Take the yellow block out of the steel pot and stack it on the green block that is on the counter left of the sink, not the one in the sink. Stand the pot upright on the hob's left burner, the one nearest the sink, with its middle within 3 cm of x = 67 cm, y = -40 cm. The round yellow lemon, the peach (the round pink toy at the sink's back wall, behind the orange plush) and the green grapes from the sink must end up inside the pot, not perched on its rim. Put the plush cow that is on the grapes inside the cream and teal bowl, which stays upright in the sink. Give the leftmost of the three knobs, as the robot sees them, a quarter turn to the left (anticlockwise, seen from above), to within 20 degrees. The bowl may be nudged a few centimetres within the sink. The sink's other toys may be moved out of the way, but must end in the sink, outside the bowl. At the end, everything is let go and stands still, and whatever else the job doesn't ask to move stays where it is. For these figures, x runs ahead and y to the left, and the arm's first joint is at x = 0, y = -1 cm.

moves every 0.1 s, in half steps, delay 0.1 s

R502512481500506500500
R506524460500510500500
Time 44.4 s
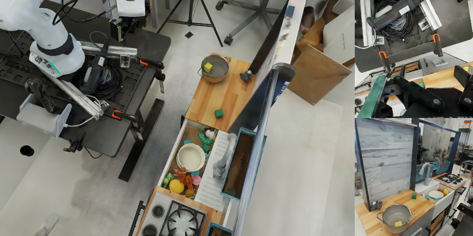C567 R466653381488599506561503579088e366548409

R509540437498518498495
R511550416498522498495
R510556406496524499500
R508544425496518501500
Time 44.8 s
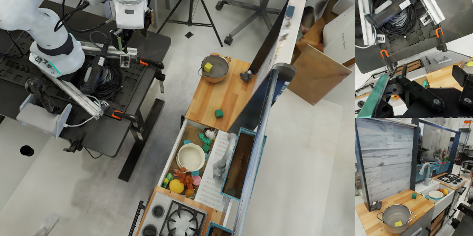C567 R467659373490599507567502574083e370546407

R511544426496518501500
R512546424496520499500
R516548413494524499500
R512538424496520501500
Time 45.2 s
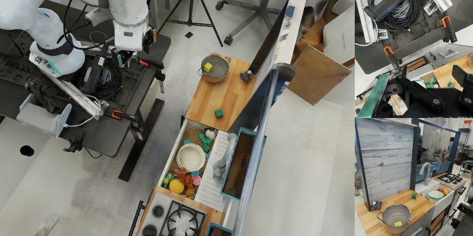C567 R468666363491599507574502567083e378545404

R514540421496520501494
R517542417496520501494
R519546406494522501495
R516538421494518501500
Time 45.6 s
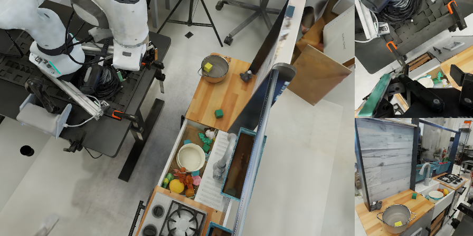C567 R469672354492599507580502560077e386544399

R515542419496520501500
R516544415496522501500
R517548406494524501500
R513540419494520501500
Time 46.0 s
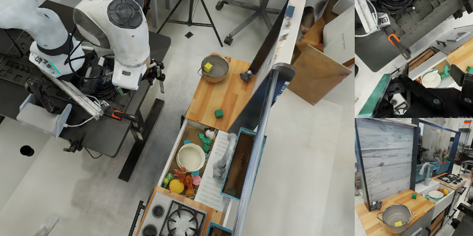C567 R470678344494600507585502552077e394544393

R515544417496520501493
R516546415496520501493
R517550406496522501495
R514542421496518501500
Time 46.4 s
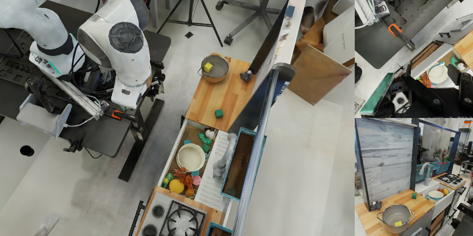C567 R471685333494600506590502544070e402546386

R515544419496520501500
R517546417496522501500
R519550408496524501500
R516542421496520501500
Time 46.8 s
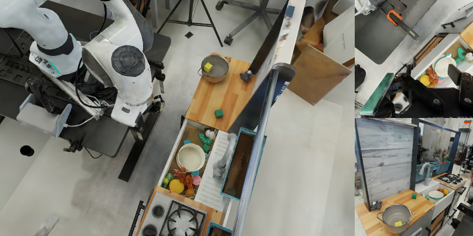C567 R473691323495600505593503536070e410549379

R517546419498522498493
R519548416498522498493
R519552410497526497495
R518544424498522498500
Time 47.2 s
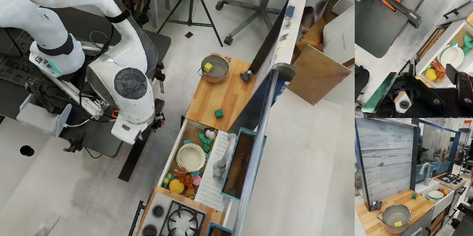C567 R474697313495600504596503527063e416553372

R518546422498522498500
R520548420498524498500
R521552409497526497500
R518544422497522497500
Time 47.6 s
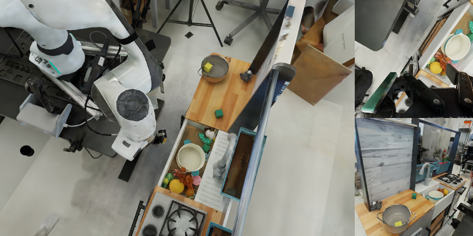C567 R475704303496600504598504517064e422558365

R518548420497522497493
R519550416498522498493
R519552410497526497494
R518544422497522497500
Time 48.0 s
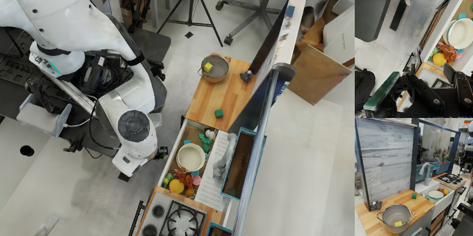C567 R476710293497600503600503508057e427564359

R518548420497522497500
R519550416498522498500
R521554408497526497500
R518546422500522498500
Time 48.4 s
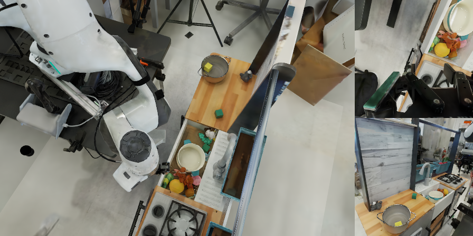C567 R478716283498600502600502498057e431572353

R515548419500522498494
R517550417500522498494
R517552410500526498495
R515544427500522498500
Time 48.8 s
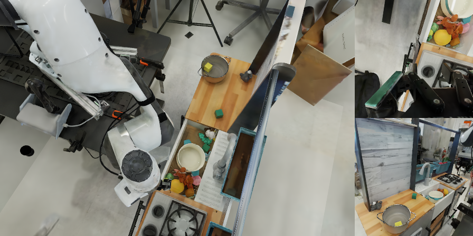C567 R479723272499600500599501489050e434580347

R515548425502522500500
R514552423502524500500
R515552419502524498500
R515564427502520498500
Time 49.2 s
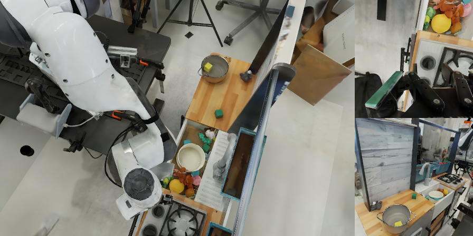C567 R481729262500600499598500479050e436590341

R512574440502516500500
R510560459502512500500
R511558473502508500500
R509550484502506500500
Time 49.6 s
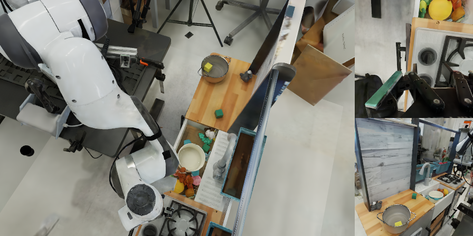C567 R481739256499600499597500475050e437599337

R509546486502506500500
R508536488502506498500
R506532489502506498500
R506526489502506498500
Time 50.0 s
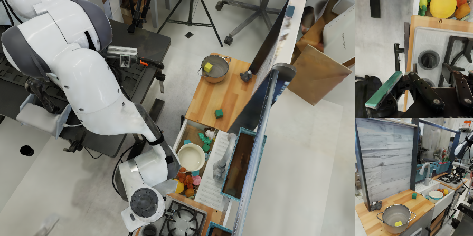C567 R481745256499600500597501474050e438605336

R506524489
R504520489
R504520491
R504520491
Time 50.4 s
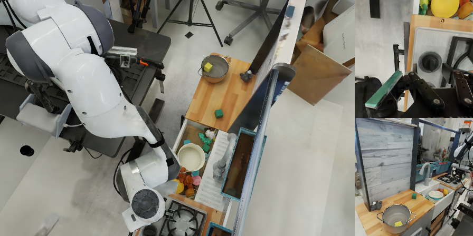C567 R481748256498600500597502474050e439607336

R505520493
R506516490
R506510490499504496500
R508506490499504496500
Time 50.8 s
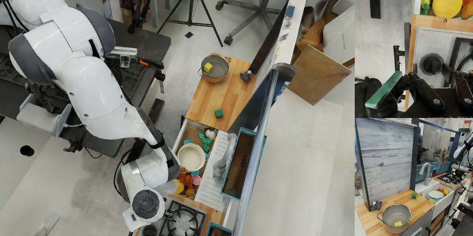C567 R481750257498600500597502474050e439609335

R508504490499504496500
R506502490499504496460
R506502490499504496460
R504504491499504496460
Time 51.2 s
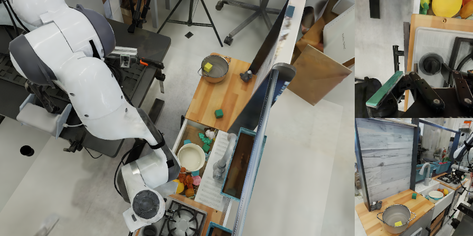C567 R482750256499600500596501473037e439609335

R499504494502502498463
R493506495502502500468
R493506495502502500468
R493506495502502500468
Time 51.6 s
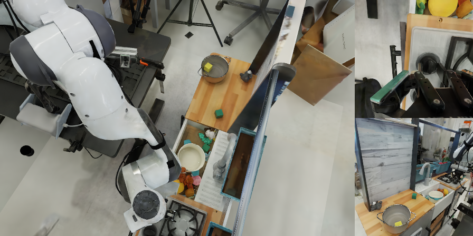C567 R483749256500600500596500473032e439610335

R493506495
R493506495
R493506495
R493506495
R493506495
R493506495
R493506495
R493506495
R493506495
R493506495
R493506495
R493506495
R493506495502484500490
R493506495502466500490
R493506495502430500490
R493506495500402500490
R495506495500380500490
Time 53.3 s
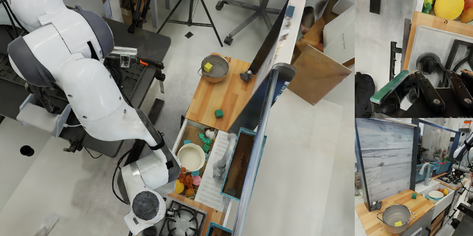C567 R482749256500600500600500498032e437609334

R495506495500366500490
R495506495500360500490
R497506497500356500490
R497506497500366500490
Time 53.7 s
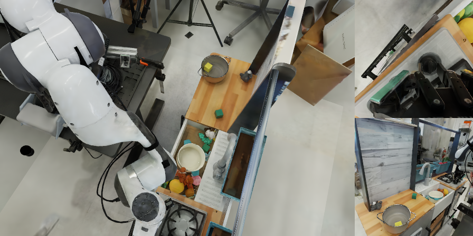C567 R482749256500600500580500561032e432609330

R499506496500376500490
R500506498500402500490
R500506498500422502490
R500506498500450502490
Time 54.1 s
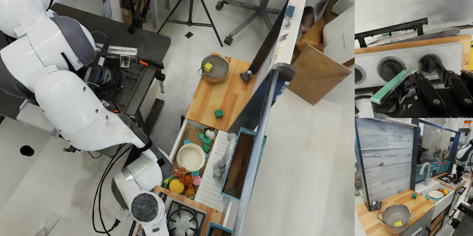C567 R482749255501600500539499592032e428610328

R500506500500470502490
R500506500500482502516
R500506500500486502516
R500506500500488502516
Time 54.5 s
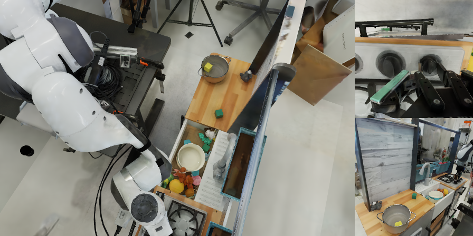C567 R482750255501600500531499595039e427610327

R500504500501490504510
R498502500501492504500
hold
R498496500
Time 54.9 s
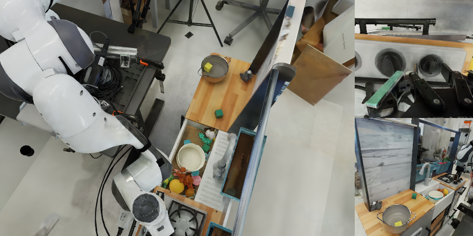C567 R482751255500600500526500596048e427611327

R498496500
R498496502
hold
hold
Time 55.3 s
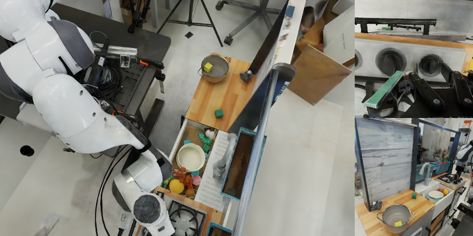C567 R482750255500600501526499597048e427611327

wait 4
R498478502
R498456502
R508442527500504500500
R514432554
R508446558500506500500
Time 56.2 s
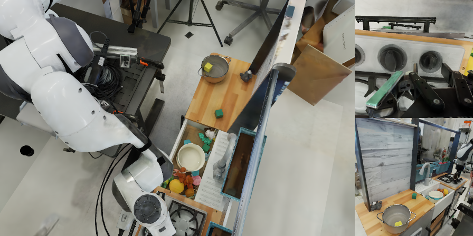C567 R484746255501600501525499597048e428608328

R510460576500510502500
R515474587498512502500
R521482598498512500500
R517486580496512501500
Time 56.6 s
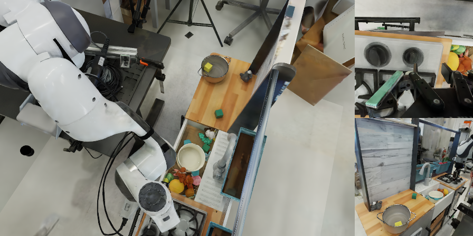C567 R487742266500600503527498596048e429601331

R515484581496512499500
R513482579494514499500
R514480585494514499500
R509480570494512501500
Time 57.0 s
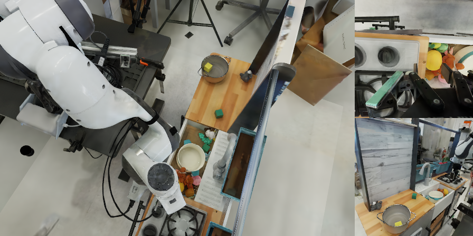C567 R492742278500600503530497595048e432597335

R509480572494514501500
R510480574494514501500
R513480581494516499500
R508480564494514499500
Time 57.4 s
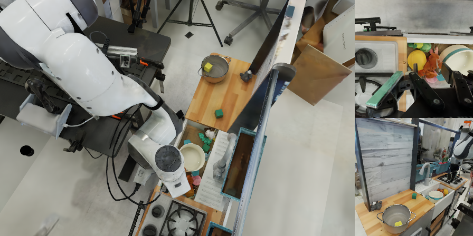C567 R496742290500600503533497594048e435593339

R510480565494514499500
R511478569494514499500
R515480579494516499500
R510480563494514499500
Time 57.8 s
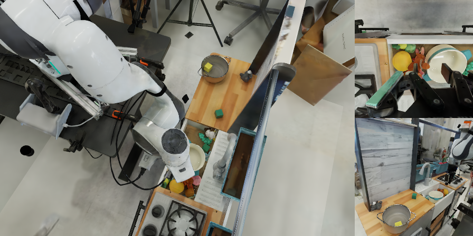C567 R500741301500600503536497593048e438590343

R510480565494516499500
R512480567494516499500
R516478576494518499500
R511480561494516499500
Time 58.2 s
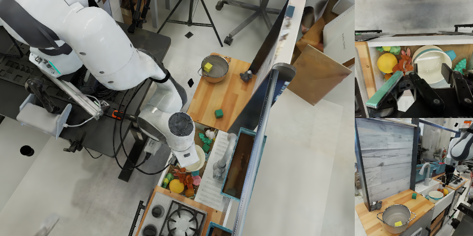C567 R503741313499600503539498592048e442587348

R514480565495516497500
R514480566495516497500
R516480574495518497500
R512480557495516497500
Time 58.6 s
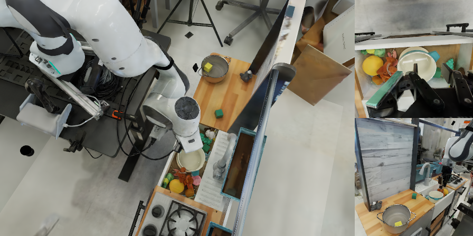C567 R507740324499600503542498591048e445585354

R515480560495516497500
R516478564495516497500
R520478573495518497500
R515480558495516497500
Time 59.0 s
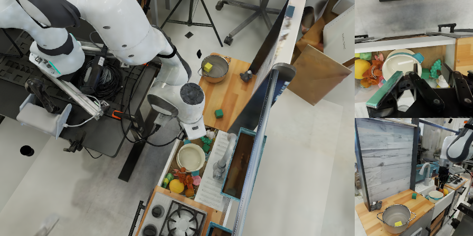C567 R511739336499600503545498589048e448583359

R515480562493516497500
R515480562493518497500
R520480571495518497500
R516480556495516497500
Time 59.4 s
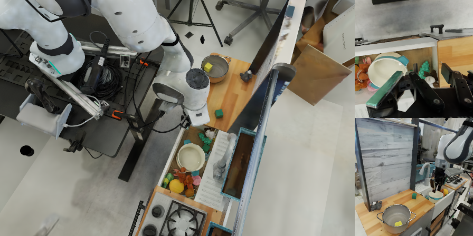C567 R515739347498600502548499588048e451582366

R517480558495516497500
R519480559495518497500
R521482569495518497500
R516482556495516495500
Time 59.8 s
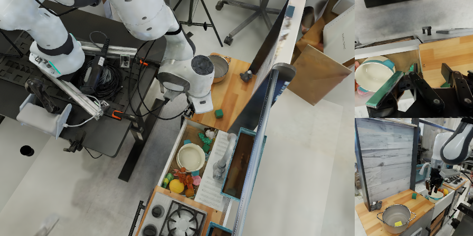C567 R519738358498600502551499586048e453582372

R519482559495516497500
R519482561497518497500
R523480571497518497500
R520482553497516497500
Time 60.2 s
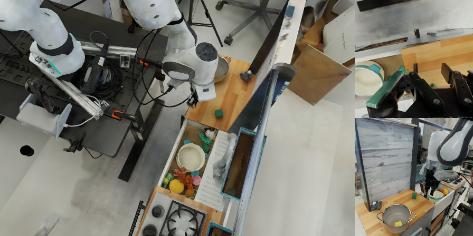C567 R522738370498600502554499584048e455581378

R522482557495516497500
R525482560495518497500
R531482569495518497500
R528482553497516497500
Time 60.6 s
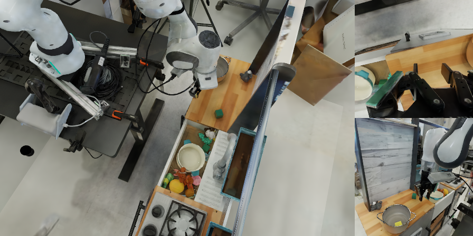C567 R525737381499600501557500582048e457581384

R529484557497516497500
R531486559498518498500
R535486566498518498500
R528490553498516500500
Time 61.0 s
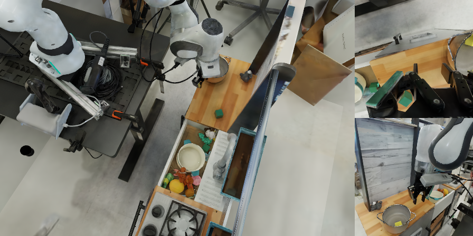C567 R529735392500600502560499580048e458581390

R531492557496516501500
R532496561496516501500
R537498568496518501500
R533500556498516500500
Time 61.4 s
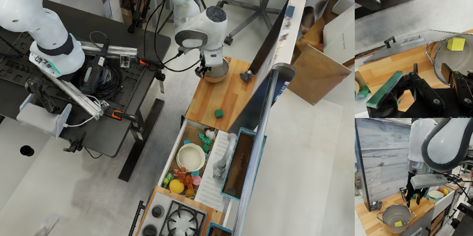C567 R533733403500600501563499578048e458581396

R531502551498516500500
R529504541498514500500
R528504533498514500500
R525506529498514498500
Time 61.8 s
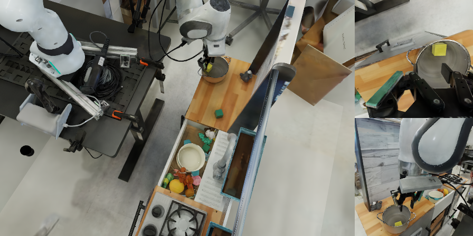C567 R536733411500600501565499576048e459582400

R522506526498514498500
R519506521498512500500
R517504515498512500500
R517504513498512500500
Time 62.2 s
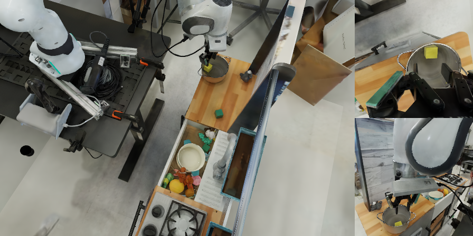C567 R538733416500600501566499575048e459583403

R517504511498512500500
R517504513498510500500
R515504511498510500500
R514504507498510500500
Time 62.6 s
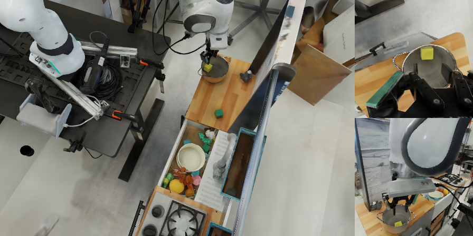C567 R539733418500600501567500575048e460584404

R511504502498510498500
R510504498498510498500
R509504496498510498500
R509504496498510500500
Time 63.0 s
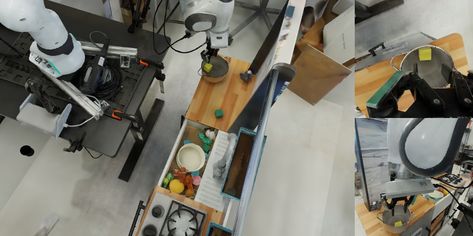C567 R539733419500600501567500574048e460584405

R510504498500510500500
R508504498500506500500
R504504501
hold
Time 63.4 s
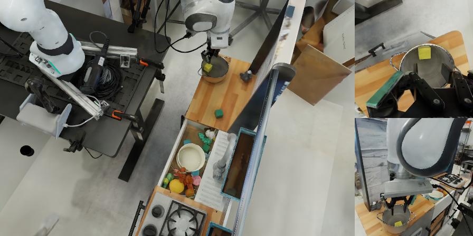C567 R540733419500600500569500572048e460585406

hold
hold
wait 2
R502504498508496509500
R505510497516490517500
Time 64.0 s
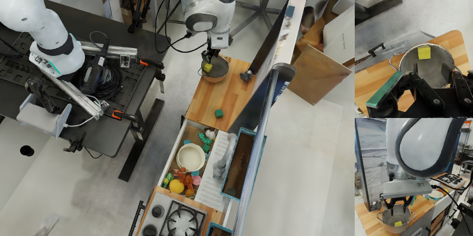C567 R540734419499600500570501572048e461586405

R509518496524484526506
R516526497533480530506
R516544499527484521505
R517556504521490510500
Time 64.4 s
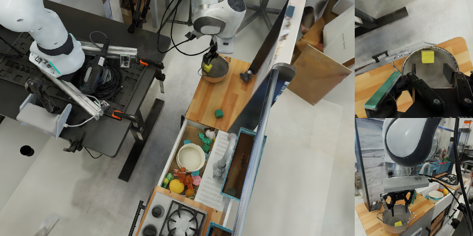C567 R539735417484598510565503576055e463591401

R513552512513494501500
R506548519508494500500
R504538520506494499500
R507528515505496497500
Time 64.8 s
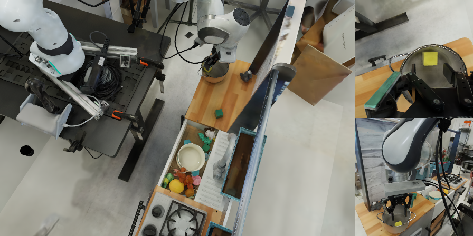C567 R539743418481597512564503576055e466598398

R506524511505496497500
R506522509505496495500
R506522509505496495500
R508516509505496495500
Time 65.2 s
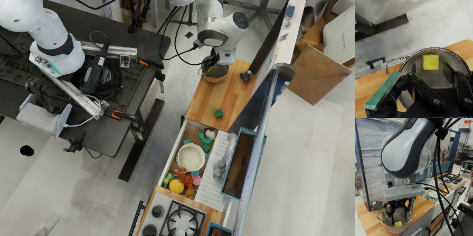C567 R538747418480597513564503576055e467600398

R510516508505496493500
R510518508505496493500
R508520509505496493500
R508516509505496493500
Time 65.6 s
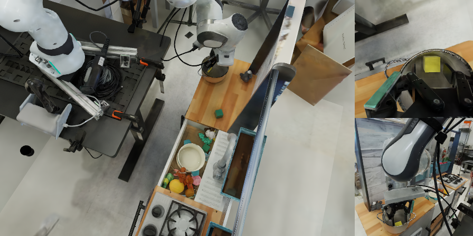C567 R538749418480597513564503576055e468602398

R510512508505496493500
R512506508505496493500
R512504508505496493500
R512502508505496493500
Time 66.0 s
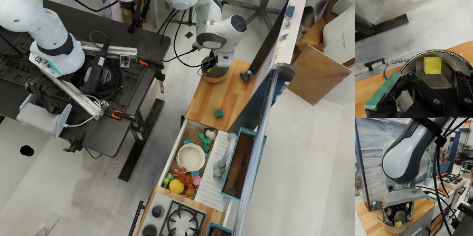C567 R538750419480597513564503576055e468603398

R512502508505496493500
R507502505503498495460
R504502501503498497460
R502500500502500498460
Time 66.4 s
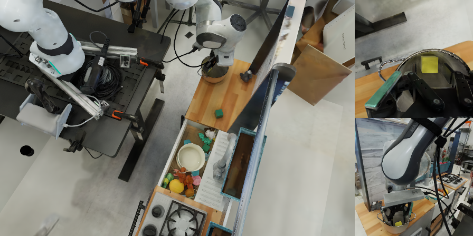C567 R539750420482597514563501578042e468603398

R500500498502500500460
R498500498502500500468
R498500498500500500472
R498500500500500500472
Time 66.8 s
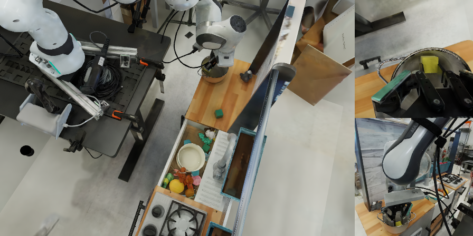C567 R539750419483597514563500578028e468603398

R496500501500500500472
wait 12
R500478498
R505456495
R510424488
R514394481
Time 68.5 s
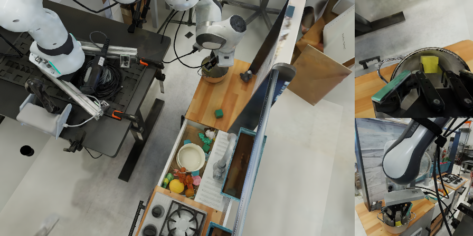C567 R541748419484598515563499578028e467601397

R507388466498508502490
R498394453499516504490
R488418433499530504490
R480440418497542505490
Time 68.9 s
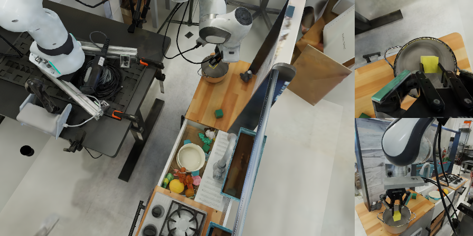C567 R544736415487598516567497574028e465594395

R476458407495550505490
R477466403494554501490
R481468404494556499490
R484468405494556499490
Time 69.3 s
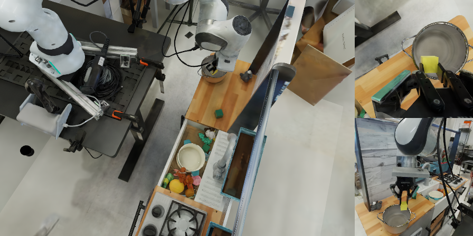C567 R542733401490598519583497556028e462588390

R484466405494556499490
R486464407494556499490
R490466408496556499490
R493468409496556499490
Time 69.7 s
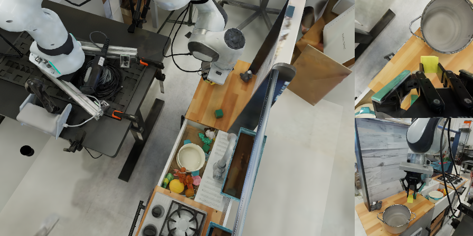C567 R540731387497598519595497532028e459585386

R499476412496556499490
R506482413496556499490
R517492417496556499490
R524500419495556497490
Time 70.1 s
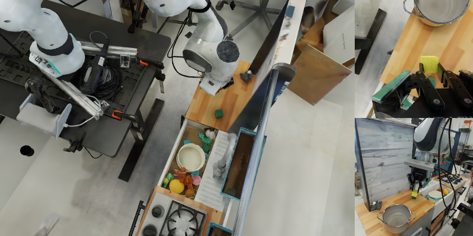C567 R540730373503598518600496505028e458584382

R534510421497556497490
R538520428498552498490
R539520443498540498490
R539528455498532498490
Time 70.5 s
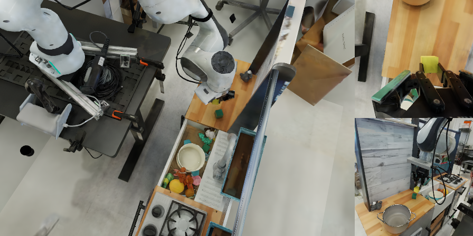C567 R542732362508598515598495481028e459586380

R540532467498526498490
R537532474498520498490
R535524480498514500490
R532520485500510500490
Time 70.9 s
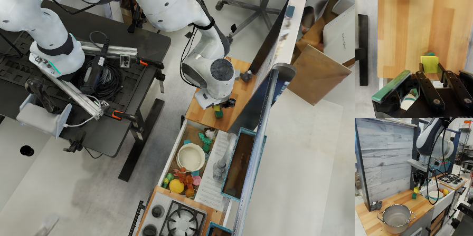C567 R543736359510599514596494472028e461590379

R528518488500508500490
R527518490500506500490
R525518491
R525518493
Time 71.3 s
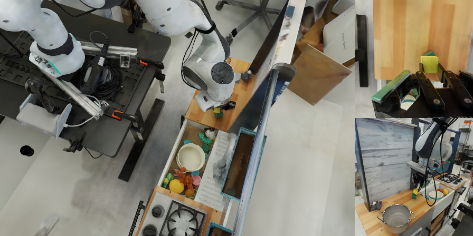C567 R544739358510599514596495471028e462593379

R525518493
R525514493
R525508493
R525504495
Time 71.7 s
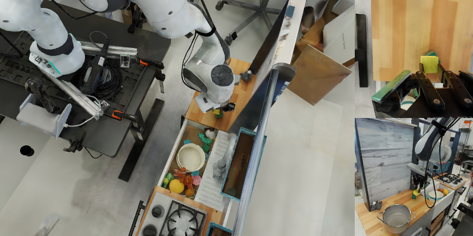C567 R544742358509599514596495471028e463594379

R525500495
R523498495
R520498496
R512500497
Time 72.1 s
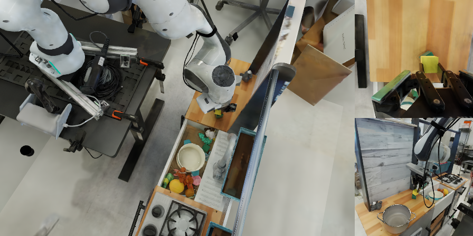C567 R546742358511599513595494470028e463596379

R504502499
hold
R497500503
R494498501
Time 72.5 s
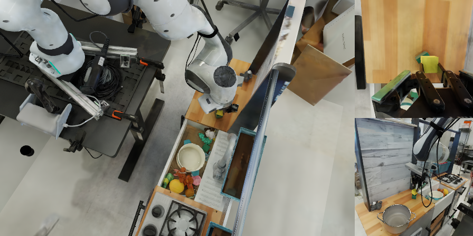C567 R547742357511598513595493469028e463597379

R496498501
R496498501
R496498501
hold
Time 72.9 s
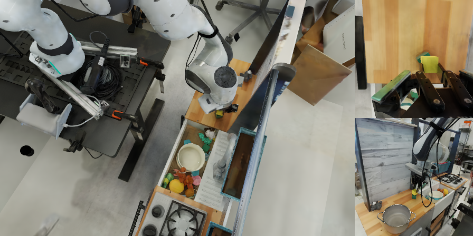C567 R547742358511598514595494469028e463597379

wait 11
R498500500
R500502500
R500504500
R500508500
R500508500
R500508500
R500508500500500500519
R500508500500500500519
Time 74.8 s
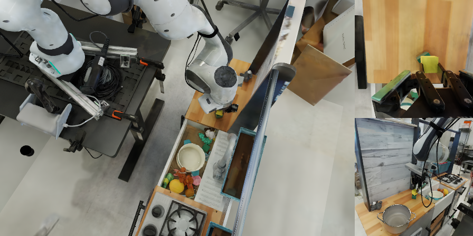C567 R547742358510599513595494469028e463597379

R500508500500500500519
R502506500500500500511
R502506500
R504504499
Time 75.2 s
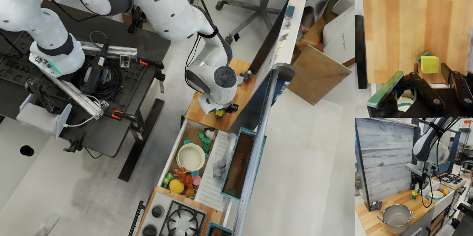C567 R546743358510599514595495469046e464597379

R504502499
R506502499
R506500499
R506500499
R506500499
R506500499
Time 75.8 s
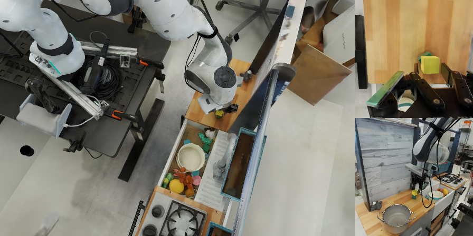C567 R547743358510599514595495469046e464597379

hold
hold
hold
hold
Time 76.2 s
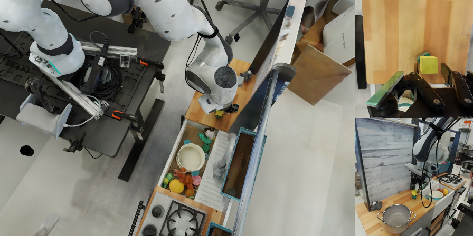C567 R547743358510599513595494469046e464597379

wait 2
R498482498
R495464495
R491442496
R487422495
R473422526498502500500
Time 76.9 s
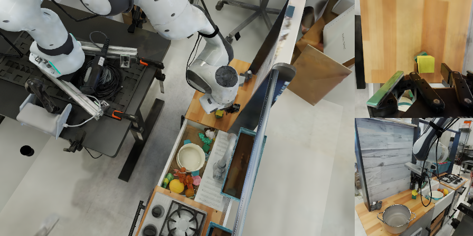C567 R549740357512598513595493469046e463595379

R457432556497504503500
R452450562497502505500
R449466575493502504500
R449476578490504502500
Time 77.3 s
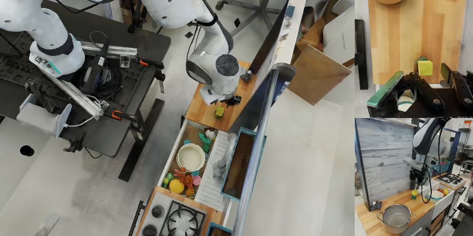C567 R547733365511599513595494468046e461589384

R448482583490504500500
R454482563490504500500
R454480563492504500494
R455478565490506500494
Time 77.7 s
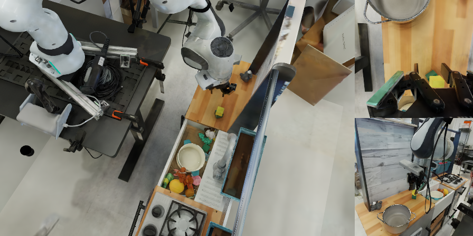C567 R544734377511599509594493467045e461586391

R452476574490506500500
R459476558492504500500
R458476562491504498500
R458476562491504498500
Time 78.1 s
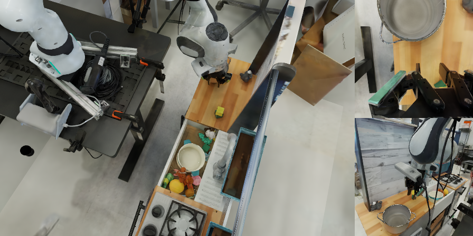C567 R541734389511599506594492465040e460584400

R454478571491506498500
R459478556492504500500
R460478560492504500500
R460476562491506498500
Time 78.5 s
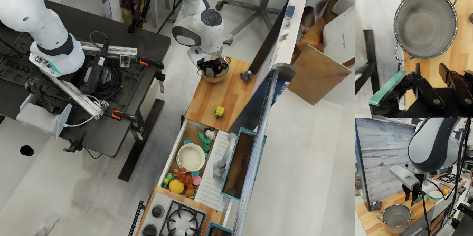C567 R537734400510599503593491464040e458583408

R461476566491506498500
R463478555493504497500
R465478548493504497495
R467478538493504497495
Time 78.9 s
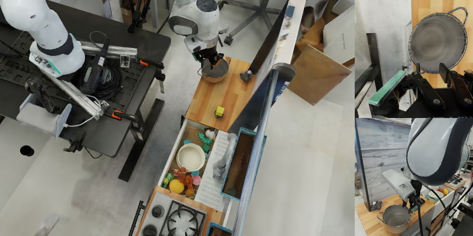C567 R534734412510599500592490463039e456582417

R471478529494504499500
R473478524496504499500
R476480520
R476480513
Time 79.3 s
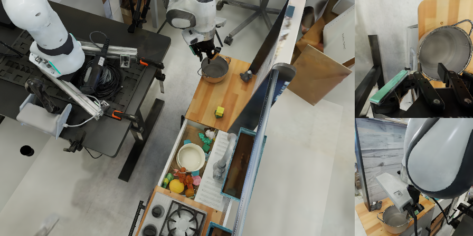C567 R533733418511599497592489462035e454582422

R477480509496502499500
R479480507
R477482507
R477484509
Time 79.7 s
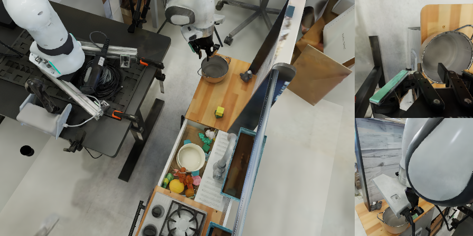C567 R532733421511599496592488461035e453581425

R478484505
R481484498
R484484493
R484484491
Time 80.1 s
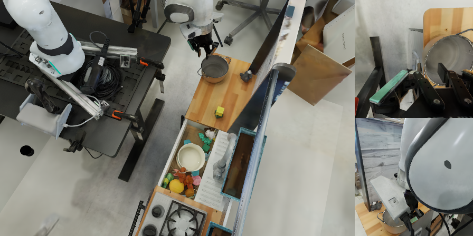C567 R531733423511599496592488461035e452581426

R483484489
R486484493
R489484498
R494488501
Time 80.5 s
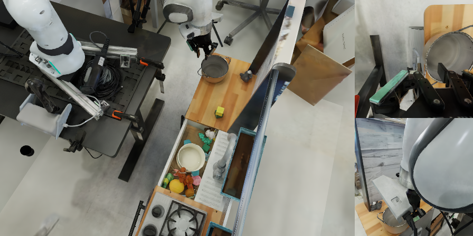C567 R529732421511599495591488461035e451580426

R496492501
hold
hold
R504504499
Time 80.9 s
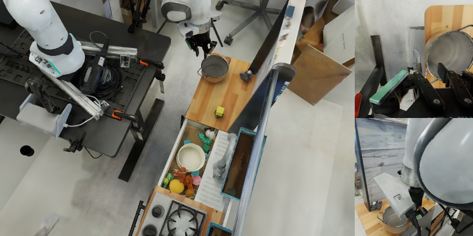C567 R529730421511599495591488461035e450579426

R504504499
R504504499
R504504499
R504504499
R504504499
R504504499
R504504499
R504504499
R504504499
R504504499
R504504499
R504504501
R504504501
R504504501
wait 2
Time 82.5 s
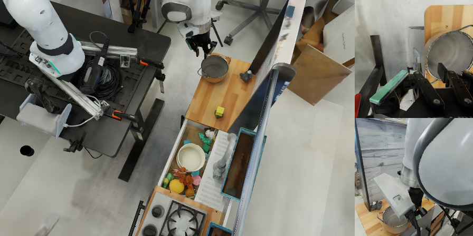C567 R529731421511599495591488461035e451579426

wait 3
R502516498
R503534495
R507550496
R508558500
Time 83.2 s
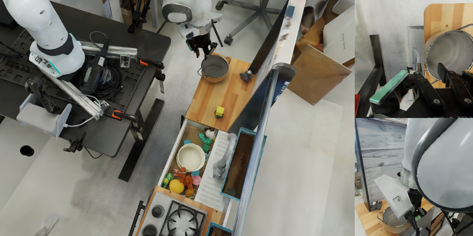C567 R529734420511599495591488461035e452582426

R509556504
R510540506
R508530509
R508524509
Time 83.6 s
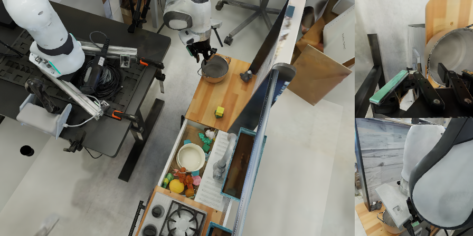C567 R530741419511599494591488461035e456587426

R506522509
R504522509
R504522509
R502524508
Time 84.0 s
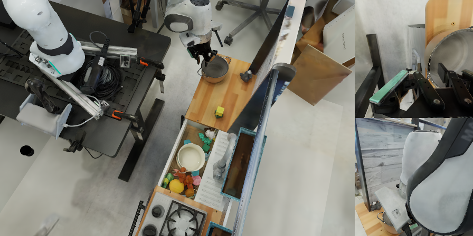C567 R531743419511599494591488461035e457589426

R502522508
R502516508
R502510508
R502504510
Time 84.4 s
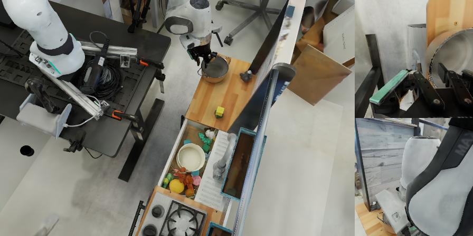C567 R531746419511599494591488461035e458591426

R500502510
R500500508502500500465
R499500504502500500465
R498500502500500500468
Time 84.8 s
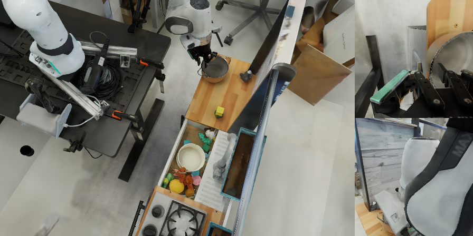C567 R531746420511599495591488461023e458592426

R498500502500500500478
R498500500500500500488
R498500500500500500494
R498500500500500500494
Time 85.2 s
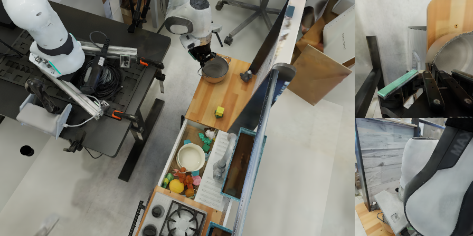C567 R531746420511599495591488461007e458591426

R498500500500500500494
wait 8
R498480500
R498458500
R496432491
R494406483
R484400454
R471404433499496504494
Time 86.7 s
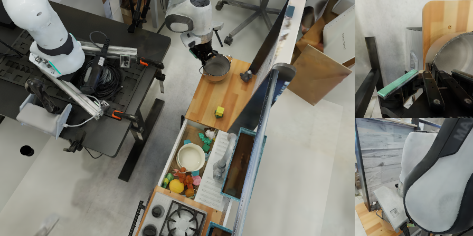C567 R533740419514599495591485461007e457587425

R460416417499496506494
R454432408501496506494
R453444404501496506494
R454452401501494506494
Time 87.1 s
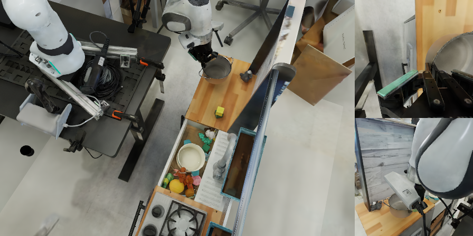C567 R530732406513599494592486462007e454580419

R464460430503496503494
R466464436503494503494
R468468435502494502494
R465470424502494502494
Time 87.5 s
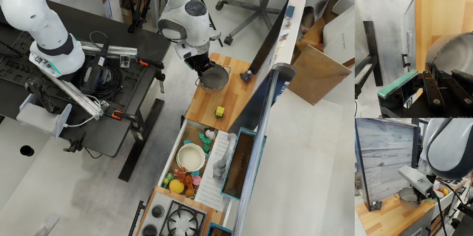C567 R526730394511599495592488464007e453576411

R472472438
R471472433502494500494
R473472430502494500494
R469472421502494500494
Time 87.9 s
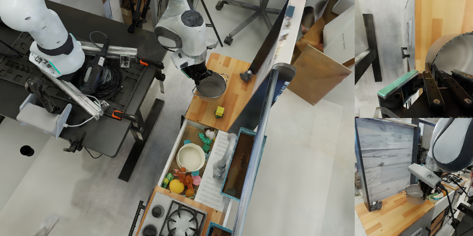C567 R522730383511599495593488465007e453575404

R474472438
R474470434502494500494
R473470430502492498494
R469470423500492498494
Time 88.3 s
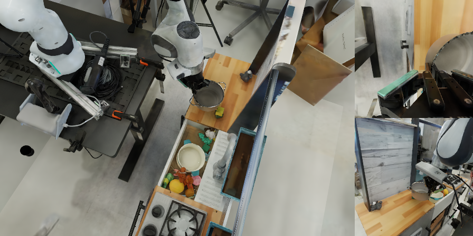C567 R519729372511599496593488466007e452573396

R472472436500494500494
R472472435
R473472432502494500494
R471474424502492500494
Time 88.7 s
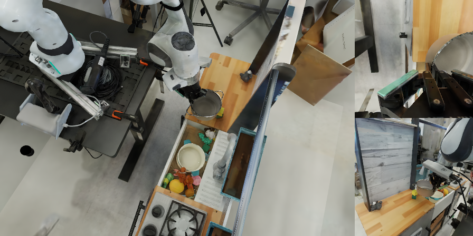C567 R515728360512599495594488468007e451572389

R474474438502494500494
R473474432500494500494
R473474430500492500494
R471474422502492500494
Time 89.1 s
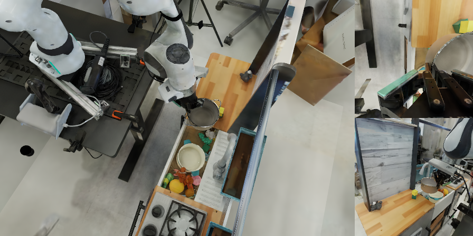C567 R512728349512599495594487469007e449572382

R477476440502494502494
R477474433502494502494
R479474429502494502494
R477476423502492502494
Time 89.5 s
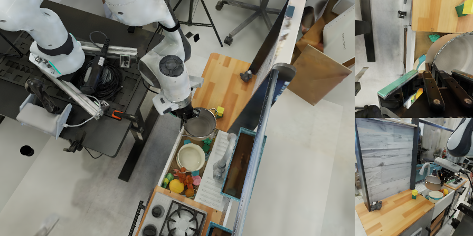C567 R508727338513599495595487471007e447572375

R483478438504494501494
R480478435505494503494
R481478430505494503494
R479478421505492503494
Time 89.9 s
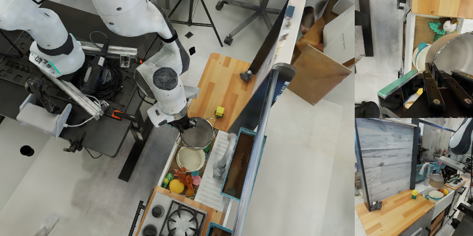C567 R505726327513599495595486472007e444572370

R482480436505494503494
R481482432505494503494
R480484429505492503494
R478486419505492503494
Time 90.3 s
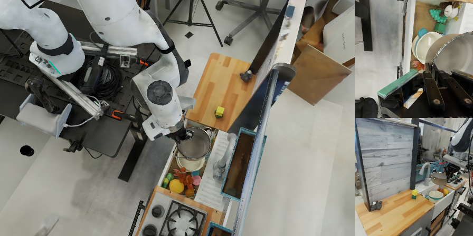C567 R501724316513599495596486474007e441572365

R482488434503494503494
R480492429503494503494
R482494424503492503494
R479496414503492503494
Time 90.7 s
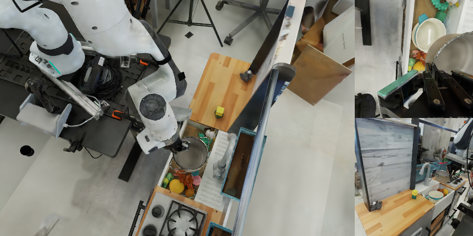C567 R498723305514599496596486476007e439572360

R483498430503494503494
R480498425503494503494
R481498422505494505494
R479498412505492505494
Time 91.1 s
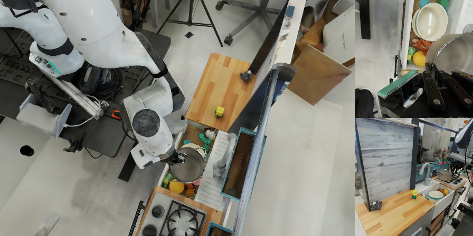C567 R495722294514599496596486477007e437574355

R484498428503494503494
R479498423503494503494
R479498421503494505494
R477498411503492505494
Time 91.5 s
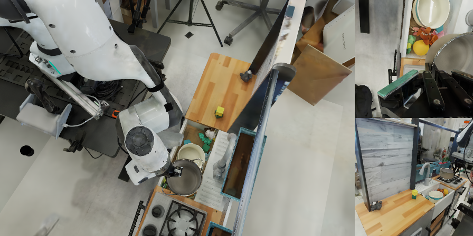C567 R492722283514599496597485479007e435577350

R480498427503494505494
R481502420503494505494
R482506416503494505494
R482508406503492505494
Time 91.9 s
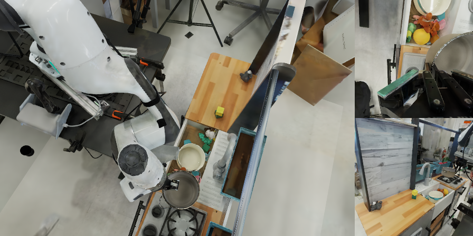C567 R490722272514599497597485480007e433580346

R485506421503494505494
R491516418501494506494
R498524415501494506494
R504532407501492506494
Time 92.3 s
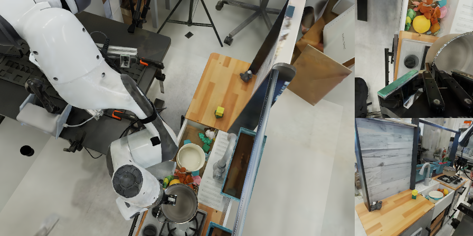C567 R488723261515599497597485482007e432586341

R502528426502494508494
R503534428502494508494
R504536434502494508494
R503532440502494508494
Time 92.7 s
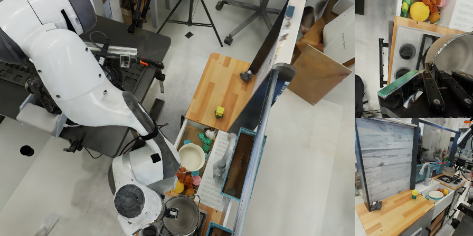C567 R490727252515599497597485484007e433594336

R498536453502494508494
R495538466502496508494
R491536477502496508494
R492528483502496508494
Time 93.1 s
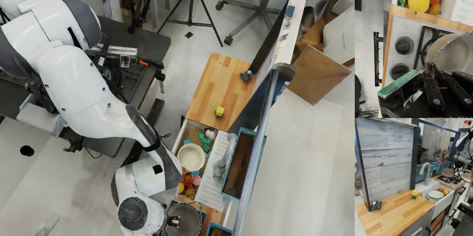C567 R491733248515599498598485484007e434602334

R491522486502496508494
R491516488501498506494
R491514488501498506494
R490514490501498506494
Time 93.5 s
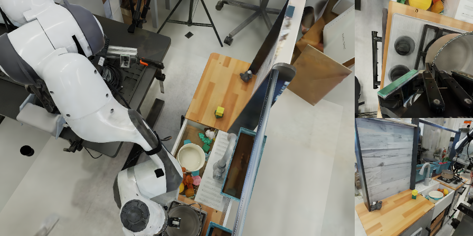C567 R491736247515599498598485484007e434605333

R492512490501498506494
R492512490501498506494
R492510491501498506494
R490508492501498506494
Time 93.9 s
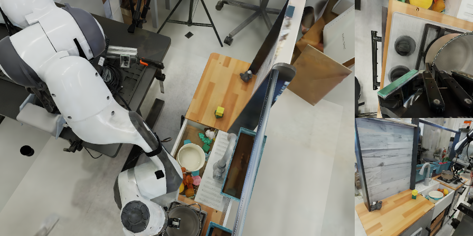C567 R491738247515599498598485484007e434607332

R490508494501498506494
R490508494501498506524
R489508494501498506524
R489508494501498506523
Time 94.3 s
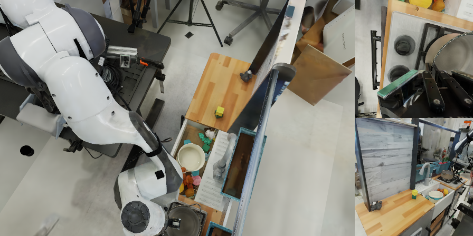C567 R491738247515599498598485485017e434607332

R489508496501498506513
R493504497
hold
hold
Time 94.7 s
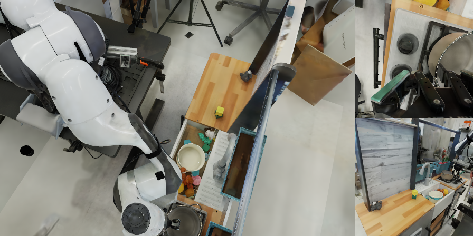C567 R490739246513599498598487486031e434608332

R500496502
hold
hold
hold
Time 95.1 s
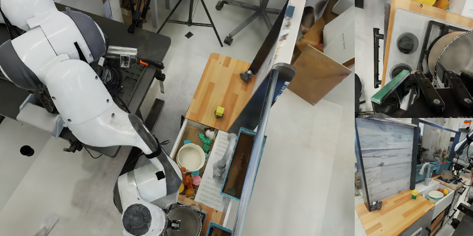C567 R490739246513599498598487485031e434608332

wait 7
R497478503
R495458503
R494432510
R492410518501500504500
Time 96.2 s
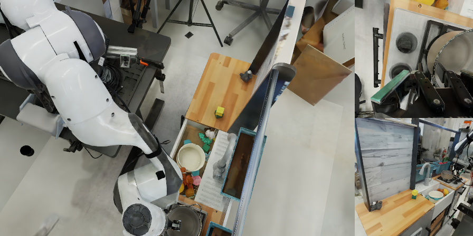C567 R491736245513599498598487485031e434606333

R503402553500506510508
R517402586498512519508
R525436605497514523514
R526470613497512523508
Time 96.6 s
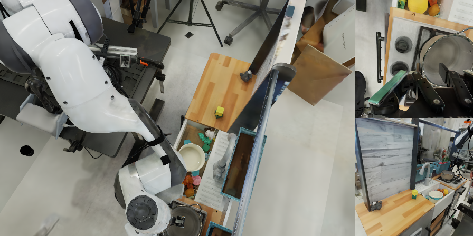C567 R495724252507600497598492482040e437597338

R521498608496512521506
R501506571497510515500
R498520556495510515508
R498528547495512515508
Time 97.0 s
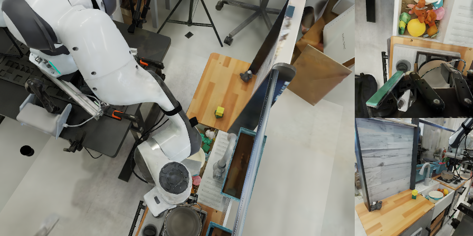C567 R500726268498600497597501477048e444592347

R507538552493512516507
R508532539494508511500
R511550532493508514508
R509564525493510516508
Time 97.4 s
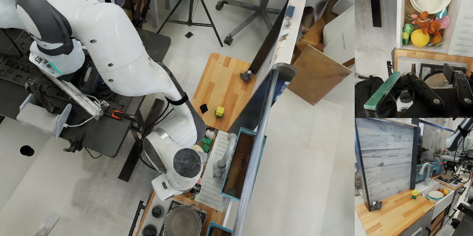C567 R502730276491600496596507472055e449594351

R508576519493510516507
R510566510493506514500
R513560501494506511505
R513552495494506510506
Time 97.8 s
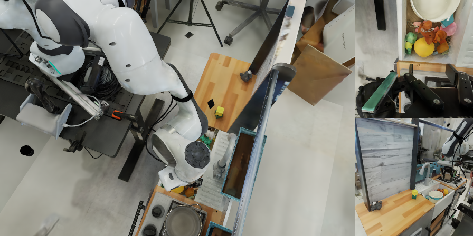C567 R502740282484599495594513467063e453600354

R513546493494504510505
R512540491494504510500
R512536491495502507500
R512530489495502507500
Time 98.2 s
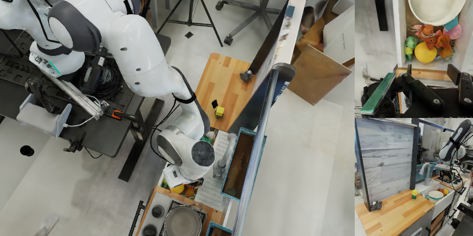C567 R503746284480598495592517464068e456605355

R512524489495502505500
R510522490495500505500
R510522490497500505500
R510522492497500505500
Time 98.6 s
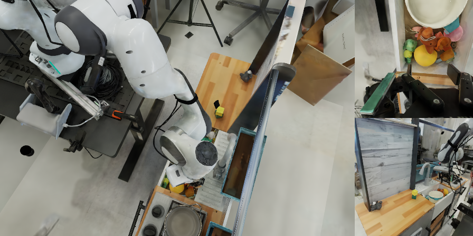C567 R504749285478598495591518463068e457609355

R510520490
R508514488
R507510486
R505506487
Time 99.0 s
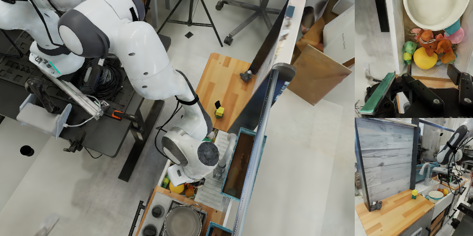C567 R504751285478597495591519463068e458611355

R505504487
R506502489
R506504490
R505504495
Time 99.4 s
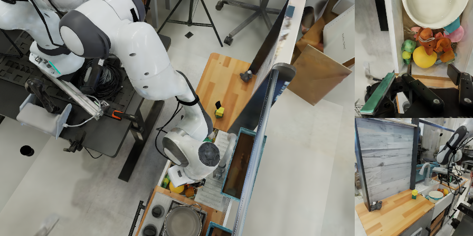C567 R504751284477597494591519463068e458612356

R503504497
hold
hold
hold
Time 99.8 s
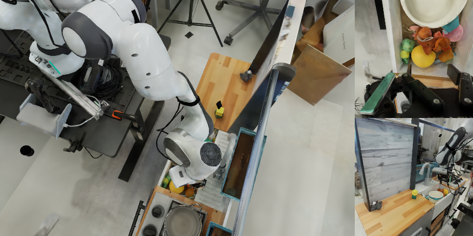C567 R505752283477597493591519463068e458613356

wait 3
R494516501
R490536500
R483558498
R482572494
R490560490
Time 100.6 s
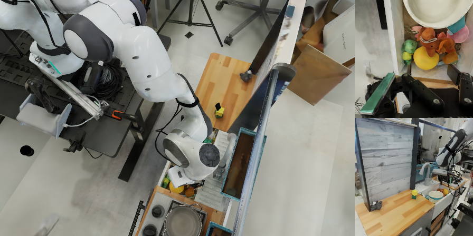C567 R503756284475597494591521463068e458615356

R497558488
R502552489498502492500
R506548489498502492500
R508538490498502492500
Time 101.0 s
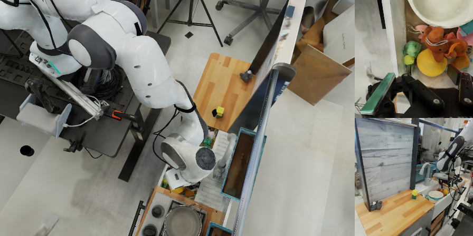C567 R499764283473596494590523463068e458622354

R509534492500500492504
R509530492500500492500
R509530492500500492500
R509526494500502492500
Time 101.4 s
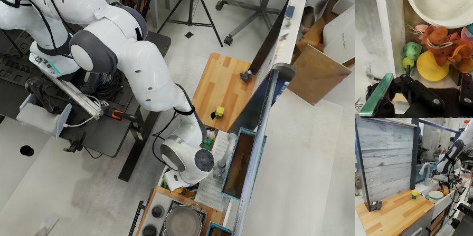C567 R499767283473596493590523463072e458625354

R509526494500502490500
R509526496500502490500
R507528496500502492500
R508524498500502492500
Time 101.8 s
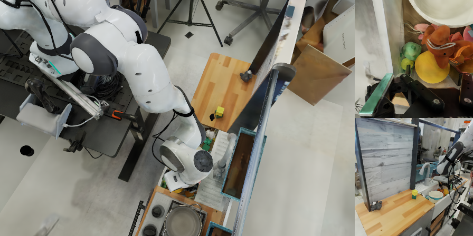C567 R498770282473596493590523463072e458627354

R510520498500502492500
R512516497500502492500
R511512496500502492500
R509512496502502491500
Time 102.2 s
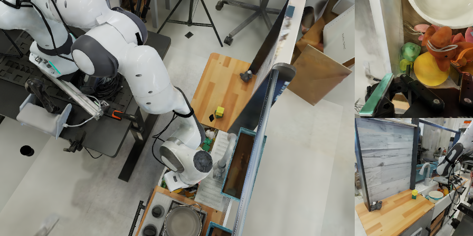C567 R498771282473596493590523463072e458629353

R510512498502502491500
R508510498502500491500
R506508501501500494460
R502504502501498496460
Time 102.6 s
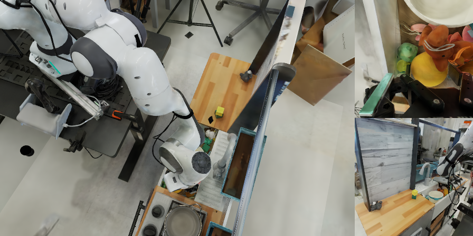C567 R499772282476597493590520462070e457629353

R503502503502498498460
R501498504502496500460
R501498504502498500460
R500498502500498500460
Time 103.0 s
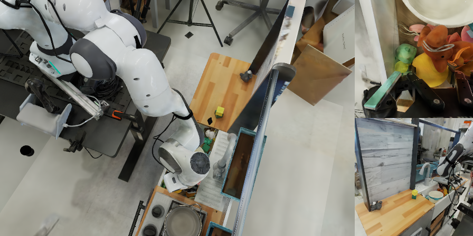C567 R499772282477597493591519462054e457629352

R498498502500498500460
hold
hold
hold
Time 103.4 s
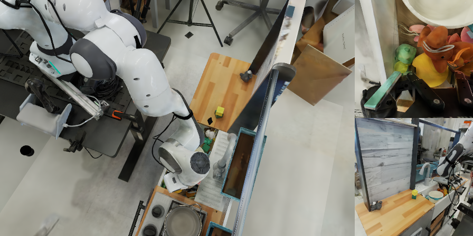C567 R500772282477597493591519463054e457629352

R497498503
R497498503
R497498503
R497498503
R497498503
R497496503
R497496503
R497496503
R498496502
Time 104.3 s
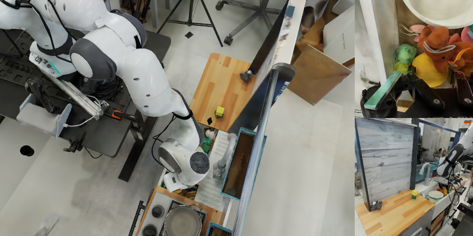C567 R499773282477597493591519463054e457629352

hold
hold
hold
hold
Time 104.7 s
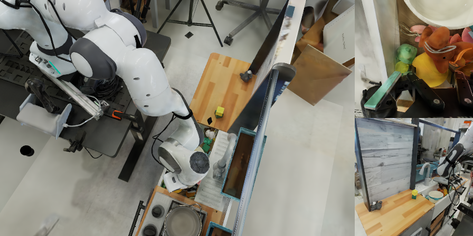C567 R499772282477597493591519463054e457629352

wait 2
R500478498
R500458498
R500430498
R499408496
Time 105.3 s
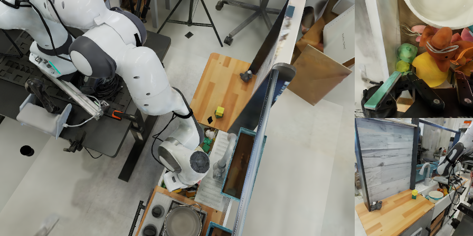C567 R500769282477597493591519463054e457625353

R497394497
R492388500
R489386498
R487388495501498504490
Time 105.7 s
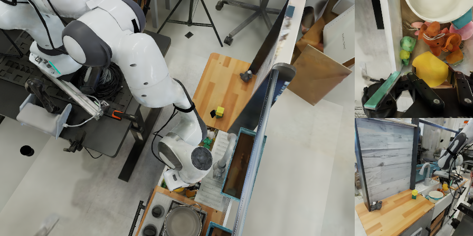C567 R501755281479598493591517463054e457614354

R488378480500486498490
R490368465498476492490
R491358449496466489490
R492354436494462483490
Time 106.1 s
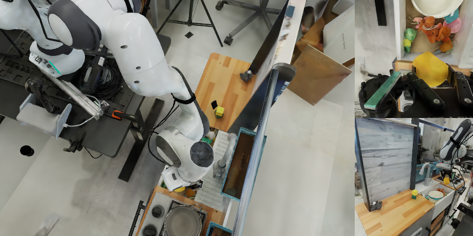C567 R502738278484598491595513471054e454600355

R487370411494460481490
R483388393493458479490
R486426388494460481490
R492458387494464483490
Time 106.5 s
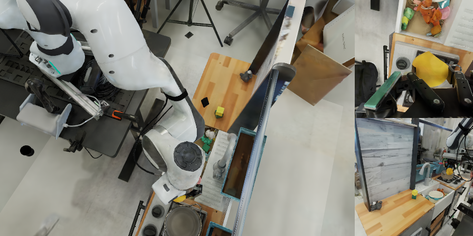C567 R501720265496599486600503491054e446590351

R501480389494468483490
R524504393492470483490
R542522391492470483490
R554538392493472485490
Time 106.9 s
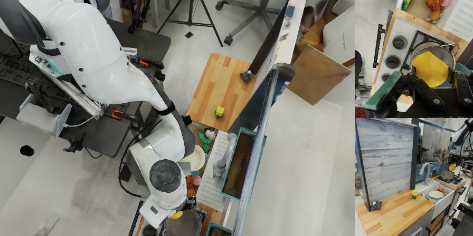C567 R500716253506599485600495507054e440591344

R556564400493476485490
R554580407493480487490
R539592426496488491490
R528590441496494493490
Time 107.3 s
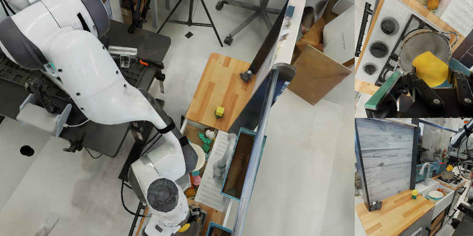C567 R505724244513598485598490519054e438601337

R520576453497498495490
R518562459497500495490
R516548462495502495490
R513536465495502495490
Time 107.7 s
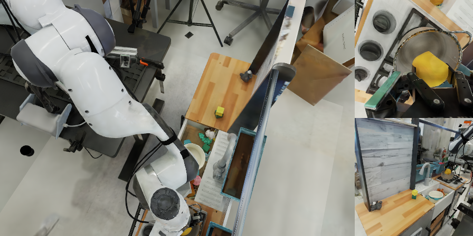C567 R507734243513598485597490520054e439611335

R509532467497502495490
R508528470497502495490
R508528470497502495490
R506530470497502495490
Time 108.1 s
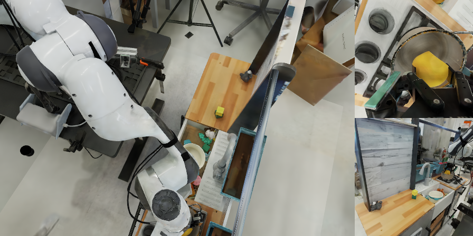C567 R507737242513598485597490520054e439615334

R506530470497502495490
R506530470497502495490
R506524472497502497490
R506518472497502497490
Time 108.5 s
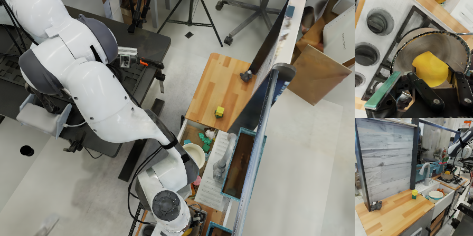C567 R507740242513598485597490520054e439617334

R506512472497502497490
R504510472
R503510475497502497514
R503508477497502497513
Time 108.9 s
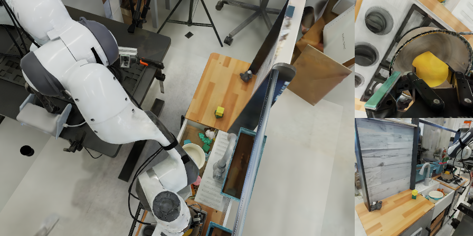C567 R507741241514598485597490520054e439619334

R508500478497502497513
R508496482497500497506
R508494488
R505496497
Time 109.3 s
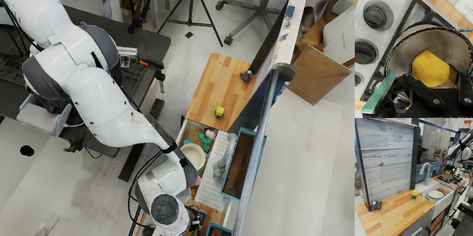C567 R507741239515598484597488519066e439621333

R504498499
R504498501
hold
hold
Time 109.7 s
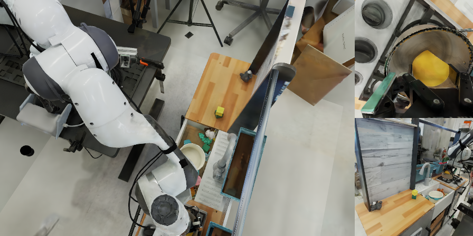C567 R508741239515597483597488520066e439622333

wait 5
R498478502
R497456503
R493428508
R491404514
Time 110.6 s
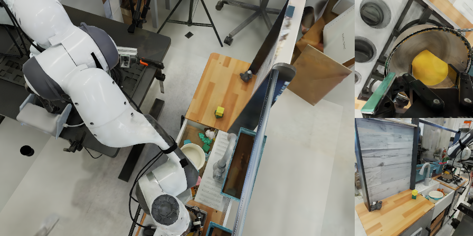C567 R509739238516597483597487520066e439619333

R480384547504508499500
R470372578508512498500
R466374616511518496500
R463406604508518498500
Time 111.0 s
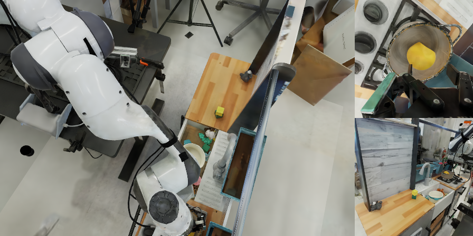C567 R510725242519597484597484518066e438607335

R461412623509520496500
R465444624507522496500
R473466629507522496500
R478482627507522496500
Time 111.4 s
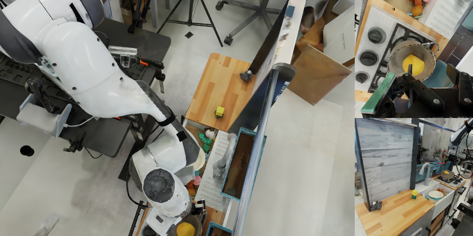C567 R510717256520597487598481511066e437592341

R478486599503520497500
R485496591503520497500
R488504586503520497500
R496512593503520495500
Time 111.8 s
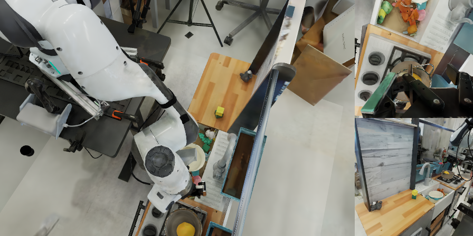C567 R512719269522597489598479504066e438586345

R492506575503518495500
R494508577503518495500
R496508577503518497500
R498510584503520495500
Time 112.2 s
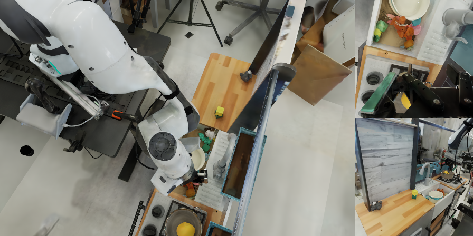C567 R514724280524597490597476499066e440586348

R497504570502518498500
R497506572502518498495
R498510574502518498495
R501516582503520495500
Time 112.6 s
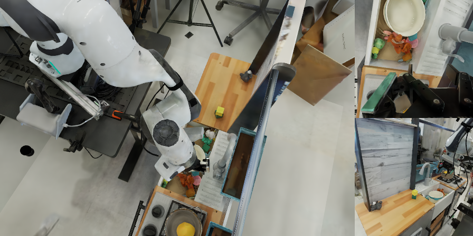C567 R518728291525596491596474493061e442586350

R496510566501518496500
R498516566501518496500
R500520567501518496500
R504526577501520496500
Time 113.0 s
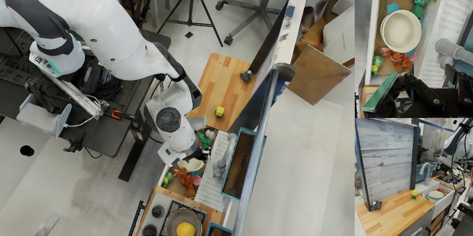C567 R520731302527596492595472487061e445586352

R499522562502516498500
R501524563502518498500
R504524565501518496500
R505528572501520496500
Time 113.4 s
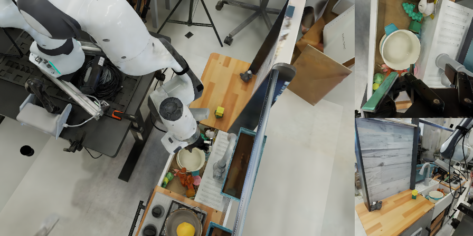C567 R524736313529595493594470482061e448589354

R500522557500518498500
R501524561502518498500
R503524563501518496500
R507526568501518496500
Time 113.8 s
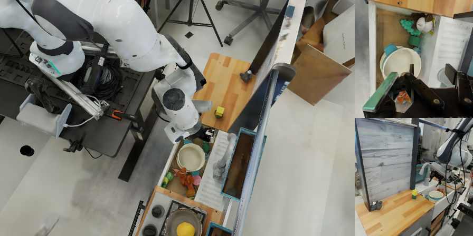C567 R527740324531595493592468476061e451592356

R500522555499516496500
R498520549500516498500
R497516542500516498500
R497512535500516498500
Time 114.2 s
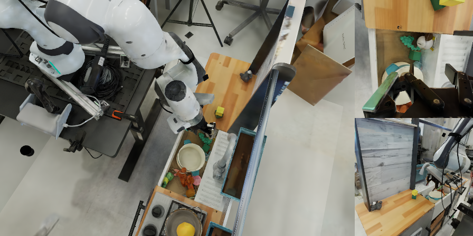C567 R529745333532594494590467472061e454595358

R498510529500514498500
R497508523498512498500
R496506517498512498500
R494504511498512498500
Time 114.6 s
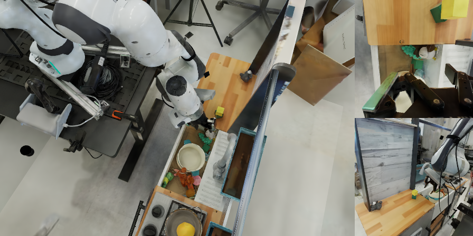C567 R530747339533594494589467469061e455597359

R496502511498510498500
R496502509498510498500
R496502509498510498500
R495502507498510498500
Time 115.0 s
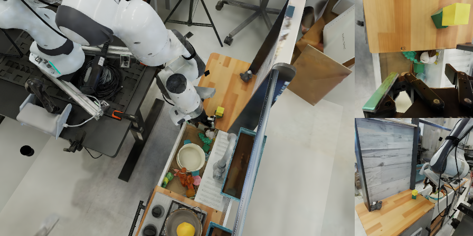C567 R531748341534594494588466467061e456598360

R495500503496510501500
R493500497496508501500
R494496493496508501500
R494496489496508501500
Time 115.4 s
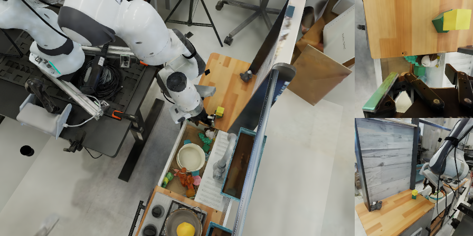C567 R531748343534594494588466467061e457599360

R491496488496508501500
R491496488496508501500
R492498490496506501500
R492498493
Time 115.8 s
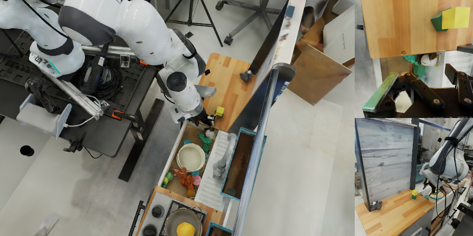C567 R531748342534594493587466465061e457599361

R494498499
R496496501
R494498501
R494498501
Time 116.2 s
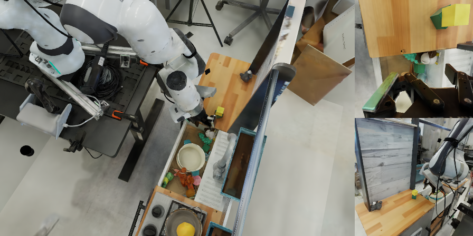C567 R531748342534594491587466464061e458599362

R494498501
R496496501
R496496501
R498496500
R498496500
R500496500
R500496500
R500496500
R500496500
hold
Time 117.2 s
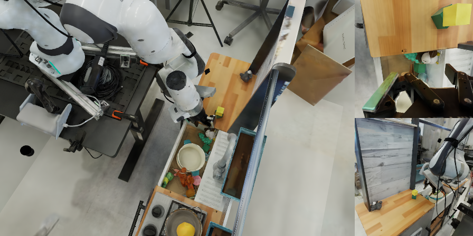C567 R530748342534594491587466464061e457598362

hold
hold
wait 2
R505516497499500496495
R513530495496500493495
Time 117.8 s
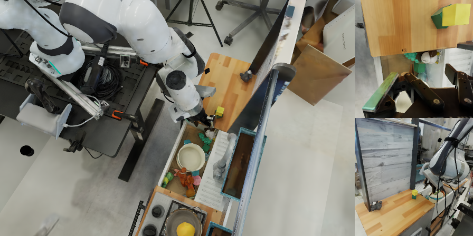C567 R530748341533594491587466464060e457599361

R523548493496500489495
R531564491495498487500
R533560493495498487500
R536562488495498487500
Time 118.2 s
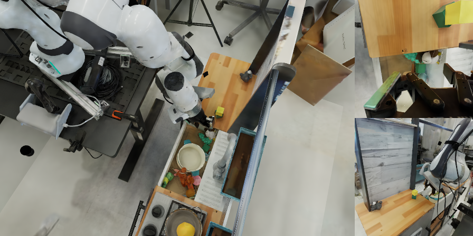C567 R531752341536593490586463464055e457603359

R539556490495498487500
R541552489495498487500
R535540492496498489500
R531538493496500491500
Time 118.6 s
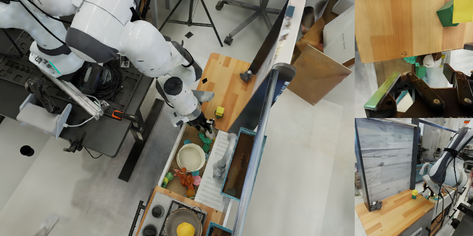C567 R533757340539591489584459465055e458610356

R529534494496498493500
R529534494497498495500
R527530494497498495500
R526532496497498495500
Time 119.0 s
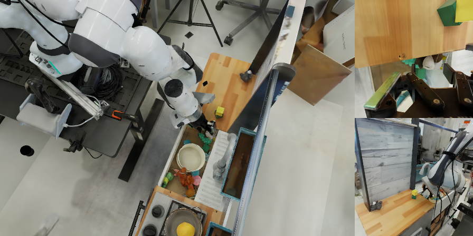C567 R534759339540591488583458464055e458613355

R524534499497496495500
R524536499497496497500
R522532499
R520528500
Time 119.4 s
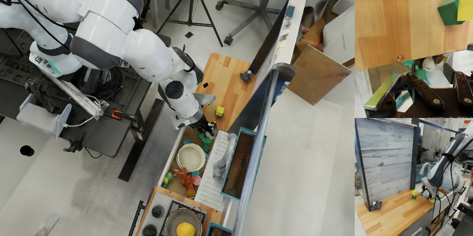C567 R535761339541591488583458464055e458615355

R521524502
R519522502497496497500
R517518502
R510514500
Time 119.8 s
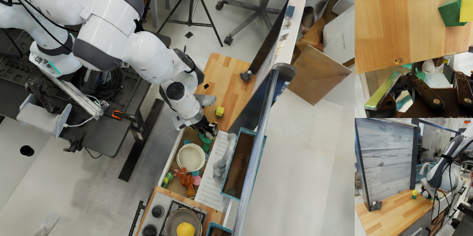C567 R537763339542590488583457465055e459618356

R506506499498498498460
R503500497498500498460
R503494495500500498460
R502494498500500498460
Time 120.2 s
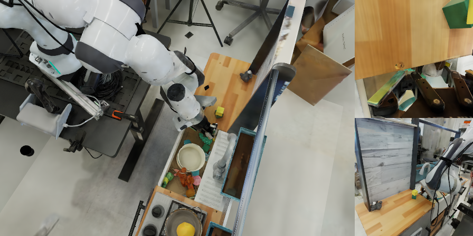C567 R538764339542590488583456466034e459620356

R498496500500500500467
R496498501500500500467
R496498501500500500467
R497498503
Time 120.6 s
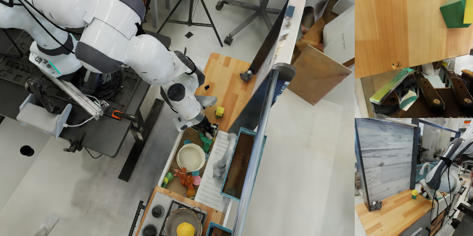C567 R538764339543590487583456466034e459620356

R497498503
R495498503
R494500501
R494500501
R496500501
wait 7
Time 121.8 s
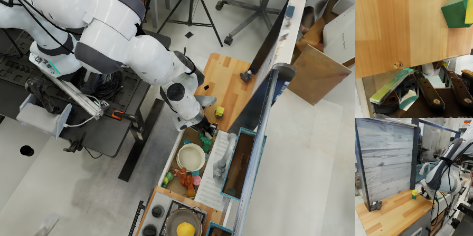C567 R538764339543590487583456466034e459619355

R492478502
R482458504
R472436502
R461418500
R459424490499488506490
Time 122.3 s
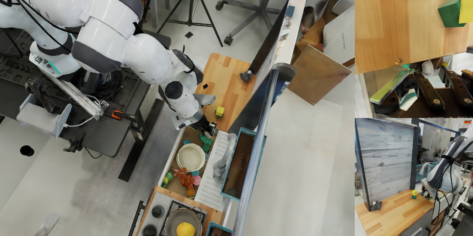C567 R536759339543589487582455466034e457615354

R457436483499474513490
R458456474496462519490
R458472468495456524490
R459484460493452524490
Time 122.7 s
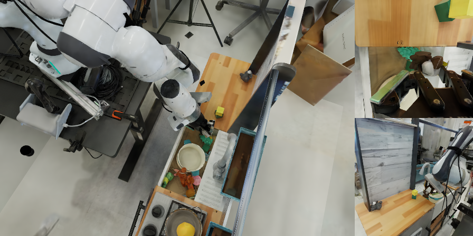C567 R532752336541591491589458481034e454606352

R462488457493450524490
R464490457493450526490
R466492454491450526490
R471490453491450524490
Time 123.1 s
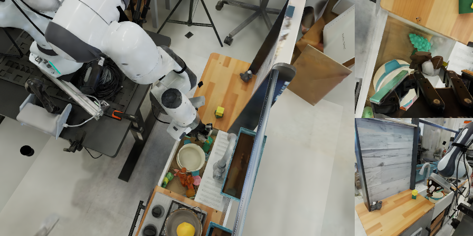C567 R526752330532595496595468506034e452601351

R477488452491450524490
R481490451491450524490
R481490449491450524490
R483490448489448523490
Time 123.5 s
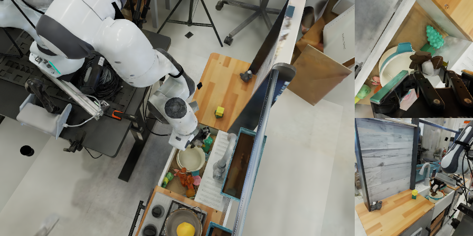C567 R522752323523597500592478532034e450599350

R485492448489448523490
R486496452489448525490
R488500455489450525490
R493516459490460521490
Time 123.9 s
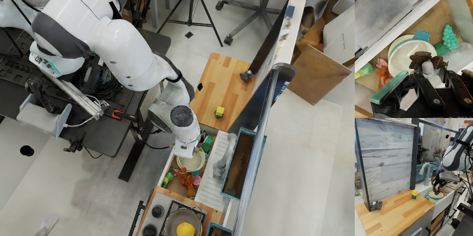C567 R518752317513599500582489556034e450599350

R495536460491470516490
R501556469494482511490
R505566476495490507490
R510566481495496505490
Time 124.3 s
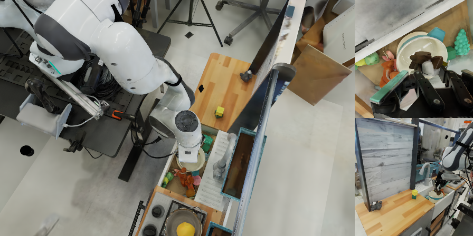C567 R515756314508600500575494566034e450602349

R515552484495498505490
R519542482495498503490
R519534482494498501490
R519530482494498501490
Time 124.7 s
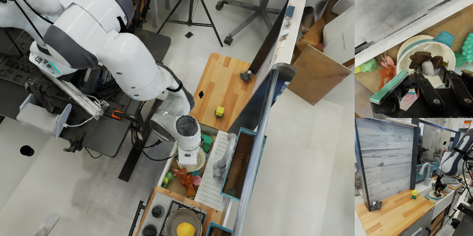C567 R515763315507600500575494566034e452608348

R517526482494498501490
R517524482494500501490
R515524483494500501490
R515524483494500501490
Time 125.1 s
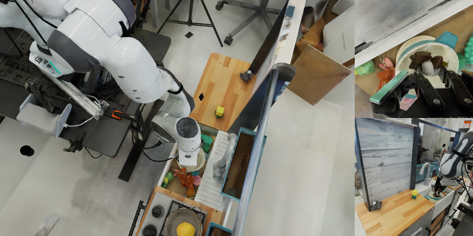C567 R515766315507600501575494566034e452611348

R515522483494500501490
R515518483494500501490
R517512482492498502490
R517508482492498502514
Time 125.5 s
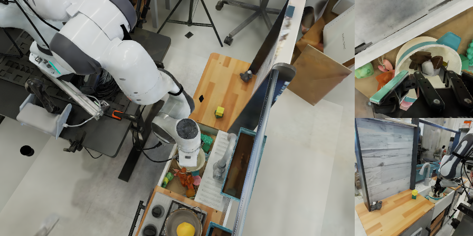C567 R515768315507600501575494566034e453612348

R515506483492498502513
R515506483494500501513
R512506487496500501507
R509506492
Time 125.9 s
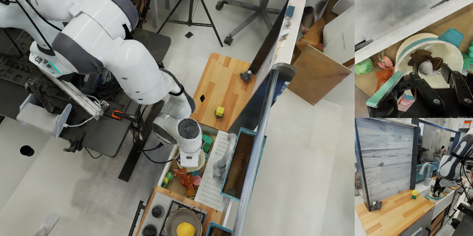C567 R517768313507600498574496567047e454613349

R503504495
hold
hold
R497498503
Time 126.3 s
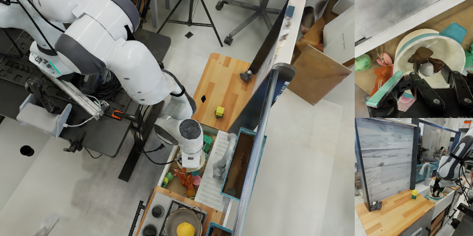C567 R517769312507600497574497567047e454615349

R497498503
R497498505
R498498502
R498496502
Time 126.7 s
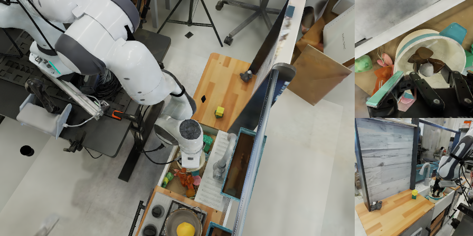C567 R517769312506600498574497567047e454615349

R500496502
R500496502
R500496502
R500496502
R500496502
R500496502
R500496502
R500496502
R500496502
R500496502
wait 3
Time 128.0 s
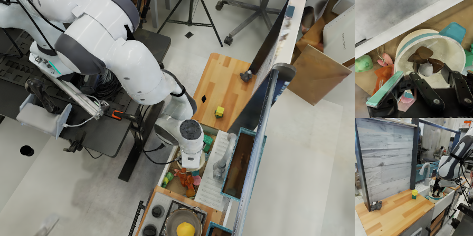C567 R517769312506600498575497566047e454615349

hold
hold
hold
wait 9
R500480500
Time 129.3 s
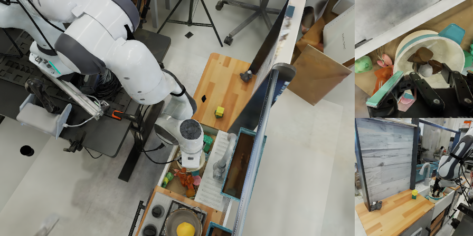C567 R517769313506600498575497566047e454614349

R500462500
R502450508498494500500
R501444516496488501500
R500456527491472504493
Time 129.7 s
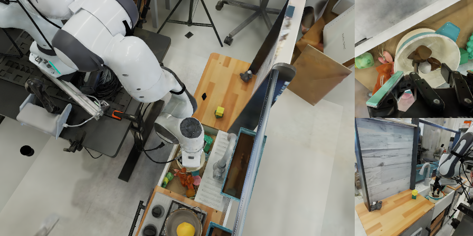C567 R518763313507600498574496567047e454610351

R499470531488460509493
R499484533484452510490
R499494531482448510500
R500498527480448511491
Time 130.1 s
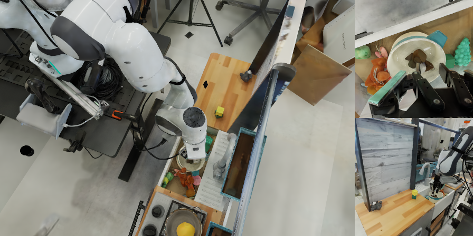C567 R519760319504600495559501580035e456605355

R503500524479446509495
R509500523481452506494
R513500524482458504500
R516510517486472501500
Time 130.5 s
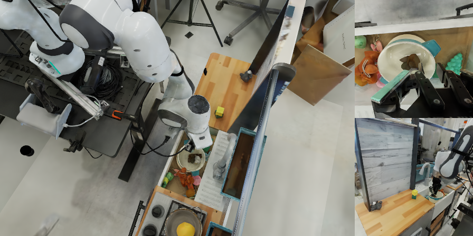C567 R519760325501599490540509591029e459604361

R517520511490482500500
R514532497491488498500
R511548485491490498500
R509556477491492498500
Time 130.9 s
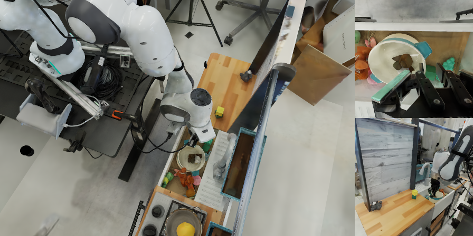C567 R519761329500599489535511593029e461605364

R515562474491492496500
R521550475493492495500
R524540478493492495500
R524528480492492493500
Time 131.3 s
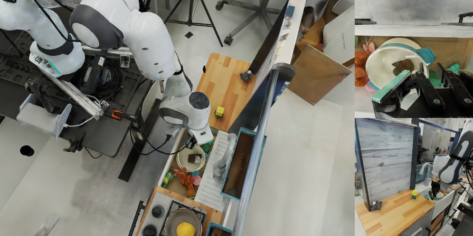C567 R518766328499599488535511593029e461608363

R524522480492492493500
R522520481493492495472
R521520481493492495472
R517518484493494495474
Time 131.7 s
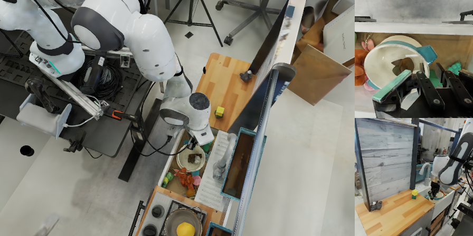C567 R520767327501599487533512594016e462610363

R510516490495496497484
R507510496498500498494
R500506500
R496506501
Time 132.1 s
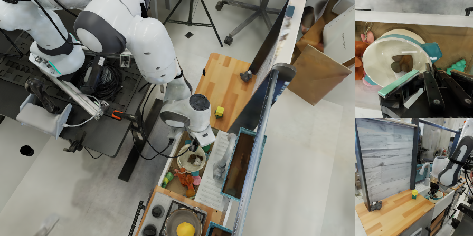C567 R522768325503599485531513594005e462613363

R494504501
R494504501
R494504501
R494504501
R495504503
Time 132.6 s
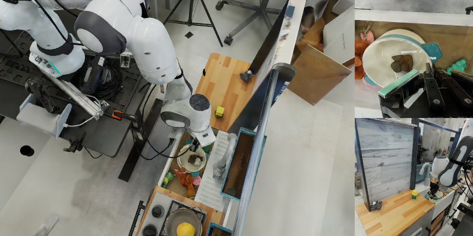C567 R522768325503599485532513594004e462613363

R495496503
R495490503
R501488504500514502496
R505486505500524502496
R514484507500536502496
R523484509500544502496
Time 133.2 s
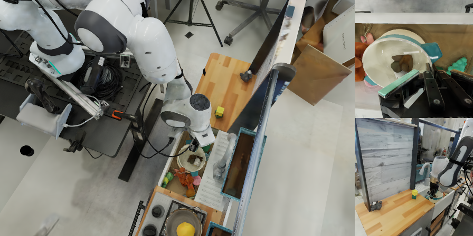C567 R522768325502599484539514591004e463613364

R528486508503550503496
R530486508503550503496
R526490505502546502496
R521492502502542502496
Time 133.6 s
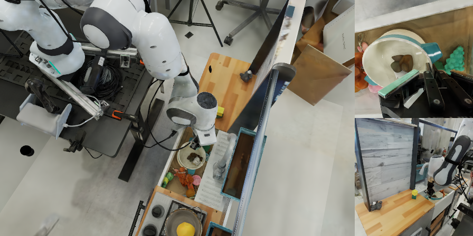C567 R526768326498599484559514580004e464614367

R515498501502530502496
R511504502503520503496
R507500503503512503496
R503500503505508503496
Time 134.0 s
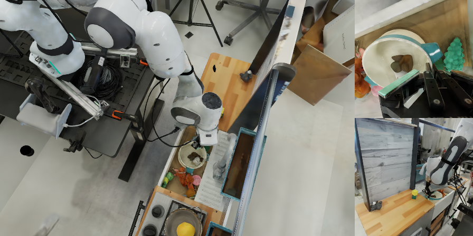C567 R528769326497599484567514573004e465616369

R501498504504506501496
R499496504504506501496
R497496507504506501522
R497496507504506501522
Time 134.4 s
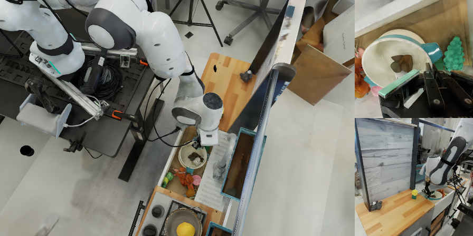C567 R528769325497599484568514572006e465617369

R497496507505504503521
R499494506503502503511
R503494505
R503494503
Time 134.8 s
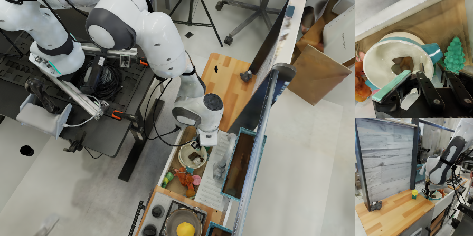C567 R528769326495599485570514571027e465617369

R500496502
R498496500
R498496498
R498496498
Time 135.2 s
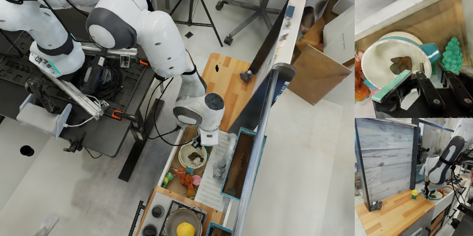C567 R528769326495599485569514571027e465617370

R498496498
R498496498
R498480502
R499462504
R499442504
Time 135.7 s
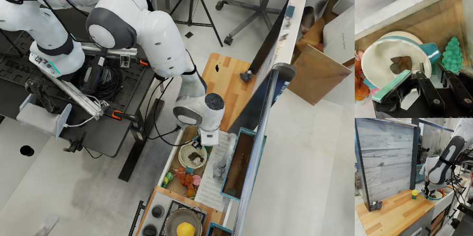C567 R529768326495599485569514571027e465615370

R495426505
R481430479503492495505
R470440455504484489505
R465458452504484489505
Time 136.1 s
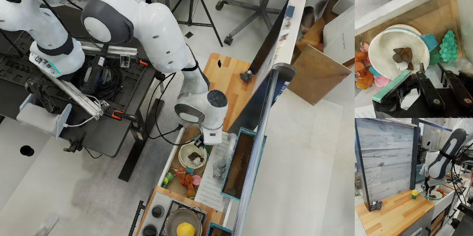C567 R529759323497599485567513573031e464610368

R465472440505482485508
R468478435506480482507
R474480436506478480505
R476478427506476478506
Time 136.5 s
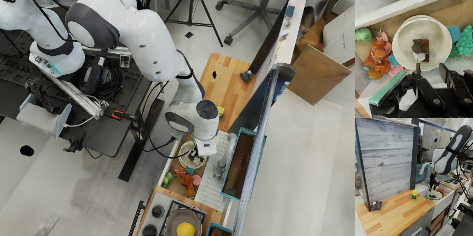C567 R524757311504599488561508579039e458607359

R478476427504474479506
R481476432502476479505
R488480455500482482500
R495482466501484484504
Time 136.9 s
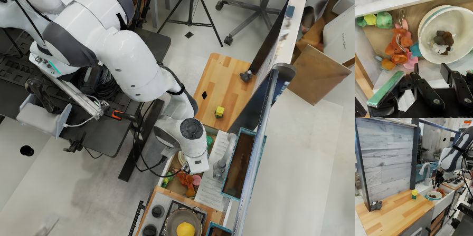C567 R520755298513599491553501585046e450606347

R499484478501484485500
R502486479501486487500
R501486477499488488500
R501488477499490488500
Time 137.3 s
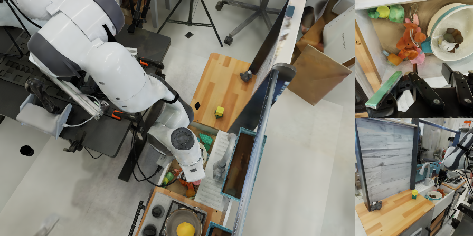C567 R518753294517598493548498588050e445606341

R504490481498492490500
R506492482498492490500
R509492484498492490500
R509494484498492490500
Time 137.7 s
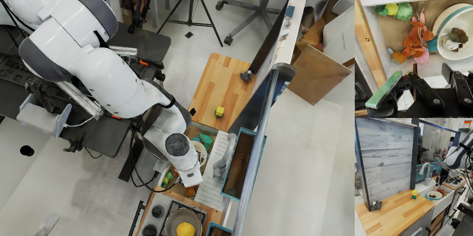C567 R517752292519598495545496589050e442606338

R508494482498494490500
R509498486498496492500
R510500490496496493500
R511502496497498495500
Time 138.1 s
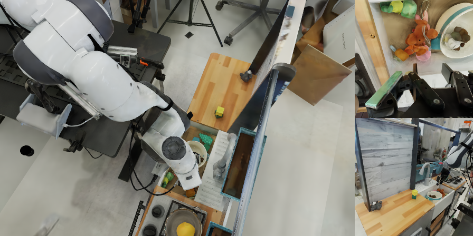C567 R517751290521598495543495590050e440606337

R514502497497498495500
R514502497497498495500
R514502497497498495500
R511504496497500495500
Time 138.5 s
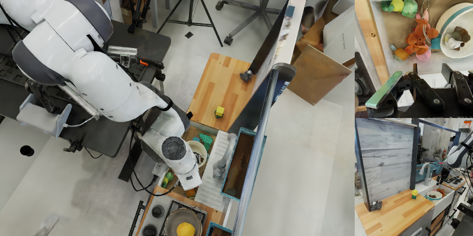C567 R517751290521598495541496591050e439606336

R507504496
R503504497
R502504498
R502500500
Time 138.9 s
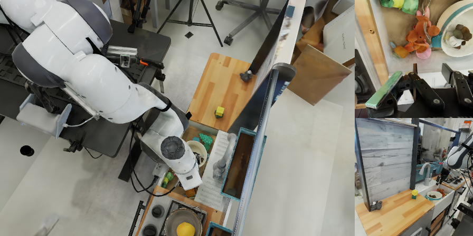C567 R518752289523597494541496591050e439607336

hold
hold
hold
hold
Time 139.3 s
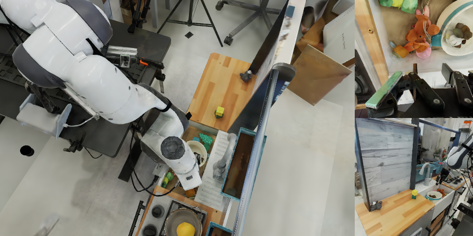C567 R519752289524597494542495591050e439609336

hold
R506514499
R512530497
R520548496
R523562495
R523570495
R519570494
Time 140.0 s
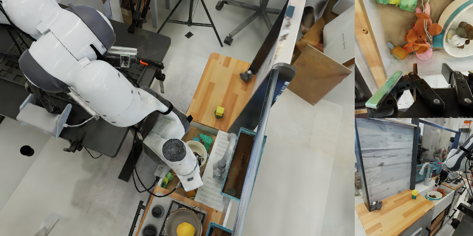C567 R521758289524597494543495590050e440614335

R513564493
R509554492
R507548492
R505540493
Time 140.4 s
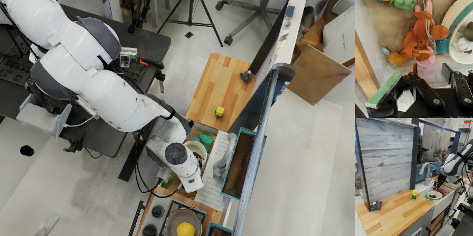C567 R522766289525597495543494590050e441622335

R503530493
R503526495
R501524496498496502500
R501524496498494502500
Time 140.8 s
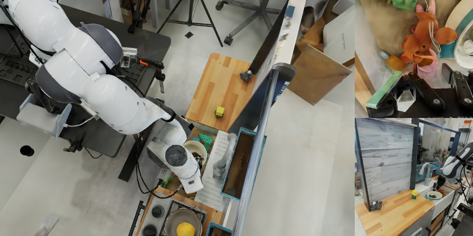C567 R522770289525597494544494590050e442626335

R500526498498494502500
R500526498498494502500
R500524500498494502500
R500518500498494502500
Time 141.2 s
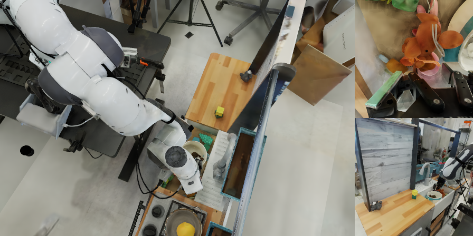C567 R522773289525597494544494589050e442629335

R502512500498494502500
R502508500497494503500
R502506500497494503500
R502506500498494502500
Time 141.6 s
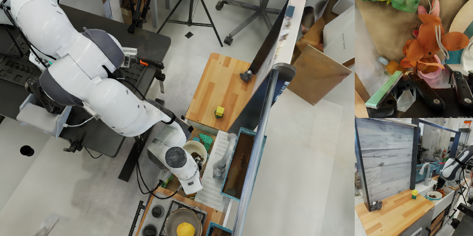C567 R522773289525597494544494589050e442630335

R500506500498494502500
R498506498499494504460
R498506498499496504460
R496504499499498504460
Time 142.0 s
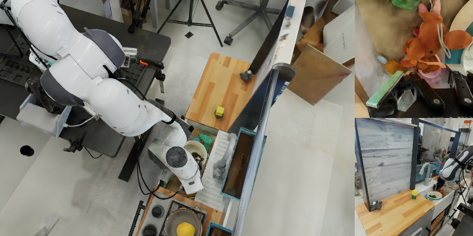C567 R522774289525597494542495590039e442630336

R496504501500500502461
R496504501500500502463
R496504501500500502463
R496504501500500502463
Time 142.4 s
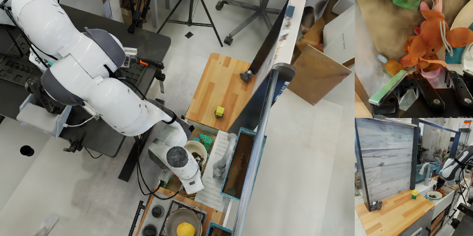C567 R522774289524597494542495591038e442629336

R496504501
R496504501
R496504501
R496504501
R496504501
R496504501
R496504501
R496504501
R496504501
R496504501
R496504501
R496504501
R496486501
R496468501
R496444501
R496422501
R496400501
R497386503
R497378505
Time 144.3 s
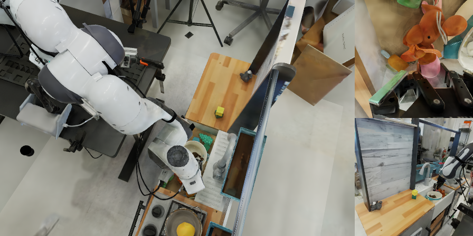C567 R522768288523597494541496591038e442624336

R497376507
R498388509
R498400511503504497490
R504420509503506495490
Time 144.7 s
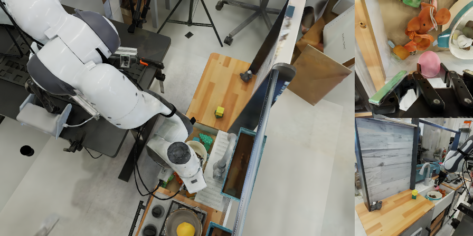C567 R521757287522597494540497592037e441615336

R504436509503506495490
R504452511503506495490
R501464514503506497490
R498472517505508497490
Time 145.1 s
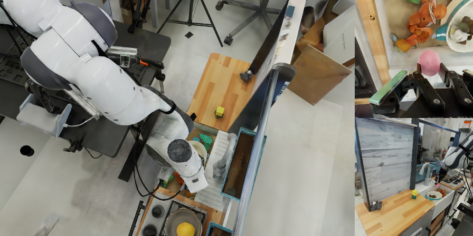C567 R522752286523597493539498592037e441610336

R496476517505508497490
R494480518505506497490
R489488515
R488494509
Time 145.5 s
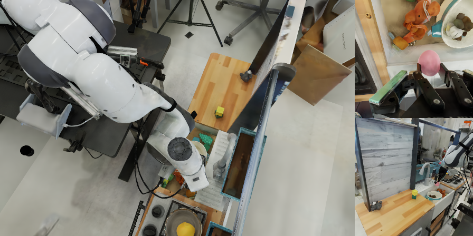C567 R523749288524597494541496591037e440608337

R491500504
R496504501
R502504500
R506502499
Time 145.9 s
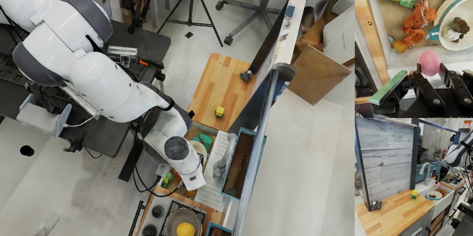C567 R521749289524597494542495590037e439607336

R506502499
R505502497
R503502497
R503502495
R503502495
R503502495
R503502495
R503504497
R503504497
R502504498
R502504498
R502506500
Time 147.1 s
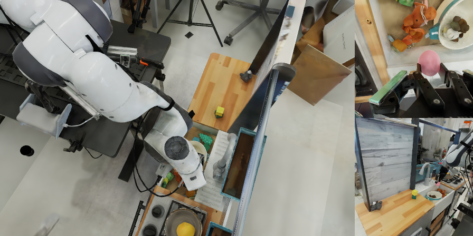C567 R522749289524597494542495590037e439607336

R502506500
R495492485501500504490
R488478472
R473450442502500510490
R456424421505500515490
R445402406506500519490
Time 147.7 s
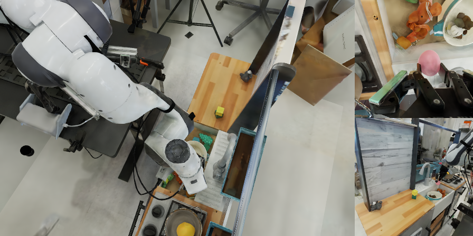C567 R521746282522597494543496590037e438605335

R440386400508500519490
R441382404508500519490
R442386410510500516490
R444396410510500516490
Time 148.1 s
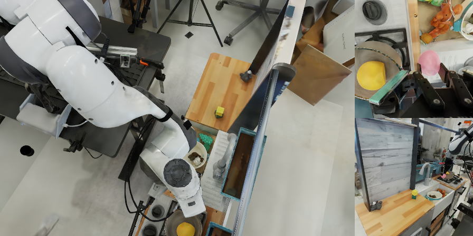C567 R513730265513599496545498589037e433601334

R443406406510500518490
R446448409510500516490
R450486412507500515490
R458520419507500513490
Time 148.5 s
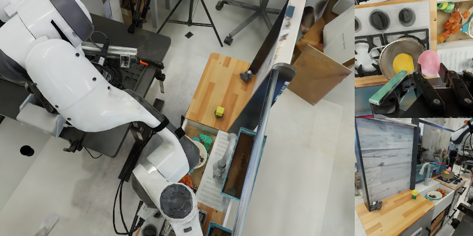C567 R505717252506600499546498589037e431602332

R467556431506498511490
R475578440504498509490
R484586456503498505490
R489582470
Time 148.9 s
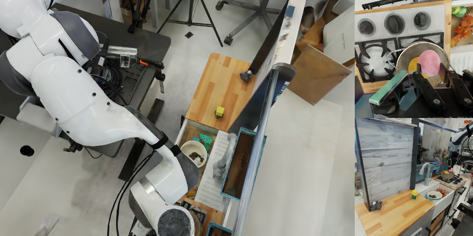C567 R501726244502600502546497589037e431613329

R495564478
R497548484
R496534489
R494522489
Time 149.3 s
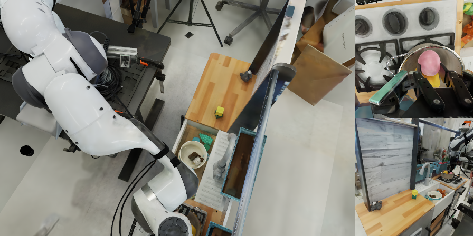C567 R501735243502600503546497589037e432624329

R492518490
R490518490
R488518490
R488520492
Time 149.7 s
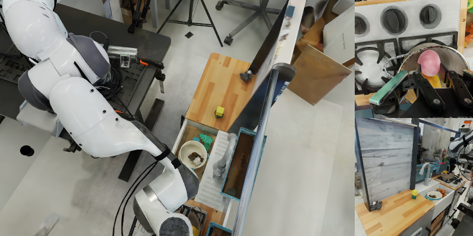C567 R501738243502600503546497589037e433628329

R488520492
R489518494
R489510494
R489506494
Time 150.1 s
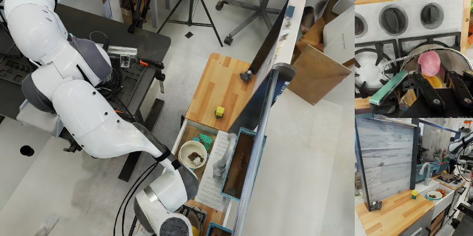C567 R502741243502600502546497589037e433630329

R487506495
R487506495
R487506495499500504514
R487506495499500504514
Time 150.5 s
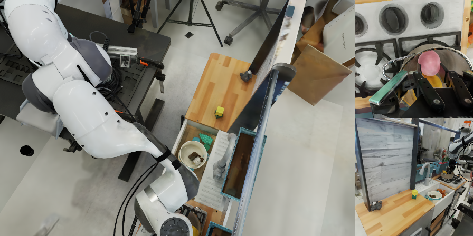C567 R502741243502600502546497589037e433631329

R487506495499500504514
R489504496501500504508
R496498499
hold
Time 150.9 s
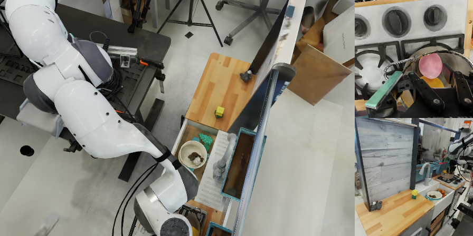C567 R500741242500600502546498589051e433632330

hold
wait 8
R500478500
R500458500
R501432504
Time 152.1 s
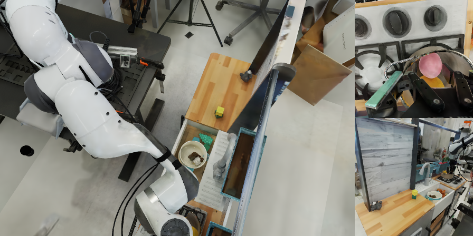C567 R500740242500600502546498589051e433630330

R500410508
R503404542500502502500
R506404574500504502500
R510426602498506502495
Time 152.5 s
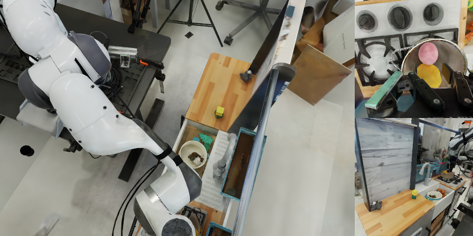C567 R503729242501600501545499589051e434621330

R514450620497508503495
R511468628497508503495
R505494626495508503500
R501510618493510504500
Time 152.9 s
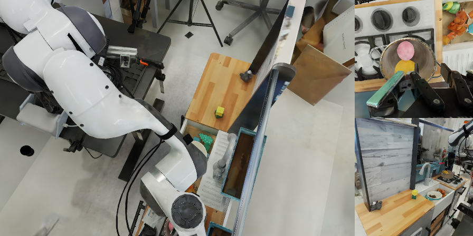C567 R509724256501600500547499588045e436607333

R499520611491510504500
R493514583493508504500
R496514579491506504495
R501514580490506502495
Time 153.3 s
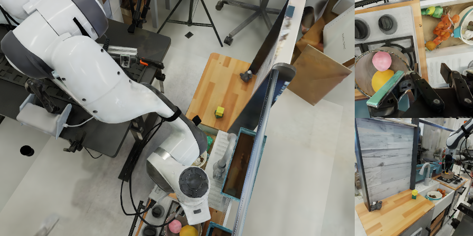C567 R511729269500600499550500587045e438601338

R504520587488506503500
R503512573490504502500
R504514577490504502500
R507514578490504500500
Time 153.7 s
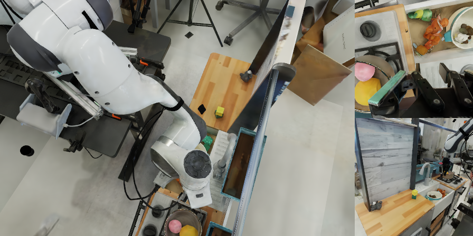C567 R514734279499600498552502585040e442599341

R508518586490504500500
R505510571490504500500
R506512576490504502495
R509514580490504500495
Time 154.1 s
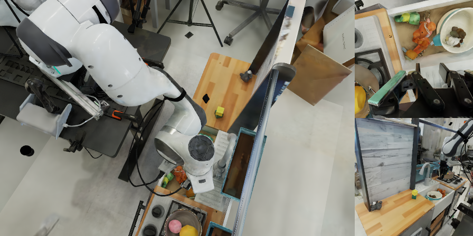C567 R516739288499600495554505584040e445599345

R513520589490504500500
R507512572492502500500
R510516576492504500500
R511520578490504500500
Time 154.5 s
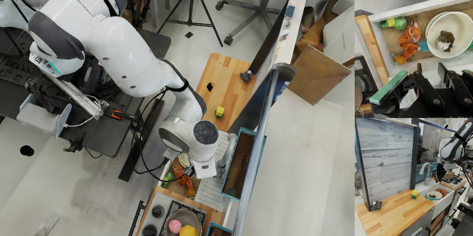C567 R519743298498600493555507583035e450599350

R514528585489504498500
R511522571491502498500
R514528575491502498495
R514532577491504498495
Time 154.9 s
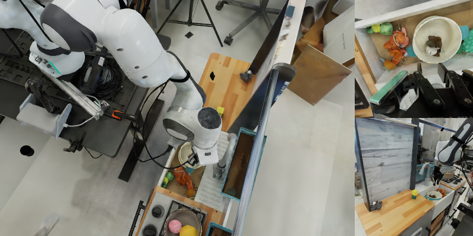C567 R522747308497600491556509582035e454600355

R515536581491504498500
R513530571493502497500
R512528565493502497500
R510524555493502497500
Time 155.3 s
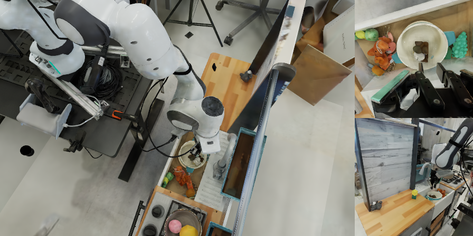C567 R525751318496599489558511581030e458601360

R507520550493502497500
R506518546495502497500
R505516542495502497500
R504514536
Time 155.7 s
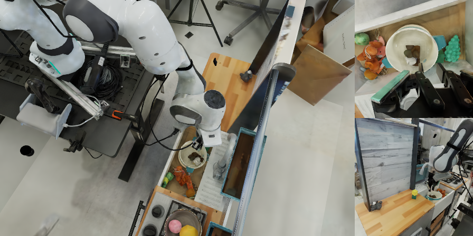C567 R526753323496599487559513580030e460603364

R503512532495500495500
R504512530
R502512530
R501512533
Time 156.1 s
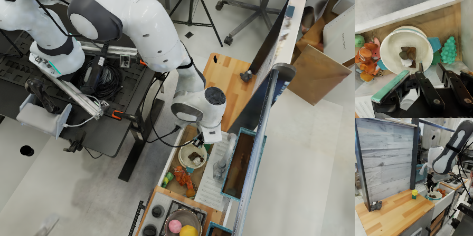C567 R527755325496599486559513580030e461604366

R500510529
R499508525
R498506519
R498504517
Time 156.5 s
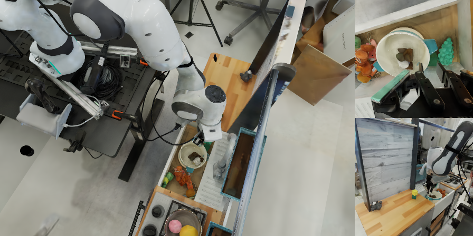C567 R527756327496599486559514580030e462604367

R498504517
R495504515
R495502513
R498498509
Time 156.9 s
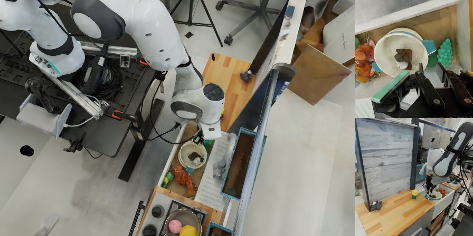C567 R527757329498599485559514580030e462604367

R499496504
R500494500
R500494500
R500494500
R500494500
R500494500
R500494500
R498496500
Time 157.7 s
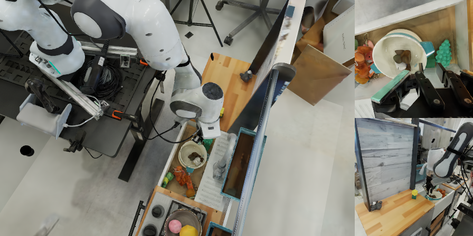C567 R528757329498599485559513580030e462604367

hold
R496500501
hold
hold
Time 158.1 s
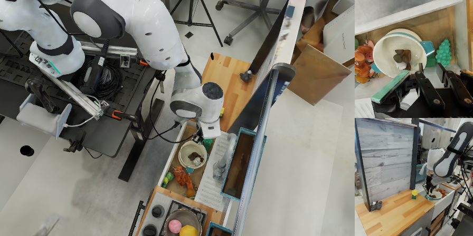C567 R527756329498599485559513580030e462604367

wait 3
R501514496500506502500
R502530491500510502500
R503548487500512502500
R508564482500514500500
R512574481500512500500
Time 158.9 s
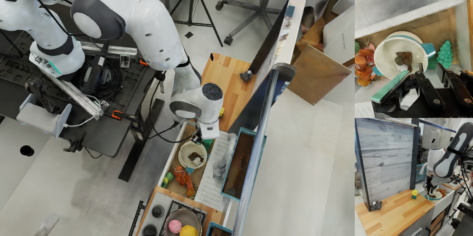C567 R526758329497599485562514577030e462606367

R514576481500508500500
R515570484500506500500
R515564486
R516548488
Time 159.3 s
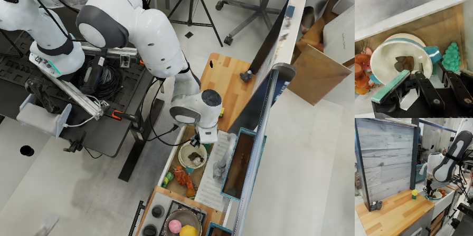C567 R525766327496599485563514576030e463612366

R516536490
R517528492
R515522493
R513520495500504498470
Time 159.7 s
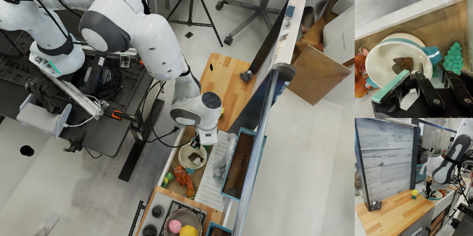C567 R526768327496599485564514576030e463615365

R511520496500502498470
R509514496500502500473
R507508496500500500483
R503502497500498500493
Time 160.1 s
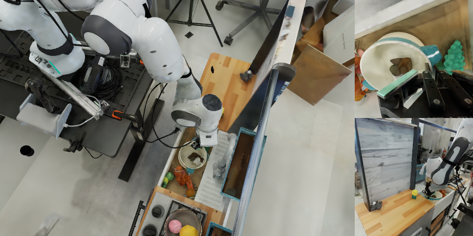C567 R527770326496599485566514574006e464617365

R502500500500498500495
R498500502500498500495
R498500502500498500495
hold
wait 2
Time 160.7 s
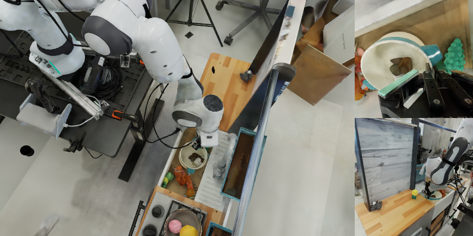C567 R528770326496599485566514574006e464618365

hold
R496492501
R496486501
R487484497500486500495
R480482492500474500495
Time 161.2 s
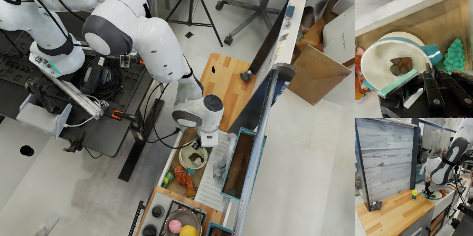C567 R528770326496599485564514576006e464618365

R468482486500462498495
R459482482500456498495
R452480478500452498495
R446480477502450500495
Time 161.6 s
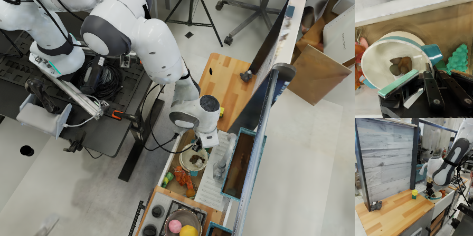C567 R525770324499599484548515587005e463617363

R444482477502448500496
R444482479504450499496
R448486487504454499496
R453488490504456499496
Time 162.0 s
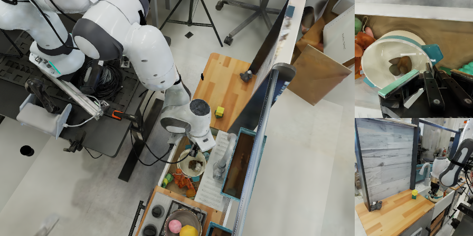C567 R520770319503599483525515596004e460615359

R463494498504470499496
R470500502504482499496
R475500505504490499496
R477500507504492501496
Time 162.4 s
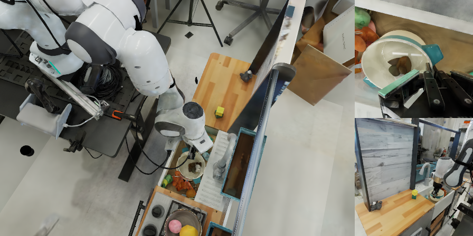C567 R518770318505599484515515598004e459614356

R477500507504494501496
R477500507504494501496
R477500507504494501522
R477500507504494501522
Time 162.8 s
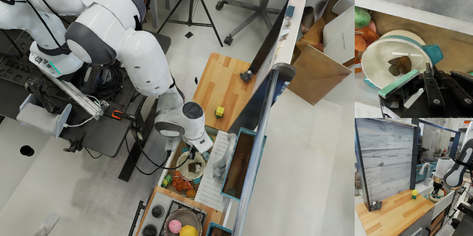C567 R518770318505599484514515598006e458614356

R479500507504494501521
R487496505504496499511
R497492505
R503488505
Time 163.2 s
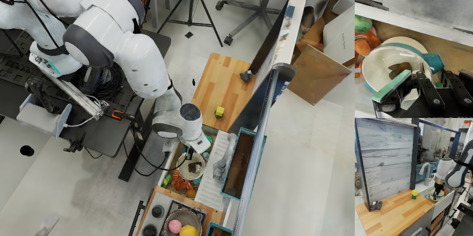C567 R515771318504599486512514598027e457614354

R503488505
R503488503
R503490503
R500492502
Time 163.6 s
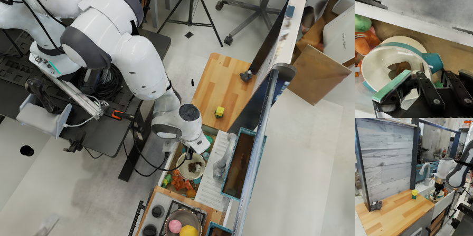C567 R515770318505599486511513599027e457614353

R500494500
hold
R498482502
R497466505
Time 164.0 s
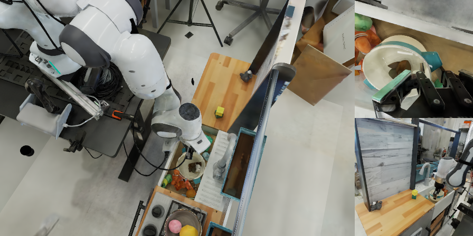C567 R515769318505599486511513599027e456612353

R500446510
R501432516
R507440521510512500500
R510454527522520499500
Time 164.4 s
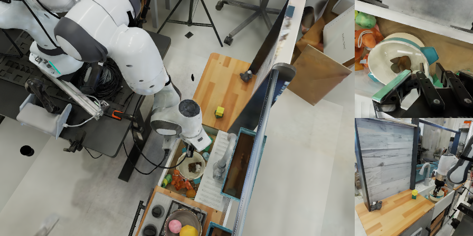C567 R516762320507599487512512599027e454607352

R514472528533530499506
R517484523538534498506
R521492522540534497508
R527498523540532497500
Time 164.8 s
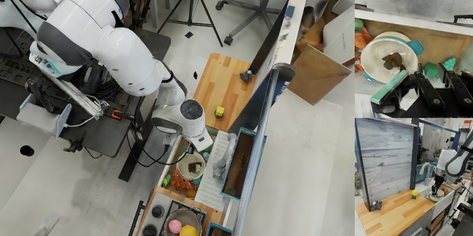C567 R519756325508600502526496596033e448603346

R536502525540532495505
R540510526540532495500
R535518519532524497500
R532522516530522498500
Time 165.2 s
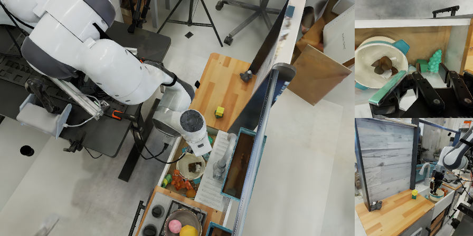C567 R522753328512598517540480589038e442604339

R530524514528520496500
R530522514526518496500
R527520513524518497500
R527520511524516499505
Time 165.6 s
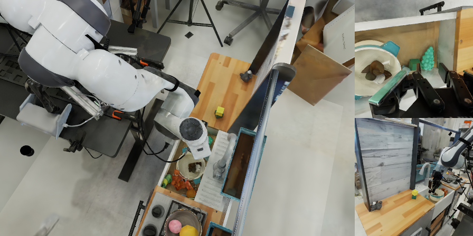C567 R525753331516596525547470583038e439607336

R527518513526518498505
R527518511524516497500
R522520506518512498500
R515522503514508499500
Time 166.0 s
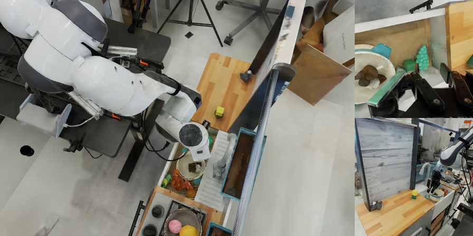C567 R527753332519593531552464578044e438609334

R513522501510504500500
R511520502510504500500
R510518500508504500500
R510518500508504500500
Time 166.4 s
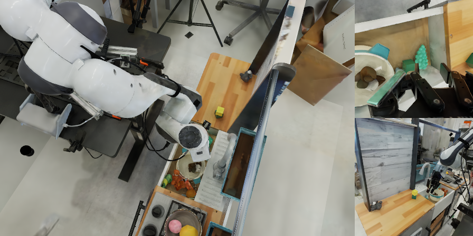C567 R527753333519593533552462576044e437611334

R509516496506502499500
R509512496
R507508496
R505502497
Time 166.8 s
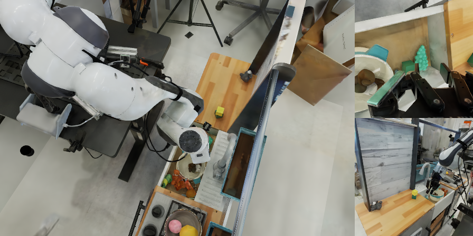C567 R528756333520592535553460575044e438613333

hold
R500496500
R498496500
R497496503
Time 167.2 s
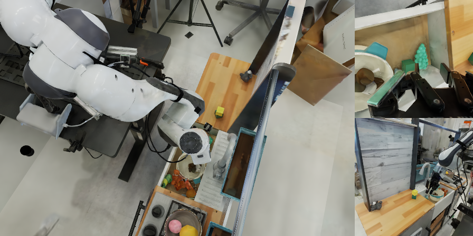C567 R529756333520591535553460575044e438614333

R496498501
R496498501
R496498501
R496498501
R496498501
R496498501
R496498501
R496498501
R496498501
R496498501
R496498499
R496496499
R495498497
R497498497
R497500497
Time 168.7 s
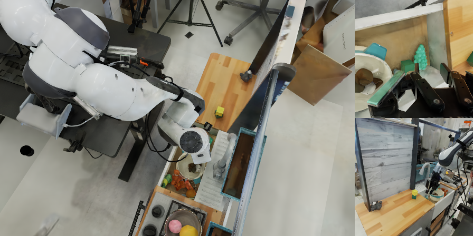C567 R529755333520591535553460575044e438614333

hold
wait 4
R506518507
R509534514498498498500
R514554519495498497500
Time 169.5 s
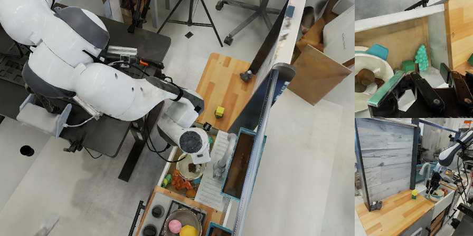C567 R528756333519592535552461575044e439614334

R520572524493498495500
R523582522495498495500
R524586515497500495500
R526582507499500494500
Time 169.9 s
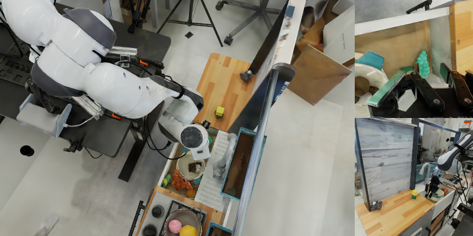C567 R528764338517593533551462577044e441618336

R527576500499502494500
R526562496499502494500
R525554495499502494500
R524548497499500494500
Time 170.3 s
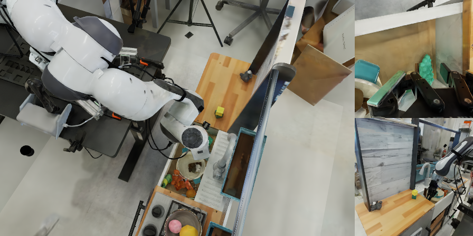C567 R529770339518593534552462577044e443624337

R522542495497500495500
R523540495497500495500
R525538493497500495500
R525534493
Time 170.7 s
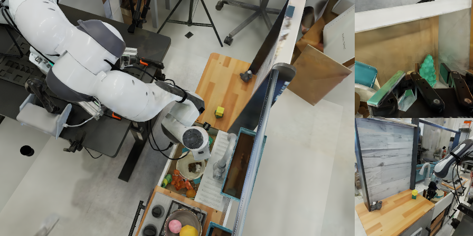C567 R530773339518593533551462577044e444627337

R527532490
R528532488
R524530489
R519528492
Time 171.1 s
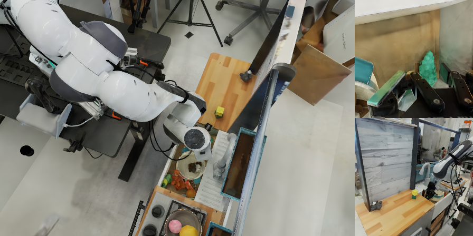C567 R532774338519593532551463577044e445629338

R513528495
R509526496
R507522496
R507514496
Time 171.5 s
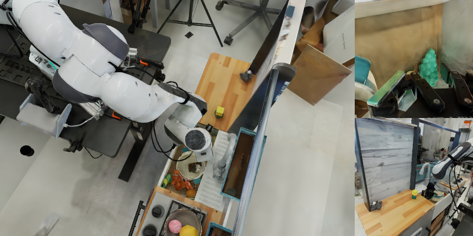C567 R533777338520593532551462577044e445632339

R507504496
R504500499502500500460
R502500500502500500460
R500498502502500500460
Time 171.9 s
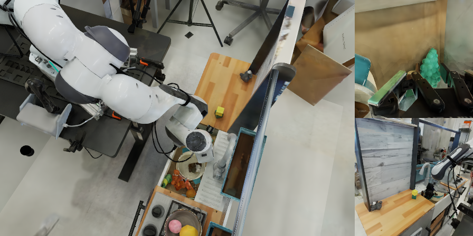C567 R534778337520593532551462577038e446634339

R498498502500500500462
R497498503502500500463
R497498503502502500463
R497498503
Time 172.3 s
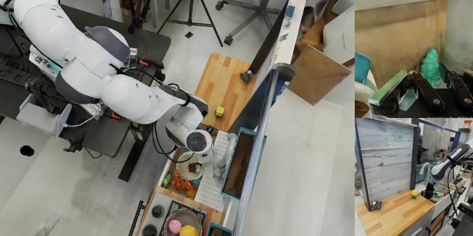C567 R534778337520593532550462578038e445634339

R497498503
R497498503
R497498503
R497498503
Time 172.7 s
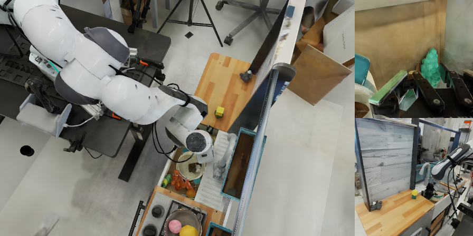C567 R534778337520592533551461577038e445634339

R497498503
R497498503
R496498501
R496498501
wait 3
R494478499
R492458500
R491432496
R492408491
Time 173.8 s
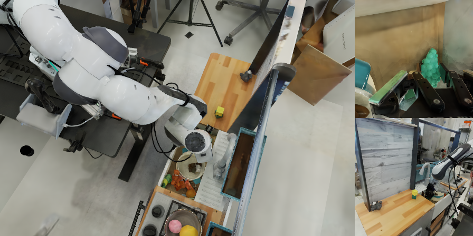C567 R533776338520592534551461577038e444631338

R492392490
R490386490
R479388488496496501490
R473392487494492501490
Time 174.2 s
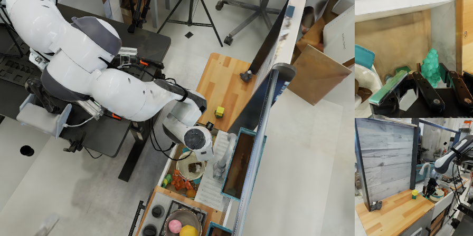C567 R532763337520592534550461577038e442620336

R459400482491478504490
R449406480487466507490
R440410476486454509490
R436414471484448510490
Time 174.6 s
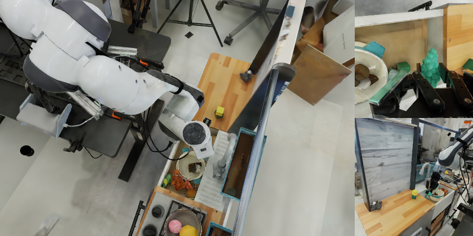C567 R526751335514594532541466585038e439608336

R436418461482446510490
R437422454482446510490
R441428445480446511490
R446432440482446510490
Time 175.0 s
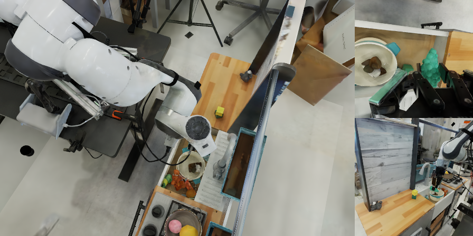C567 R517742330502596526519474595038e436598337

R453438432482444510490
R460444427481444508490
R468450419481444508490
R473454414481444508490
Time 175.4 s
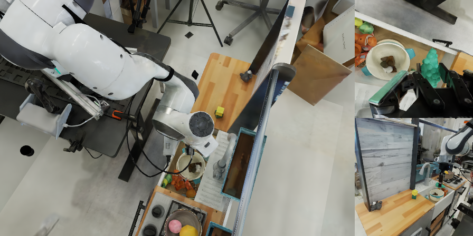C567 R509736321491598517494482598038e434591339

R478458409481444508490
R485458403481446508490
R491460400482446510490
R495460399482444510490
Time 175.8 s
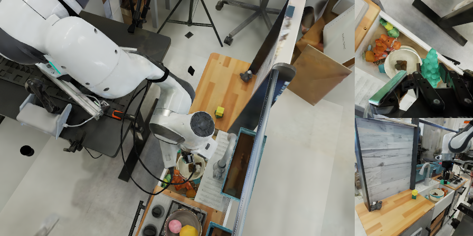C567 R503733309484599506470490595038e433589340

R497460398482444510490
R499460400482444510490
R499458400482444510490
R499458400482444510490
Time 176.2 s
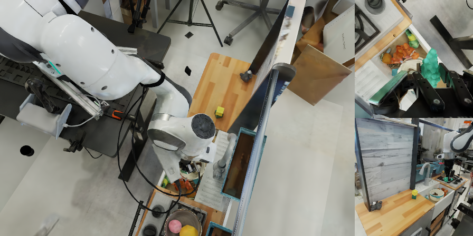C567 R499730296480598493446495584038e433588340

R499458400482444510490
R499458400482444510490
R505460401481444508490
R511462401481444506490
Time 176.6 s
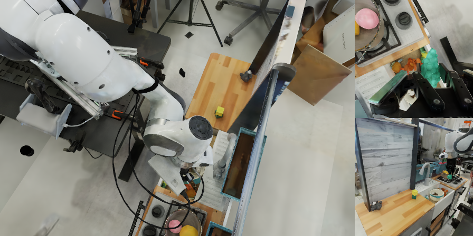C567 R494727282477595480426497567038e432587340

R520466402483444506490
R526468402483444506490
R534472401483444506490
R540478401481444506490
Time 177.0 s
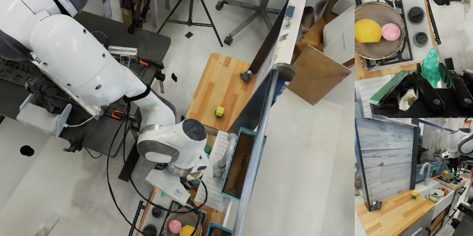C567 R492724270480592467411497546038e431588339

R550486401481444506490
R555494406483446506490
R556500427488458503490
R557504432490464500490
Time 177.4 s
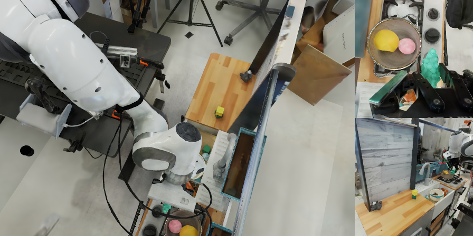C567 R494723258485589456403496524038e431589338

R558502438490468500490
R557502441490470500490
R556500445490472500490
R553500452490476500490
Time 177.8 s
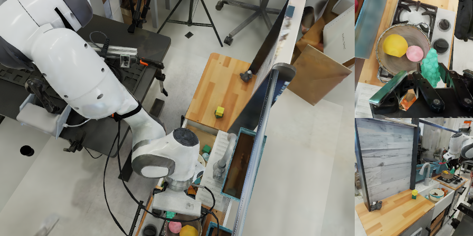C567 R496724253489587452401494512038e432593336

R552498456492478500490
R551496460491480498490
R551496460491482498490
R549496461491482498490
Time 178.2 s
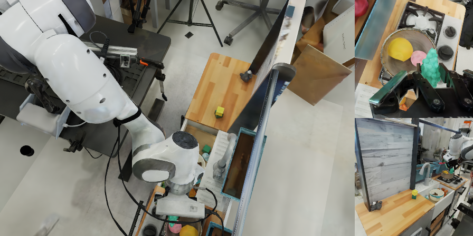C567 R498725249492586449400493505038e433596335

R547496463494484499490
R545494470493486497490
R542494475495488497490
R539492479495490497490
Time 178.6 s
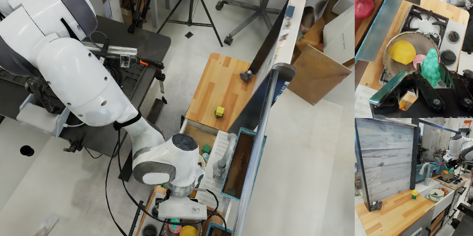C567 R499725247493585448400492501038e433597335

R539492479495492497490
R539490481495492497490
R539490481495492497490
R531492483497494497490
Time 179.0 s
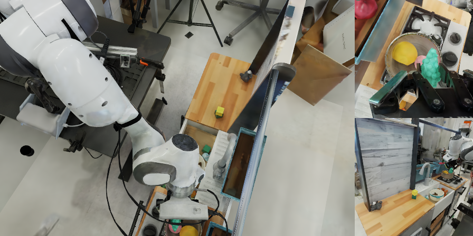C567 R501724246495585447400493498038e433598335

R522496487
R511500494
R502502498
hold
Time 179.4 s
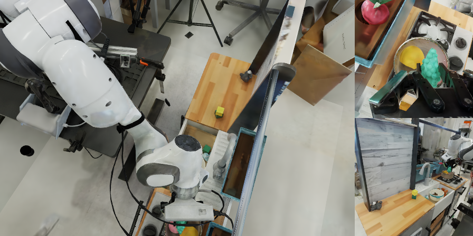C567 R504724244497584446400494496038e435599335

R497500503
R499500504
R499498504
R499498504
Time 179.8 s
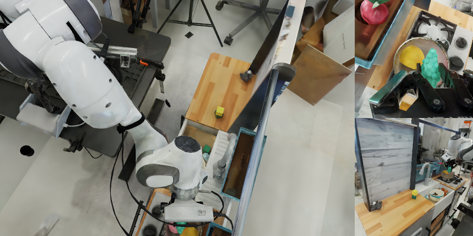C567 R504724244497584446400494497038e435600335

hold
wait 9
R500516502504506499490
R502534502508512498490
R502534500506510499490
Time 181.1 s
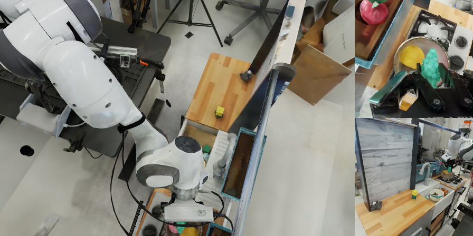C567 R504725245496585448400495499038e435600335

R505544497508510498490
R507546492506512499490
R510548490508512498490
R508540488506510499490
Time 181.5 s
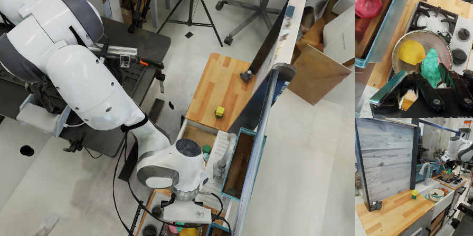C567 R504729246495587451400496503038e435603334

R507536486504508501490
R505534487502506502490
R503532487
R501534487
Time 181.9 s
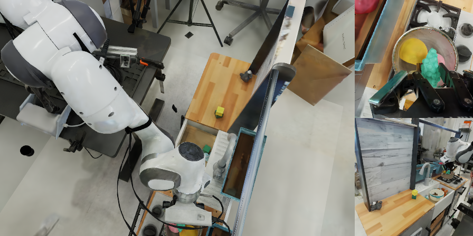C567 R505733246495588453400497505038e436606334

R501534487
R501530487
R501524487
R501518487
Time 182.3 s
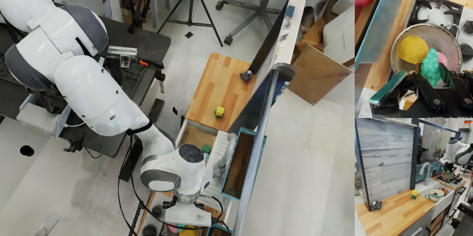C567 R504736246494588453400496505038e436609333

R502514489500502500514
R502512489500502500511
R502512491500502500511
R501510494500502500505
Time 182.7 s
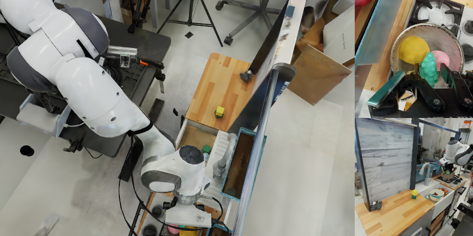C567 R505737245494588453400496506049e436610333

R501506496
hold
hold
hold
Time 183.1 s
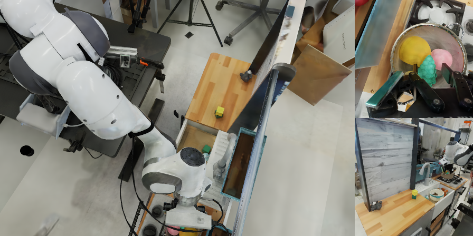C567 R505738245494588453400497507049e436612332

hold
hold
hold
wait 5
R499482504
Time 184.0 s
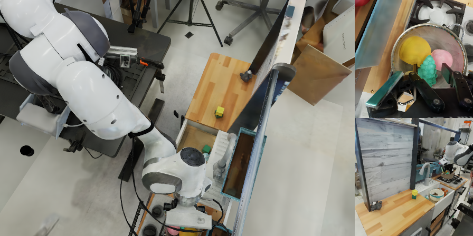C567 R505738245494588453400496507049e436612332

R498464509
R497444515
R492426522
R480414541512500497506
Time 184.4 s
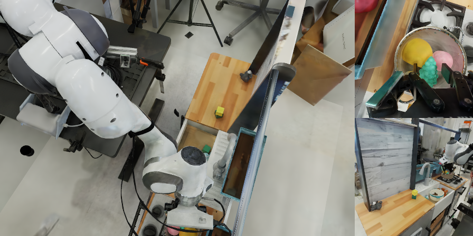C567 R507733244495588452400497506049e435608333

R469408558525500493506
R457406575536500488512
R445404586544500484507
R440410593546498484512
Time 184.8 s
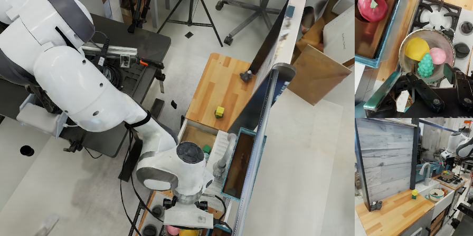C567 R505721250501593463400503506062e428597332

R441416597546498486506
R449434585537498490507
R460450572529498492500
R471472555518500496500
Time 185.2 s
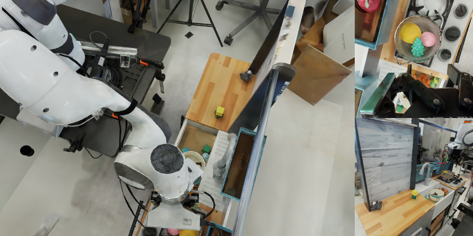C567 R500710258508598481401509505070e416587331

R480488541512500499500
R484496530508502500500
R487496523506502501500
R488494519
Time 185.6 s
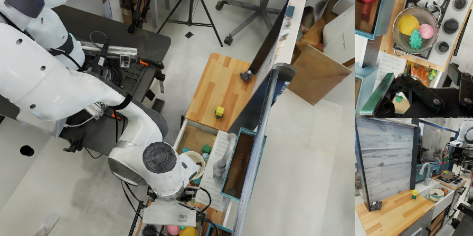C567 R499709262509598484401510504070e413584332

R487492515
R488492511
R489492506
R493496504
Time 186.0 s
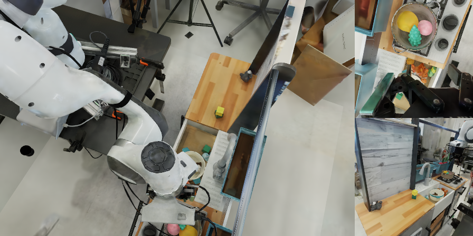C567 R498708263509599486401510505070e413583332

R496500501
hold
R499504496
R501504496
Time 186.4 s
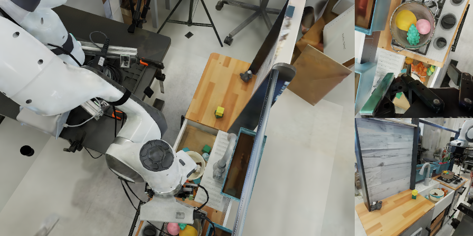C567 R497708264508599486401509506070e413582333

R503502495
R505502497
R506502499
R506502499
R505500497
R505500497
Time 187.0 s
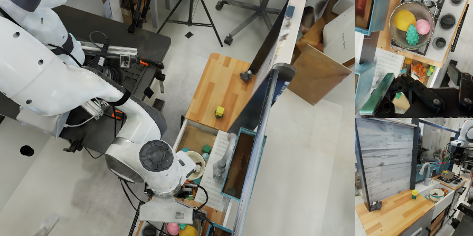C567 R497708264508599486401509506070e413582333

R503500495
R503500495
R503500495
R503500495
R503500497
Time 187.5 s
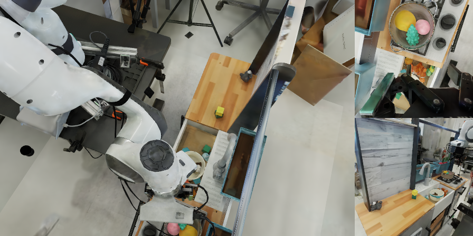C567 R497708264508599486401509506070e413582333

hold
hold
hold
hold
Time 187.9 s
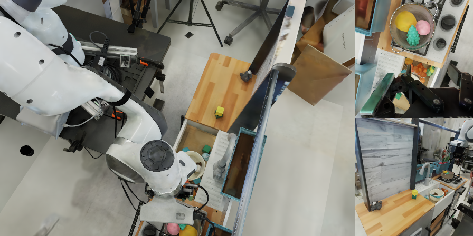C567 R497708263508599486401509506070e413582333

hold
hold
hold
hold
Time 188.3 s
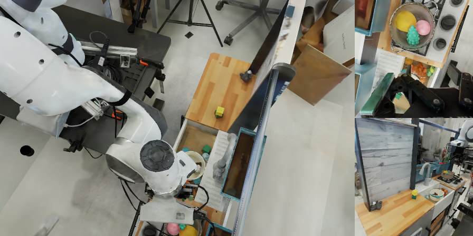C567 R497708263508599486401509506070e413582333

hold
hold
hold
hold
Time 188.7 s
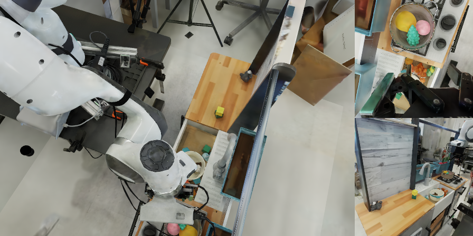C567 R497708264508599486401509506070e413582333

done
